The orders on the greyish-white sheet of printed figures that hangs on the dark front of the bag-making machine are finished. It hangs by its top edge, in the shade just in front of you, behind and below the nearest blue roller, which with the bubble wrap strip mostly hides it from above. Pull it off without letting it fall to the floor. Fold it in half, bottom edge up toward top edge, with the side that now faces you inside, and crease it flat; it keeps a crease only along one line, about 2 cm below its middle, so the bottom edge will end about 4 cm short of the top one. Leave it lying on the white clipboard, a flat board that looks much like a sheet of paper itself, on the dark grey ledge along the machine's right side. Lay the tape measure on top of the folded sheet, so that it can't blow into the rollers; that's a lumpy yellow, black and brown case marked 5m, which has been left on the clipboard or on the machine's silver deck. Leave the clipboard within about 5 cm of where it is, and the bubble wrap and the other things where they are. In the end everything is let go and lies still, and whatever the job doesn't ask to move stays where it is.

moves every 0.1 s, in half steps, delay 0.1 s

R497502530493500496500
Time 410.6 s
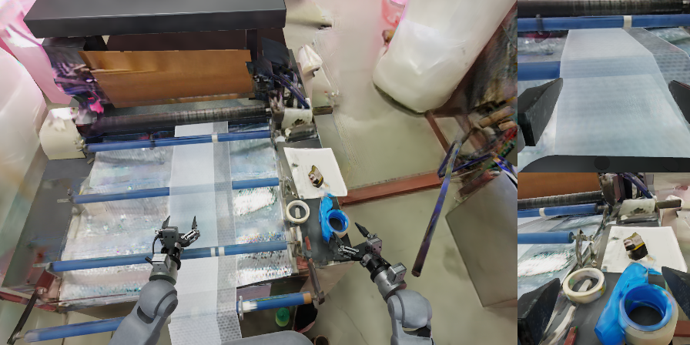C557 R572734348463527589592504538089e602743197 L433734359501528596600500499088e389741213

R493506558487498493500
R487496573490496491500e619448598
R489506573488496491500e636412596
R490522570482494488500
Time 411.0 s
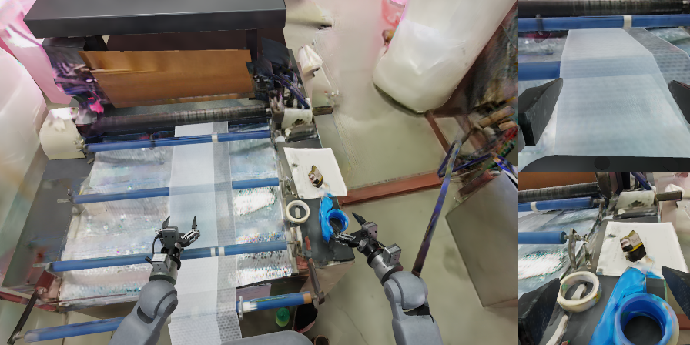C557 R571734359463535586593504538089e615738211 L433734359501528596600500499088e389741213

R492522568484496490500
R494516570486498489500e573414608
R492520570484498488500e565404610
R494522570484496488500
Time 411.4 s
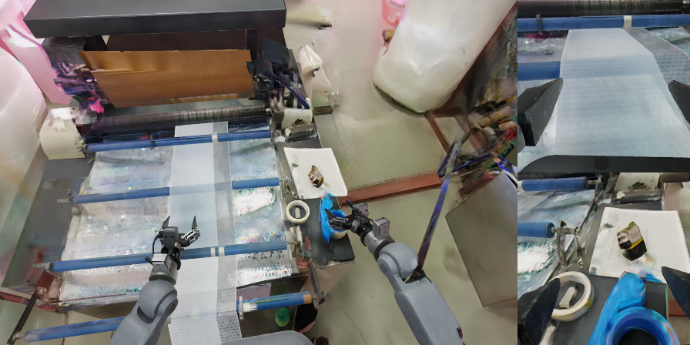C557 R569738373464548580592503539089e633722232 L433734359501528596600500499088e389741213

R496520571484498490500
R499518574484498488500e518414609
R497514573484498488500e509410609
R505514575484500488500
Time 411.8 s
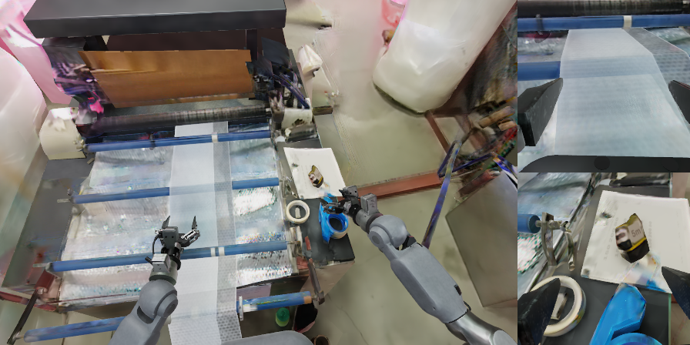C557 R567743386466560573591502541089e638706253 L433734359501528596600500499088e389741213

R500514578486498489500
R502510579486498489500e479422600
R502504560490500491500e482436576
R503500556494500492500e481444565
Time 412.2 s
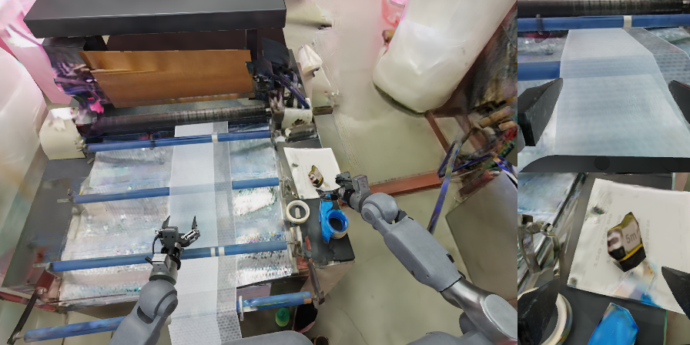C557 R566747398468568566591502542089e637694269 L433734359501528596600500499088e389741213

R503498548496500493500
R500502537495500497500
R497502528
R499504522497500497500
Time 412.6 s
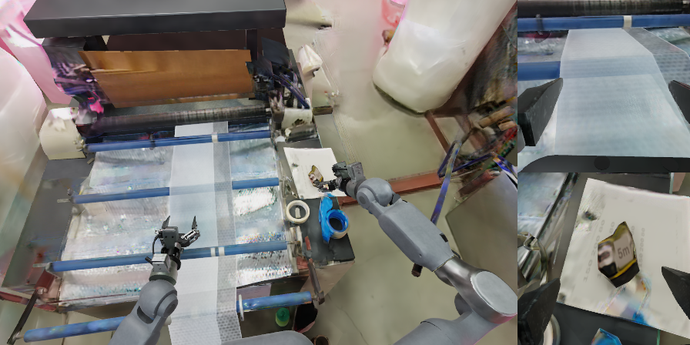C557 R566748406471572563591500542089e633687280 L433734359501528596600500499088e389741213

R498506518e488480524
R496502518
R498502516498498500500
R499504514496498499500
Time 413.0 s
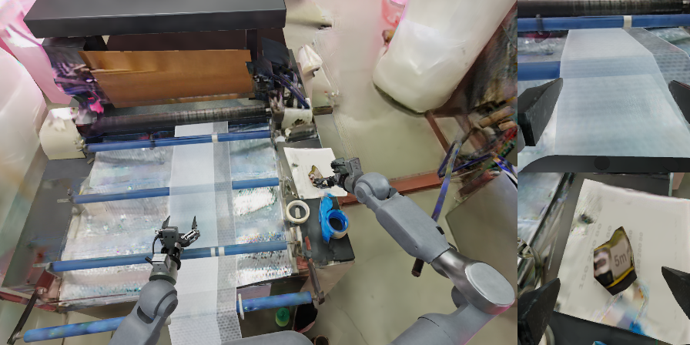C557 R566749410471573562591500542089e631684284 L433734359501528596600500499088e389741213

R501502515
R500500508
R497502503e497486505
R498502500e497488503
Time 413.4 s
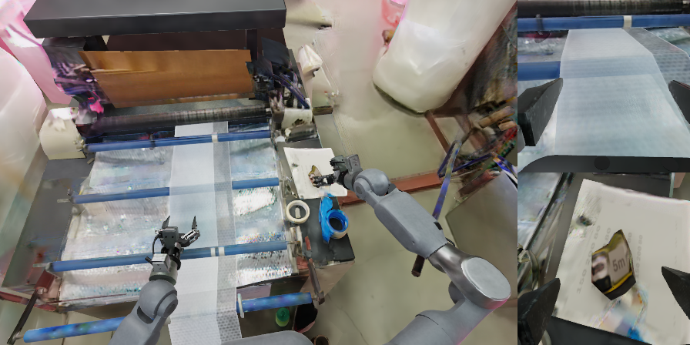C557 R566749412471574561590500543089e629683286 L433734359501528596600500499088e389741213

hold
hold
hold
hold
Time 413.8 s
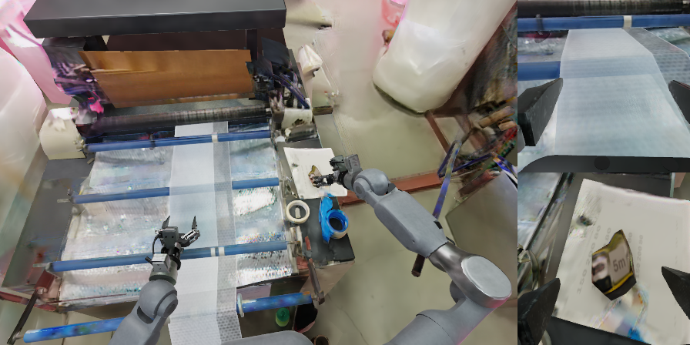C557 R566749412471574561590500543089e629682286 L433734359501528596600500499088e389741213

hold
hold
hold
hold
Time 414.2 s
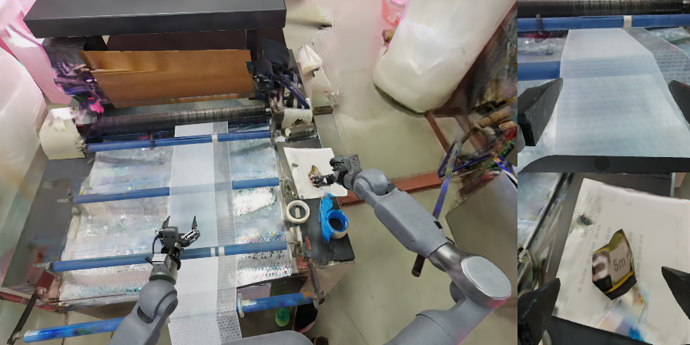C557 R566749412471574561590500543089e629682286 L433734359501528596600500499088e389741213

hold
hold
hold
hold
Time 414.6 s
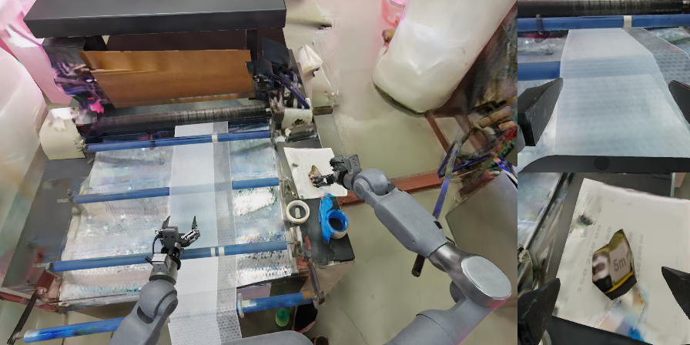C557 R566749412471574561590500543089e629682286 L433734359501528596600500499088e389741213

hold
hold
R496524518
R492550533
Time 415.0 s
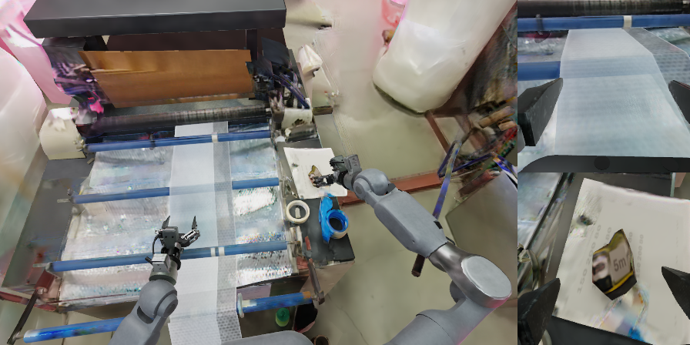C557 R565749413471574561590500543089e629682287 L433734359501528596600500499088e389741213

R492566535497500497500
R494566527
R493554523e475500529
R496550516e480494524
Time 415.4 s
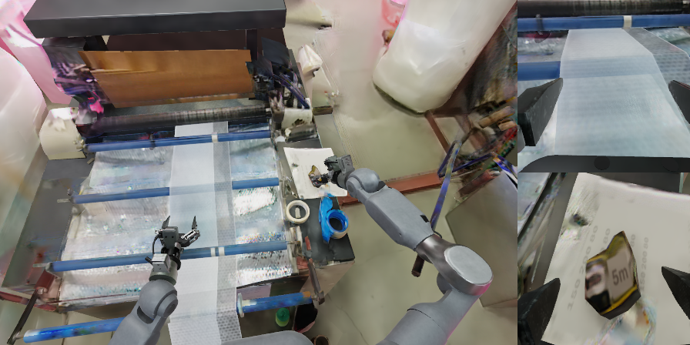C557 R563760419471574561590500543089e624684293 L433734359501528596600500499088e389741213

R500530510
R500522510
R498522510
R497526505
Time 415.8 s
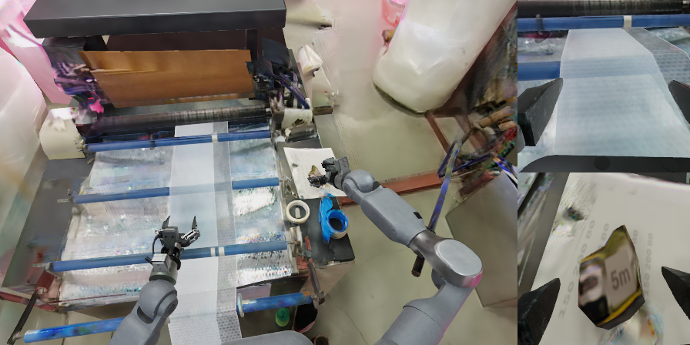C557 R563766421472574561590499543089e621684296 L433734359501528596600500499088e389741213

R499522504e489492512
R499518504e489488512
R501516506
R499514506
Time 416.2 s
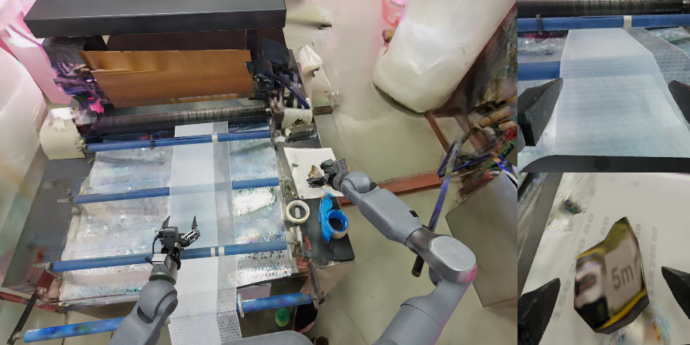C557 R562770422472575560590499543089e619683298 L433734359501528596600500499088e389741213

R497514505
R498512501
R500506500
hold
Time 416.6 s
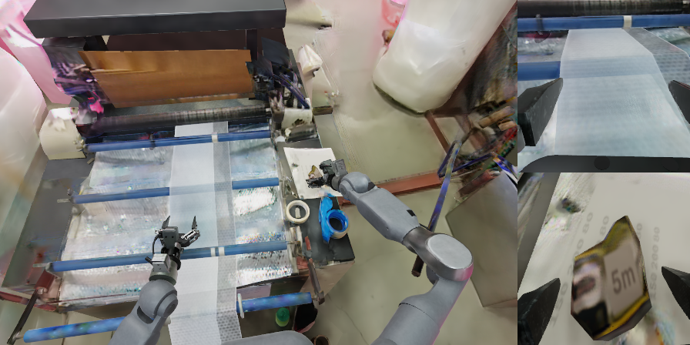C557 R562772423472575560590499543089e618684299 L433734359501528596600500499088e389741213

hold
hold
hold
hold
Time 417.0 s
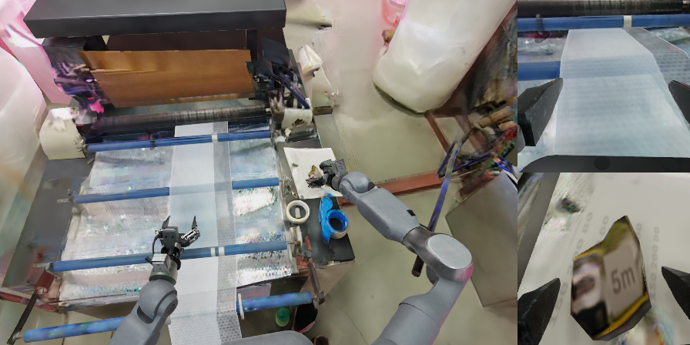C557 R562772423472575560590499543089e618684299 L433734359501528596600500499088e389741213

hold
hold
hold
hold
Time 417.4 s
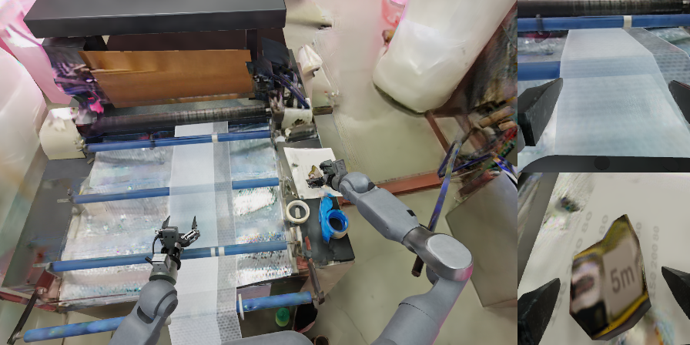C557 R562772423472575560590499543089e618684299 L433734359501528596600500499088e389741213

hold
hold
hold
hold
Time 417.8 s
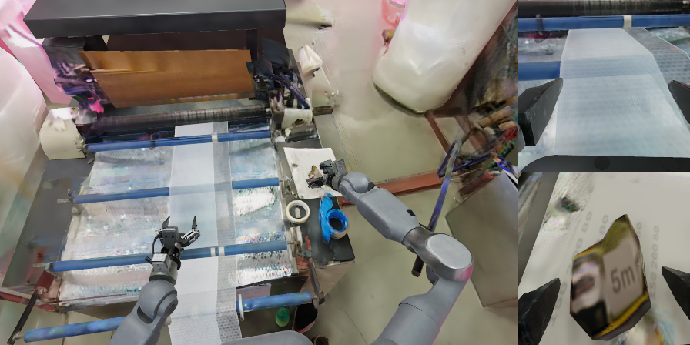C557 R562772423472575560590499543089e618684299 L433734359501528596600500499088e389741213

hold
hold
hold
hold
hold
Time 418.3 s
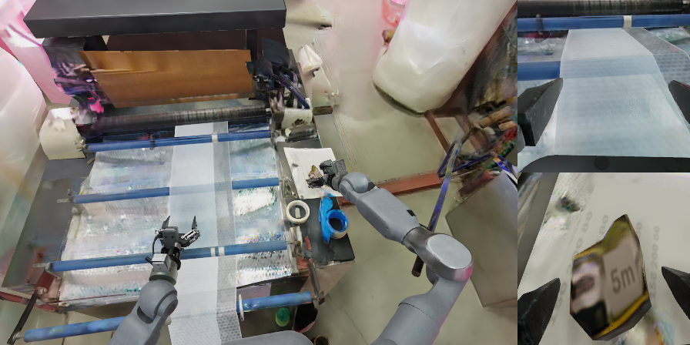C557 R562772423472575560590499543089e618684299 L433734359501528596600500499088e389741213

hold
hold
hold
hold
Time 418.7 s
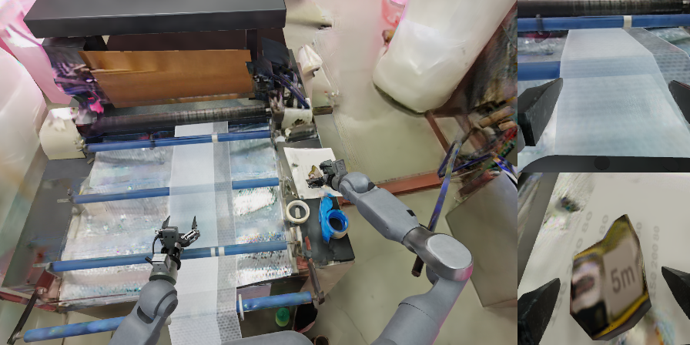C557 R562772423472575560590499543089e618684299 L433734359501528596600500499088e389741213

hold
hold
hold
hold
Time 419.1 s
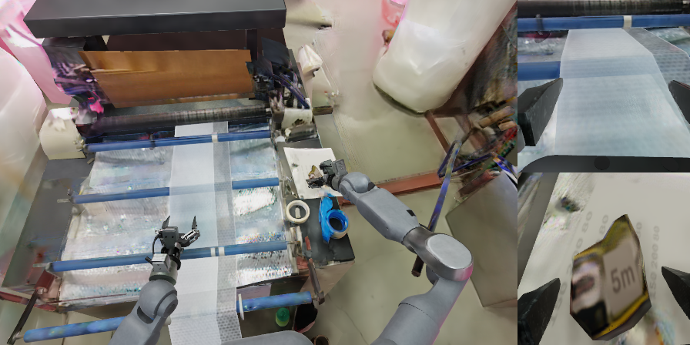C557 R562772423472575560590499543089e618684299 L433734359501528596600500499088e389741213

hold
hold
hold
hold
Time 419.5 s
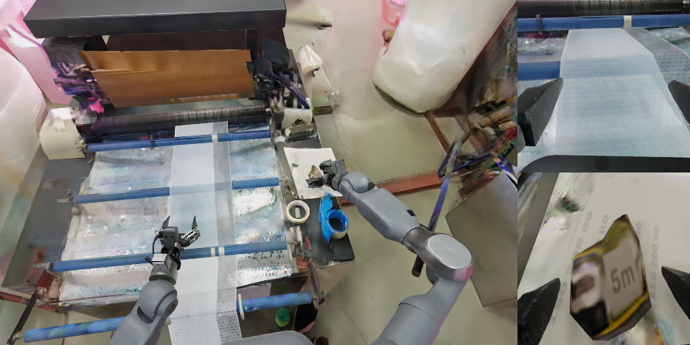C557 R562772423472575560590499543089e618684300 L433734359501528596600500499088e389741213

hold
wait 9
R500500500500498500460
R500500500500498500460
R502500500500500500460
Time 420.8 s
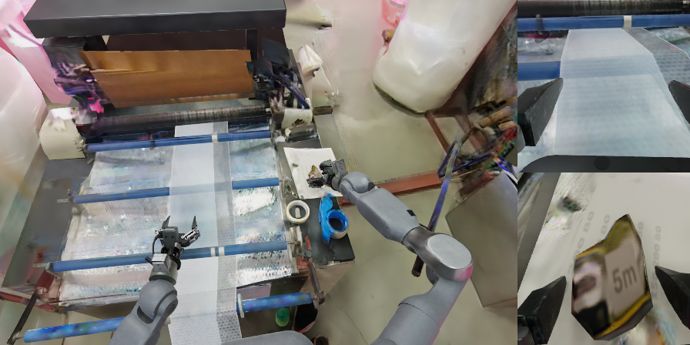C557 R562772423471575560590500543072e618684300 L433734359501528596600500499088e389741213

R498500500500500500460
R498500500500500500460
R498500500500500500460
R493456494500496500490
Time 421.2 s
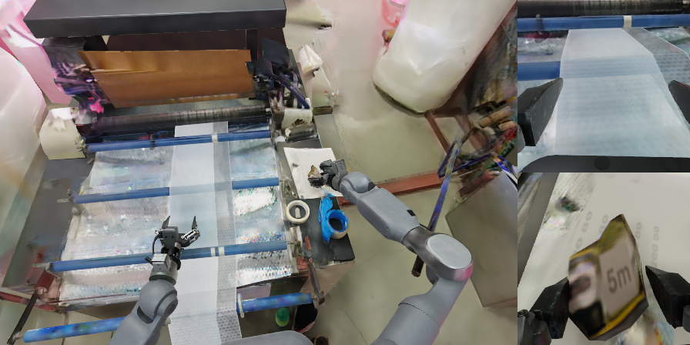C557 R562772423472575560590499543065e618683299 L433734359501528596600500499088e389741213

R486412489500494500490
R478378491504492501490
R470372489505488503490
R458388478503482503490
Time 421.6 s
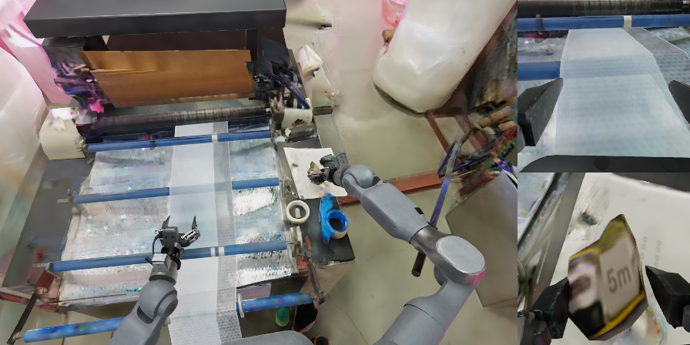C557 R559758419469576557588500548065e621678297 L433734359501528596600500499088e389741213

R453402471504480501490
R447430465504478501490
R445450462503478503490e502462490
R456468467501480502490e499460494
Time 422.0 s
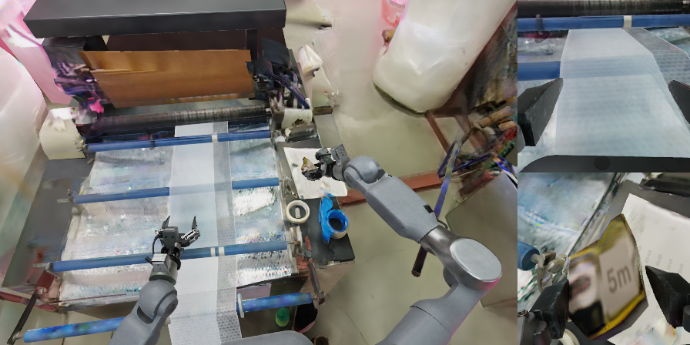C557 R548742412460575553580500561065e623673294 L433734359501528596600500499088e389741213

R457480465502480499490
R449488461502476499490
R439494455500474500490
R442494458502474500490
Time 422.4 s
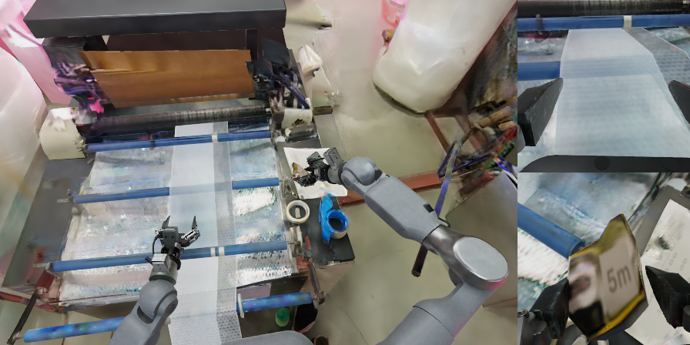C557 R539740404452575545569500573065e623668293 L433734359501528596600500499088e389741213

R441492455501472502490e490474506
R448494459500476502490e488470507
R451494462502476499490
R446494459502472499490
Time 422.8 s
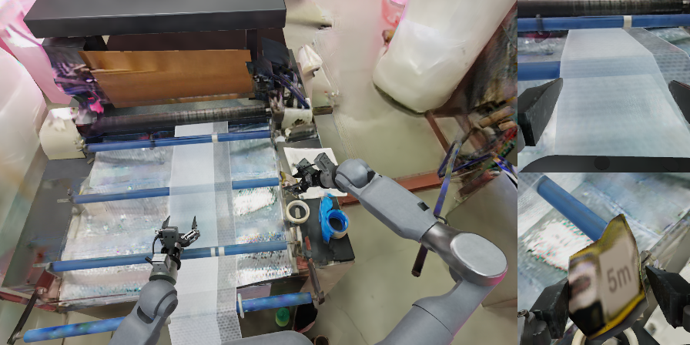C557 R527740395444574536554500584065e621664295 L433734359501528596600500499088e389741213

R449496461500476500490
R452506466502480500490
R451520464502478500490
R460522468500482502490e482492516
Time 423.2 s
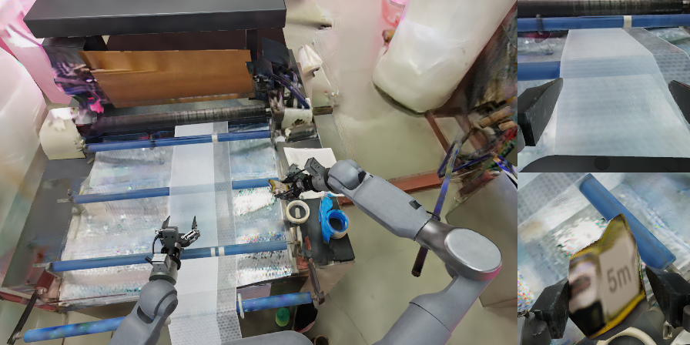C557 R517741387438574526539499592065e618663297 L433734359501528596600500499088e389741213

R469536474498488500490e482496516
R471548477500488500490
R469550476500488500490
R476558478498492500490
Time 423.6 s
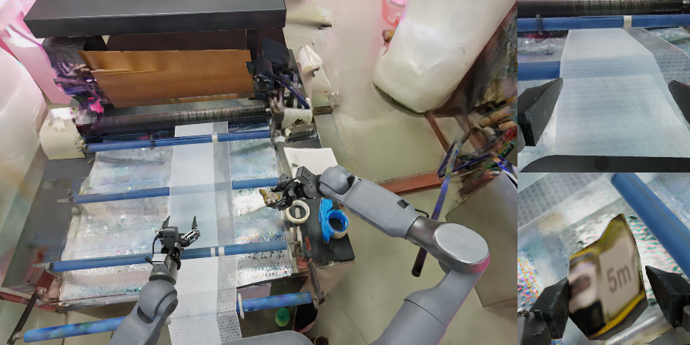C557 R510749381436574519529500596065e615664301 L433734359501528596600500499088e389741213

R481556485
R487554487500496500490
R490538491
R493528496
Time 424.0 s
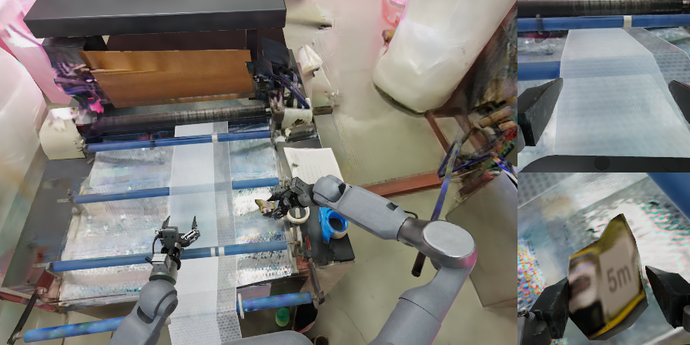C557 R506759377435574516525500597065e612667304 L433734359501528596600500499088e389741213

R498524501
R498522501
R498518501e500520502
R498514501e501518502
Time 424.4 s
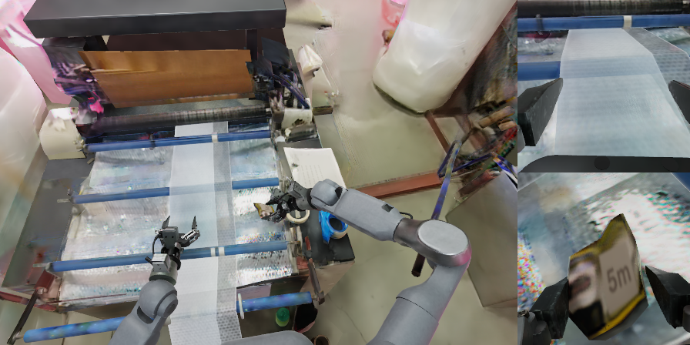C557 R505765377435574516524500597065e611670305 L433734359501528596600500499088e389741213

R497510503
R499510506
R497510503502498500490
R497508503
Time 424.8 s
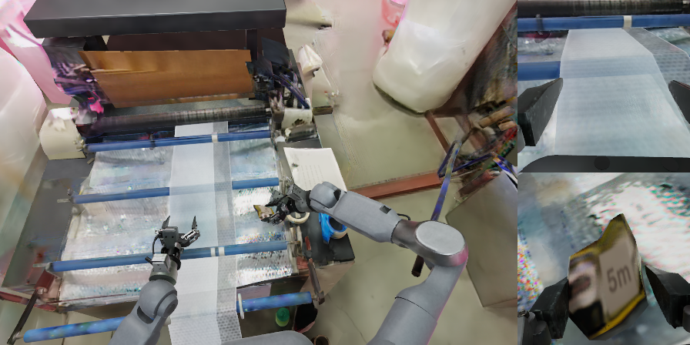C557 R505768376435574516524500597065e611672305 L433734359501528596600500499088e389741213

hold
hold
R500496502
R500496502
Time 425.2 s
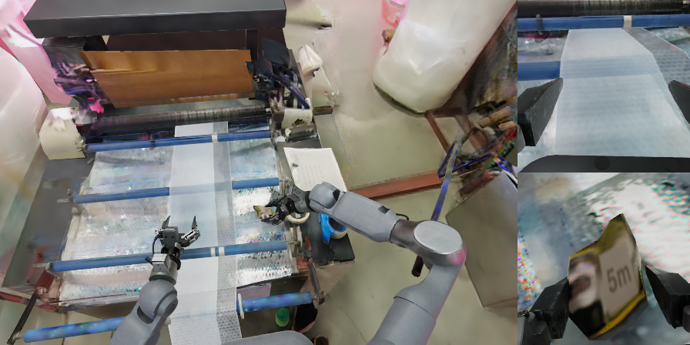C557 R505769377435574516524500597065e611673306 L433734359501528596600500499088e389741213

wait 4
R500504502
R500510502
R500516500
R500520498
R502520499
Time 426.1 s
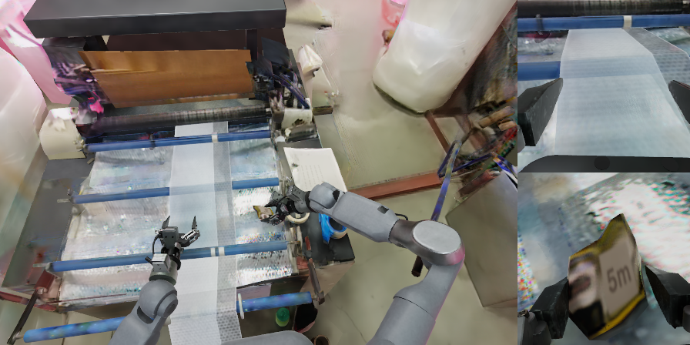C557 R504770377435574516524500597065e610673306 L433734359501528596600500499088e389741213

R502520499
R500522498
R500500500500500500490
R500500500
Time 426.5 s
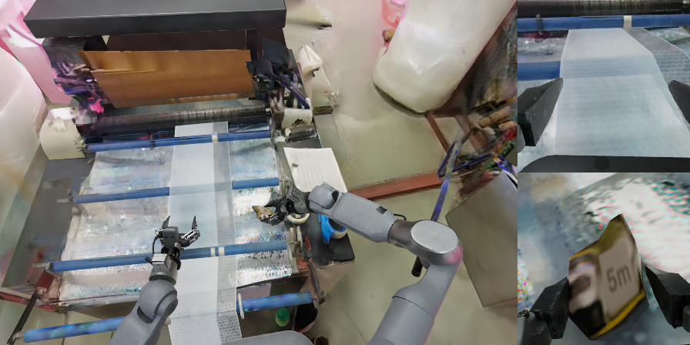C557 R504771378434573516523499597064e610674306 L433734359501528596600500499088e389741213

hold
hold
hold
hold
R500502498500500500522
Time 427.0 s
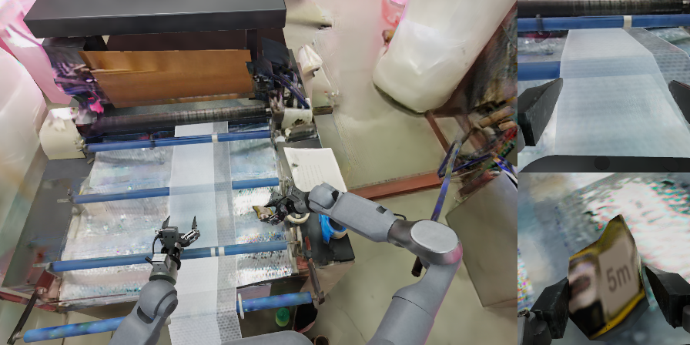C557 R504771378434573516523499597064e610674307 L433734359501528596600500499088e389741213

R500502498500500500522
R500502498500500500519
R500502498500500500507
hold
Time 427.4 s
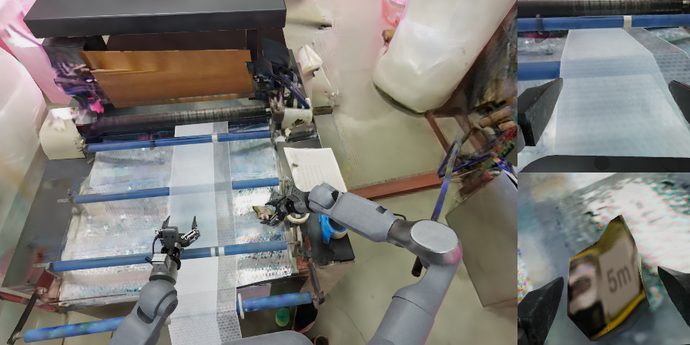C557 R504771378434573516523499597084e610674306 L433734359501528596600500499088e389741213

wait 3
R516458493501502502500
R532414487501504502500
R537390482507512506500
R531390472510518511500e579496418
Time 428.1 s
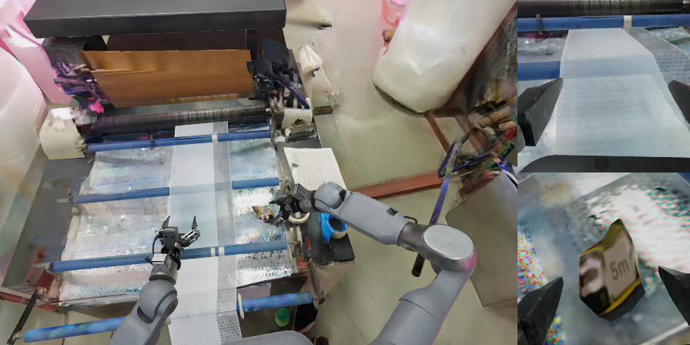C557 R508762376434573519527499596084e616671300 L433734359501528596600500499088e389741213

R536410453509522514500e585516399
R541418448512526517500
R549442448511524515460
R550460454507520512460
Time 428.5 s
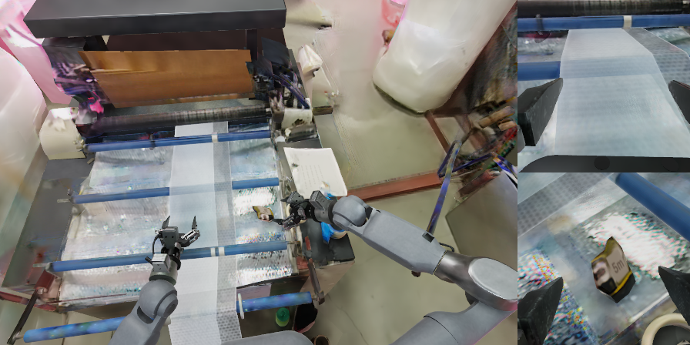C557 R517745368433564537544495590080e632673280 L433734359501528596600500499088e389741213

R548472462506516510460
R553478465506516508466
R561484467508516508478
R564488466506516510488
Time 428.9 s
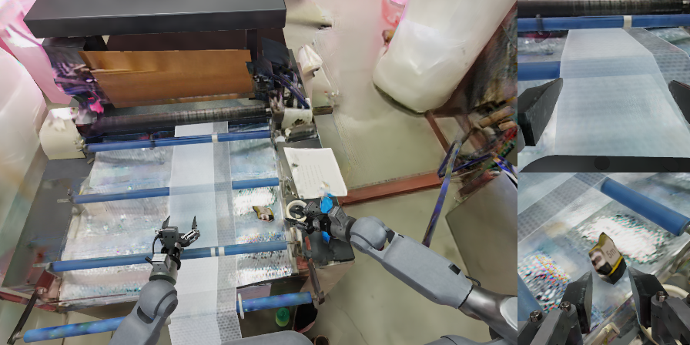C557 R529739361434558548555493583030e641677261 L433734359501528596600500499088e389741213

R542496477503510507500
R542496477503510505500
R554492470504514507500
R564492466506516510500
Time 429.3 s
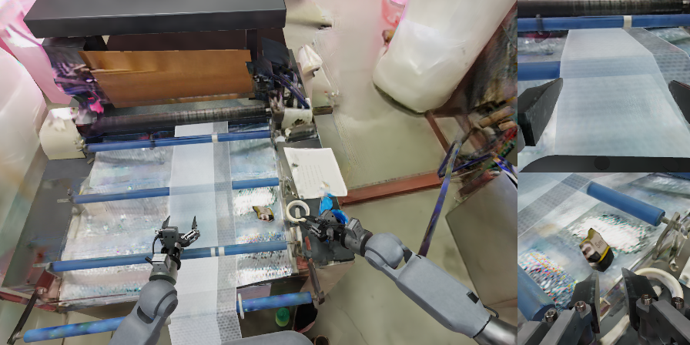C557 R539737356436552556563493578023e644682244 L433734359501528596600500499088e389741213

R541496475503510505500
R541500473503512505500e496498431
R552494469506514508500e490494411
R566502462504516507500
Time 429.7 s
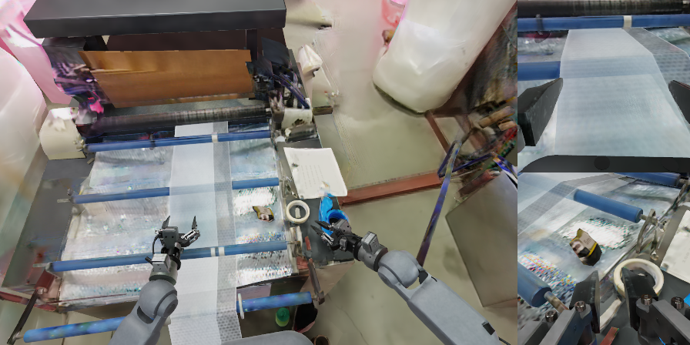C557 R549735350439546564570493571023e643684227 L433734359501528596600500499088e389741213

R541502475501510504500
R538506470501510504500
R545506459504512507500
R557512450504516509500
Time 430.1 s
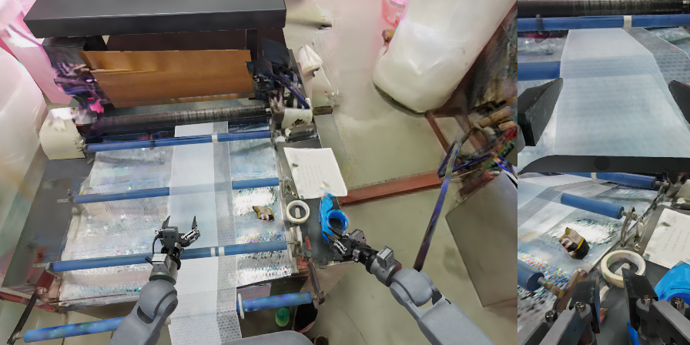C557 R559735344443542571576493565023e640684211 L433734359501528596600500499088e389741213

R534512467501510504500
R531516466501510504500e478476452
R535516455504510507500e469468439
R551530442501514506500
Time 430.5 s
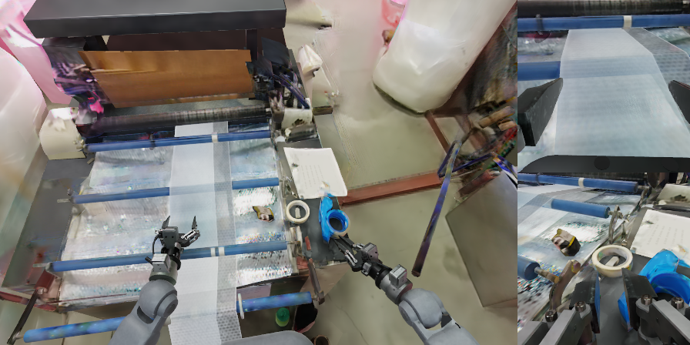C557 R567736337447536577581494558023e634682196 L433734359501528596600500499088e389741213

R532522460499510504500
R530520462501510504500
R536520453504510507500
R546530443502514509500
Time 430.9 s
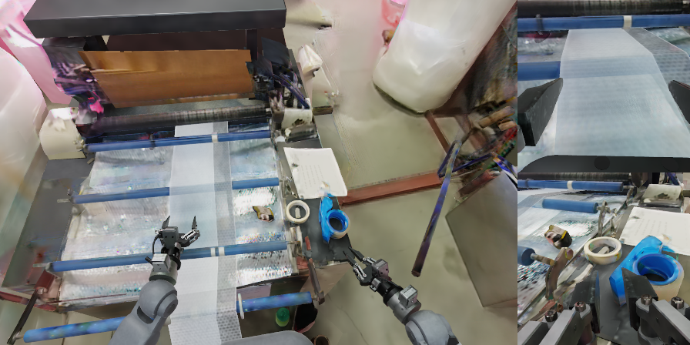C557 R575740328452532582585496552023e627678185 L433734359501528596600500499088e389741213

R533524465501510504500e477478474
R524534467499506504500e488482489
R526546459501504504500
R528550457501506504500
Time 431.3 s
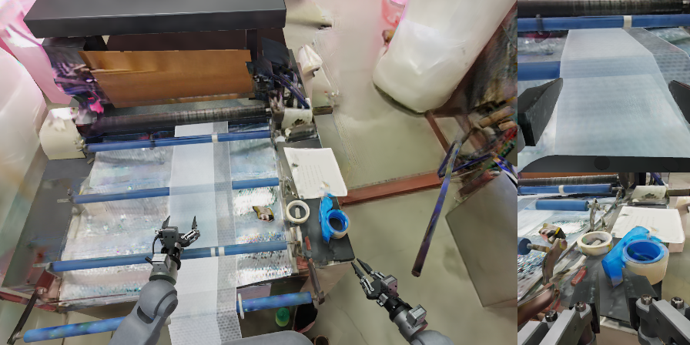C557 R581745320456528585588498547023e622676179 L433734359501528596600500499088e389741213

R518560469499502504500
R505568477499496504500
R503570480500494502500
R498572483500494502500
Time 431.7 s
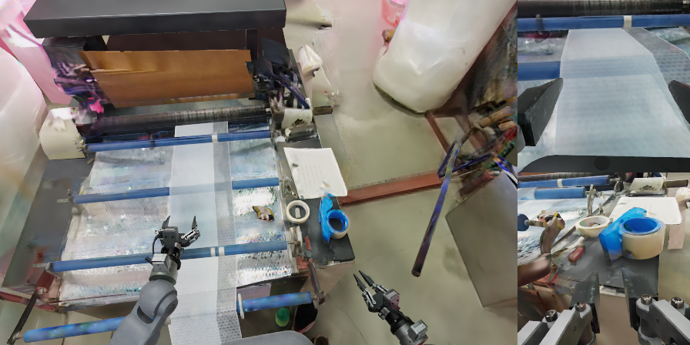C557 R584756314455527585588499547023e622679179 L433734359501528596600500499088e389741213

R491574486500492502500
R489576485500490502500
R494550490500492500500
R492552492500492500500e494552501
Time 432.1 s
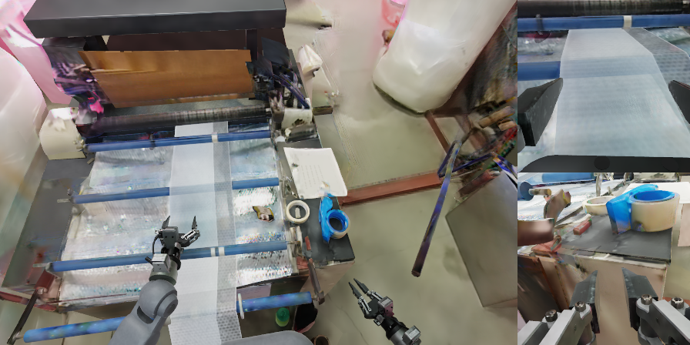C557 R583770311451526583586499551023e625687183 L433734359501528596600500499088e389741213

R482562490501488502500e491568502
R486572491501488502500
R491546494500492500500
R485546492500488500500e487552503
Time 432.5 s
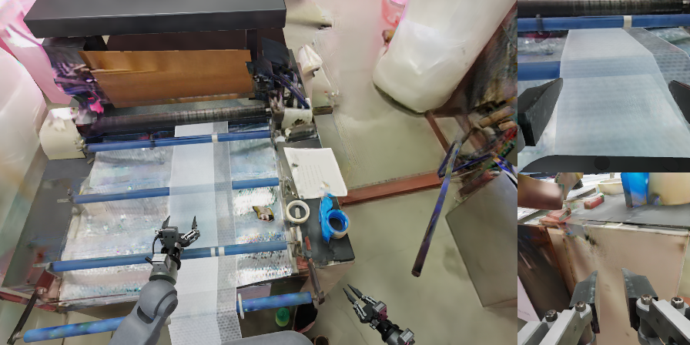C557 R580781309444525579582499558023e624698185 L433734359501528596600500499088e389741213

R472556487502482500500e482570506
R475566492501484502500
R482542498500490502500
R475540494500488500500e481550504
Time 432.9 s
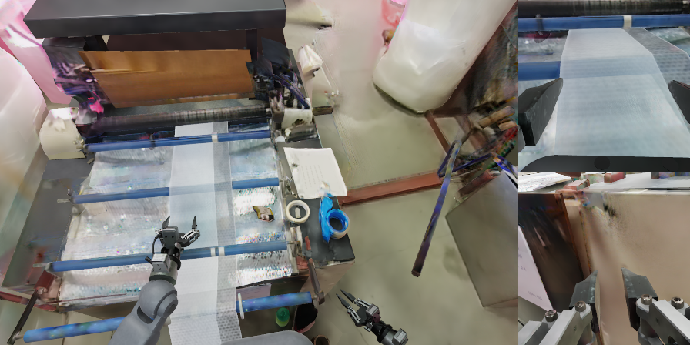C557 R575792306436524573575500566023e622709187 L433734359501528596600500499088e389741213

R458546488500482500500e472562504
R459550492500486502500
R474530498502490500500
R474524496500490500500
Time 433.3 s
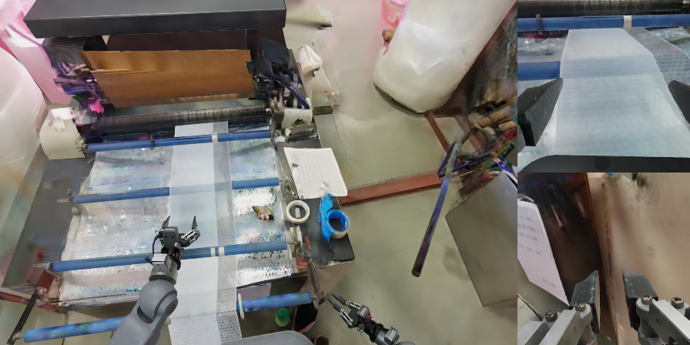C557 R568800304428524566567499574023e619718189 L433734359501528596600500499088e389741213

R469522493500490500500e472540497
R469520493500490500500e465544492
R479512501501496502500
R487510503500496500500
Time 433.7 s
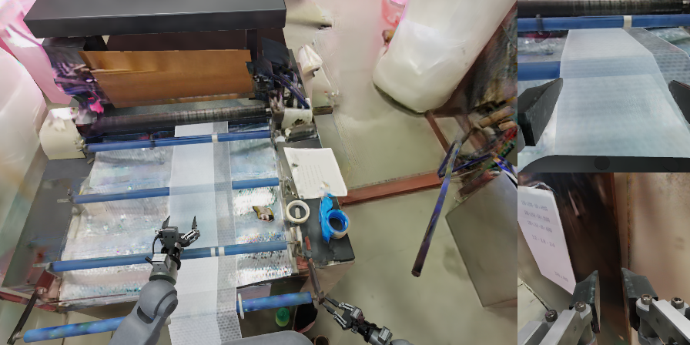C557 R562804302424524561562499578023e615724189 L433734359501528596600500499088e389741213

R484512498500494500500
R484510496e476526496
R486510497500496500500e471528493
R491506502500498500500
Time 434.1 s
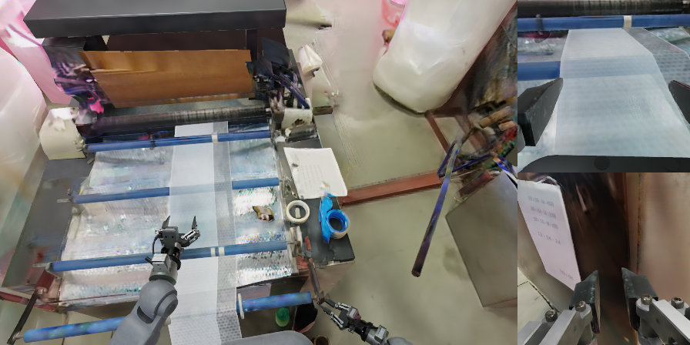C557 R558806301422524558559499580023e613728190 L433734359501528596600500499088e389741213

R491506502500496500500
R494506501
R496504499e482514496
Re483512494
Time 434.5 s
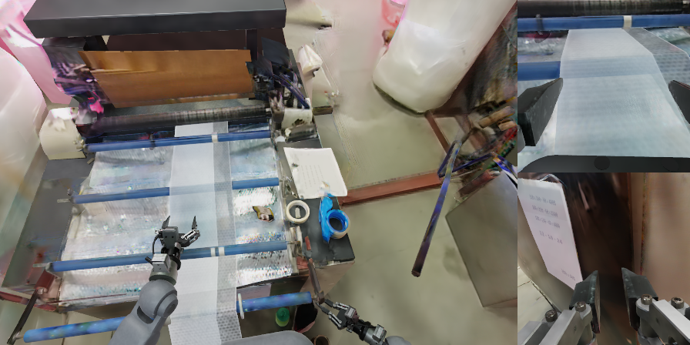C557 R557807301421524556558500581023e611730190 L433734359501528596600500499088e389741213

hold
hold
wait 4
R477520501502494499500
R454538504505490497500
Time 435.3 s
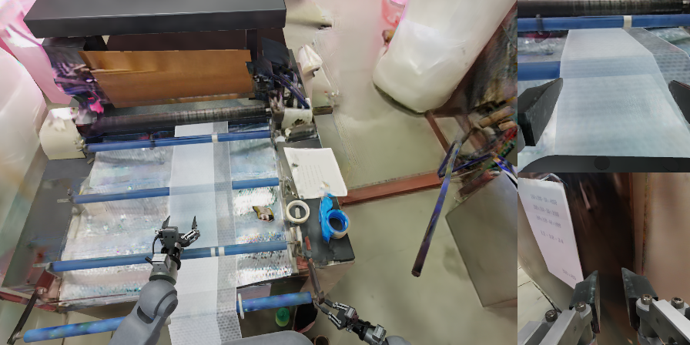C557 R556808301421524556557499582023e608732189 L433734359501528596600500499088e389741213

R440544509504488499500
R461526507504492501500e468540515
R463526508504492499500e464540514
R455538510505492497500
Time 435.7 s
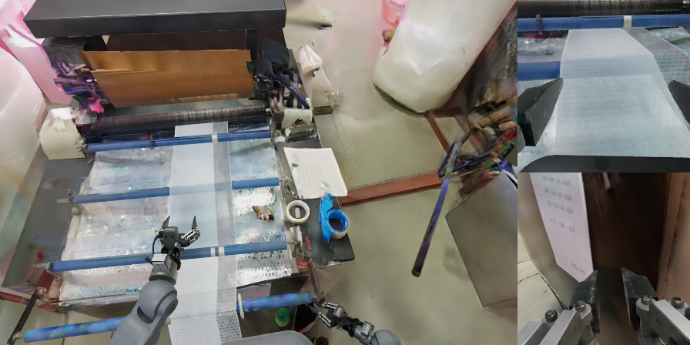C557 R547815302417524550550495586023e604740194 L433734359501528596600500499088e389741213

R442542511506490499500
R461526507504494501500
R461528509504494499500
R451538509505490497500e461538528
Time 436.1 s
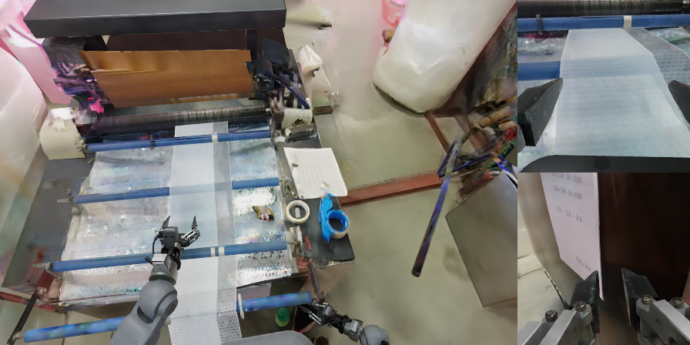C557 R539823303414524545545492589023e599747199 L433734359501528596600500499088e389741213

R438540510504488499500e453544534
R443536517504492499500
R451530517504494501500
R458524515504496501500
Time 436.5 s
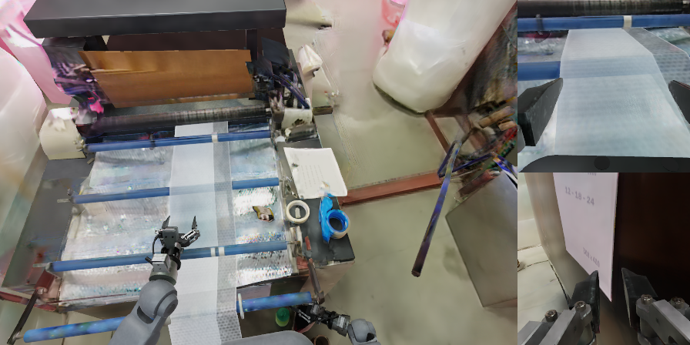C557 R528831305411525539537488592023e592753205 L433734359501528596600500499088e389741213

R469520509
R475512511500498500500
R477510509
R481506512
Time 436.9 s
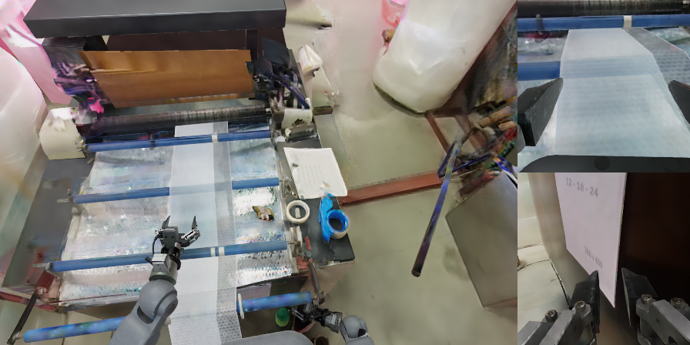C557 R522835307411525538535487593023e589757209 L433734359501528596600500499088e389741213

R482506508
R484506507
R484506507
R486506507
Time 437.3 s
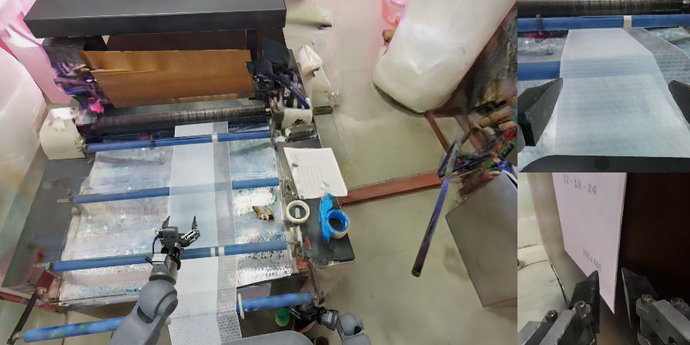C557 R519836308411525537535487593023e587758211 L433734359501528596600500499088e389741213

R486506507
R491504504
R496500501
hold
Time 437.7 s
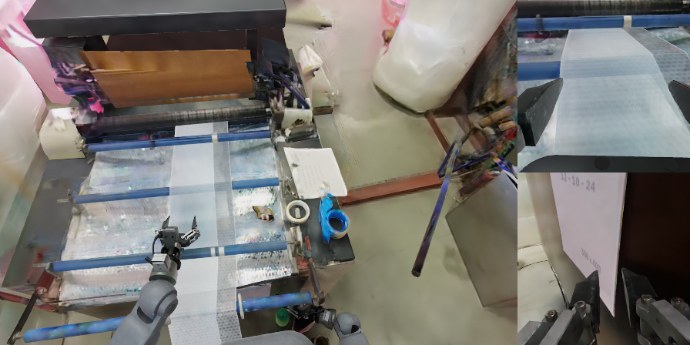C557 R518837309411525537535487593023e586759212 L433734359501528596600500499088e389741213

hold
R497500505
R497500512
R497500514
R497498514
R497500514
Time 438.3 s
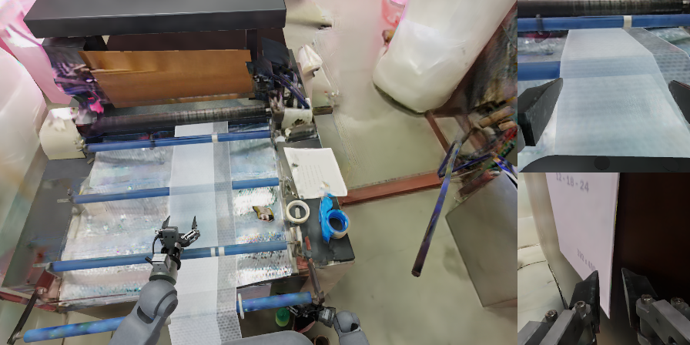C557 R518837311411525538535487593023e585759213 L433734359501528596600500499088e389741213

R497500514
R495500513
R497498514
R500500500
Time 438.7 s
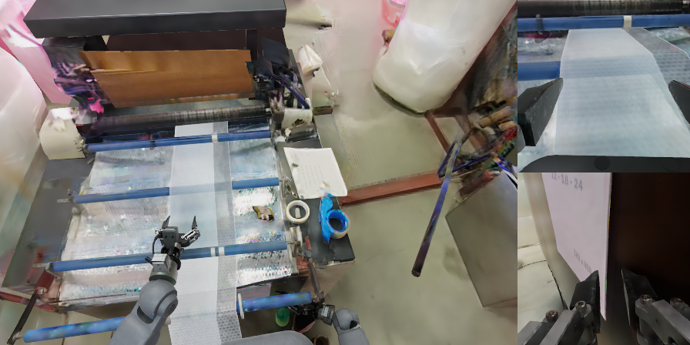C557 R517838313411525537535487593022e585760215 L433734359501528596600500499088e389741213

R500500500500500500500
hold
hold
hold
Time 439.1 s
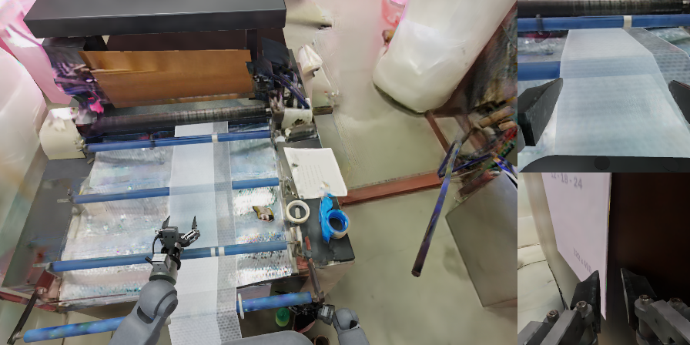C557 R517838313411525537535487593021e585760215 L433734359501528596600500499088e389741213

hold
R490498500
R481498502
R477498503
R476496507
R475496509
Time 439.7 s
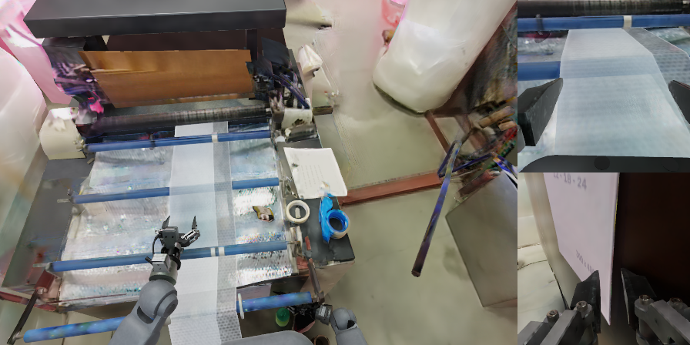C557 R514838313410526536534488593021e584760215 L433734359501528596600500499088e389741213

R475494509
R477492509
R480492508
R484492508
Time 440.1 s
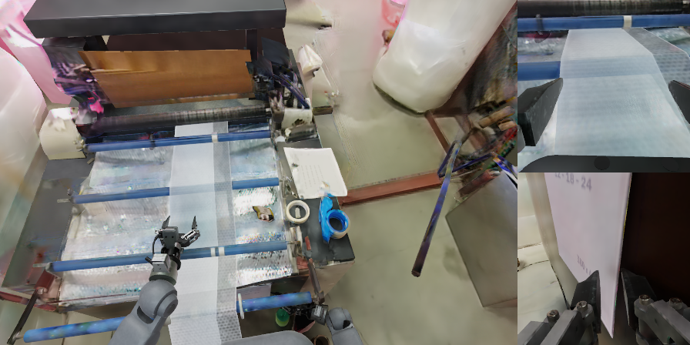C557 R510838312410526535533488593021e582761215 L433734359501528596600500499088e389741213

R484492508
R484492508
R482492506
R490492508
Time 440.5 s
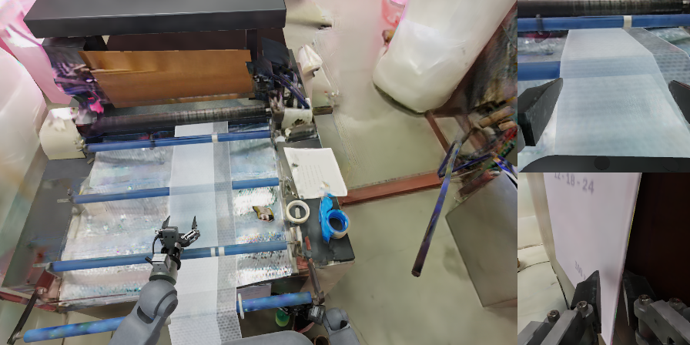C557 R507838312410526535533488593021e581761214 L433734359501528596600500499088e389741213

R494492507
R498494508
R498494508
R500500500500500500500
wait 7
R500500500500500500479
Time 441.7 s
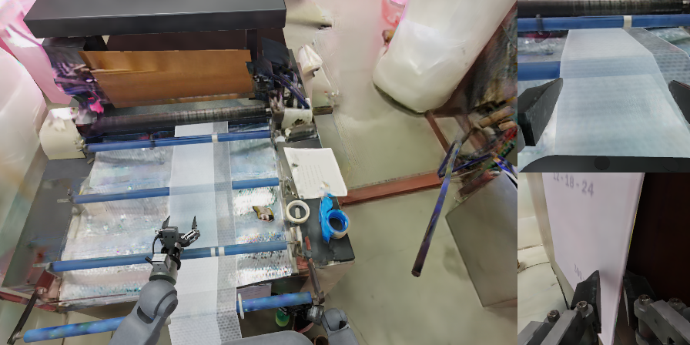C557 R506838312410526536534488593021e580761214 L433734359501528596600500499088e389741213

R500500500500500500479
R500500500500500500486
R503500503500502500487
R503500503500502500490
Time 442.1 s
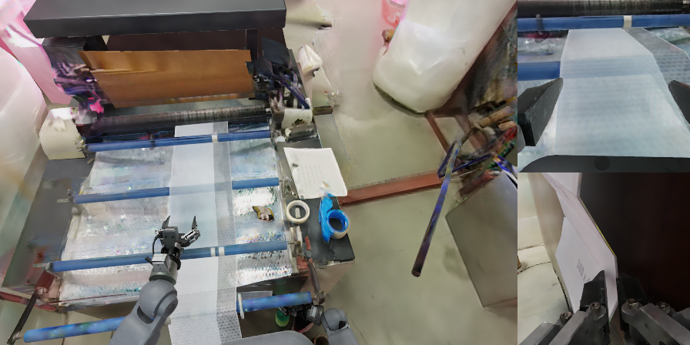C557 R506838311410526535533488594011e580761214 L433734359501528596600500499088e389741213

R503500505500502500490
R501498504500500500490
R512496476
R523492448
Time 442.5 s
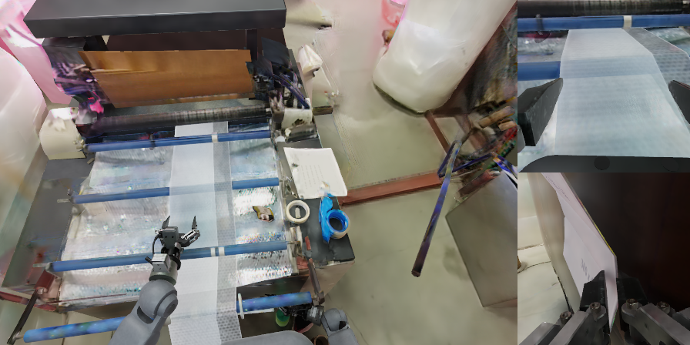C557 R506838311410526535533488593011e581761213 L433734359501528596600500499088e389741213

R531492429494502501490
R535490428487504503492
R524492450489502502494
R529490453487502501495
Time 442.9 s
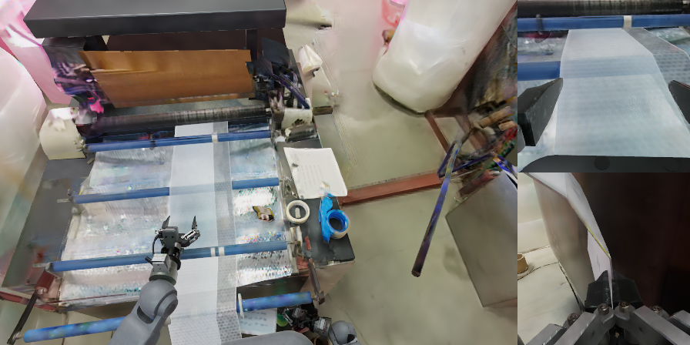C557 R512836300411526537536493593005e584756203 L433734359501528596600500499088e389741213

R538480451481506504500
R538484451481506502500
R542482454485506503500
R549476456486508505499
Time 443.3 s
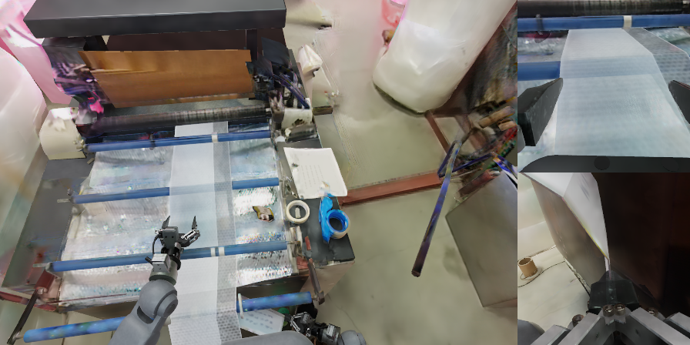C557 R520832293412529538541504591002e589750195 L433734359501528596600500499088e389741213

R552482455485508503499
R553482459490510500499
R558478464494512501499
R564478466496512501499
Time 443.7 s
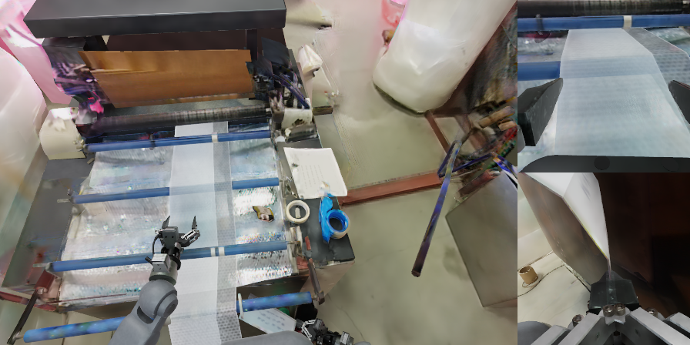C557 R531827287415529545550512586001e592743188 L433734359501528596600500499088e389741213

R539488474496506499499
R538488476499506498499
R550480479500512500499e515462473
R564480474498514500499e514456468
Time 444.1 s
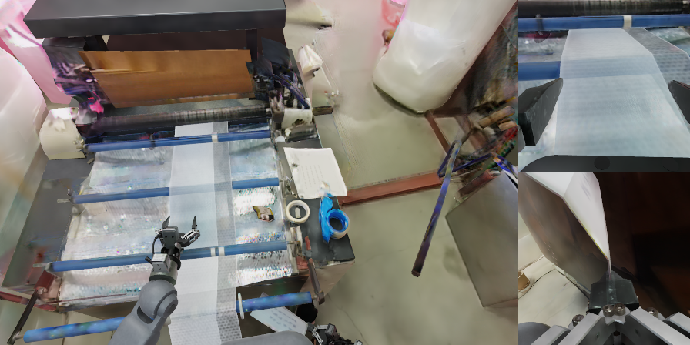C557 R542823285420530552557513581001e594737182 L433734359501528596600500499088e389741213

R539490474496508499499
R540488477499508498499
R552482479500512498499
R566484474501516496499
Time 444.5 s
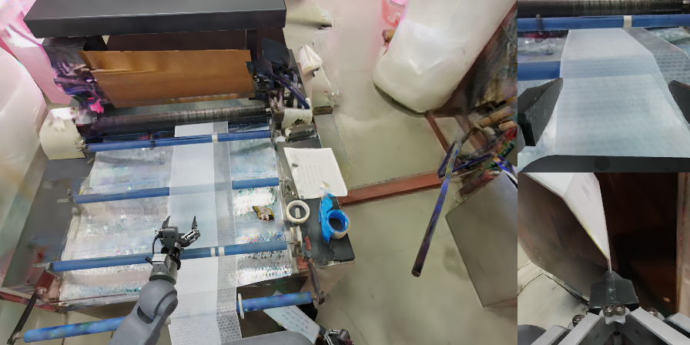C557 R553819282425530559565512575001e595730177 L433734359501528596600500499088e389741213

R542490479500510498499
R541492481500508498499
R556488482503512497499
R566492474501516494499
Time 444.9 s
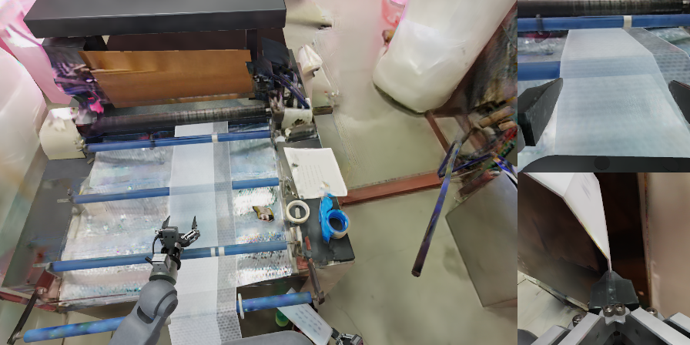C557 R565816281432530567572509569001e595725173 L433734359501528596600500499088e389741213

R542498477499510496499
R541494481501508496499
R555488484503512495499
R567490479504516493499e478488480
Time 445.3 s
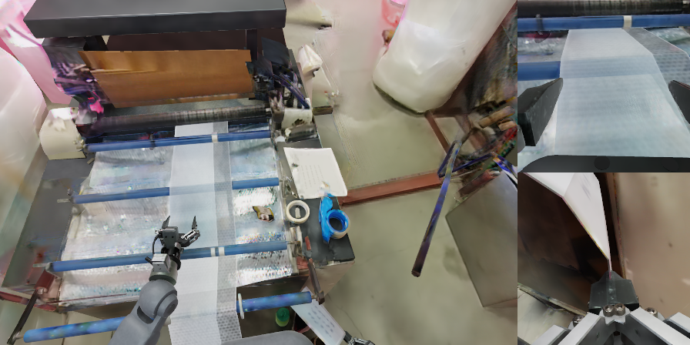C557 R576813279440530574579505561001e593722169 L433734359501528596600500499088e389741213

R541496481501510496499e479494485
R541492485501508496499
R554480490504510493499
R563478486504514491499
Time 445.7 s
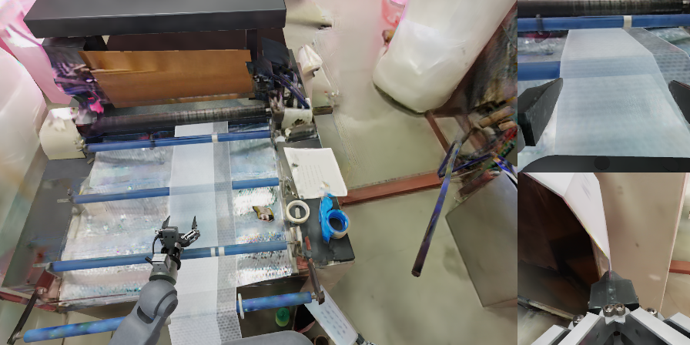C557 R588810278449530581584499554001e591720167 L433734359501528596600500499088e389741213

R538488486501508494499
R549474491502508490499
R577452497506514485499
R585434495508516481499e477472476
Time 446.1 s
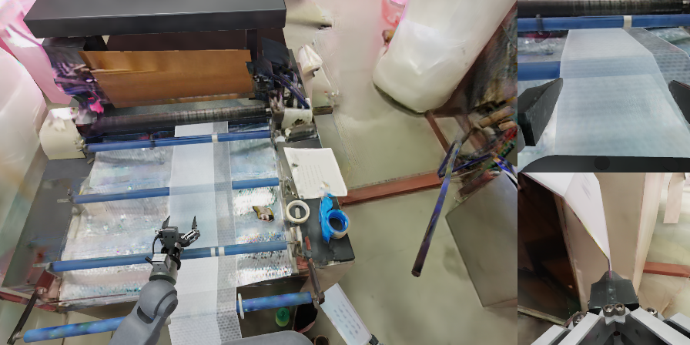C557 R601804277459531586589491545001e589716164 L433734359501528596600500499088e389741213

R573428495509512479499e473472475
R558414499509510478499
R544406498508508475499
R527398498508506473499
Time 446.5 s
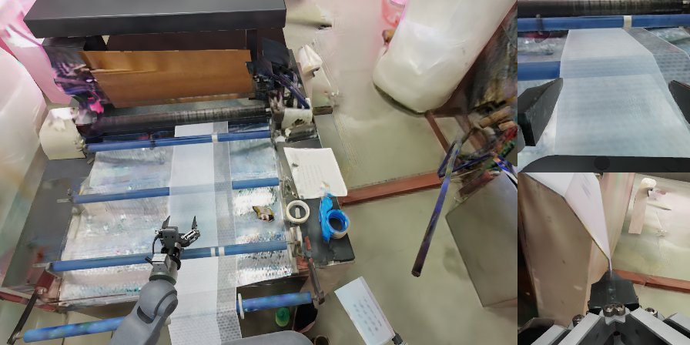C557 R616788278473529592590475534001e584710159 L433734359501528596600500499088e389741213

R520392501508506473499
R512390509509504471499e467438474
R507392514507502469499e473438477
R497392522507500469499
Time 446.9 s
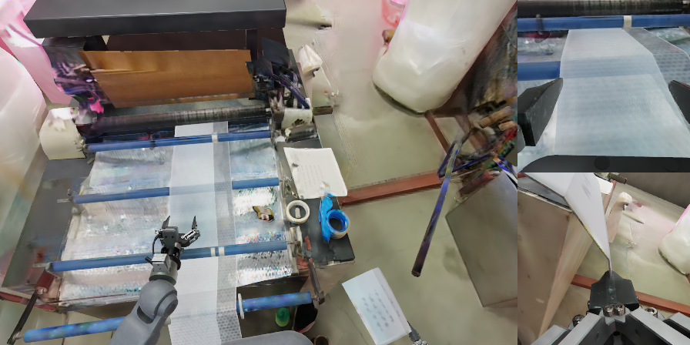C557 R622765280485527595585454526001e576700154 L433734359501528596600500499088e389741213

R496392528508502467499
R491398539510502465499e478462491
R489404547510500465499e496462493
R481422561508496467499
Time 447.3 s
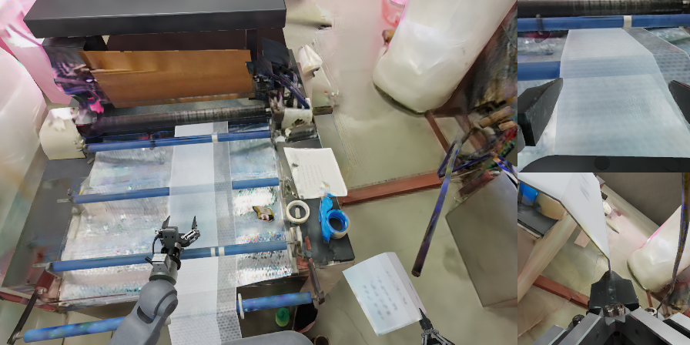C557 R623743287494522597571433519001e571694152 L433734359501528596600500499088e389741213

R482430576508494465499
R480444575511494470499e543510510
R482456570510494474499e559494512
R479476563503492478499
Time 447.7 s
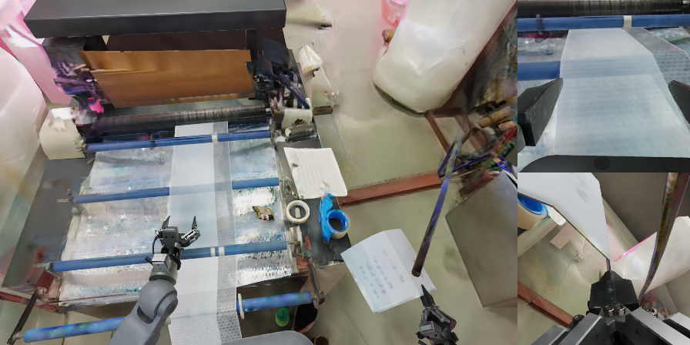C557 R622729301498515599553416514001e575695153 L433734359501528596600500499088e389741213

R483486539501494488499
R486482542505496487499e546492513
R489480557505496479499e563494521
R476482566503492478499
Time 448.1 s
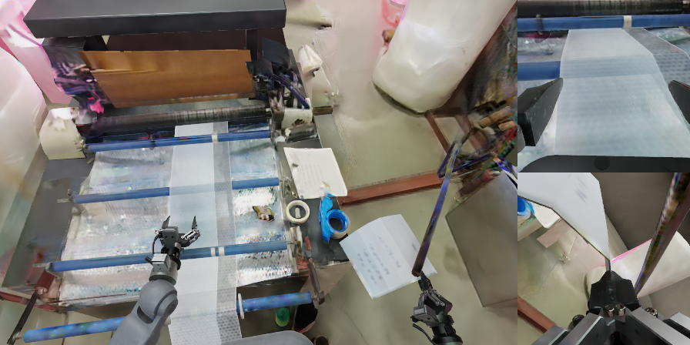C557 R621723311498512599541409511001e584696155 L433734359501528596600500499088e389741213

R482488541503494488499
R484490543505494487499e548506524
R488492559507496481499e566512536
R479494571505492481499
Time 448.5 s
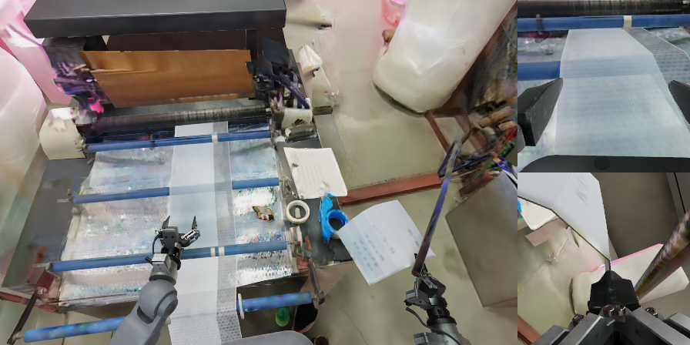C557 R619719322497508600528404508001e595698160 L433734359501528596600500499088e389741213

R486498544503494488499
R486500544505494489499
R488506559504494484499
R481504574506492483499
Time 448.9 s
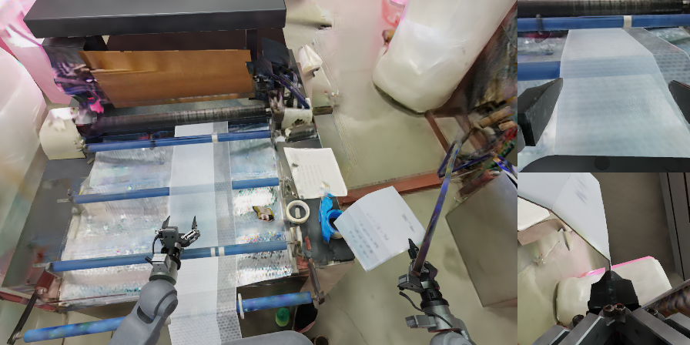C557 R617717333494504600517402505001e605703168 L433734359501528596600500499088e389741213

R487504548505494489499
R487508548502494490499e551500547
R487508563504494484499e562496562
R479508573505492481499
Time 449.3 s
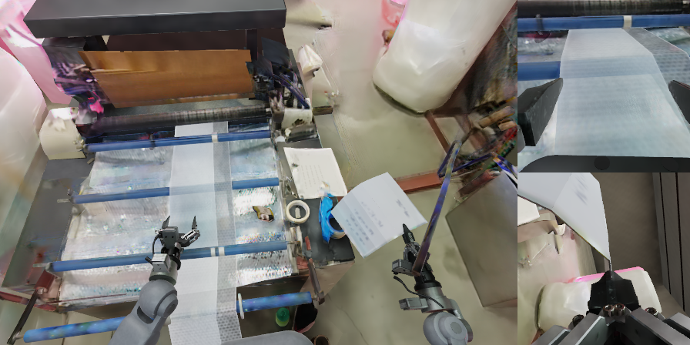C557 R615716345491499600507400500001e616707179 L433734359501528596600500499088e389741213

R487510548503496488499
R489508549503494488499
R488510561504494484499
R485506573506494483499e557482583
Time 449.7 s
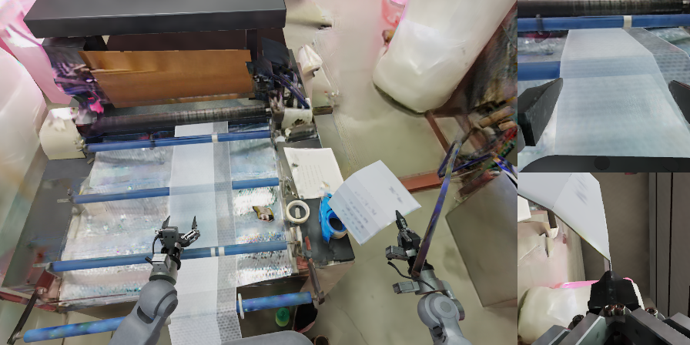C557 R612715356487496599496400495001e625708191 L433734359501528596600500499088e389741213

R487510548503494488499e542478559
R486516550501494486499
R487512563504494482499
R483508572505492481499
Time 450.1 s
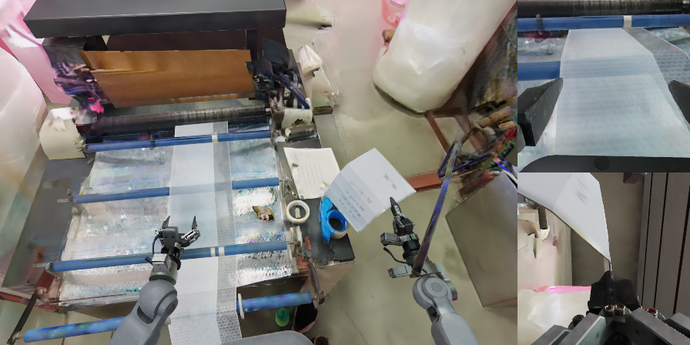C557 R610714368483492598486402490001e634705204 L433734359501528596600500499088e389741213

R491510549503496488499
R489514549503496488499e527464568
R483516562504492484499e533450588
R479518573503490480499
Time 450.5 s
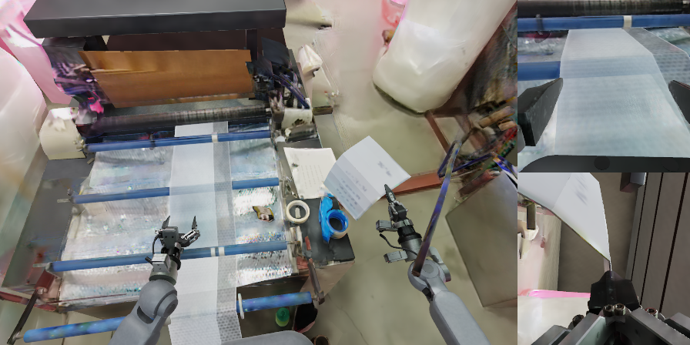C557 R607713380478488597477404483001e640701219 L433734359501528596600500499088e389741213

R491518549501496486499
R489516549501494488499
R484518560503492486499
R481516572505492481499e502400632
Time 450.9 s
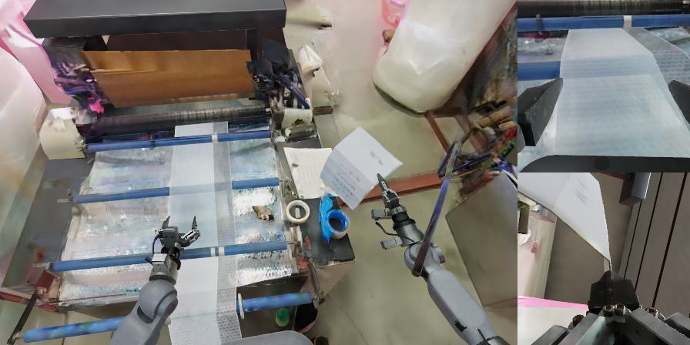C557 R604713391472486595470407478001e643692236 L433734359501528596600500499088e389741213

R485522548499494485499e496422596
R479532546499492485499
R484528558502492484499
R478526569503490480499e459440622
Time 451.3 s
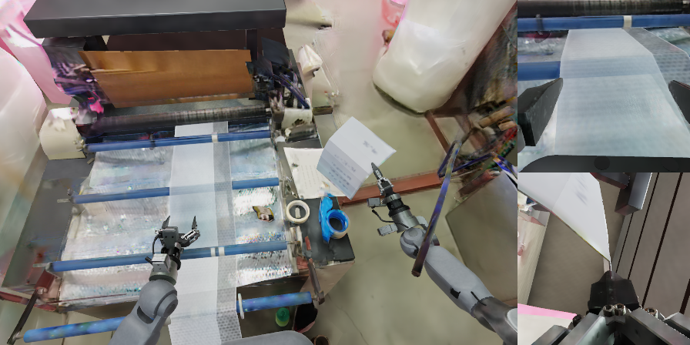C557 R601713403466484593463412471001e642677257 L433734359501528596600500499088e389741213

R487524548501494486499e465460588
R489528538499494485499
R494524536501496488499
R494520536500496490499
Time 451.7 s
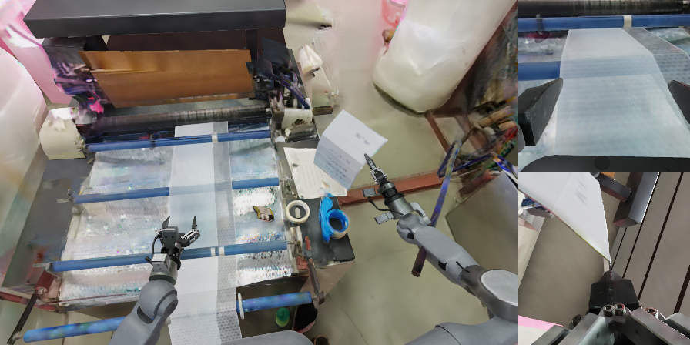C557 R598714413460483590458416466001e635670274 L433734359501528596600500499088e389741213

R493516529500496492499
R497516522500498492499
R498514518499498494499
R498514516
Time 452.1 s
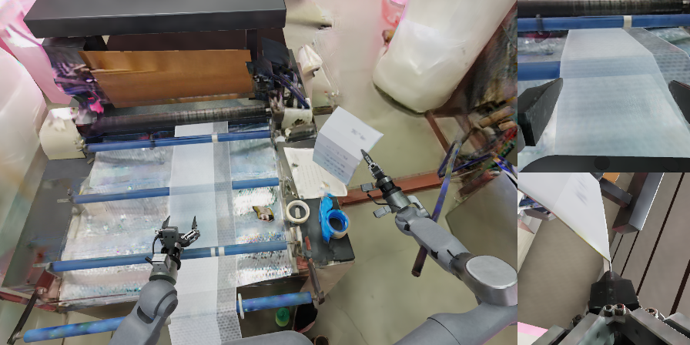C557 R596715418457484589455419463001e632669281 L433734359501528596600500499088e389741213

R498512516499498496499
R497512514
R499512514499500494499
R498514510
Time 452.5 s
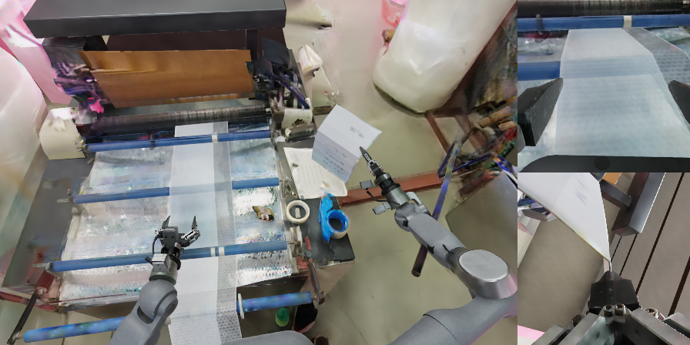C557 R595715421456483588454420462001e630670284 L433734359501528596600500499088e389741213

R499512504
R502512500
R504512501
R502512500
R502510500
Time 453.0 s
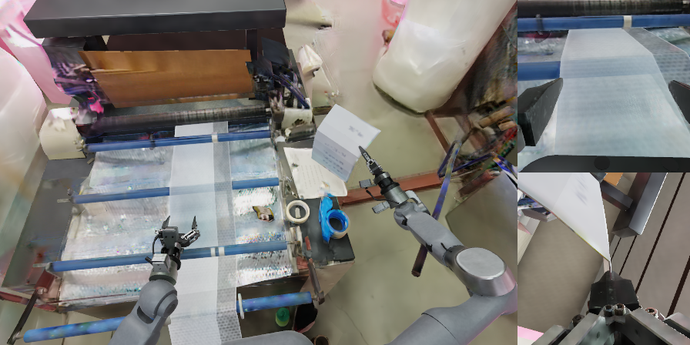C557 R595715422455484588453421461001e629670286 L433734359501528596600500499088e389741213

R502508500
R500506500
R500504500
hold
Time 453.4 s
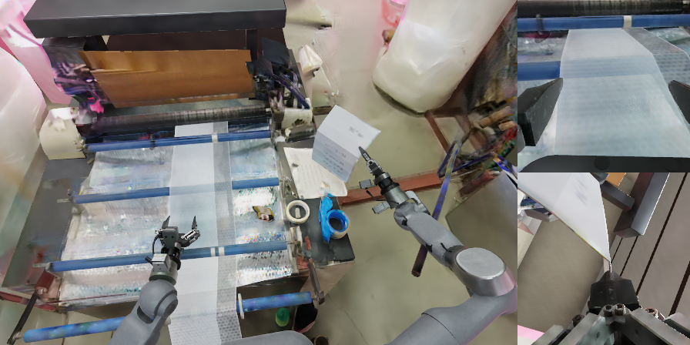C557 R595716422455484588452421462001e629670286 L433734359501528596600500499088e389741213

hold
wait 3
R495506530506492493499
R493510558513486487499
R491512564513488487499
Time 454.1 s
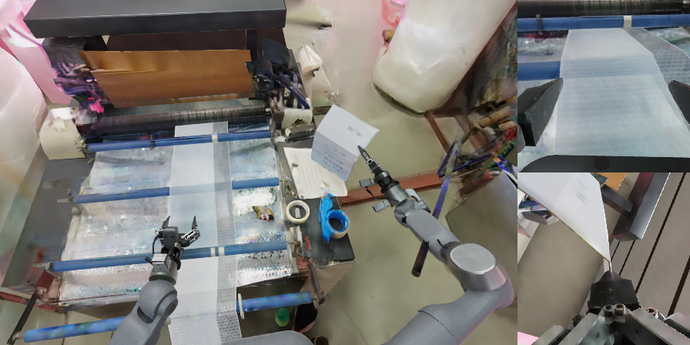C557 R594717425451483586452423458001e625672290 L433734359501528596600500499088e389741213

R486526550511486486499
R482534543512484484499
R471544510502486490499
R463548475492488498499
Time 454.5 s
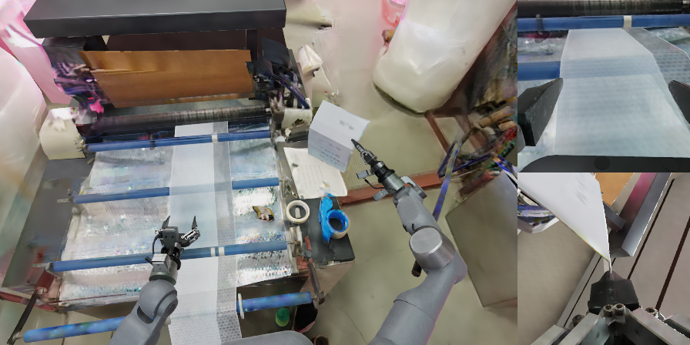C557 R590721434441482578451431447001e614683303 L433734359501528596600500499088e389741213

R474532471491492502499e518500486
R475530465486492507499e526492477
R477528458478492513499
R481522467483494510499
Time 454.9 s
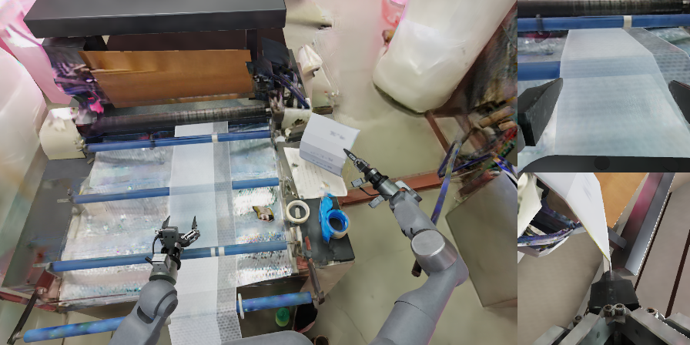C557 R584730428435488575456425450001e615684302 L433734359501528596600500499088e389741213

R489522475483496510499
R490538473474494514499
R494548474470494515499
R497550479470496515499
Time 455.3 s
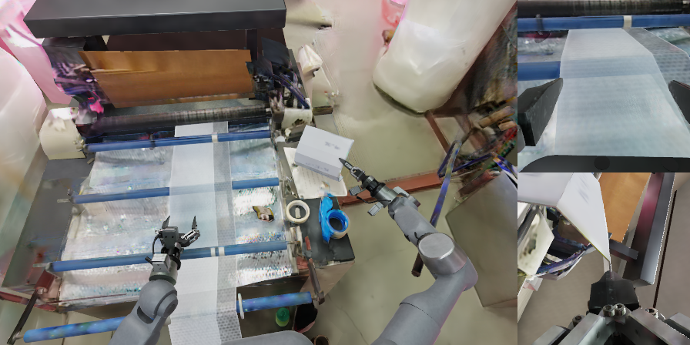C557 R580737422433495574465414462001e618682299 L433734359501528596600500499088e389741213

R498552483470498515499
R500556484468498515499e508518492
R501556488470498514499e506522493
R506548493472500514499
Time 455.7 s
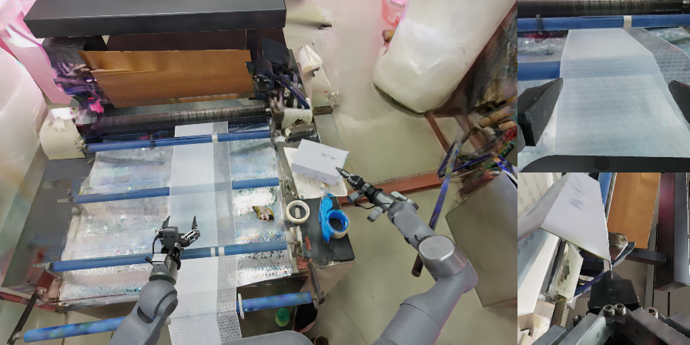C557 R579748419431505572476404483001e619684299 L433734359501528596600500499088e389741213

R505528497484502508499
R500522500486502507499
R500526500483502510499
R500530498484500508499
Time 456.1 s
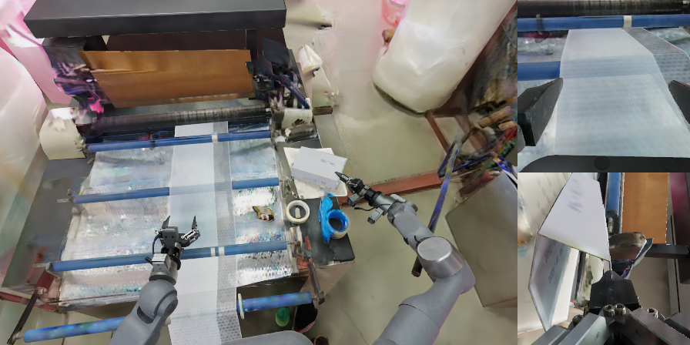C557 R580755418431510571483401498001e619686299 L433734359501528596600500499088e389741213

R500518498491500504499
R502512500493502503499
R502514500493502504499
R498516500491500504499
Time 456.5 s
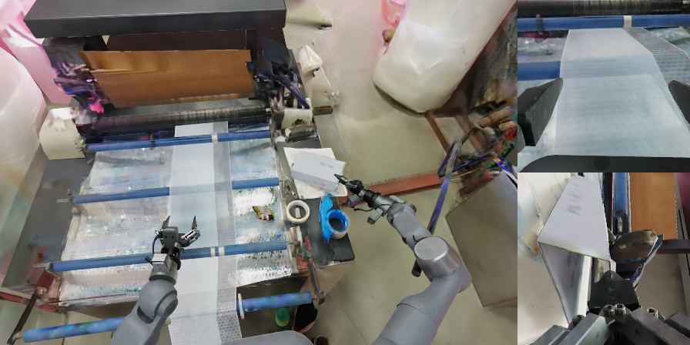C557 R580759418430513571487401505001e618688300 L433734359501528596600500499088e389741213

R498518500491500504499
R500516500491500504499
R502518499491502504499
R502510500
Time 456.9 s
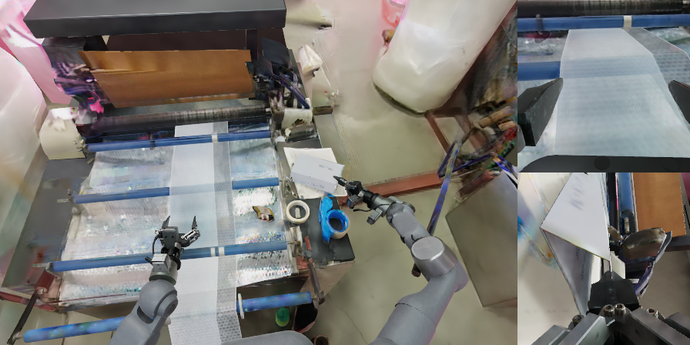C557 R580762418430515570490401512001e617689300 L433734359501528596600500499088e389741213

R500504498
hold
hold
hold
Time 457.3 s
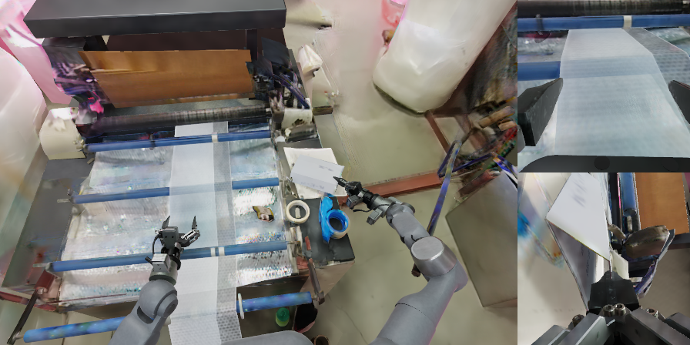C557 R580763417430516570491401513001e617689300 L433734359501528596600500499088e389741213

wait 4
R506482501514500493499
R512466501528500484499
R512460503533498483499
R507464504533498483499
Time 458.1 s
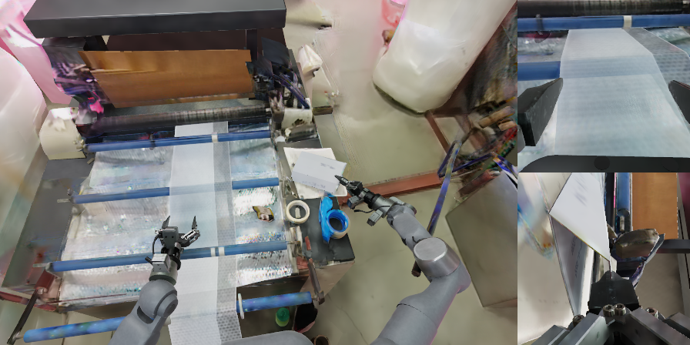C557 R581759417431512572483401500001e618689299 L433734359501528596600500499088e389741213

R503472507533498481499
R501474506533498481499
R498478508531498481499
R495482505531498481499
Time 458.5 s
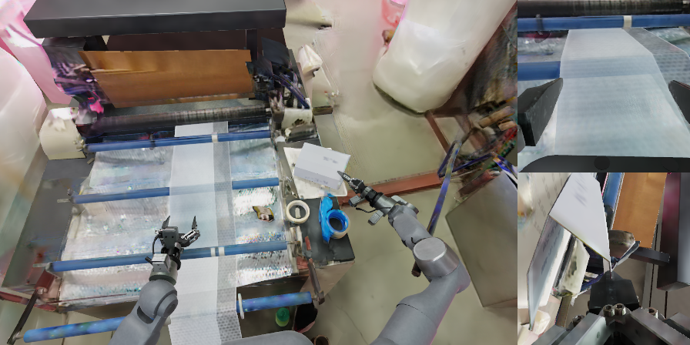C557 R582753419432503573470408476001e617689300 L433734359501528596600500499088e389741213

R493482504531498481499
R493484503531496481499
R493484504532496479499e496520501
R493486504532498479499e496522499
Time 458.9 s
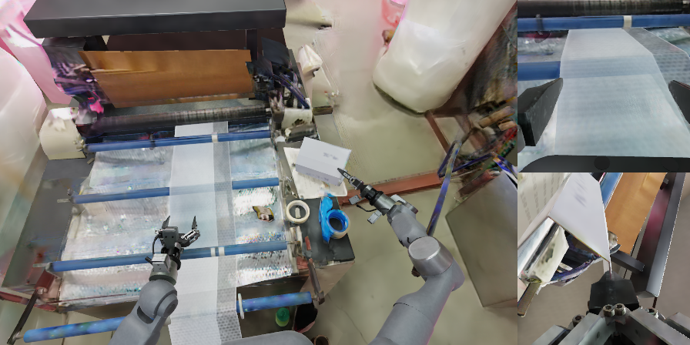C557 R581749419430496571458421455001e616691301 L433734359501528596600500499088e389741213

R497482505531498481499
R493488503532496479499
R491488504532498479499
R491492502530498478499
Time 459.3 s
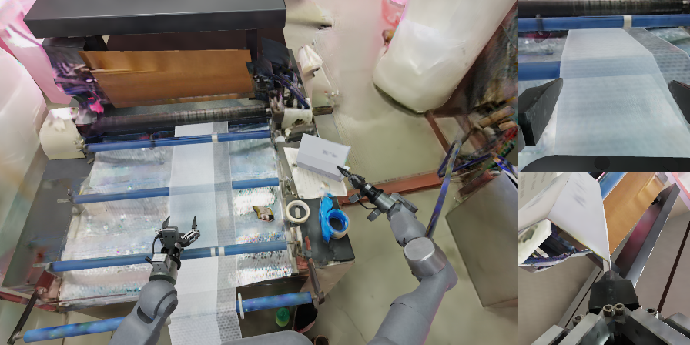C557 R580746420428491569448442438001e614695302 L433734359501528596600500499088e389741213

R494494501517498488499
hold
hold
hold
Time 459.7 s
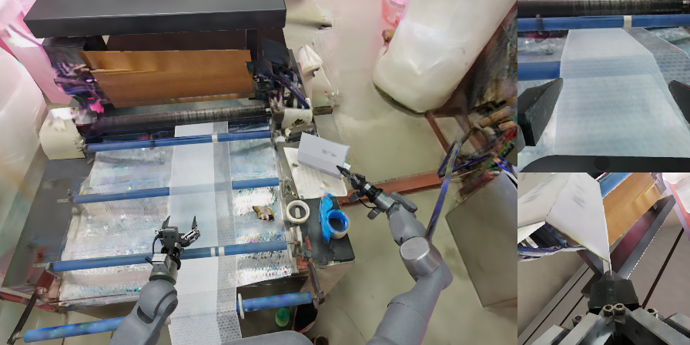C557 R580745420427489568444452432001e612697303 L433734359501528596600500499088e389741213

R496500501
hold
hold
hold
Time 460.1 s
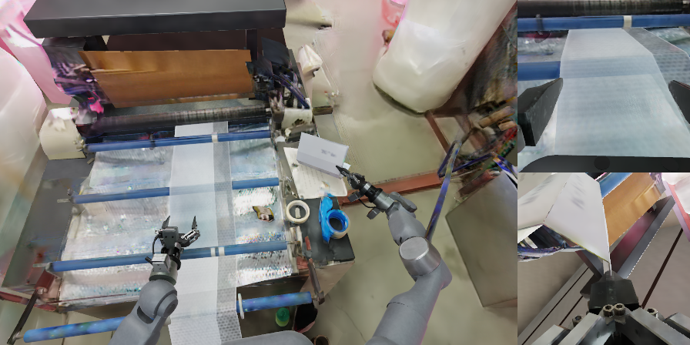C557 R579745420427489567444453432001e612697303 L433734359501528596600500499088e389741213

hold
R497508497500496498499
R493516494501492496499
R492520492501494496499
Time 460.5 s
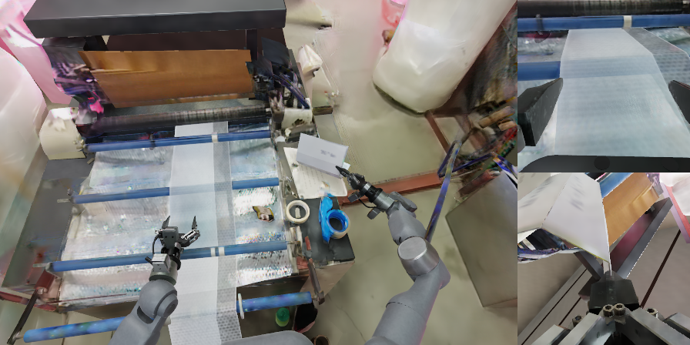C557 R579746419425489565446453430001e612698303 L433734359501528596600500499088e389741213

R494516488
R495512485496500501499
R495512485493500503499
R500512490484502508499e525490481
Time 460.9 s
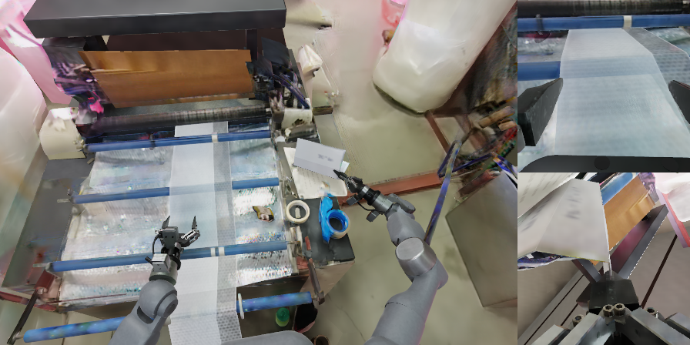C557 R577749417424491564447453430001e611699303 L433734359501528596600500499088e389741213

R501516494474504514499e528488478
R508506500473506520499
R506510499471504520499
R508512502471504518499
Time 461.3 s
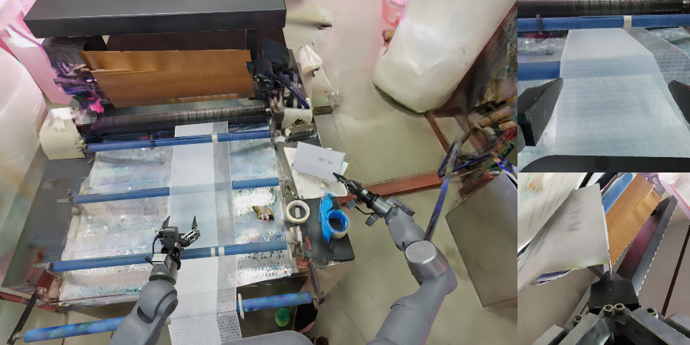C557 R577753416426495567451435441001e615697300 L433734359501528596600500499088e389741213

R510514502469504517499
R509514504469504517499
R511514505469504517499
R509516504469504517499
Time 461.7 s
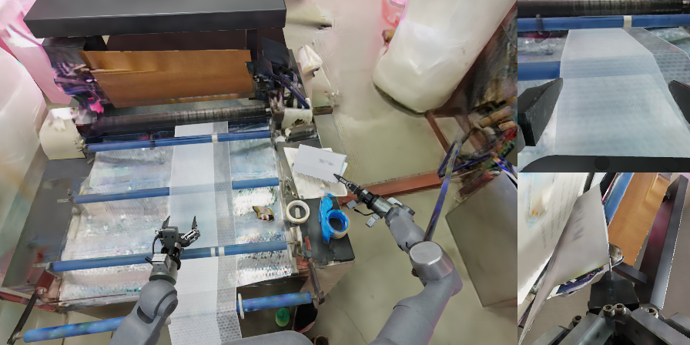C557 R578756416428501569460418460001e617695299 L433734359501528596600500499088e389741213

R511518505471504518499e509504490
R510518502471504518499e511504488
R510518502469506517499
R506508499481504510499
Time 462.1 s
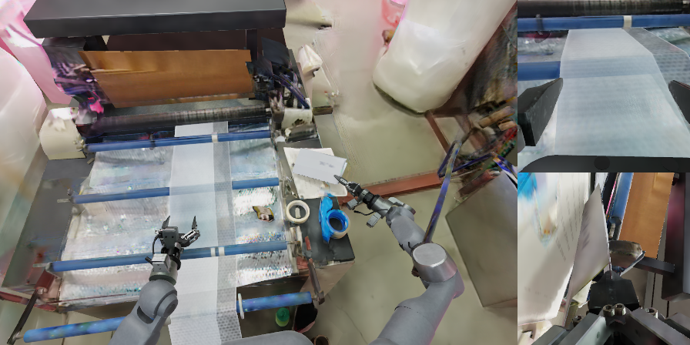C557 R580760417429507570472406481001e618696297 L433734359501528596600500499088e389741213

R504506499486502509499
R504512501478502513499
R506514501481504510499
R504516499481504510499
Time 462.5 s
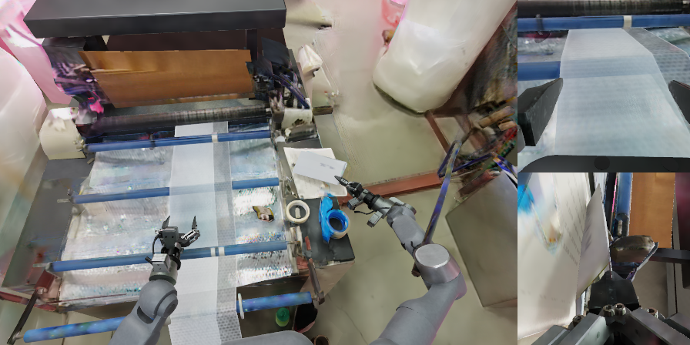C557 R581761417430511571480402495001e619695297 L433734359501528596600500499088e389741213

R505518497477502511499
R505518497479502510499
R504512499489502504499
R503510497
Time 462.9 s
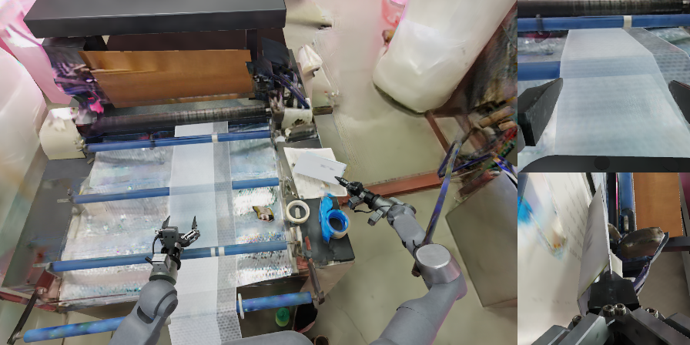C557 R581763418430514570488401508002e619695297 L433734359501528596600500499088e389741213

R503510497
R503510497
R503510497
R503510497
R503508497
R502508499
R502506499
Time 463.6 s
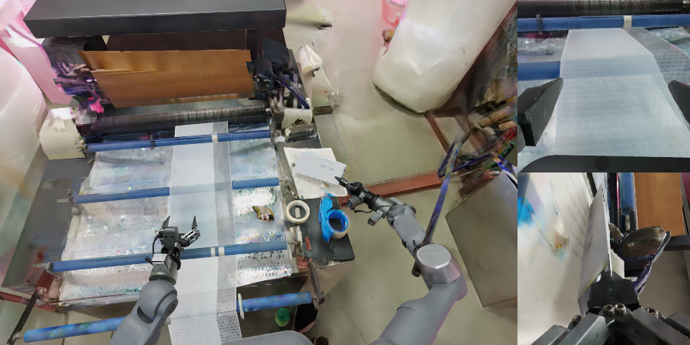C557 R581763418430514570488401509002e620695296 L433734359501528596600500499088e389741213

R500506498
R500506498
R500504498
R500504498
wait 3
R500502500500498500514
R500502500500498500512
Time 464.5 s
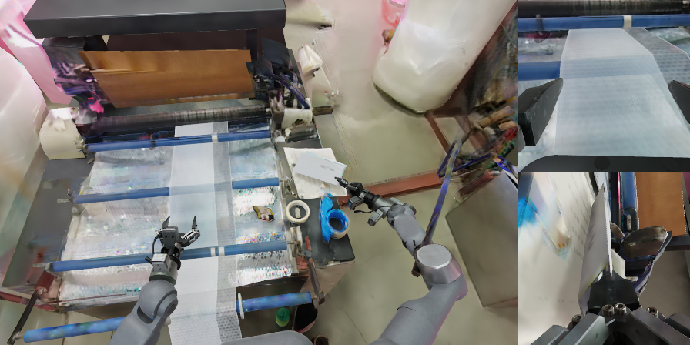C557 R582765417430516570487401509003e620695296 L433734359501528596600500499088e389741213

R497492503501500502508
R494480507
R496484507
R501488504
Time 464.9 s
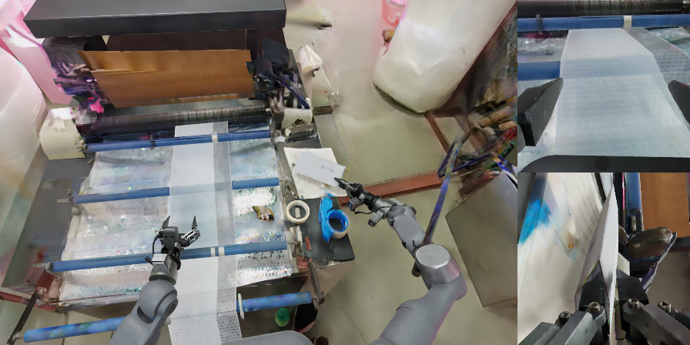C557 R582766417430516570487401510012e619695296 L433734359501528596600500499088e389741213

R500494502
R503504495495500486509
R511512490488500471509
R523504481485500468506
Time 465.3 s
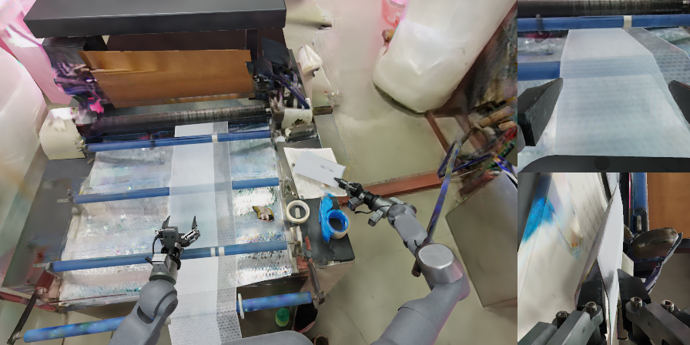C557 R582767416432523569480403513017e621692295 L433734359501528596600500499088e389741213

R527500473485500468500
R530486468487502478500
R528470470488504489500
R527474471490504491500
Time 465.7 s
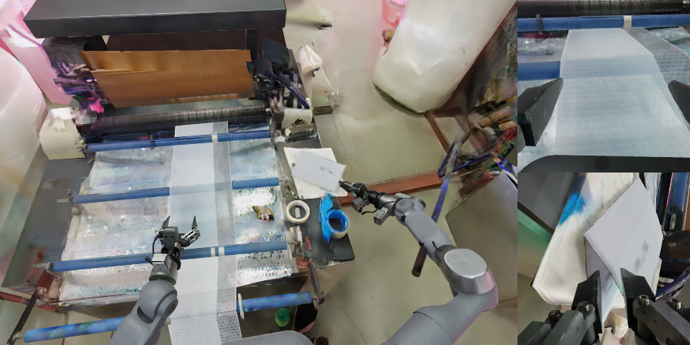C557 R588767411439544566461411524020e628681288 L433734359501528596600500499088e389741213

R517480481493502496500
R509464488483508504500
R511448488473516508500
R505450497486508505500
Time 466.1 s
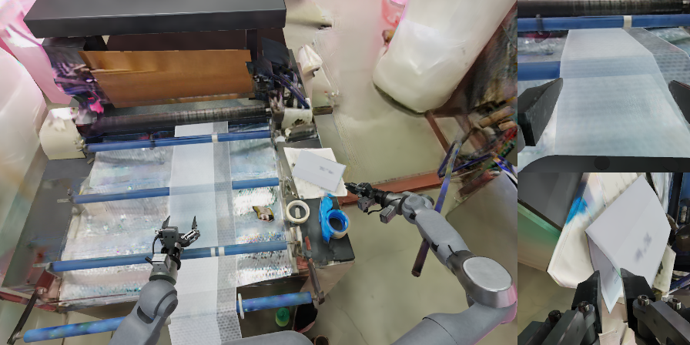C557 R592762407443553563462415537020e632677282 L433734359501528596600500499088e389741213

R498476501
hold
hold
hold
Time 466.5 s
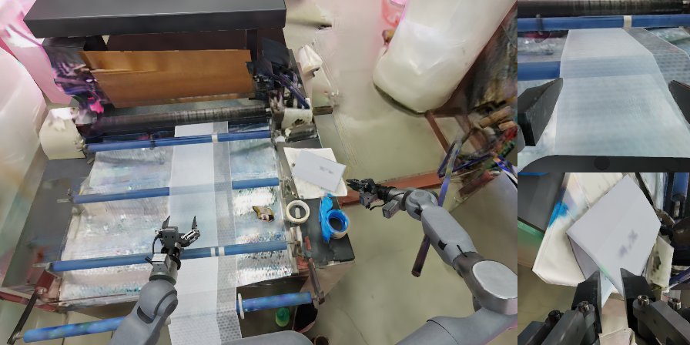C557 R592757407443554562464416540020e633675279 L433734359501528596600500499088e389741213

hold
R473504510491506502480
R447504525481512502480
R428496526481508502488
R428496528483506502500
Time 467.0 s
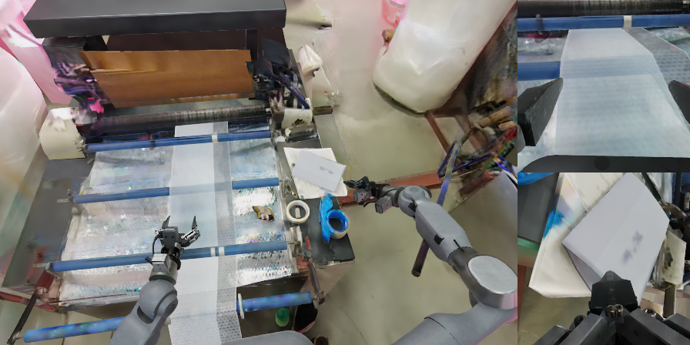C557 R586759410447559561468420550000e631673283 L433734359501528596600500499088e389741213

R433508530483508502500
R440510527485506503500
R454520520487506501500e475512535
R471528518490506500500e480518526
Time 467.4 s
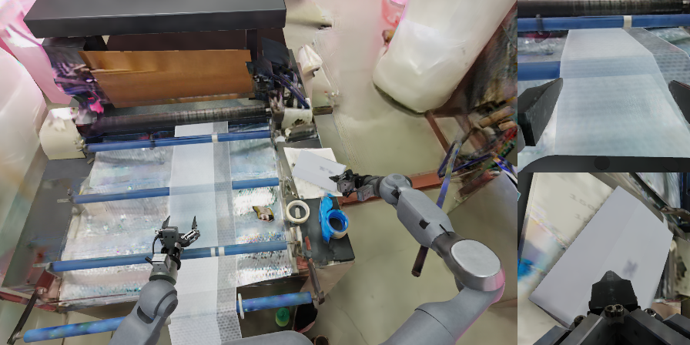C557 R574760415449565556473426561000e625672291 L433734359501528596600500499088e389741213

R474526512491504502500
R481522510494502501500
R492520506
R499518504
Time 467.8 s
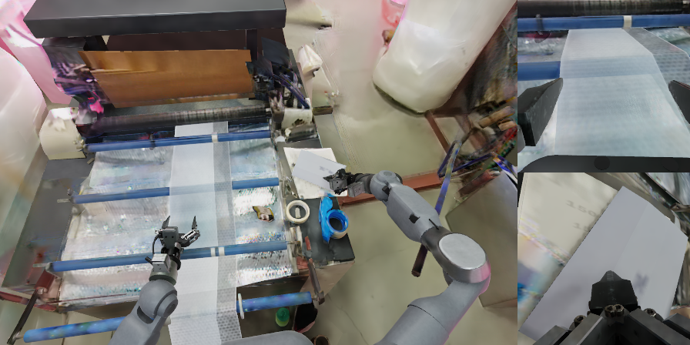C557 R569765417450568553475429566000e621674296 L433734359501528596600500499088e389741213

R501516504498502500500
R499516504
R500516502
R501516502498502501500
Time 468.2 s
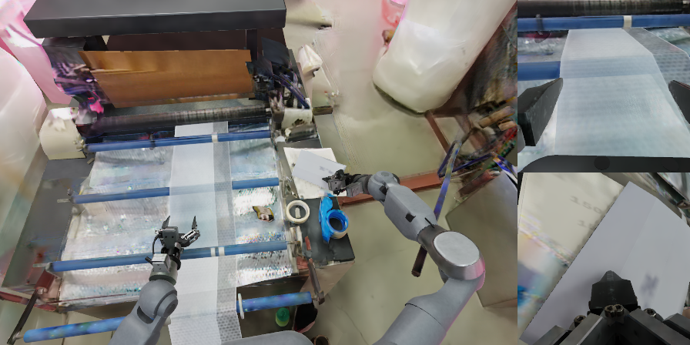C557 R569768418450569553475430567000e620675298 L433734359501528596600500499088e389741213

R500512502
R500506500
hold
hold
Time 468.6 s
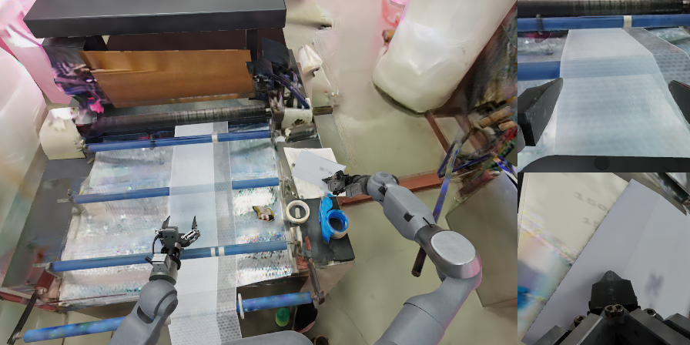C557 R569770418450569553476431568000e619676298 L433734359501528596600500499088e389741213

hold
R500506500
R500512500
R500512500
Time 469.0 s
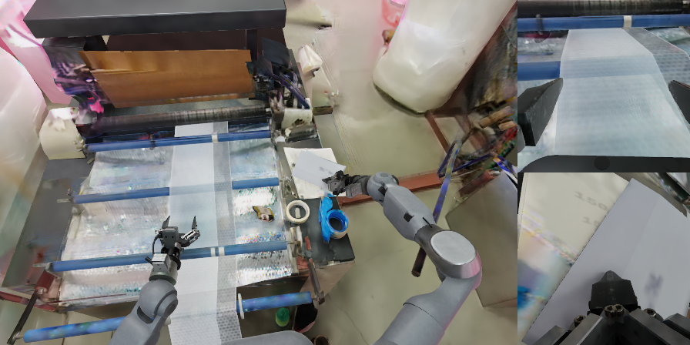C557 R569771418450569553476431568000e619677298 L433734359501528596600500499088e389741213

R500512500
R500514500
R500512500
R500514500
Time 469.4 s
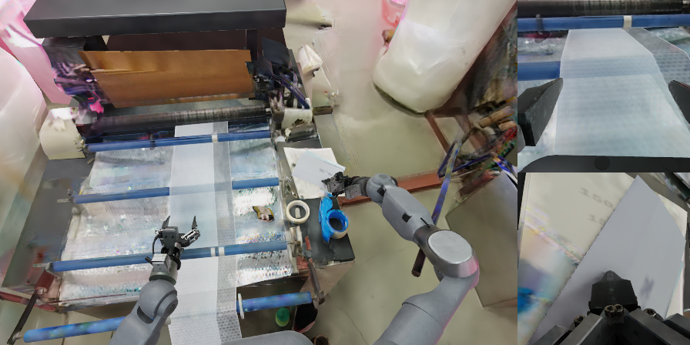C557 R569773418450569553476431568000e619678299 L433734359501528596600500499088e389741213

R500514500
R500514498
R501520496
R501524494
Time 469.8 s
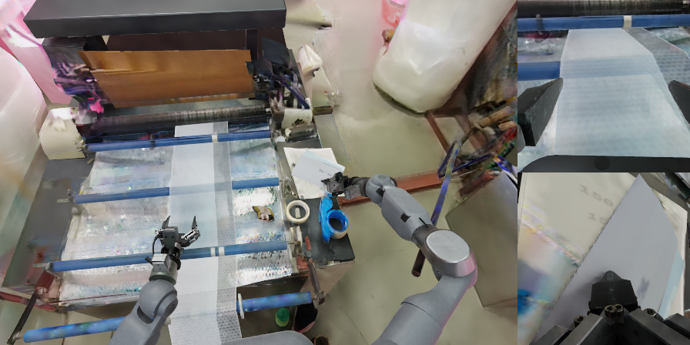C557 R569774419450568554477430567000e618678300 L433734359501528596600500499088e389741213

R500500500500500500500
R500500500
hold
hold
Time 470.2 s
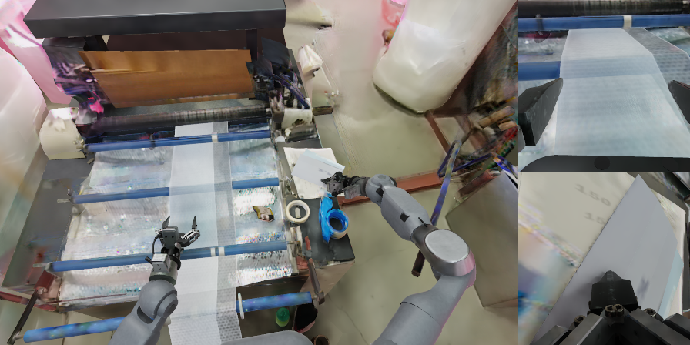C557 R569774420450568554477429567000e618678300 L433734359501528596600500499088e389741213

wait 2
R492462492498502501500
R483420486493504503500
R467394482492504508540
R456392479489506510540
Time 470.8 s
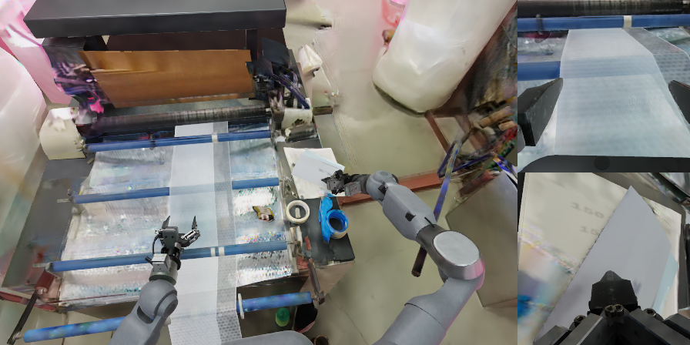C557 R567766417450570551479433571004e620675297 L433734359501528596600500499088e389741213

R446416467485508511540e521484472
R435428460483508512540e518492477
R434454458480510514540
R436472458481510512538
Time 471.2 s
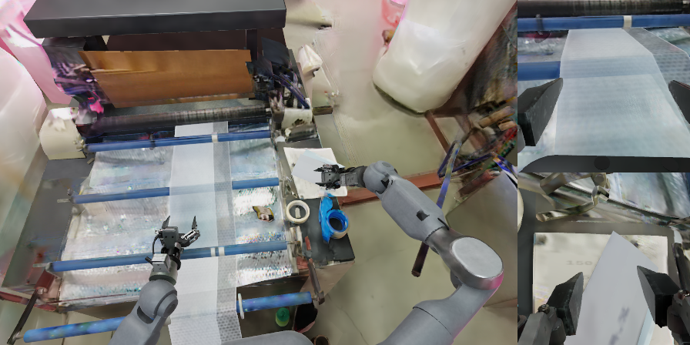C557 R557752410449573546489442581058e624671293 L433734359501528596600500499088e389741213

R449486465484506508523
R449490465484506508511
R446492461481510510500
R447492463483506510500e502510500
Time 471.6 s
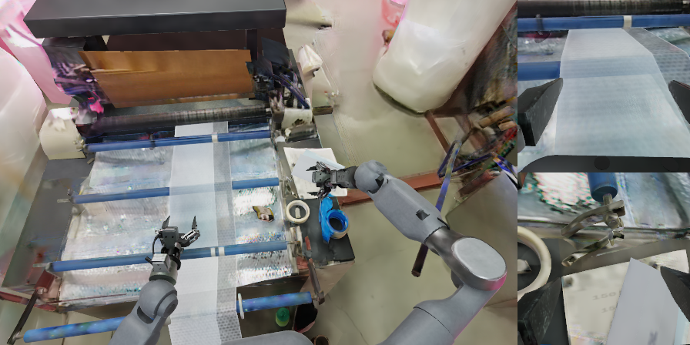C557 R546750402447575539499454589087e624670293 L433734359501528596600500499088e389741213

R447494463481506510500e499514504
R444498460479510511500
R451498466484508508500
R451498466483508510500
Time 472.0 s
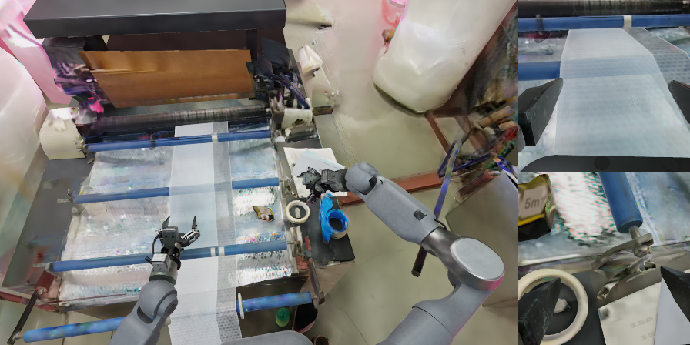C557 R536749394443576531508468594087e623671293 L433734359501528596600500499088e389741213

R445496462478510513500
R458498470484506508500
R456500469486506507500
R451502464482510508500
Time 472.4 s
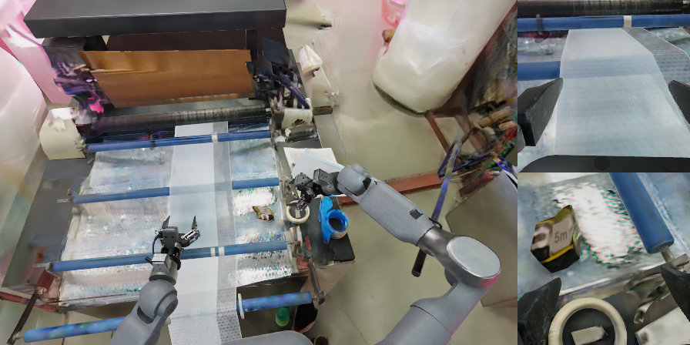C557 R527749387439576525516482597087e622672295 L433734359501528596600500499088e389741213

R451502464484506507500e496518507
R461502474490504506500e497518505
R468502480492504506500
R474504481493502503500
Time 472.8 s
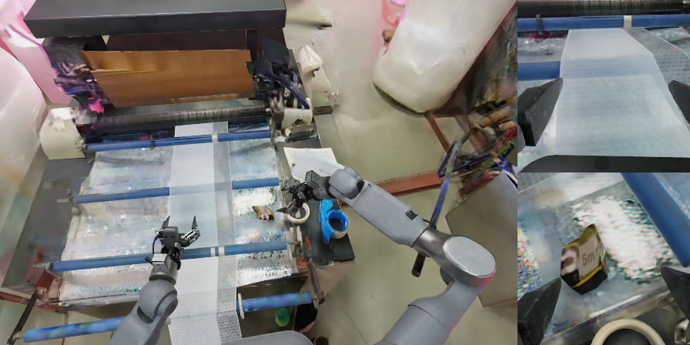C557 R518750381437575520522493597087e621674296 L433734359501528596600500499088e389741213

R479502485495502503500
R482500488
R488502491498502501500
R487500493
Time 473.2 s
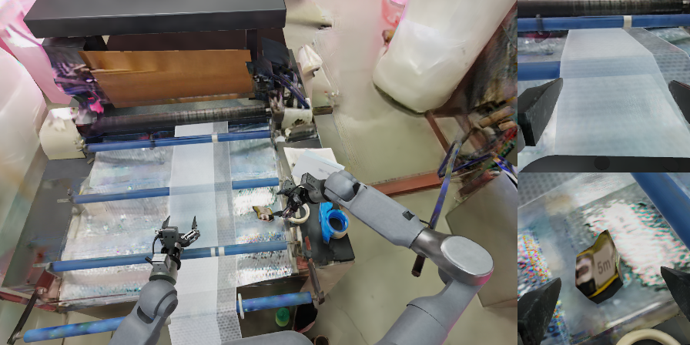C557 R514750377436575518523497597087e621674296 L433734359501528596600500499088e389741213

R487500493498502501500
R486500491e495486505
R489500495498502501500e495484505
R497500497
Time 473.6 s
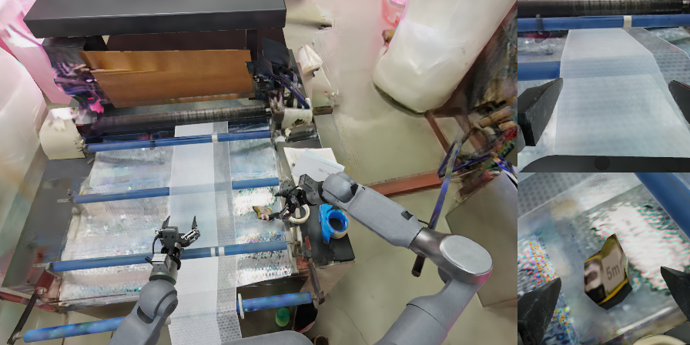C557 R512751376435574517524500597087e620674297 L433734359501528596600500499088e389741213

hold
hold
hold
hold
hold
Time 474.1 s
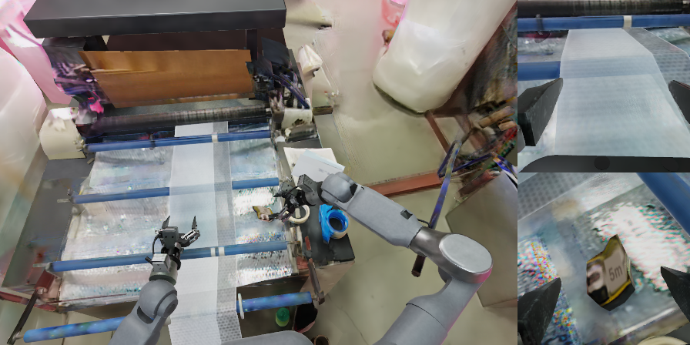C557 R511751375435574517525500597087e620673297 L433734359501528596600500499088e389741213

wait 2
R489528504500498500500
R476554505
R478560499499496498500
R482552498
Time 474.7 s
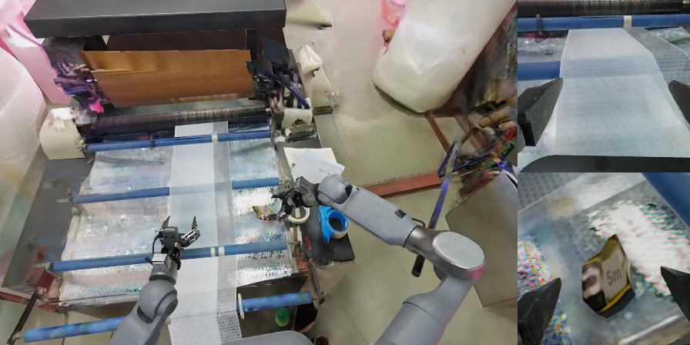C557 R509756376435574516524499597087e618675300 L433734359501528596600500499088e389741213

R485544505
R487542501
R492528500
R494522501
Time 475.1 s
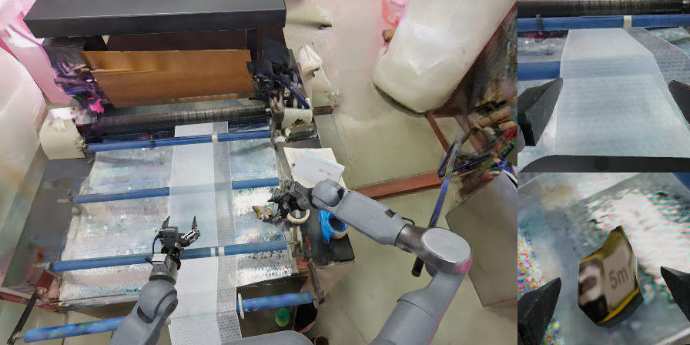C557 R506764377435574516523499597087e615678303 L433734359501528596600500499088e389741213

R493522503
R494522501
R494520501
R494518501
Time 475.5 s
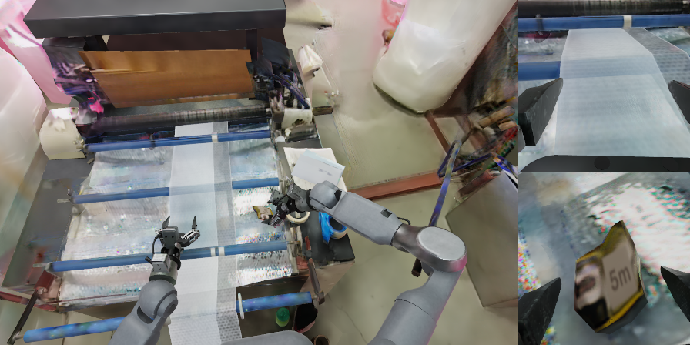C557 R505768377435574516523500597088e613679304 L433734359501528596600500499088e389741213

R494518501
R496518501
R496514501
R498508500
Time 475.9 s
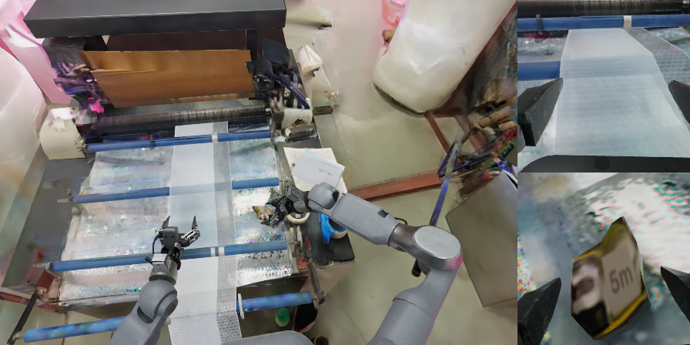C557 R504771377435574516523500597088e612680305 L433734359501528596600500499088e389741213

hold
hold
hold
R500502500500500500460
R500502500500500500460
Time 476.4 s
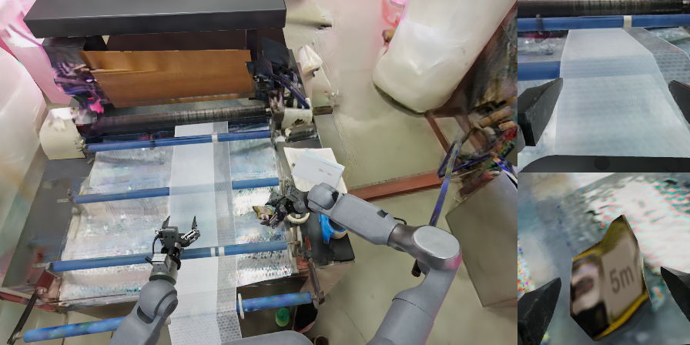C557 R504771377435574516523500597083e612680305 L433734359501528596600500499088e389741213

R500502500500500500460
R498500500500498500460
R498500500500500500460
R500502500500500500460
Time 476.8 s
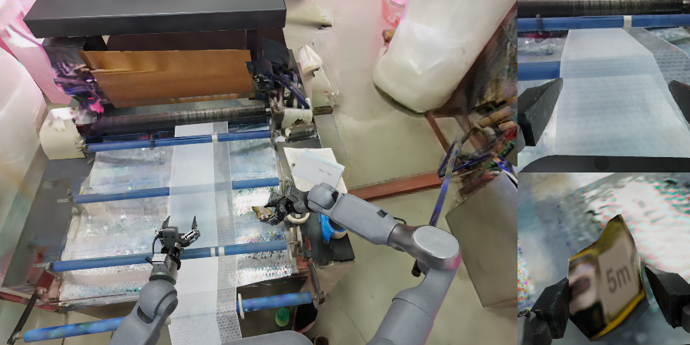C557 R504771377435574516523499597064e612680305 L433734359501528596600500499088e389741213

R507456506
R514410509500502500490
R520376529503506503490
R523372534503506503490
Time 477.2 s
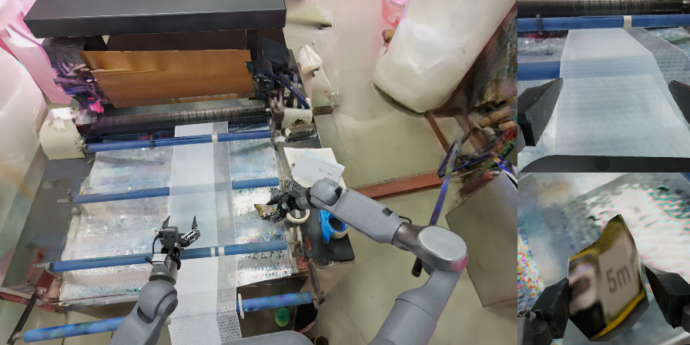C557 R506762378436575515524501597064e614677303 L433734359501528596600500499088e389741213

R536392541504510501490
R545404552503512503490
R551434553503512503490
R555454556503512503490
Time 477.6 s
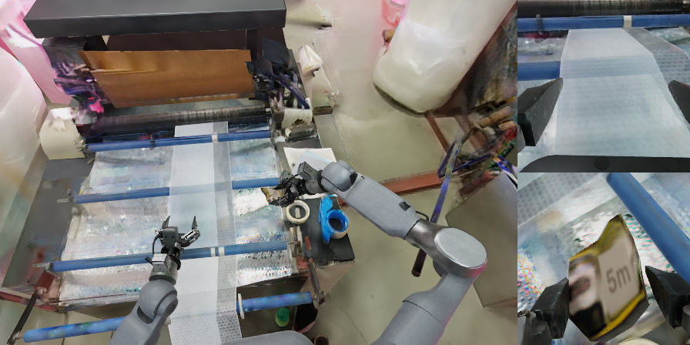C557 R514744385437575520530500595064e617671300 L433734359501528596600500499088e389741213

R549470546502510500490
R552480549502512500490
R554488550502512500490
R559492553502514500490
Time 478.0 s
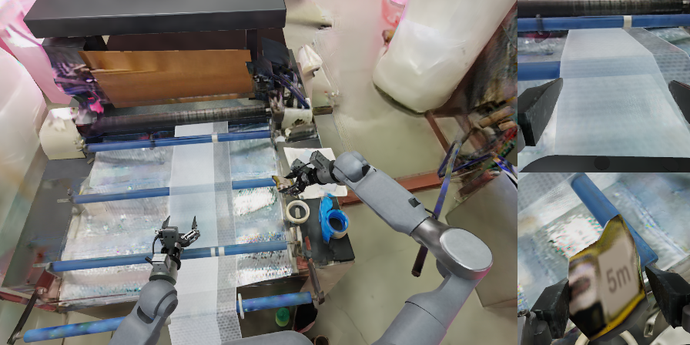C557 R524740394438575525537500593064e618669299 L433734359501528596600500499088e389741213

R539494536500510502490
R539494536500510502490
R548494542502510500490
R556494552502512500490
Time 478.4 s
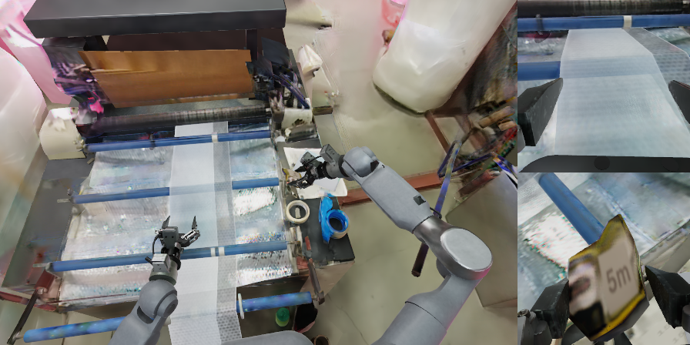C557 R533740402440575530544500590064e618670299 L433734359501528596600500499088e389741213

R537494535500510500490
R537494535500510500490
R543494543501512502490e490490508
R556494552501514502490e490492508
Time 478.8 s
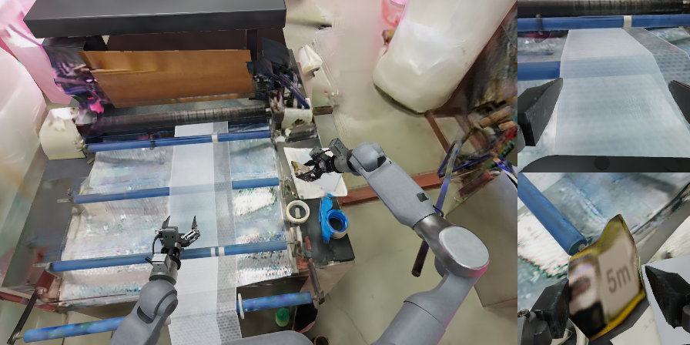C557 R542740410443575534551500586064e617670300 L433734359501528596600500499088e389741213

R541496536502510499490
R535502535502508500490
R542514541500510500490
R550516542500512500490
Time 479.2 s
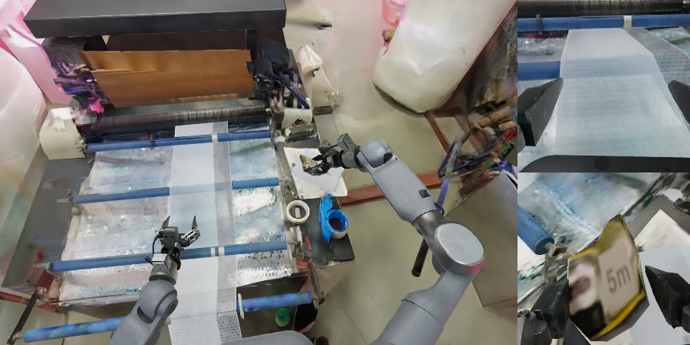C557 R551741418446575538557499582064e615670302 L433734359501528596600500499088e389741213

R541528536501508502490
R535544535501506502490
R534550531500506500490
R527554525500506500490
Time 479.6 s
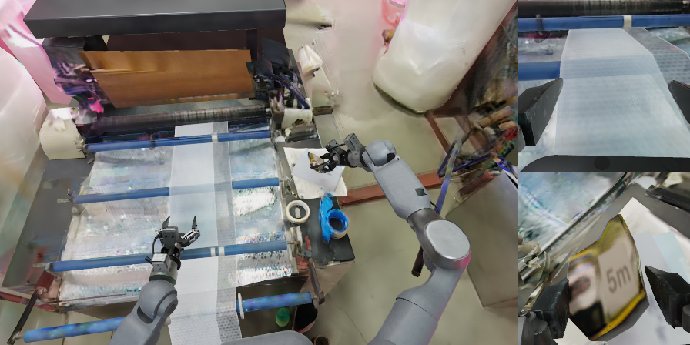C557 R560749425448574542562499579064e612674305 L433734359501528596600500499088e389741213

R520554519
R517550514
R509532512
R506526510
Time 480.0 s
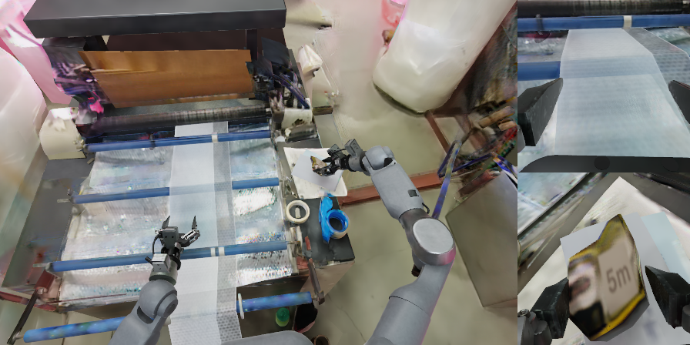C557 R564759428449575543563499577064e608679308 L433734359501528596600500499088e389741213

R503522507
R501520504500502502490
R501512506
R499508506
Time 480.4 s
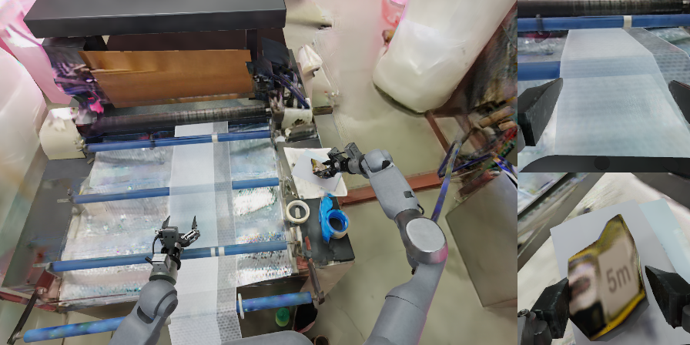C557 R565765429449575543564500577064e606682309 L433734359501528596600500499088e389741213

R499506506
R499506506
R499506506
R499504506
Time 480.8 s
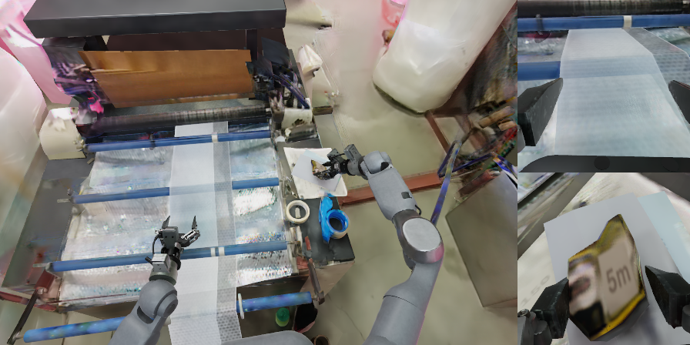C557 R566768429449575543564500577064e605684310 L433734359501528596600500499088e389741213

R497498503
R497494503
R497490503
R497490503
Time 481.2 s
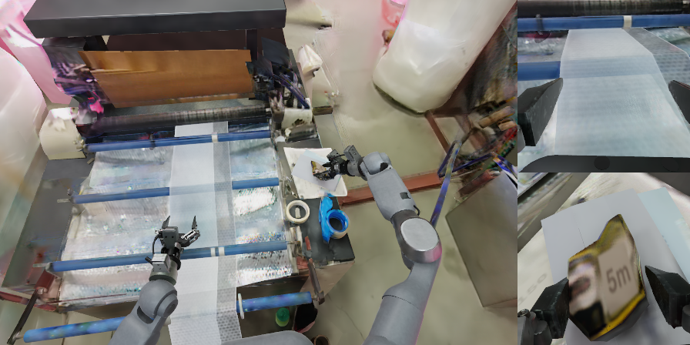C557 R566769429449575543564500577064e605685310 L433734359501528596600500499088e389741213

R497490503
R497490505
R499492504
R500494502
hold
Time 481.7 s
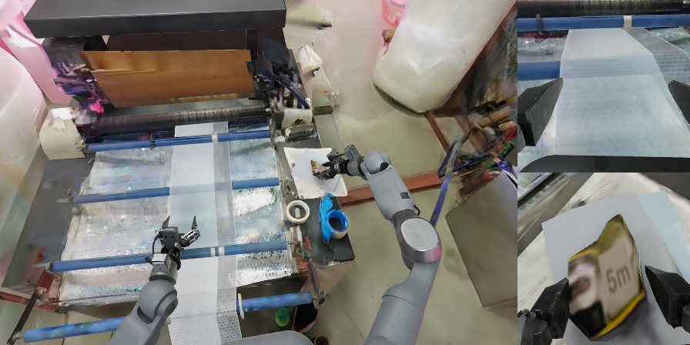C557 R565769430449574543564500577064e605685310 L433734359501528596600500499088e389741213

hold
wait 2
R500506500
R500512500
R502518500
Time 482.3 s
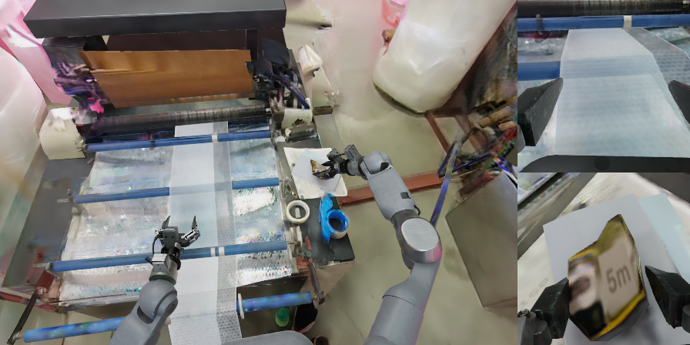C557 R565768430448574543564500577064e605685310 L433734359501528596600500499088e389741213

R500520500
R498520500
R500500500
R500500500500500500490
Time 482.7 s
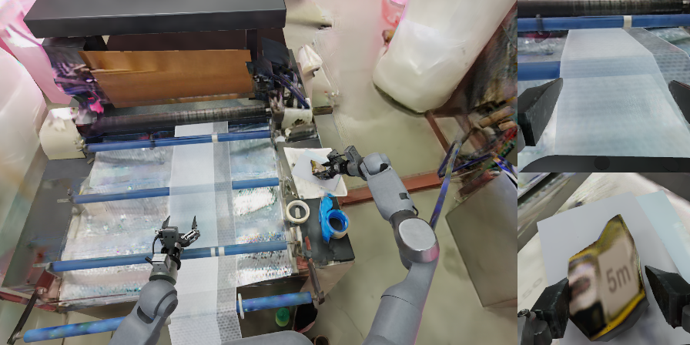C557 R565770431448573544564500577064e604686311 L433734359501528596600500499088e389741213

hold
hold
R502504499
R500504498
R500504500500500500523
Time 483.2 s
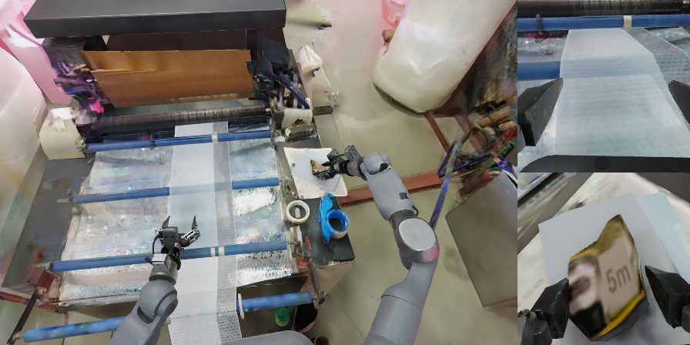C557 R565769431448573544564499577064e604686311 L433734359501528596600500499088e389741213

R500502500500500500523
R500502500500500500520
R499504498500500500507
hold
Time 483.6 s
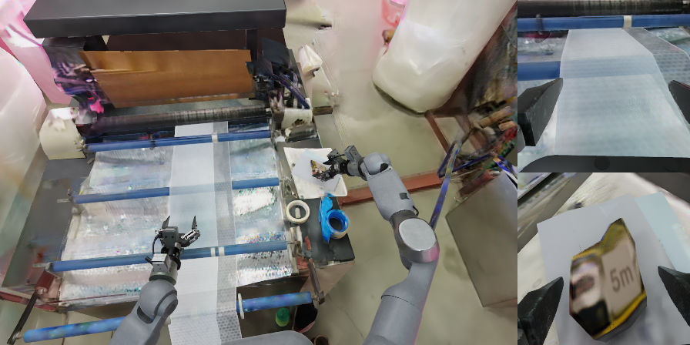C557 R565769431448573544564499577084e604686311 L433734359501528596600500499088e389741213

hold
hold
hold
R512462491
R523424483
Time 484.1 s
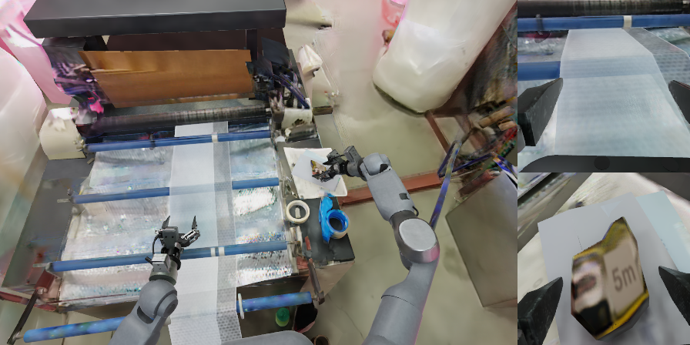C557 R565769430448573544564500577085e605685310 L433734359501528596600500499088e389741213

R530398485
R523400481
R511440486
R501478496
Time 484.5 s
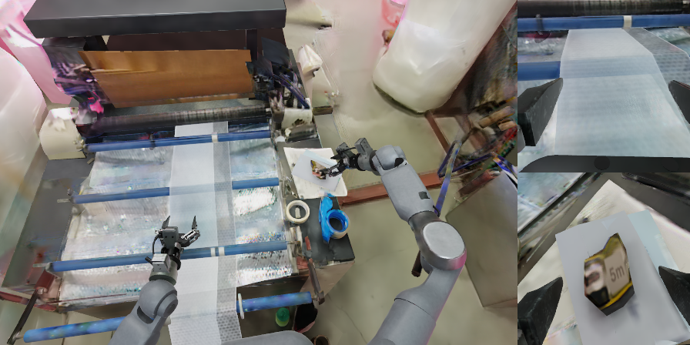C557 R571752427448573545565499576085e613677304 L433734359501528596600500499088e389741213

R497502495
hold
hold
hold
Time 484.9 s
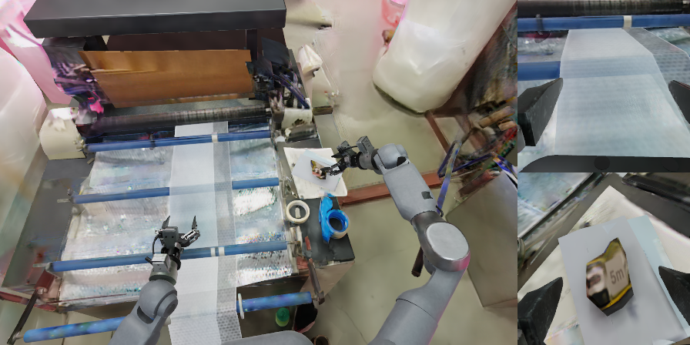C557 R571751426448573545564499576085e613676304 L433734359501528596600500499088e389741213

hold
hold
hold
hold
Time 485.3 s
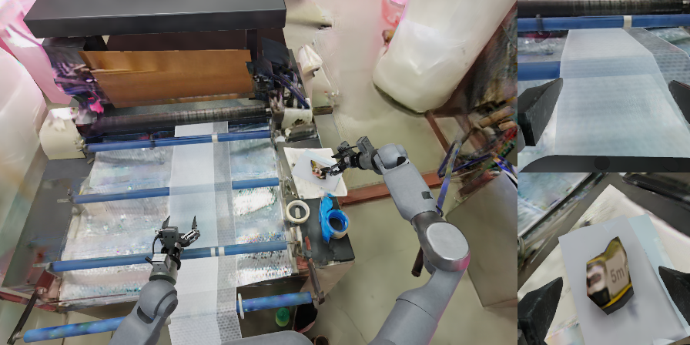C557 R571751426448573544564499577085e613676304 L433734359501528596600500499088e389741213

hold
hold
hold
hold
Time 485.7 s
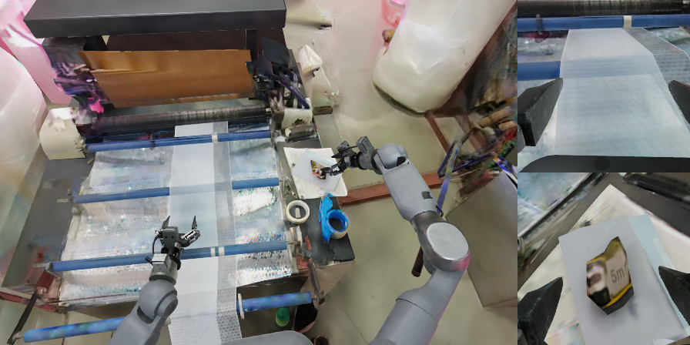C557 R571751426448573544564499577085e613676304 L433734359501528596600500499088e389741213

hold
hold
hold
hold
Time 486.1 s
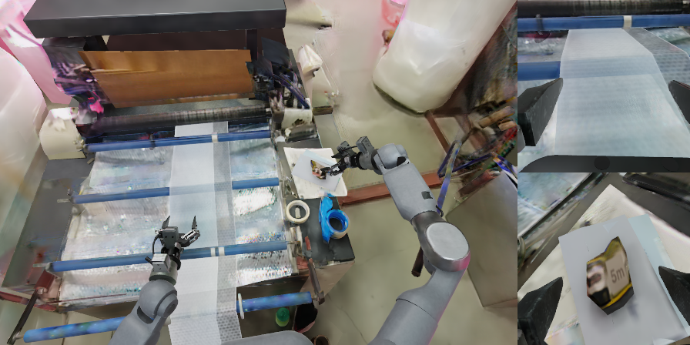C557 R571751426448573544564499577085e613676304 L433734359501528596600500499088e389741213

done
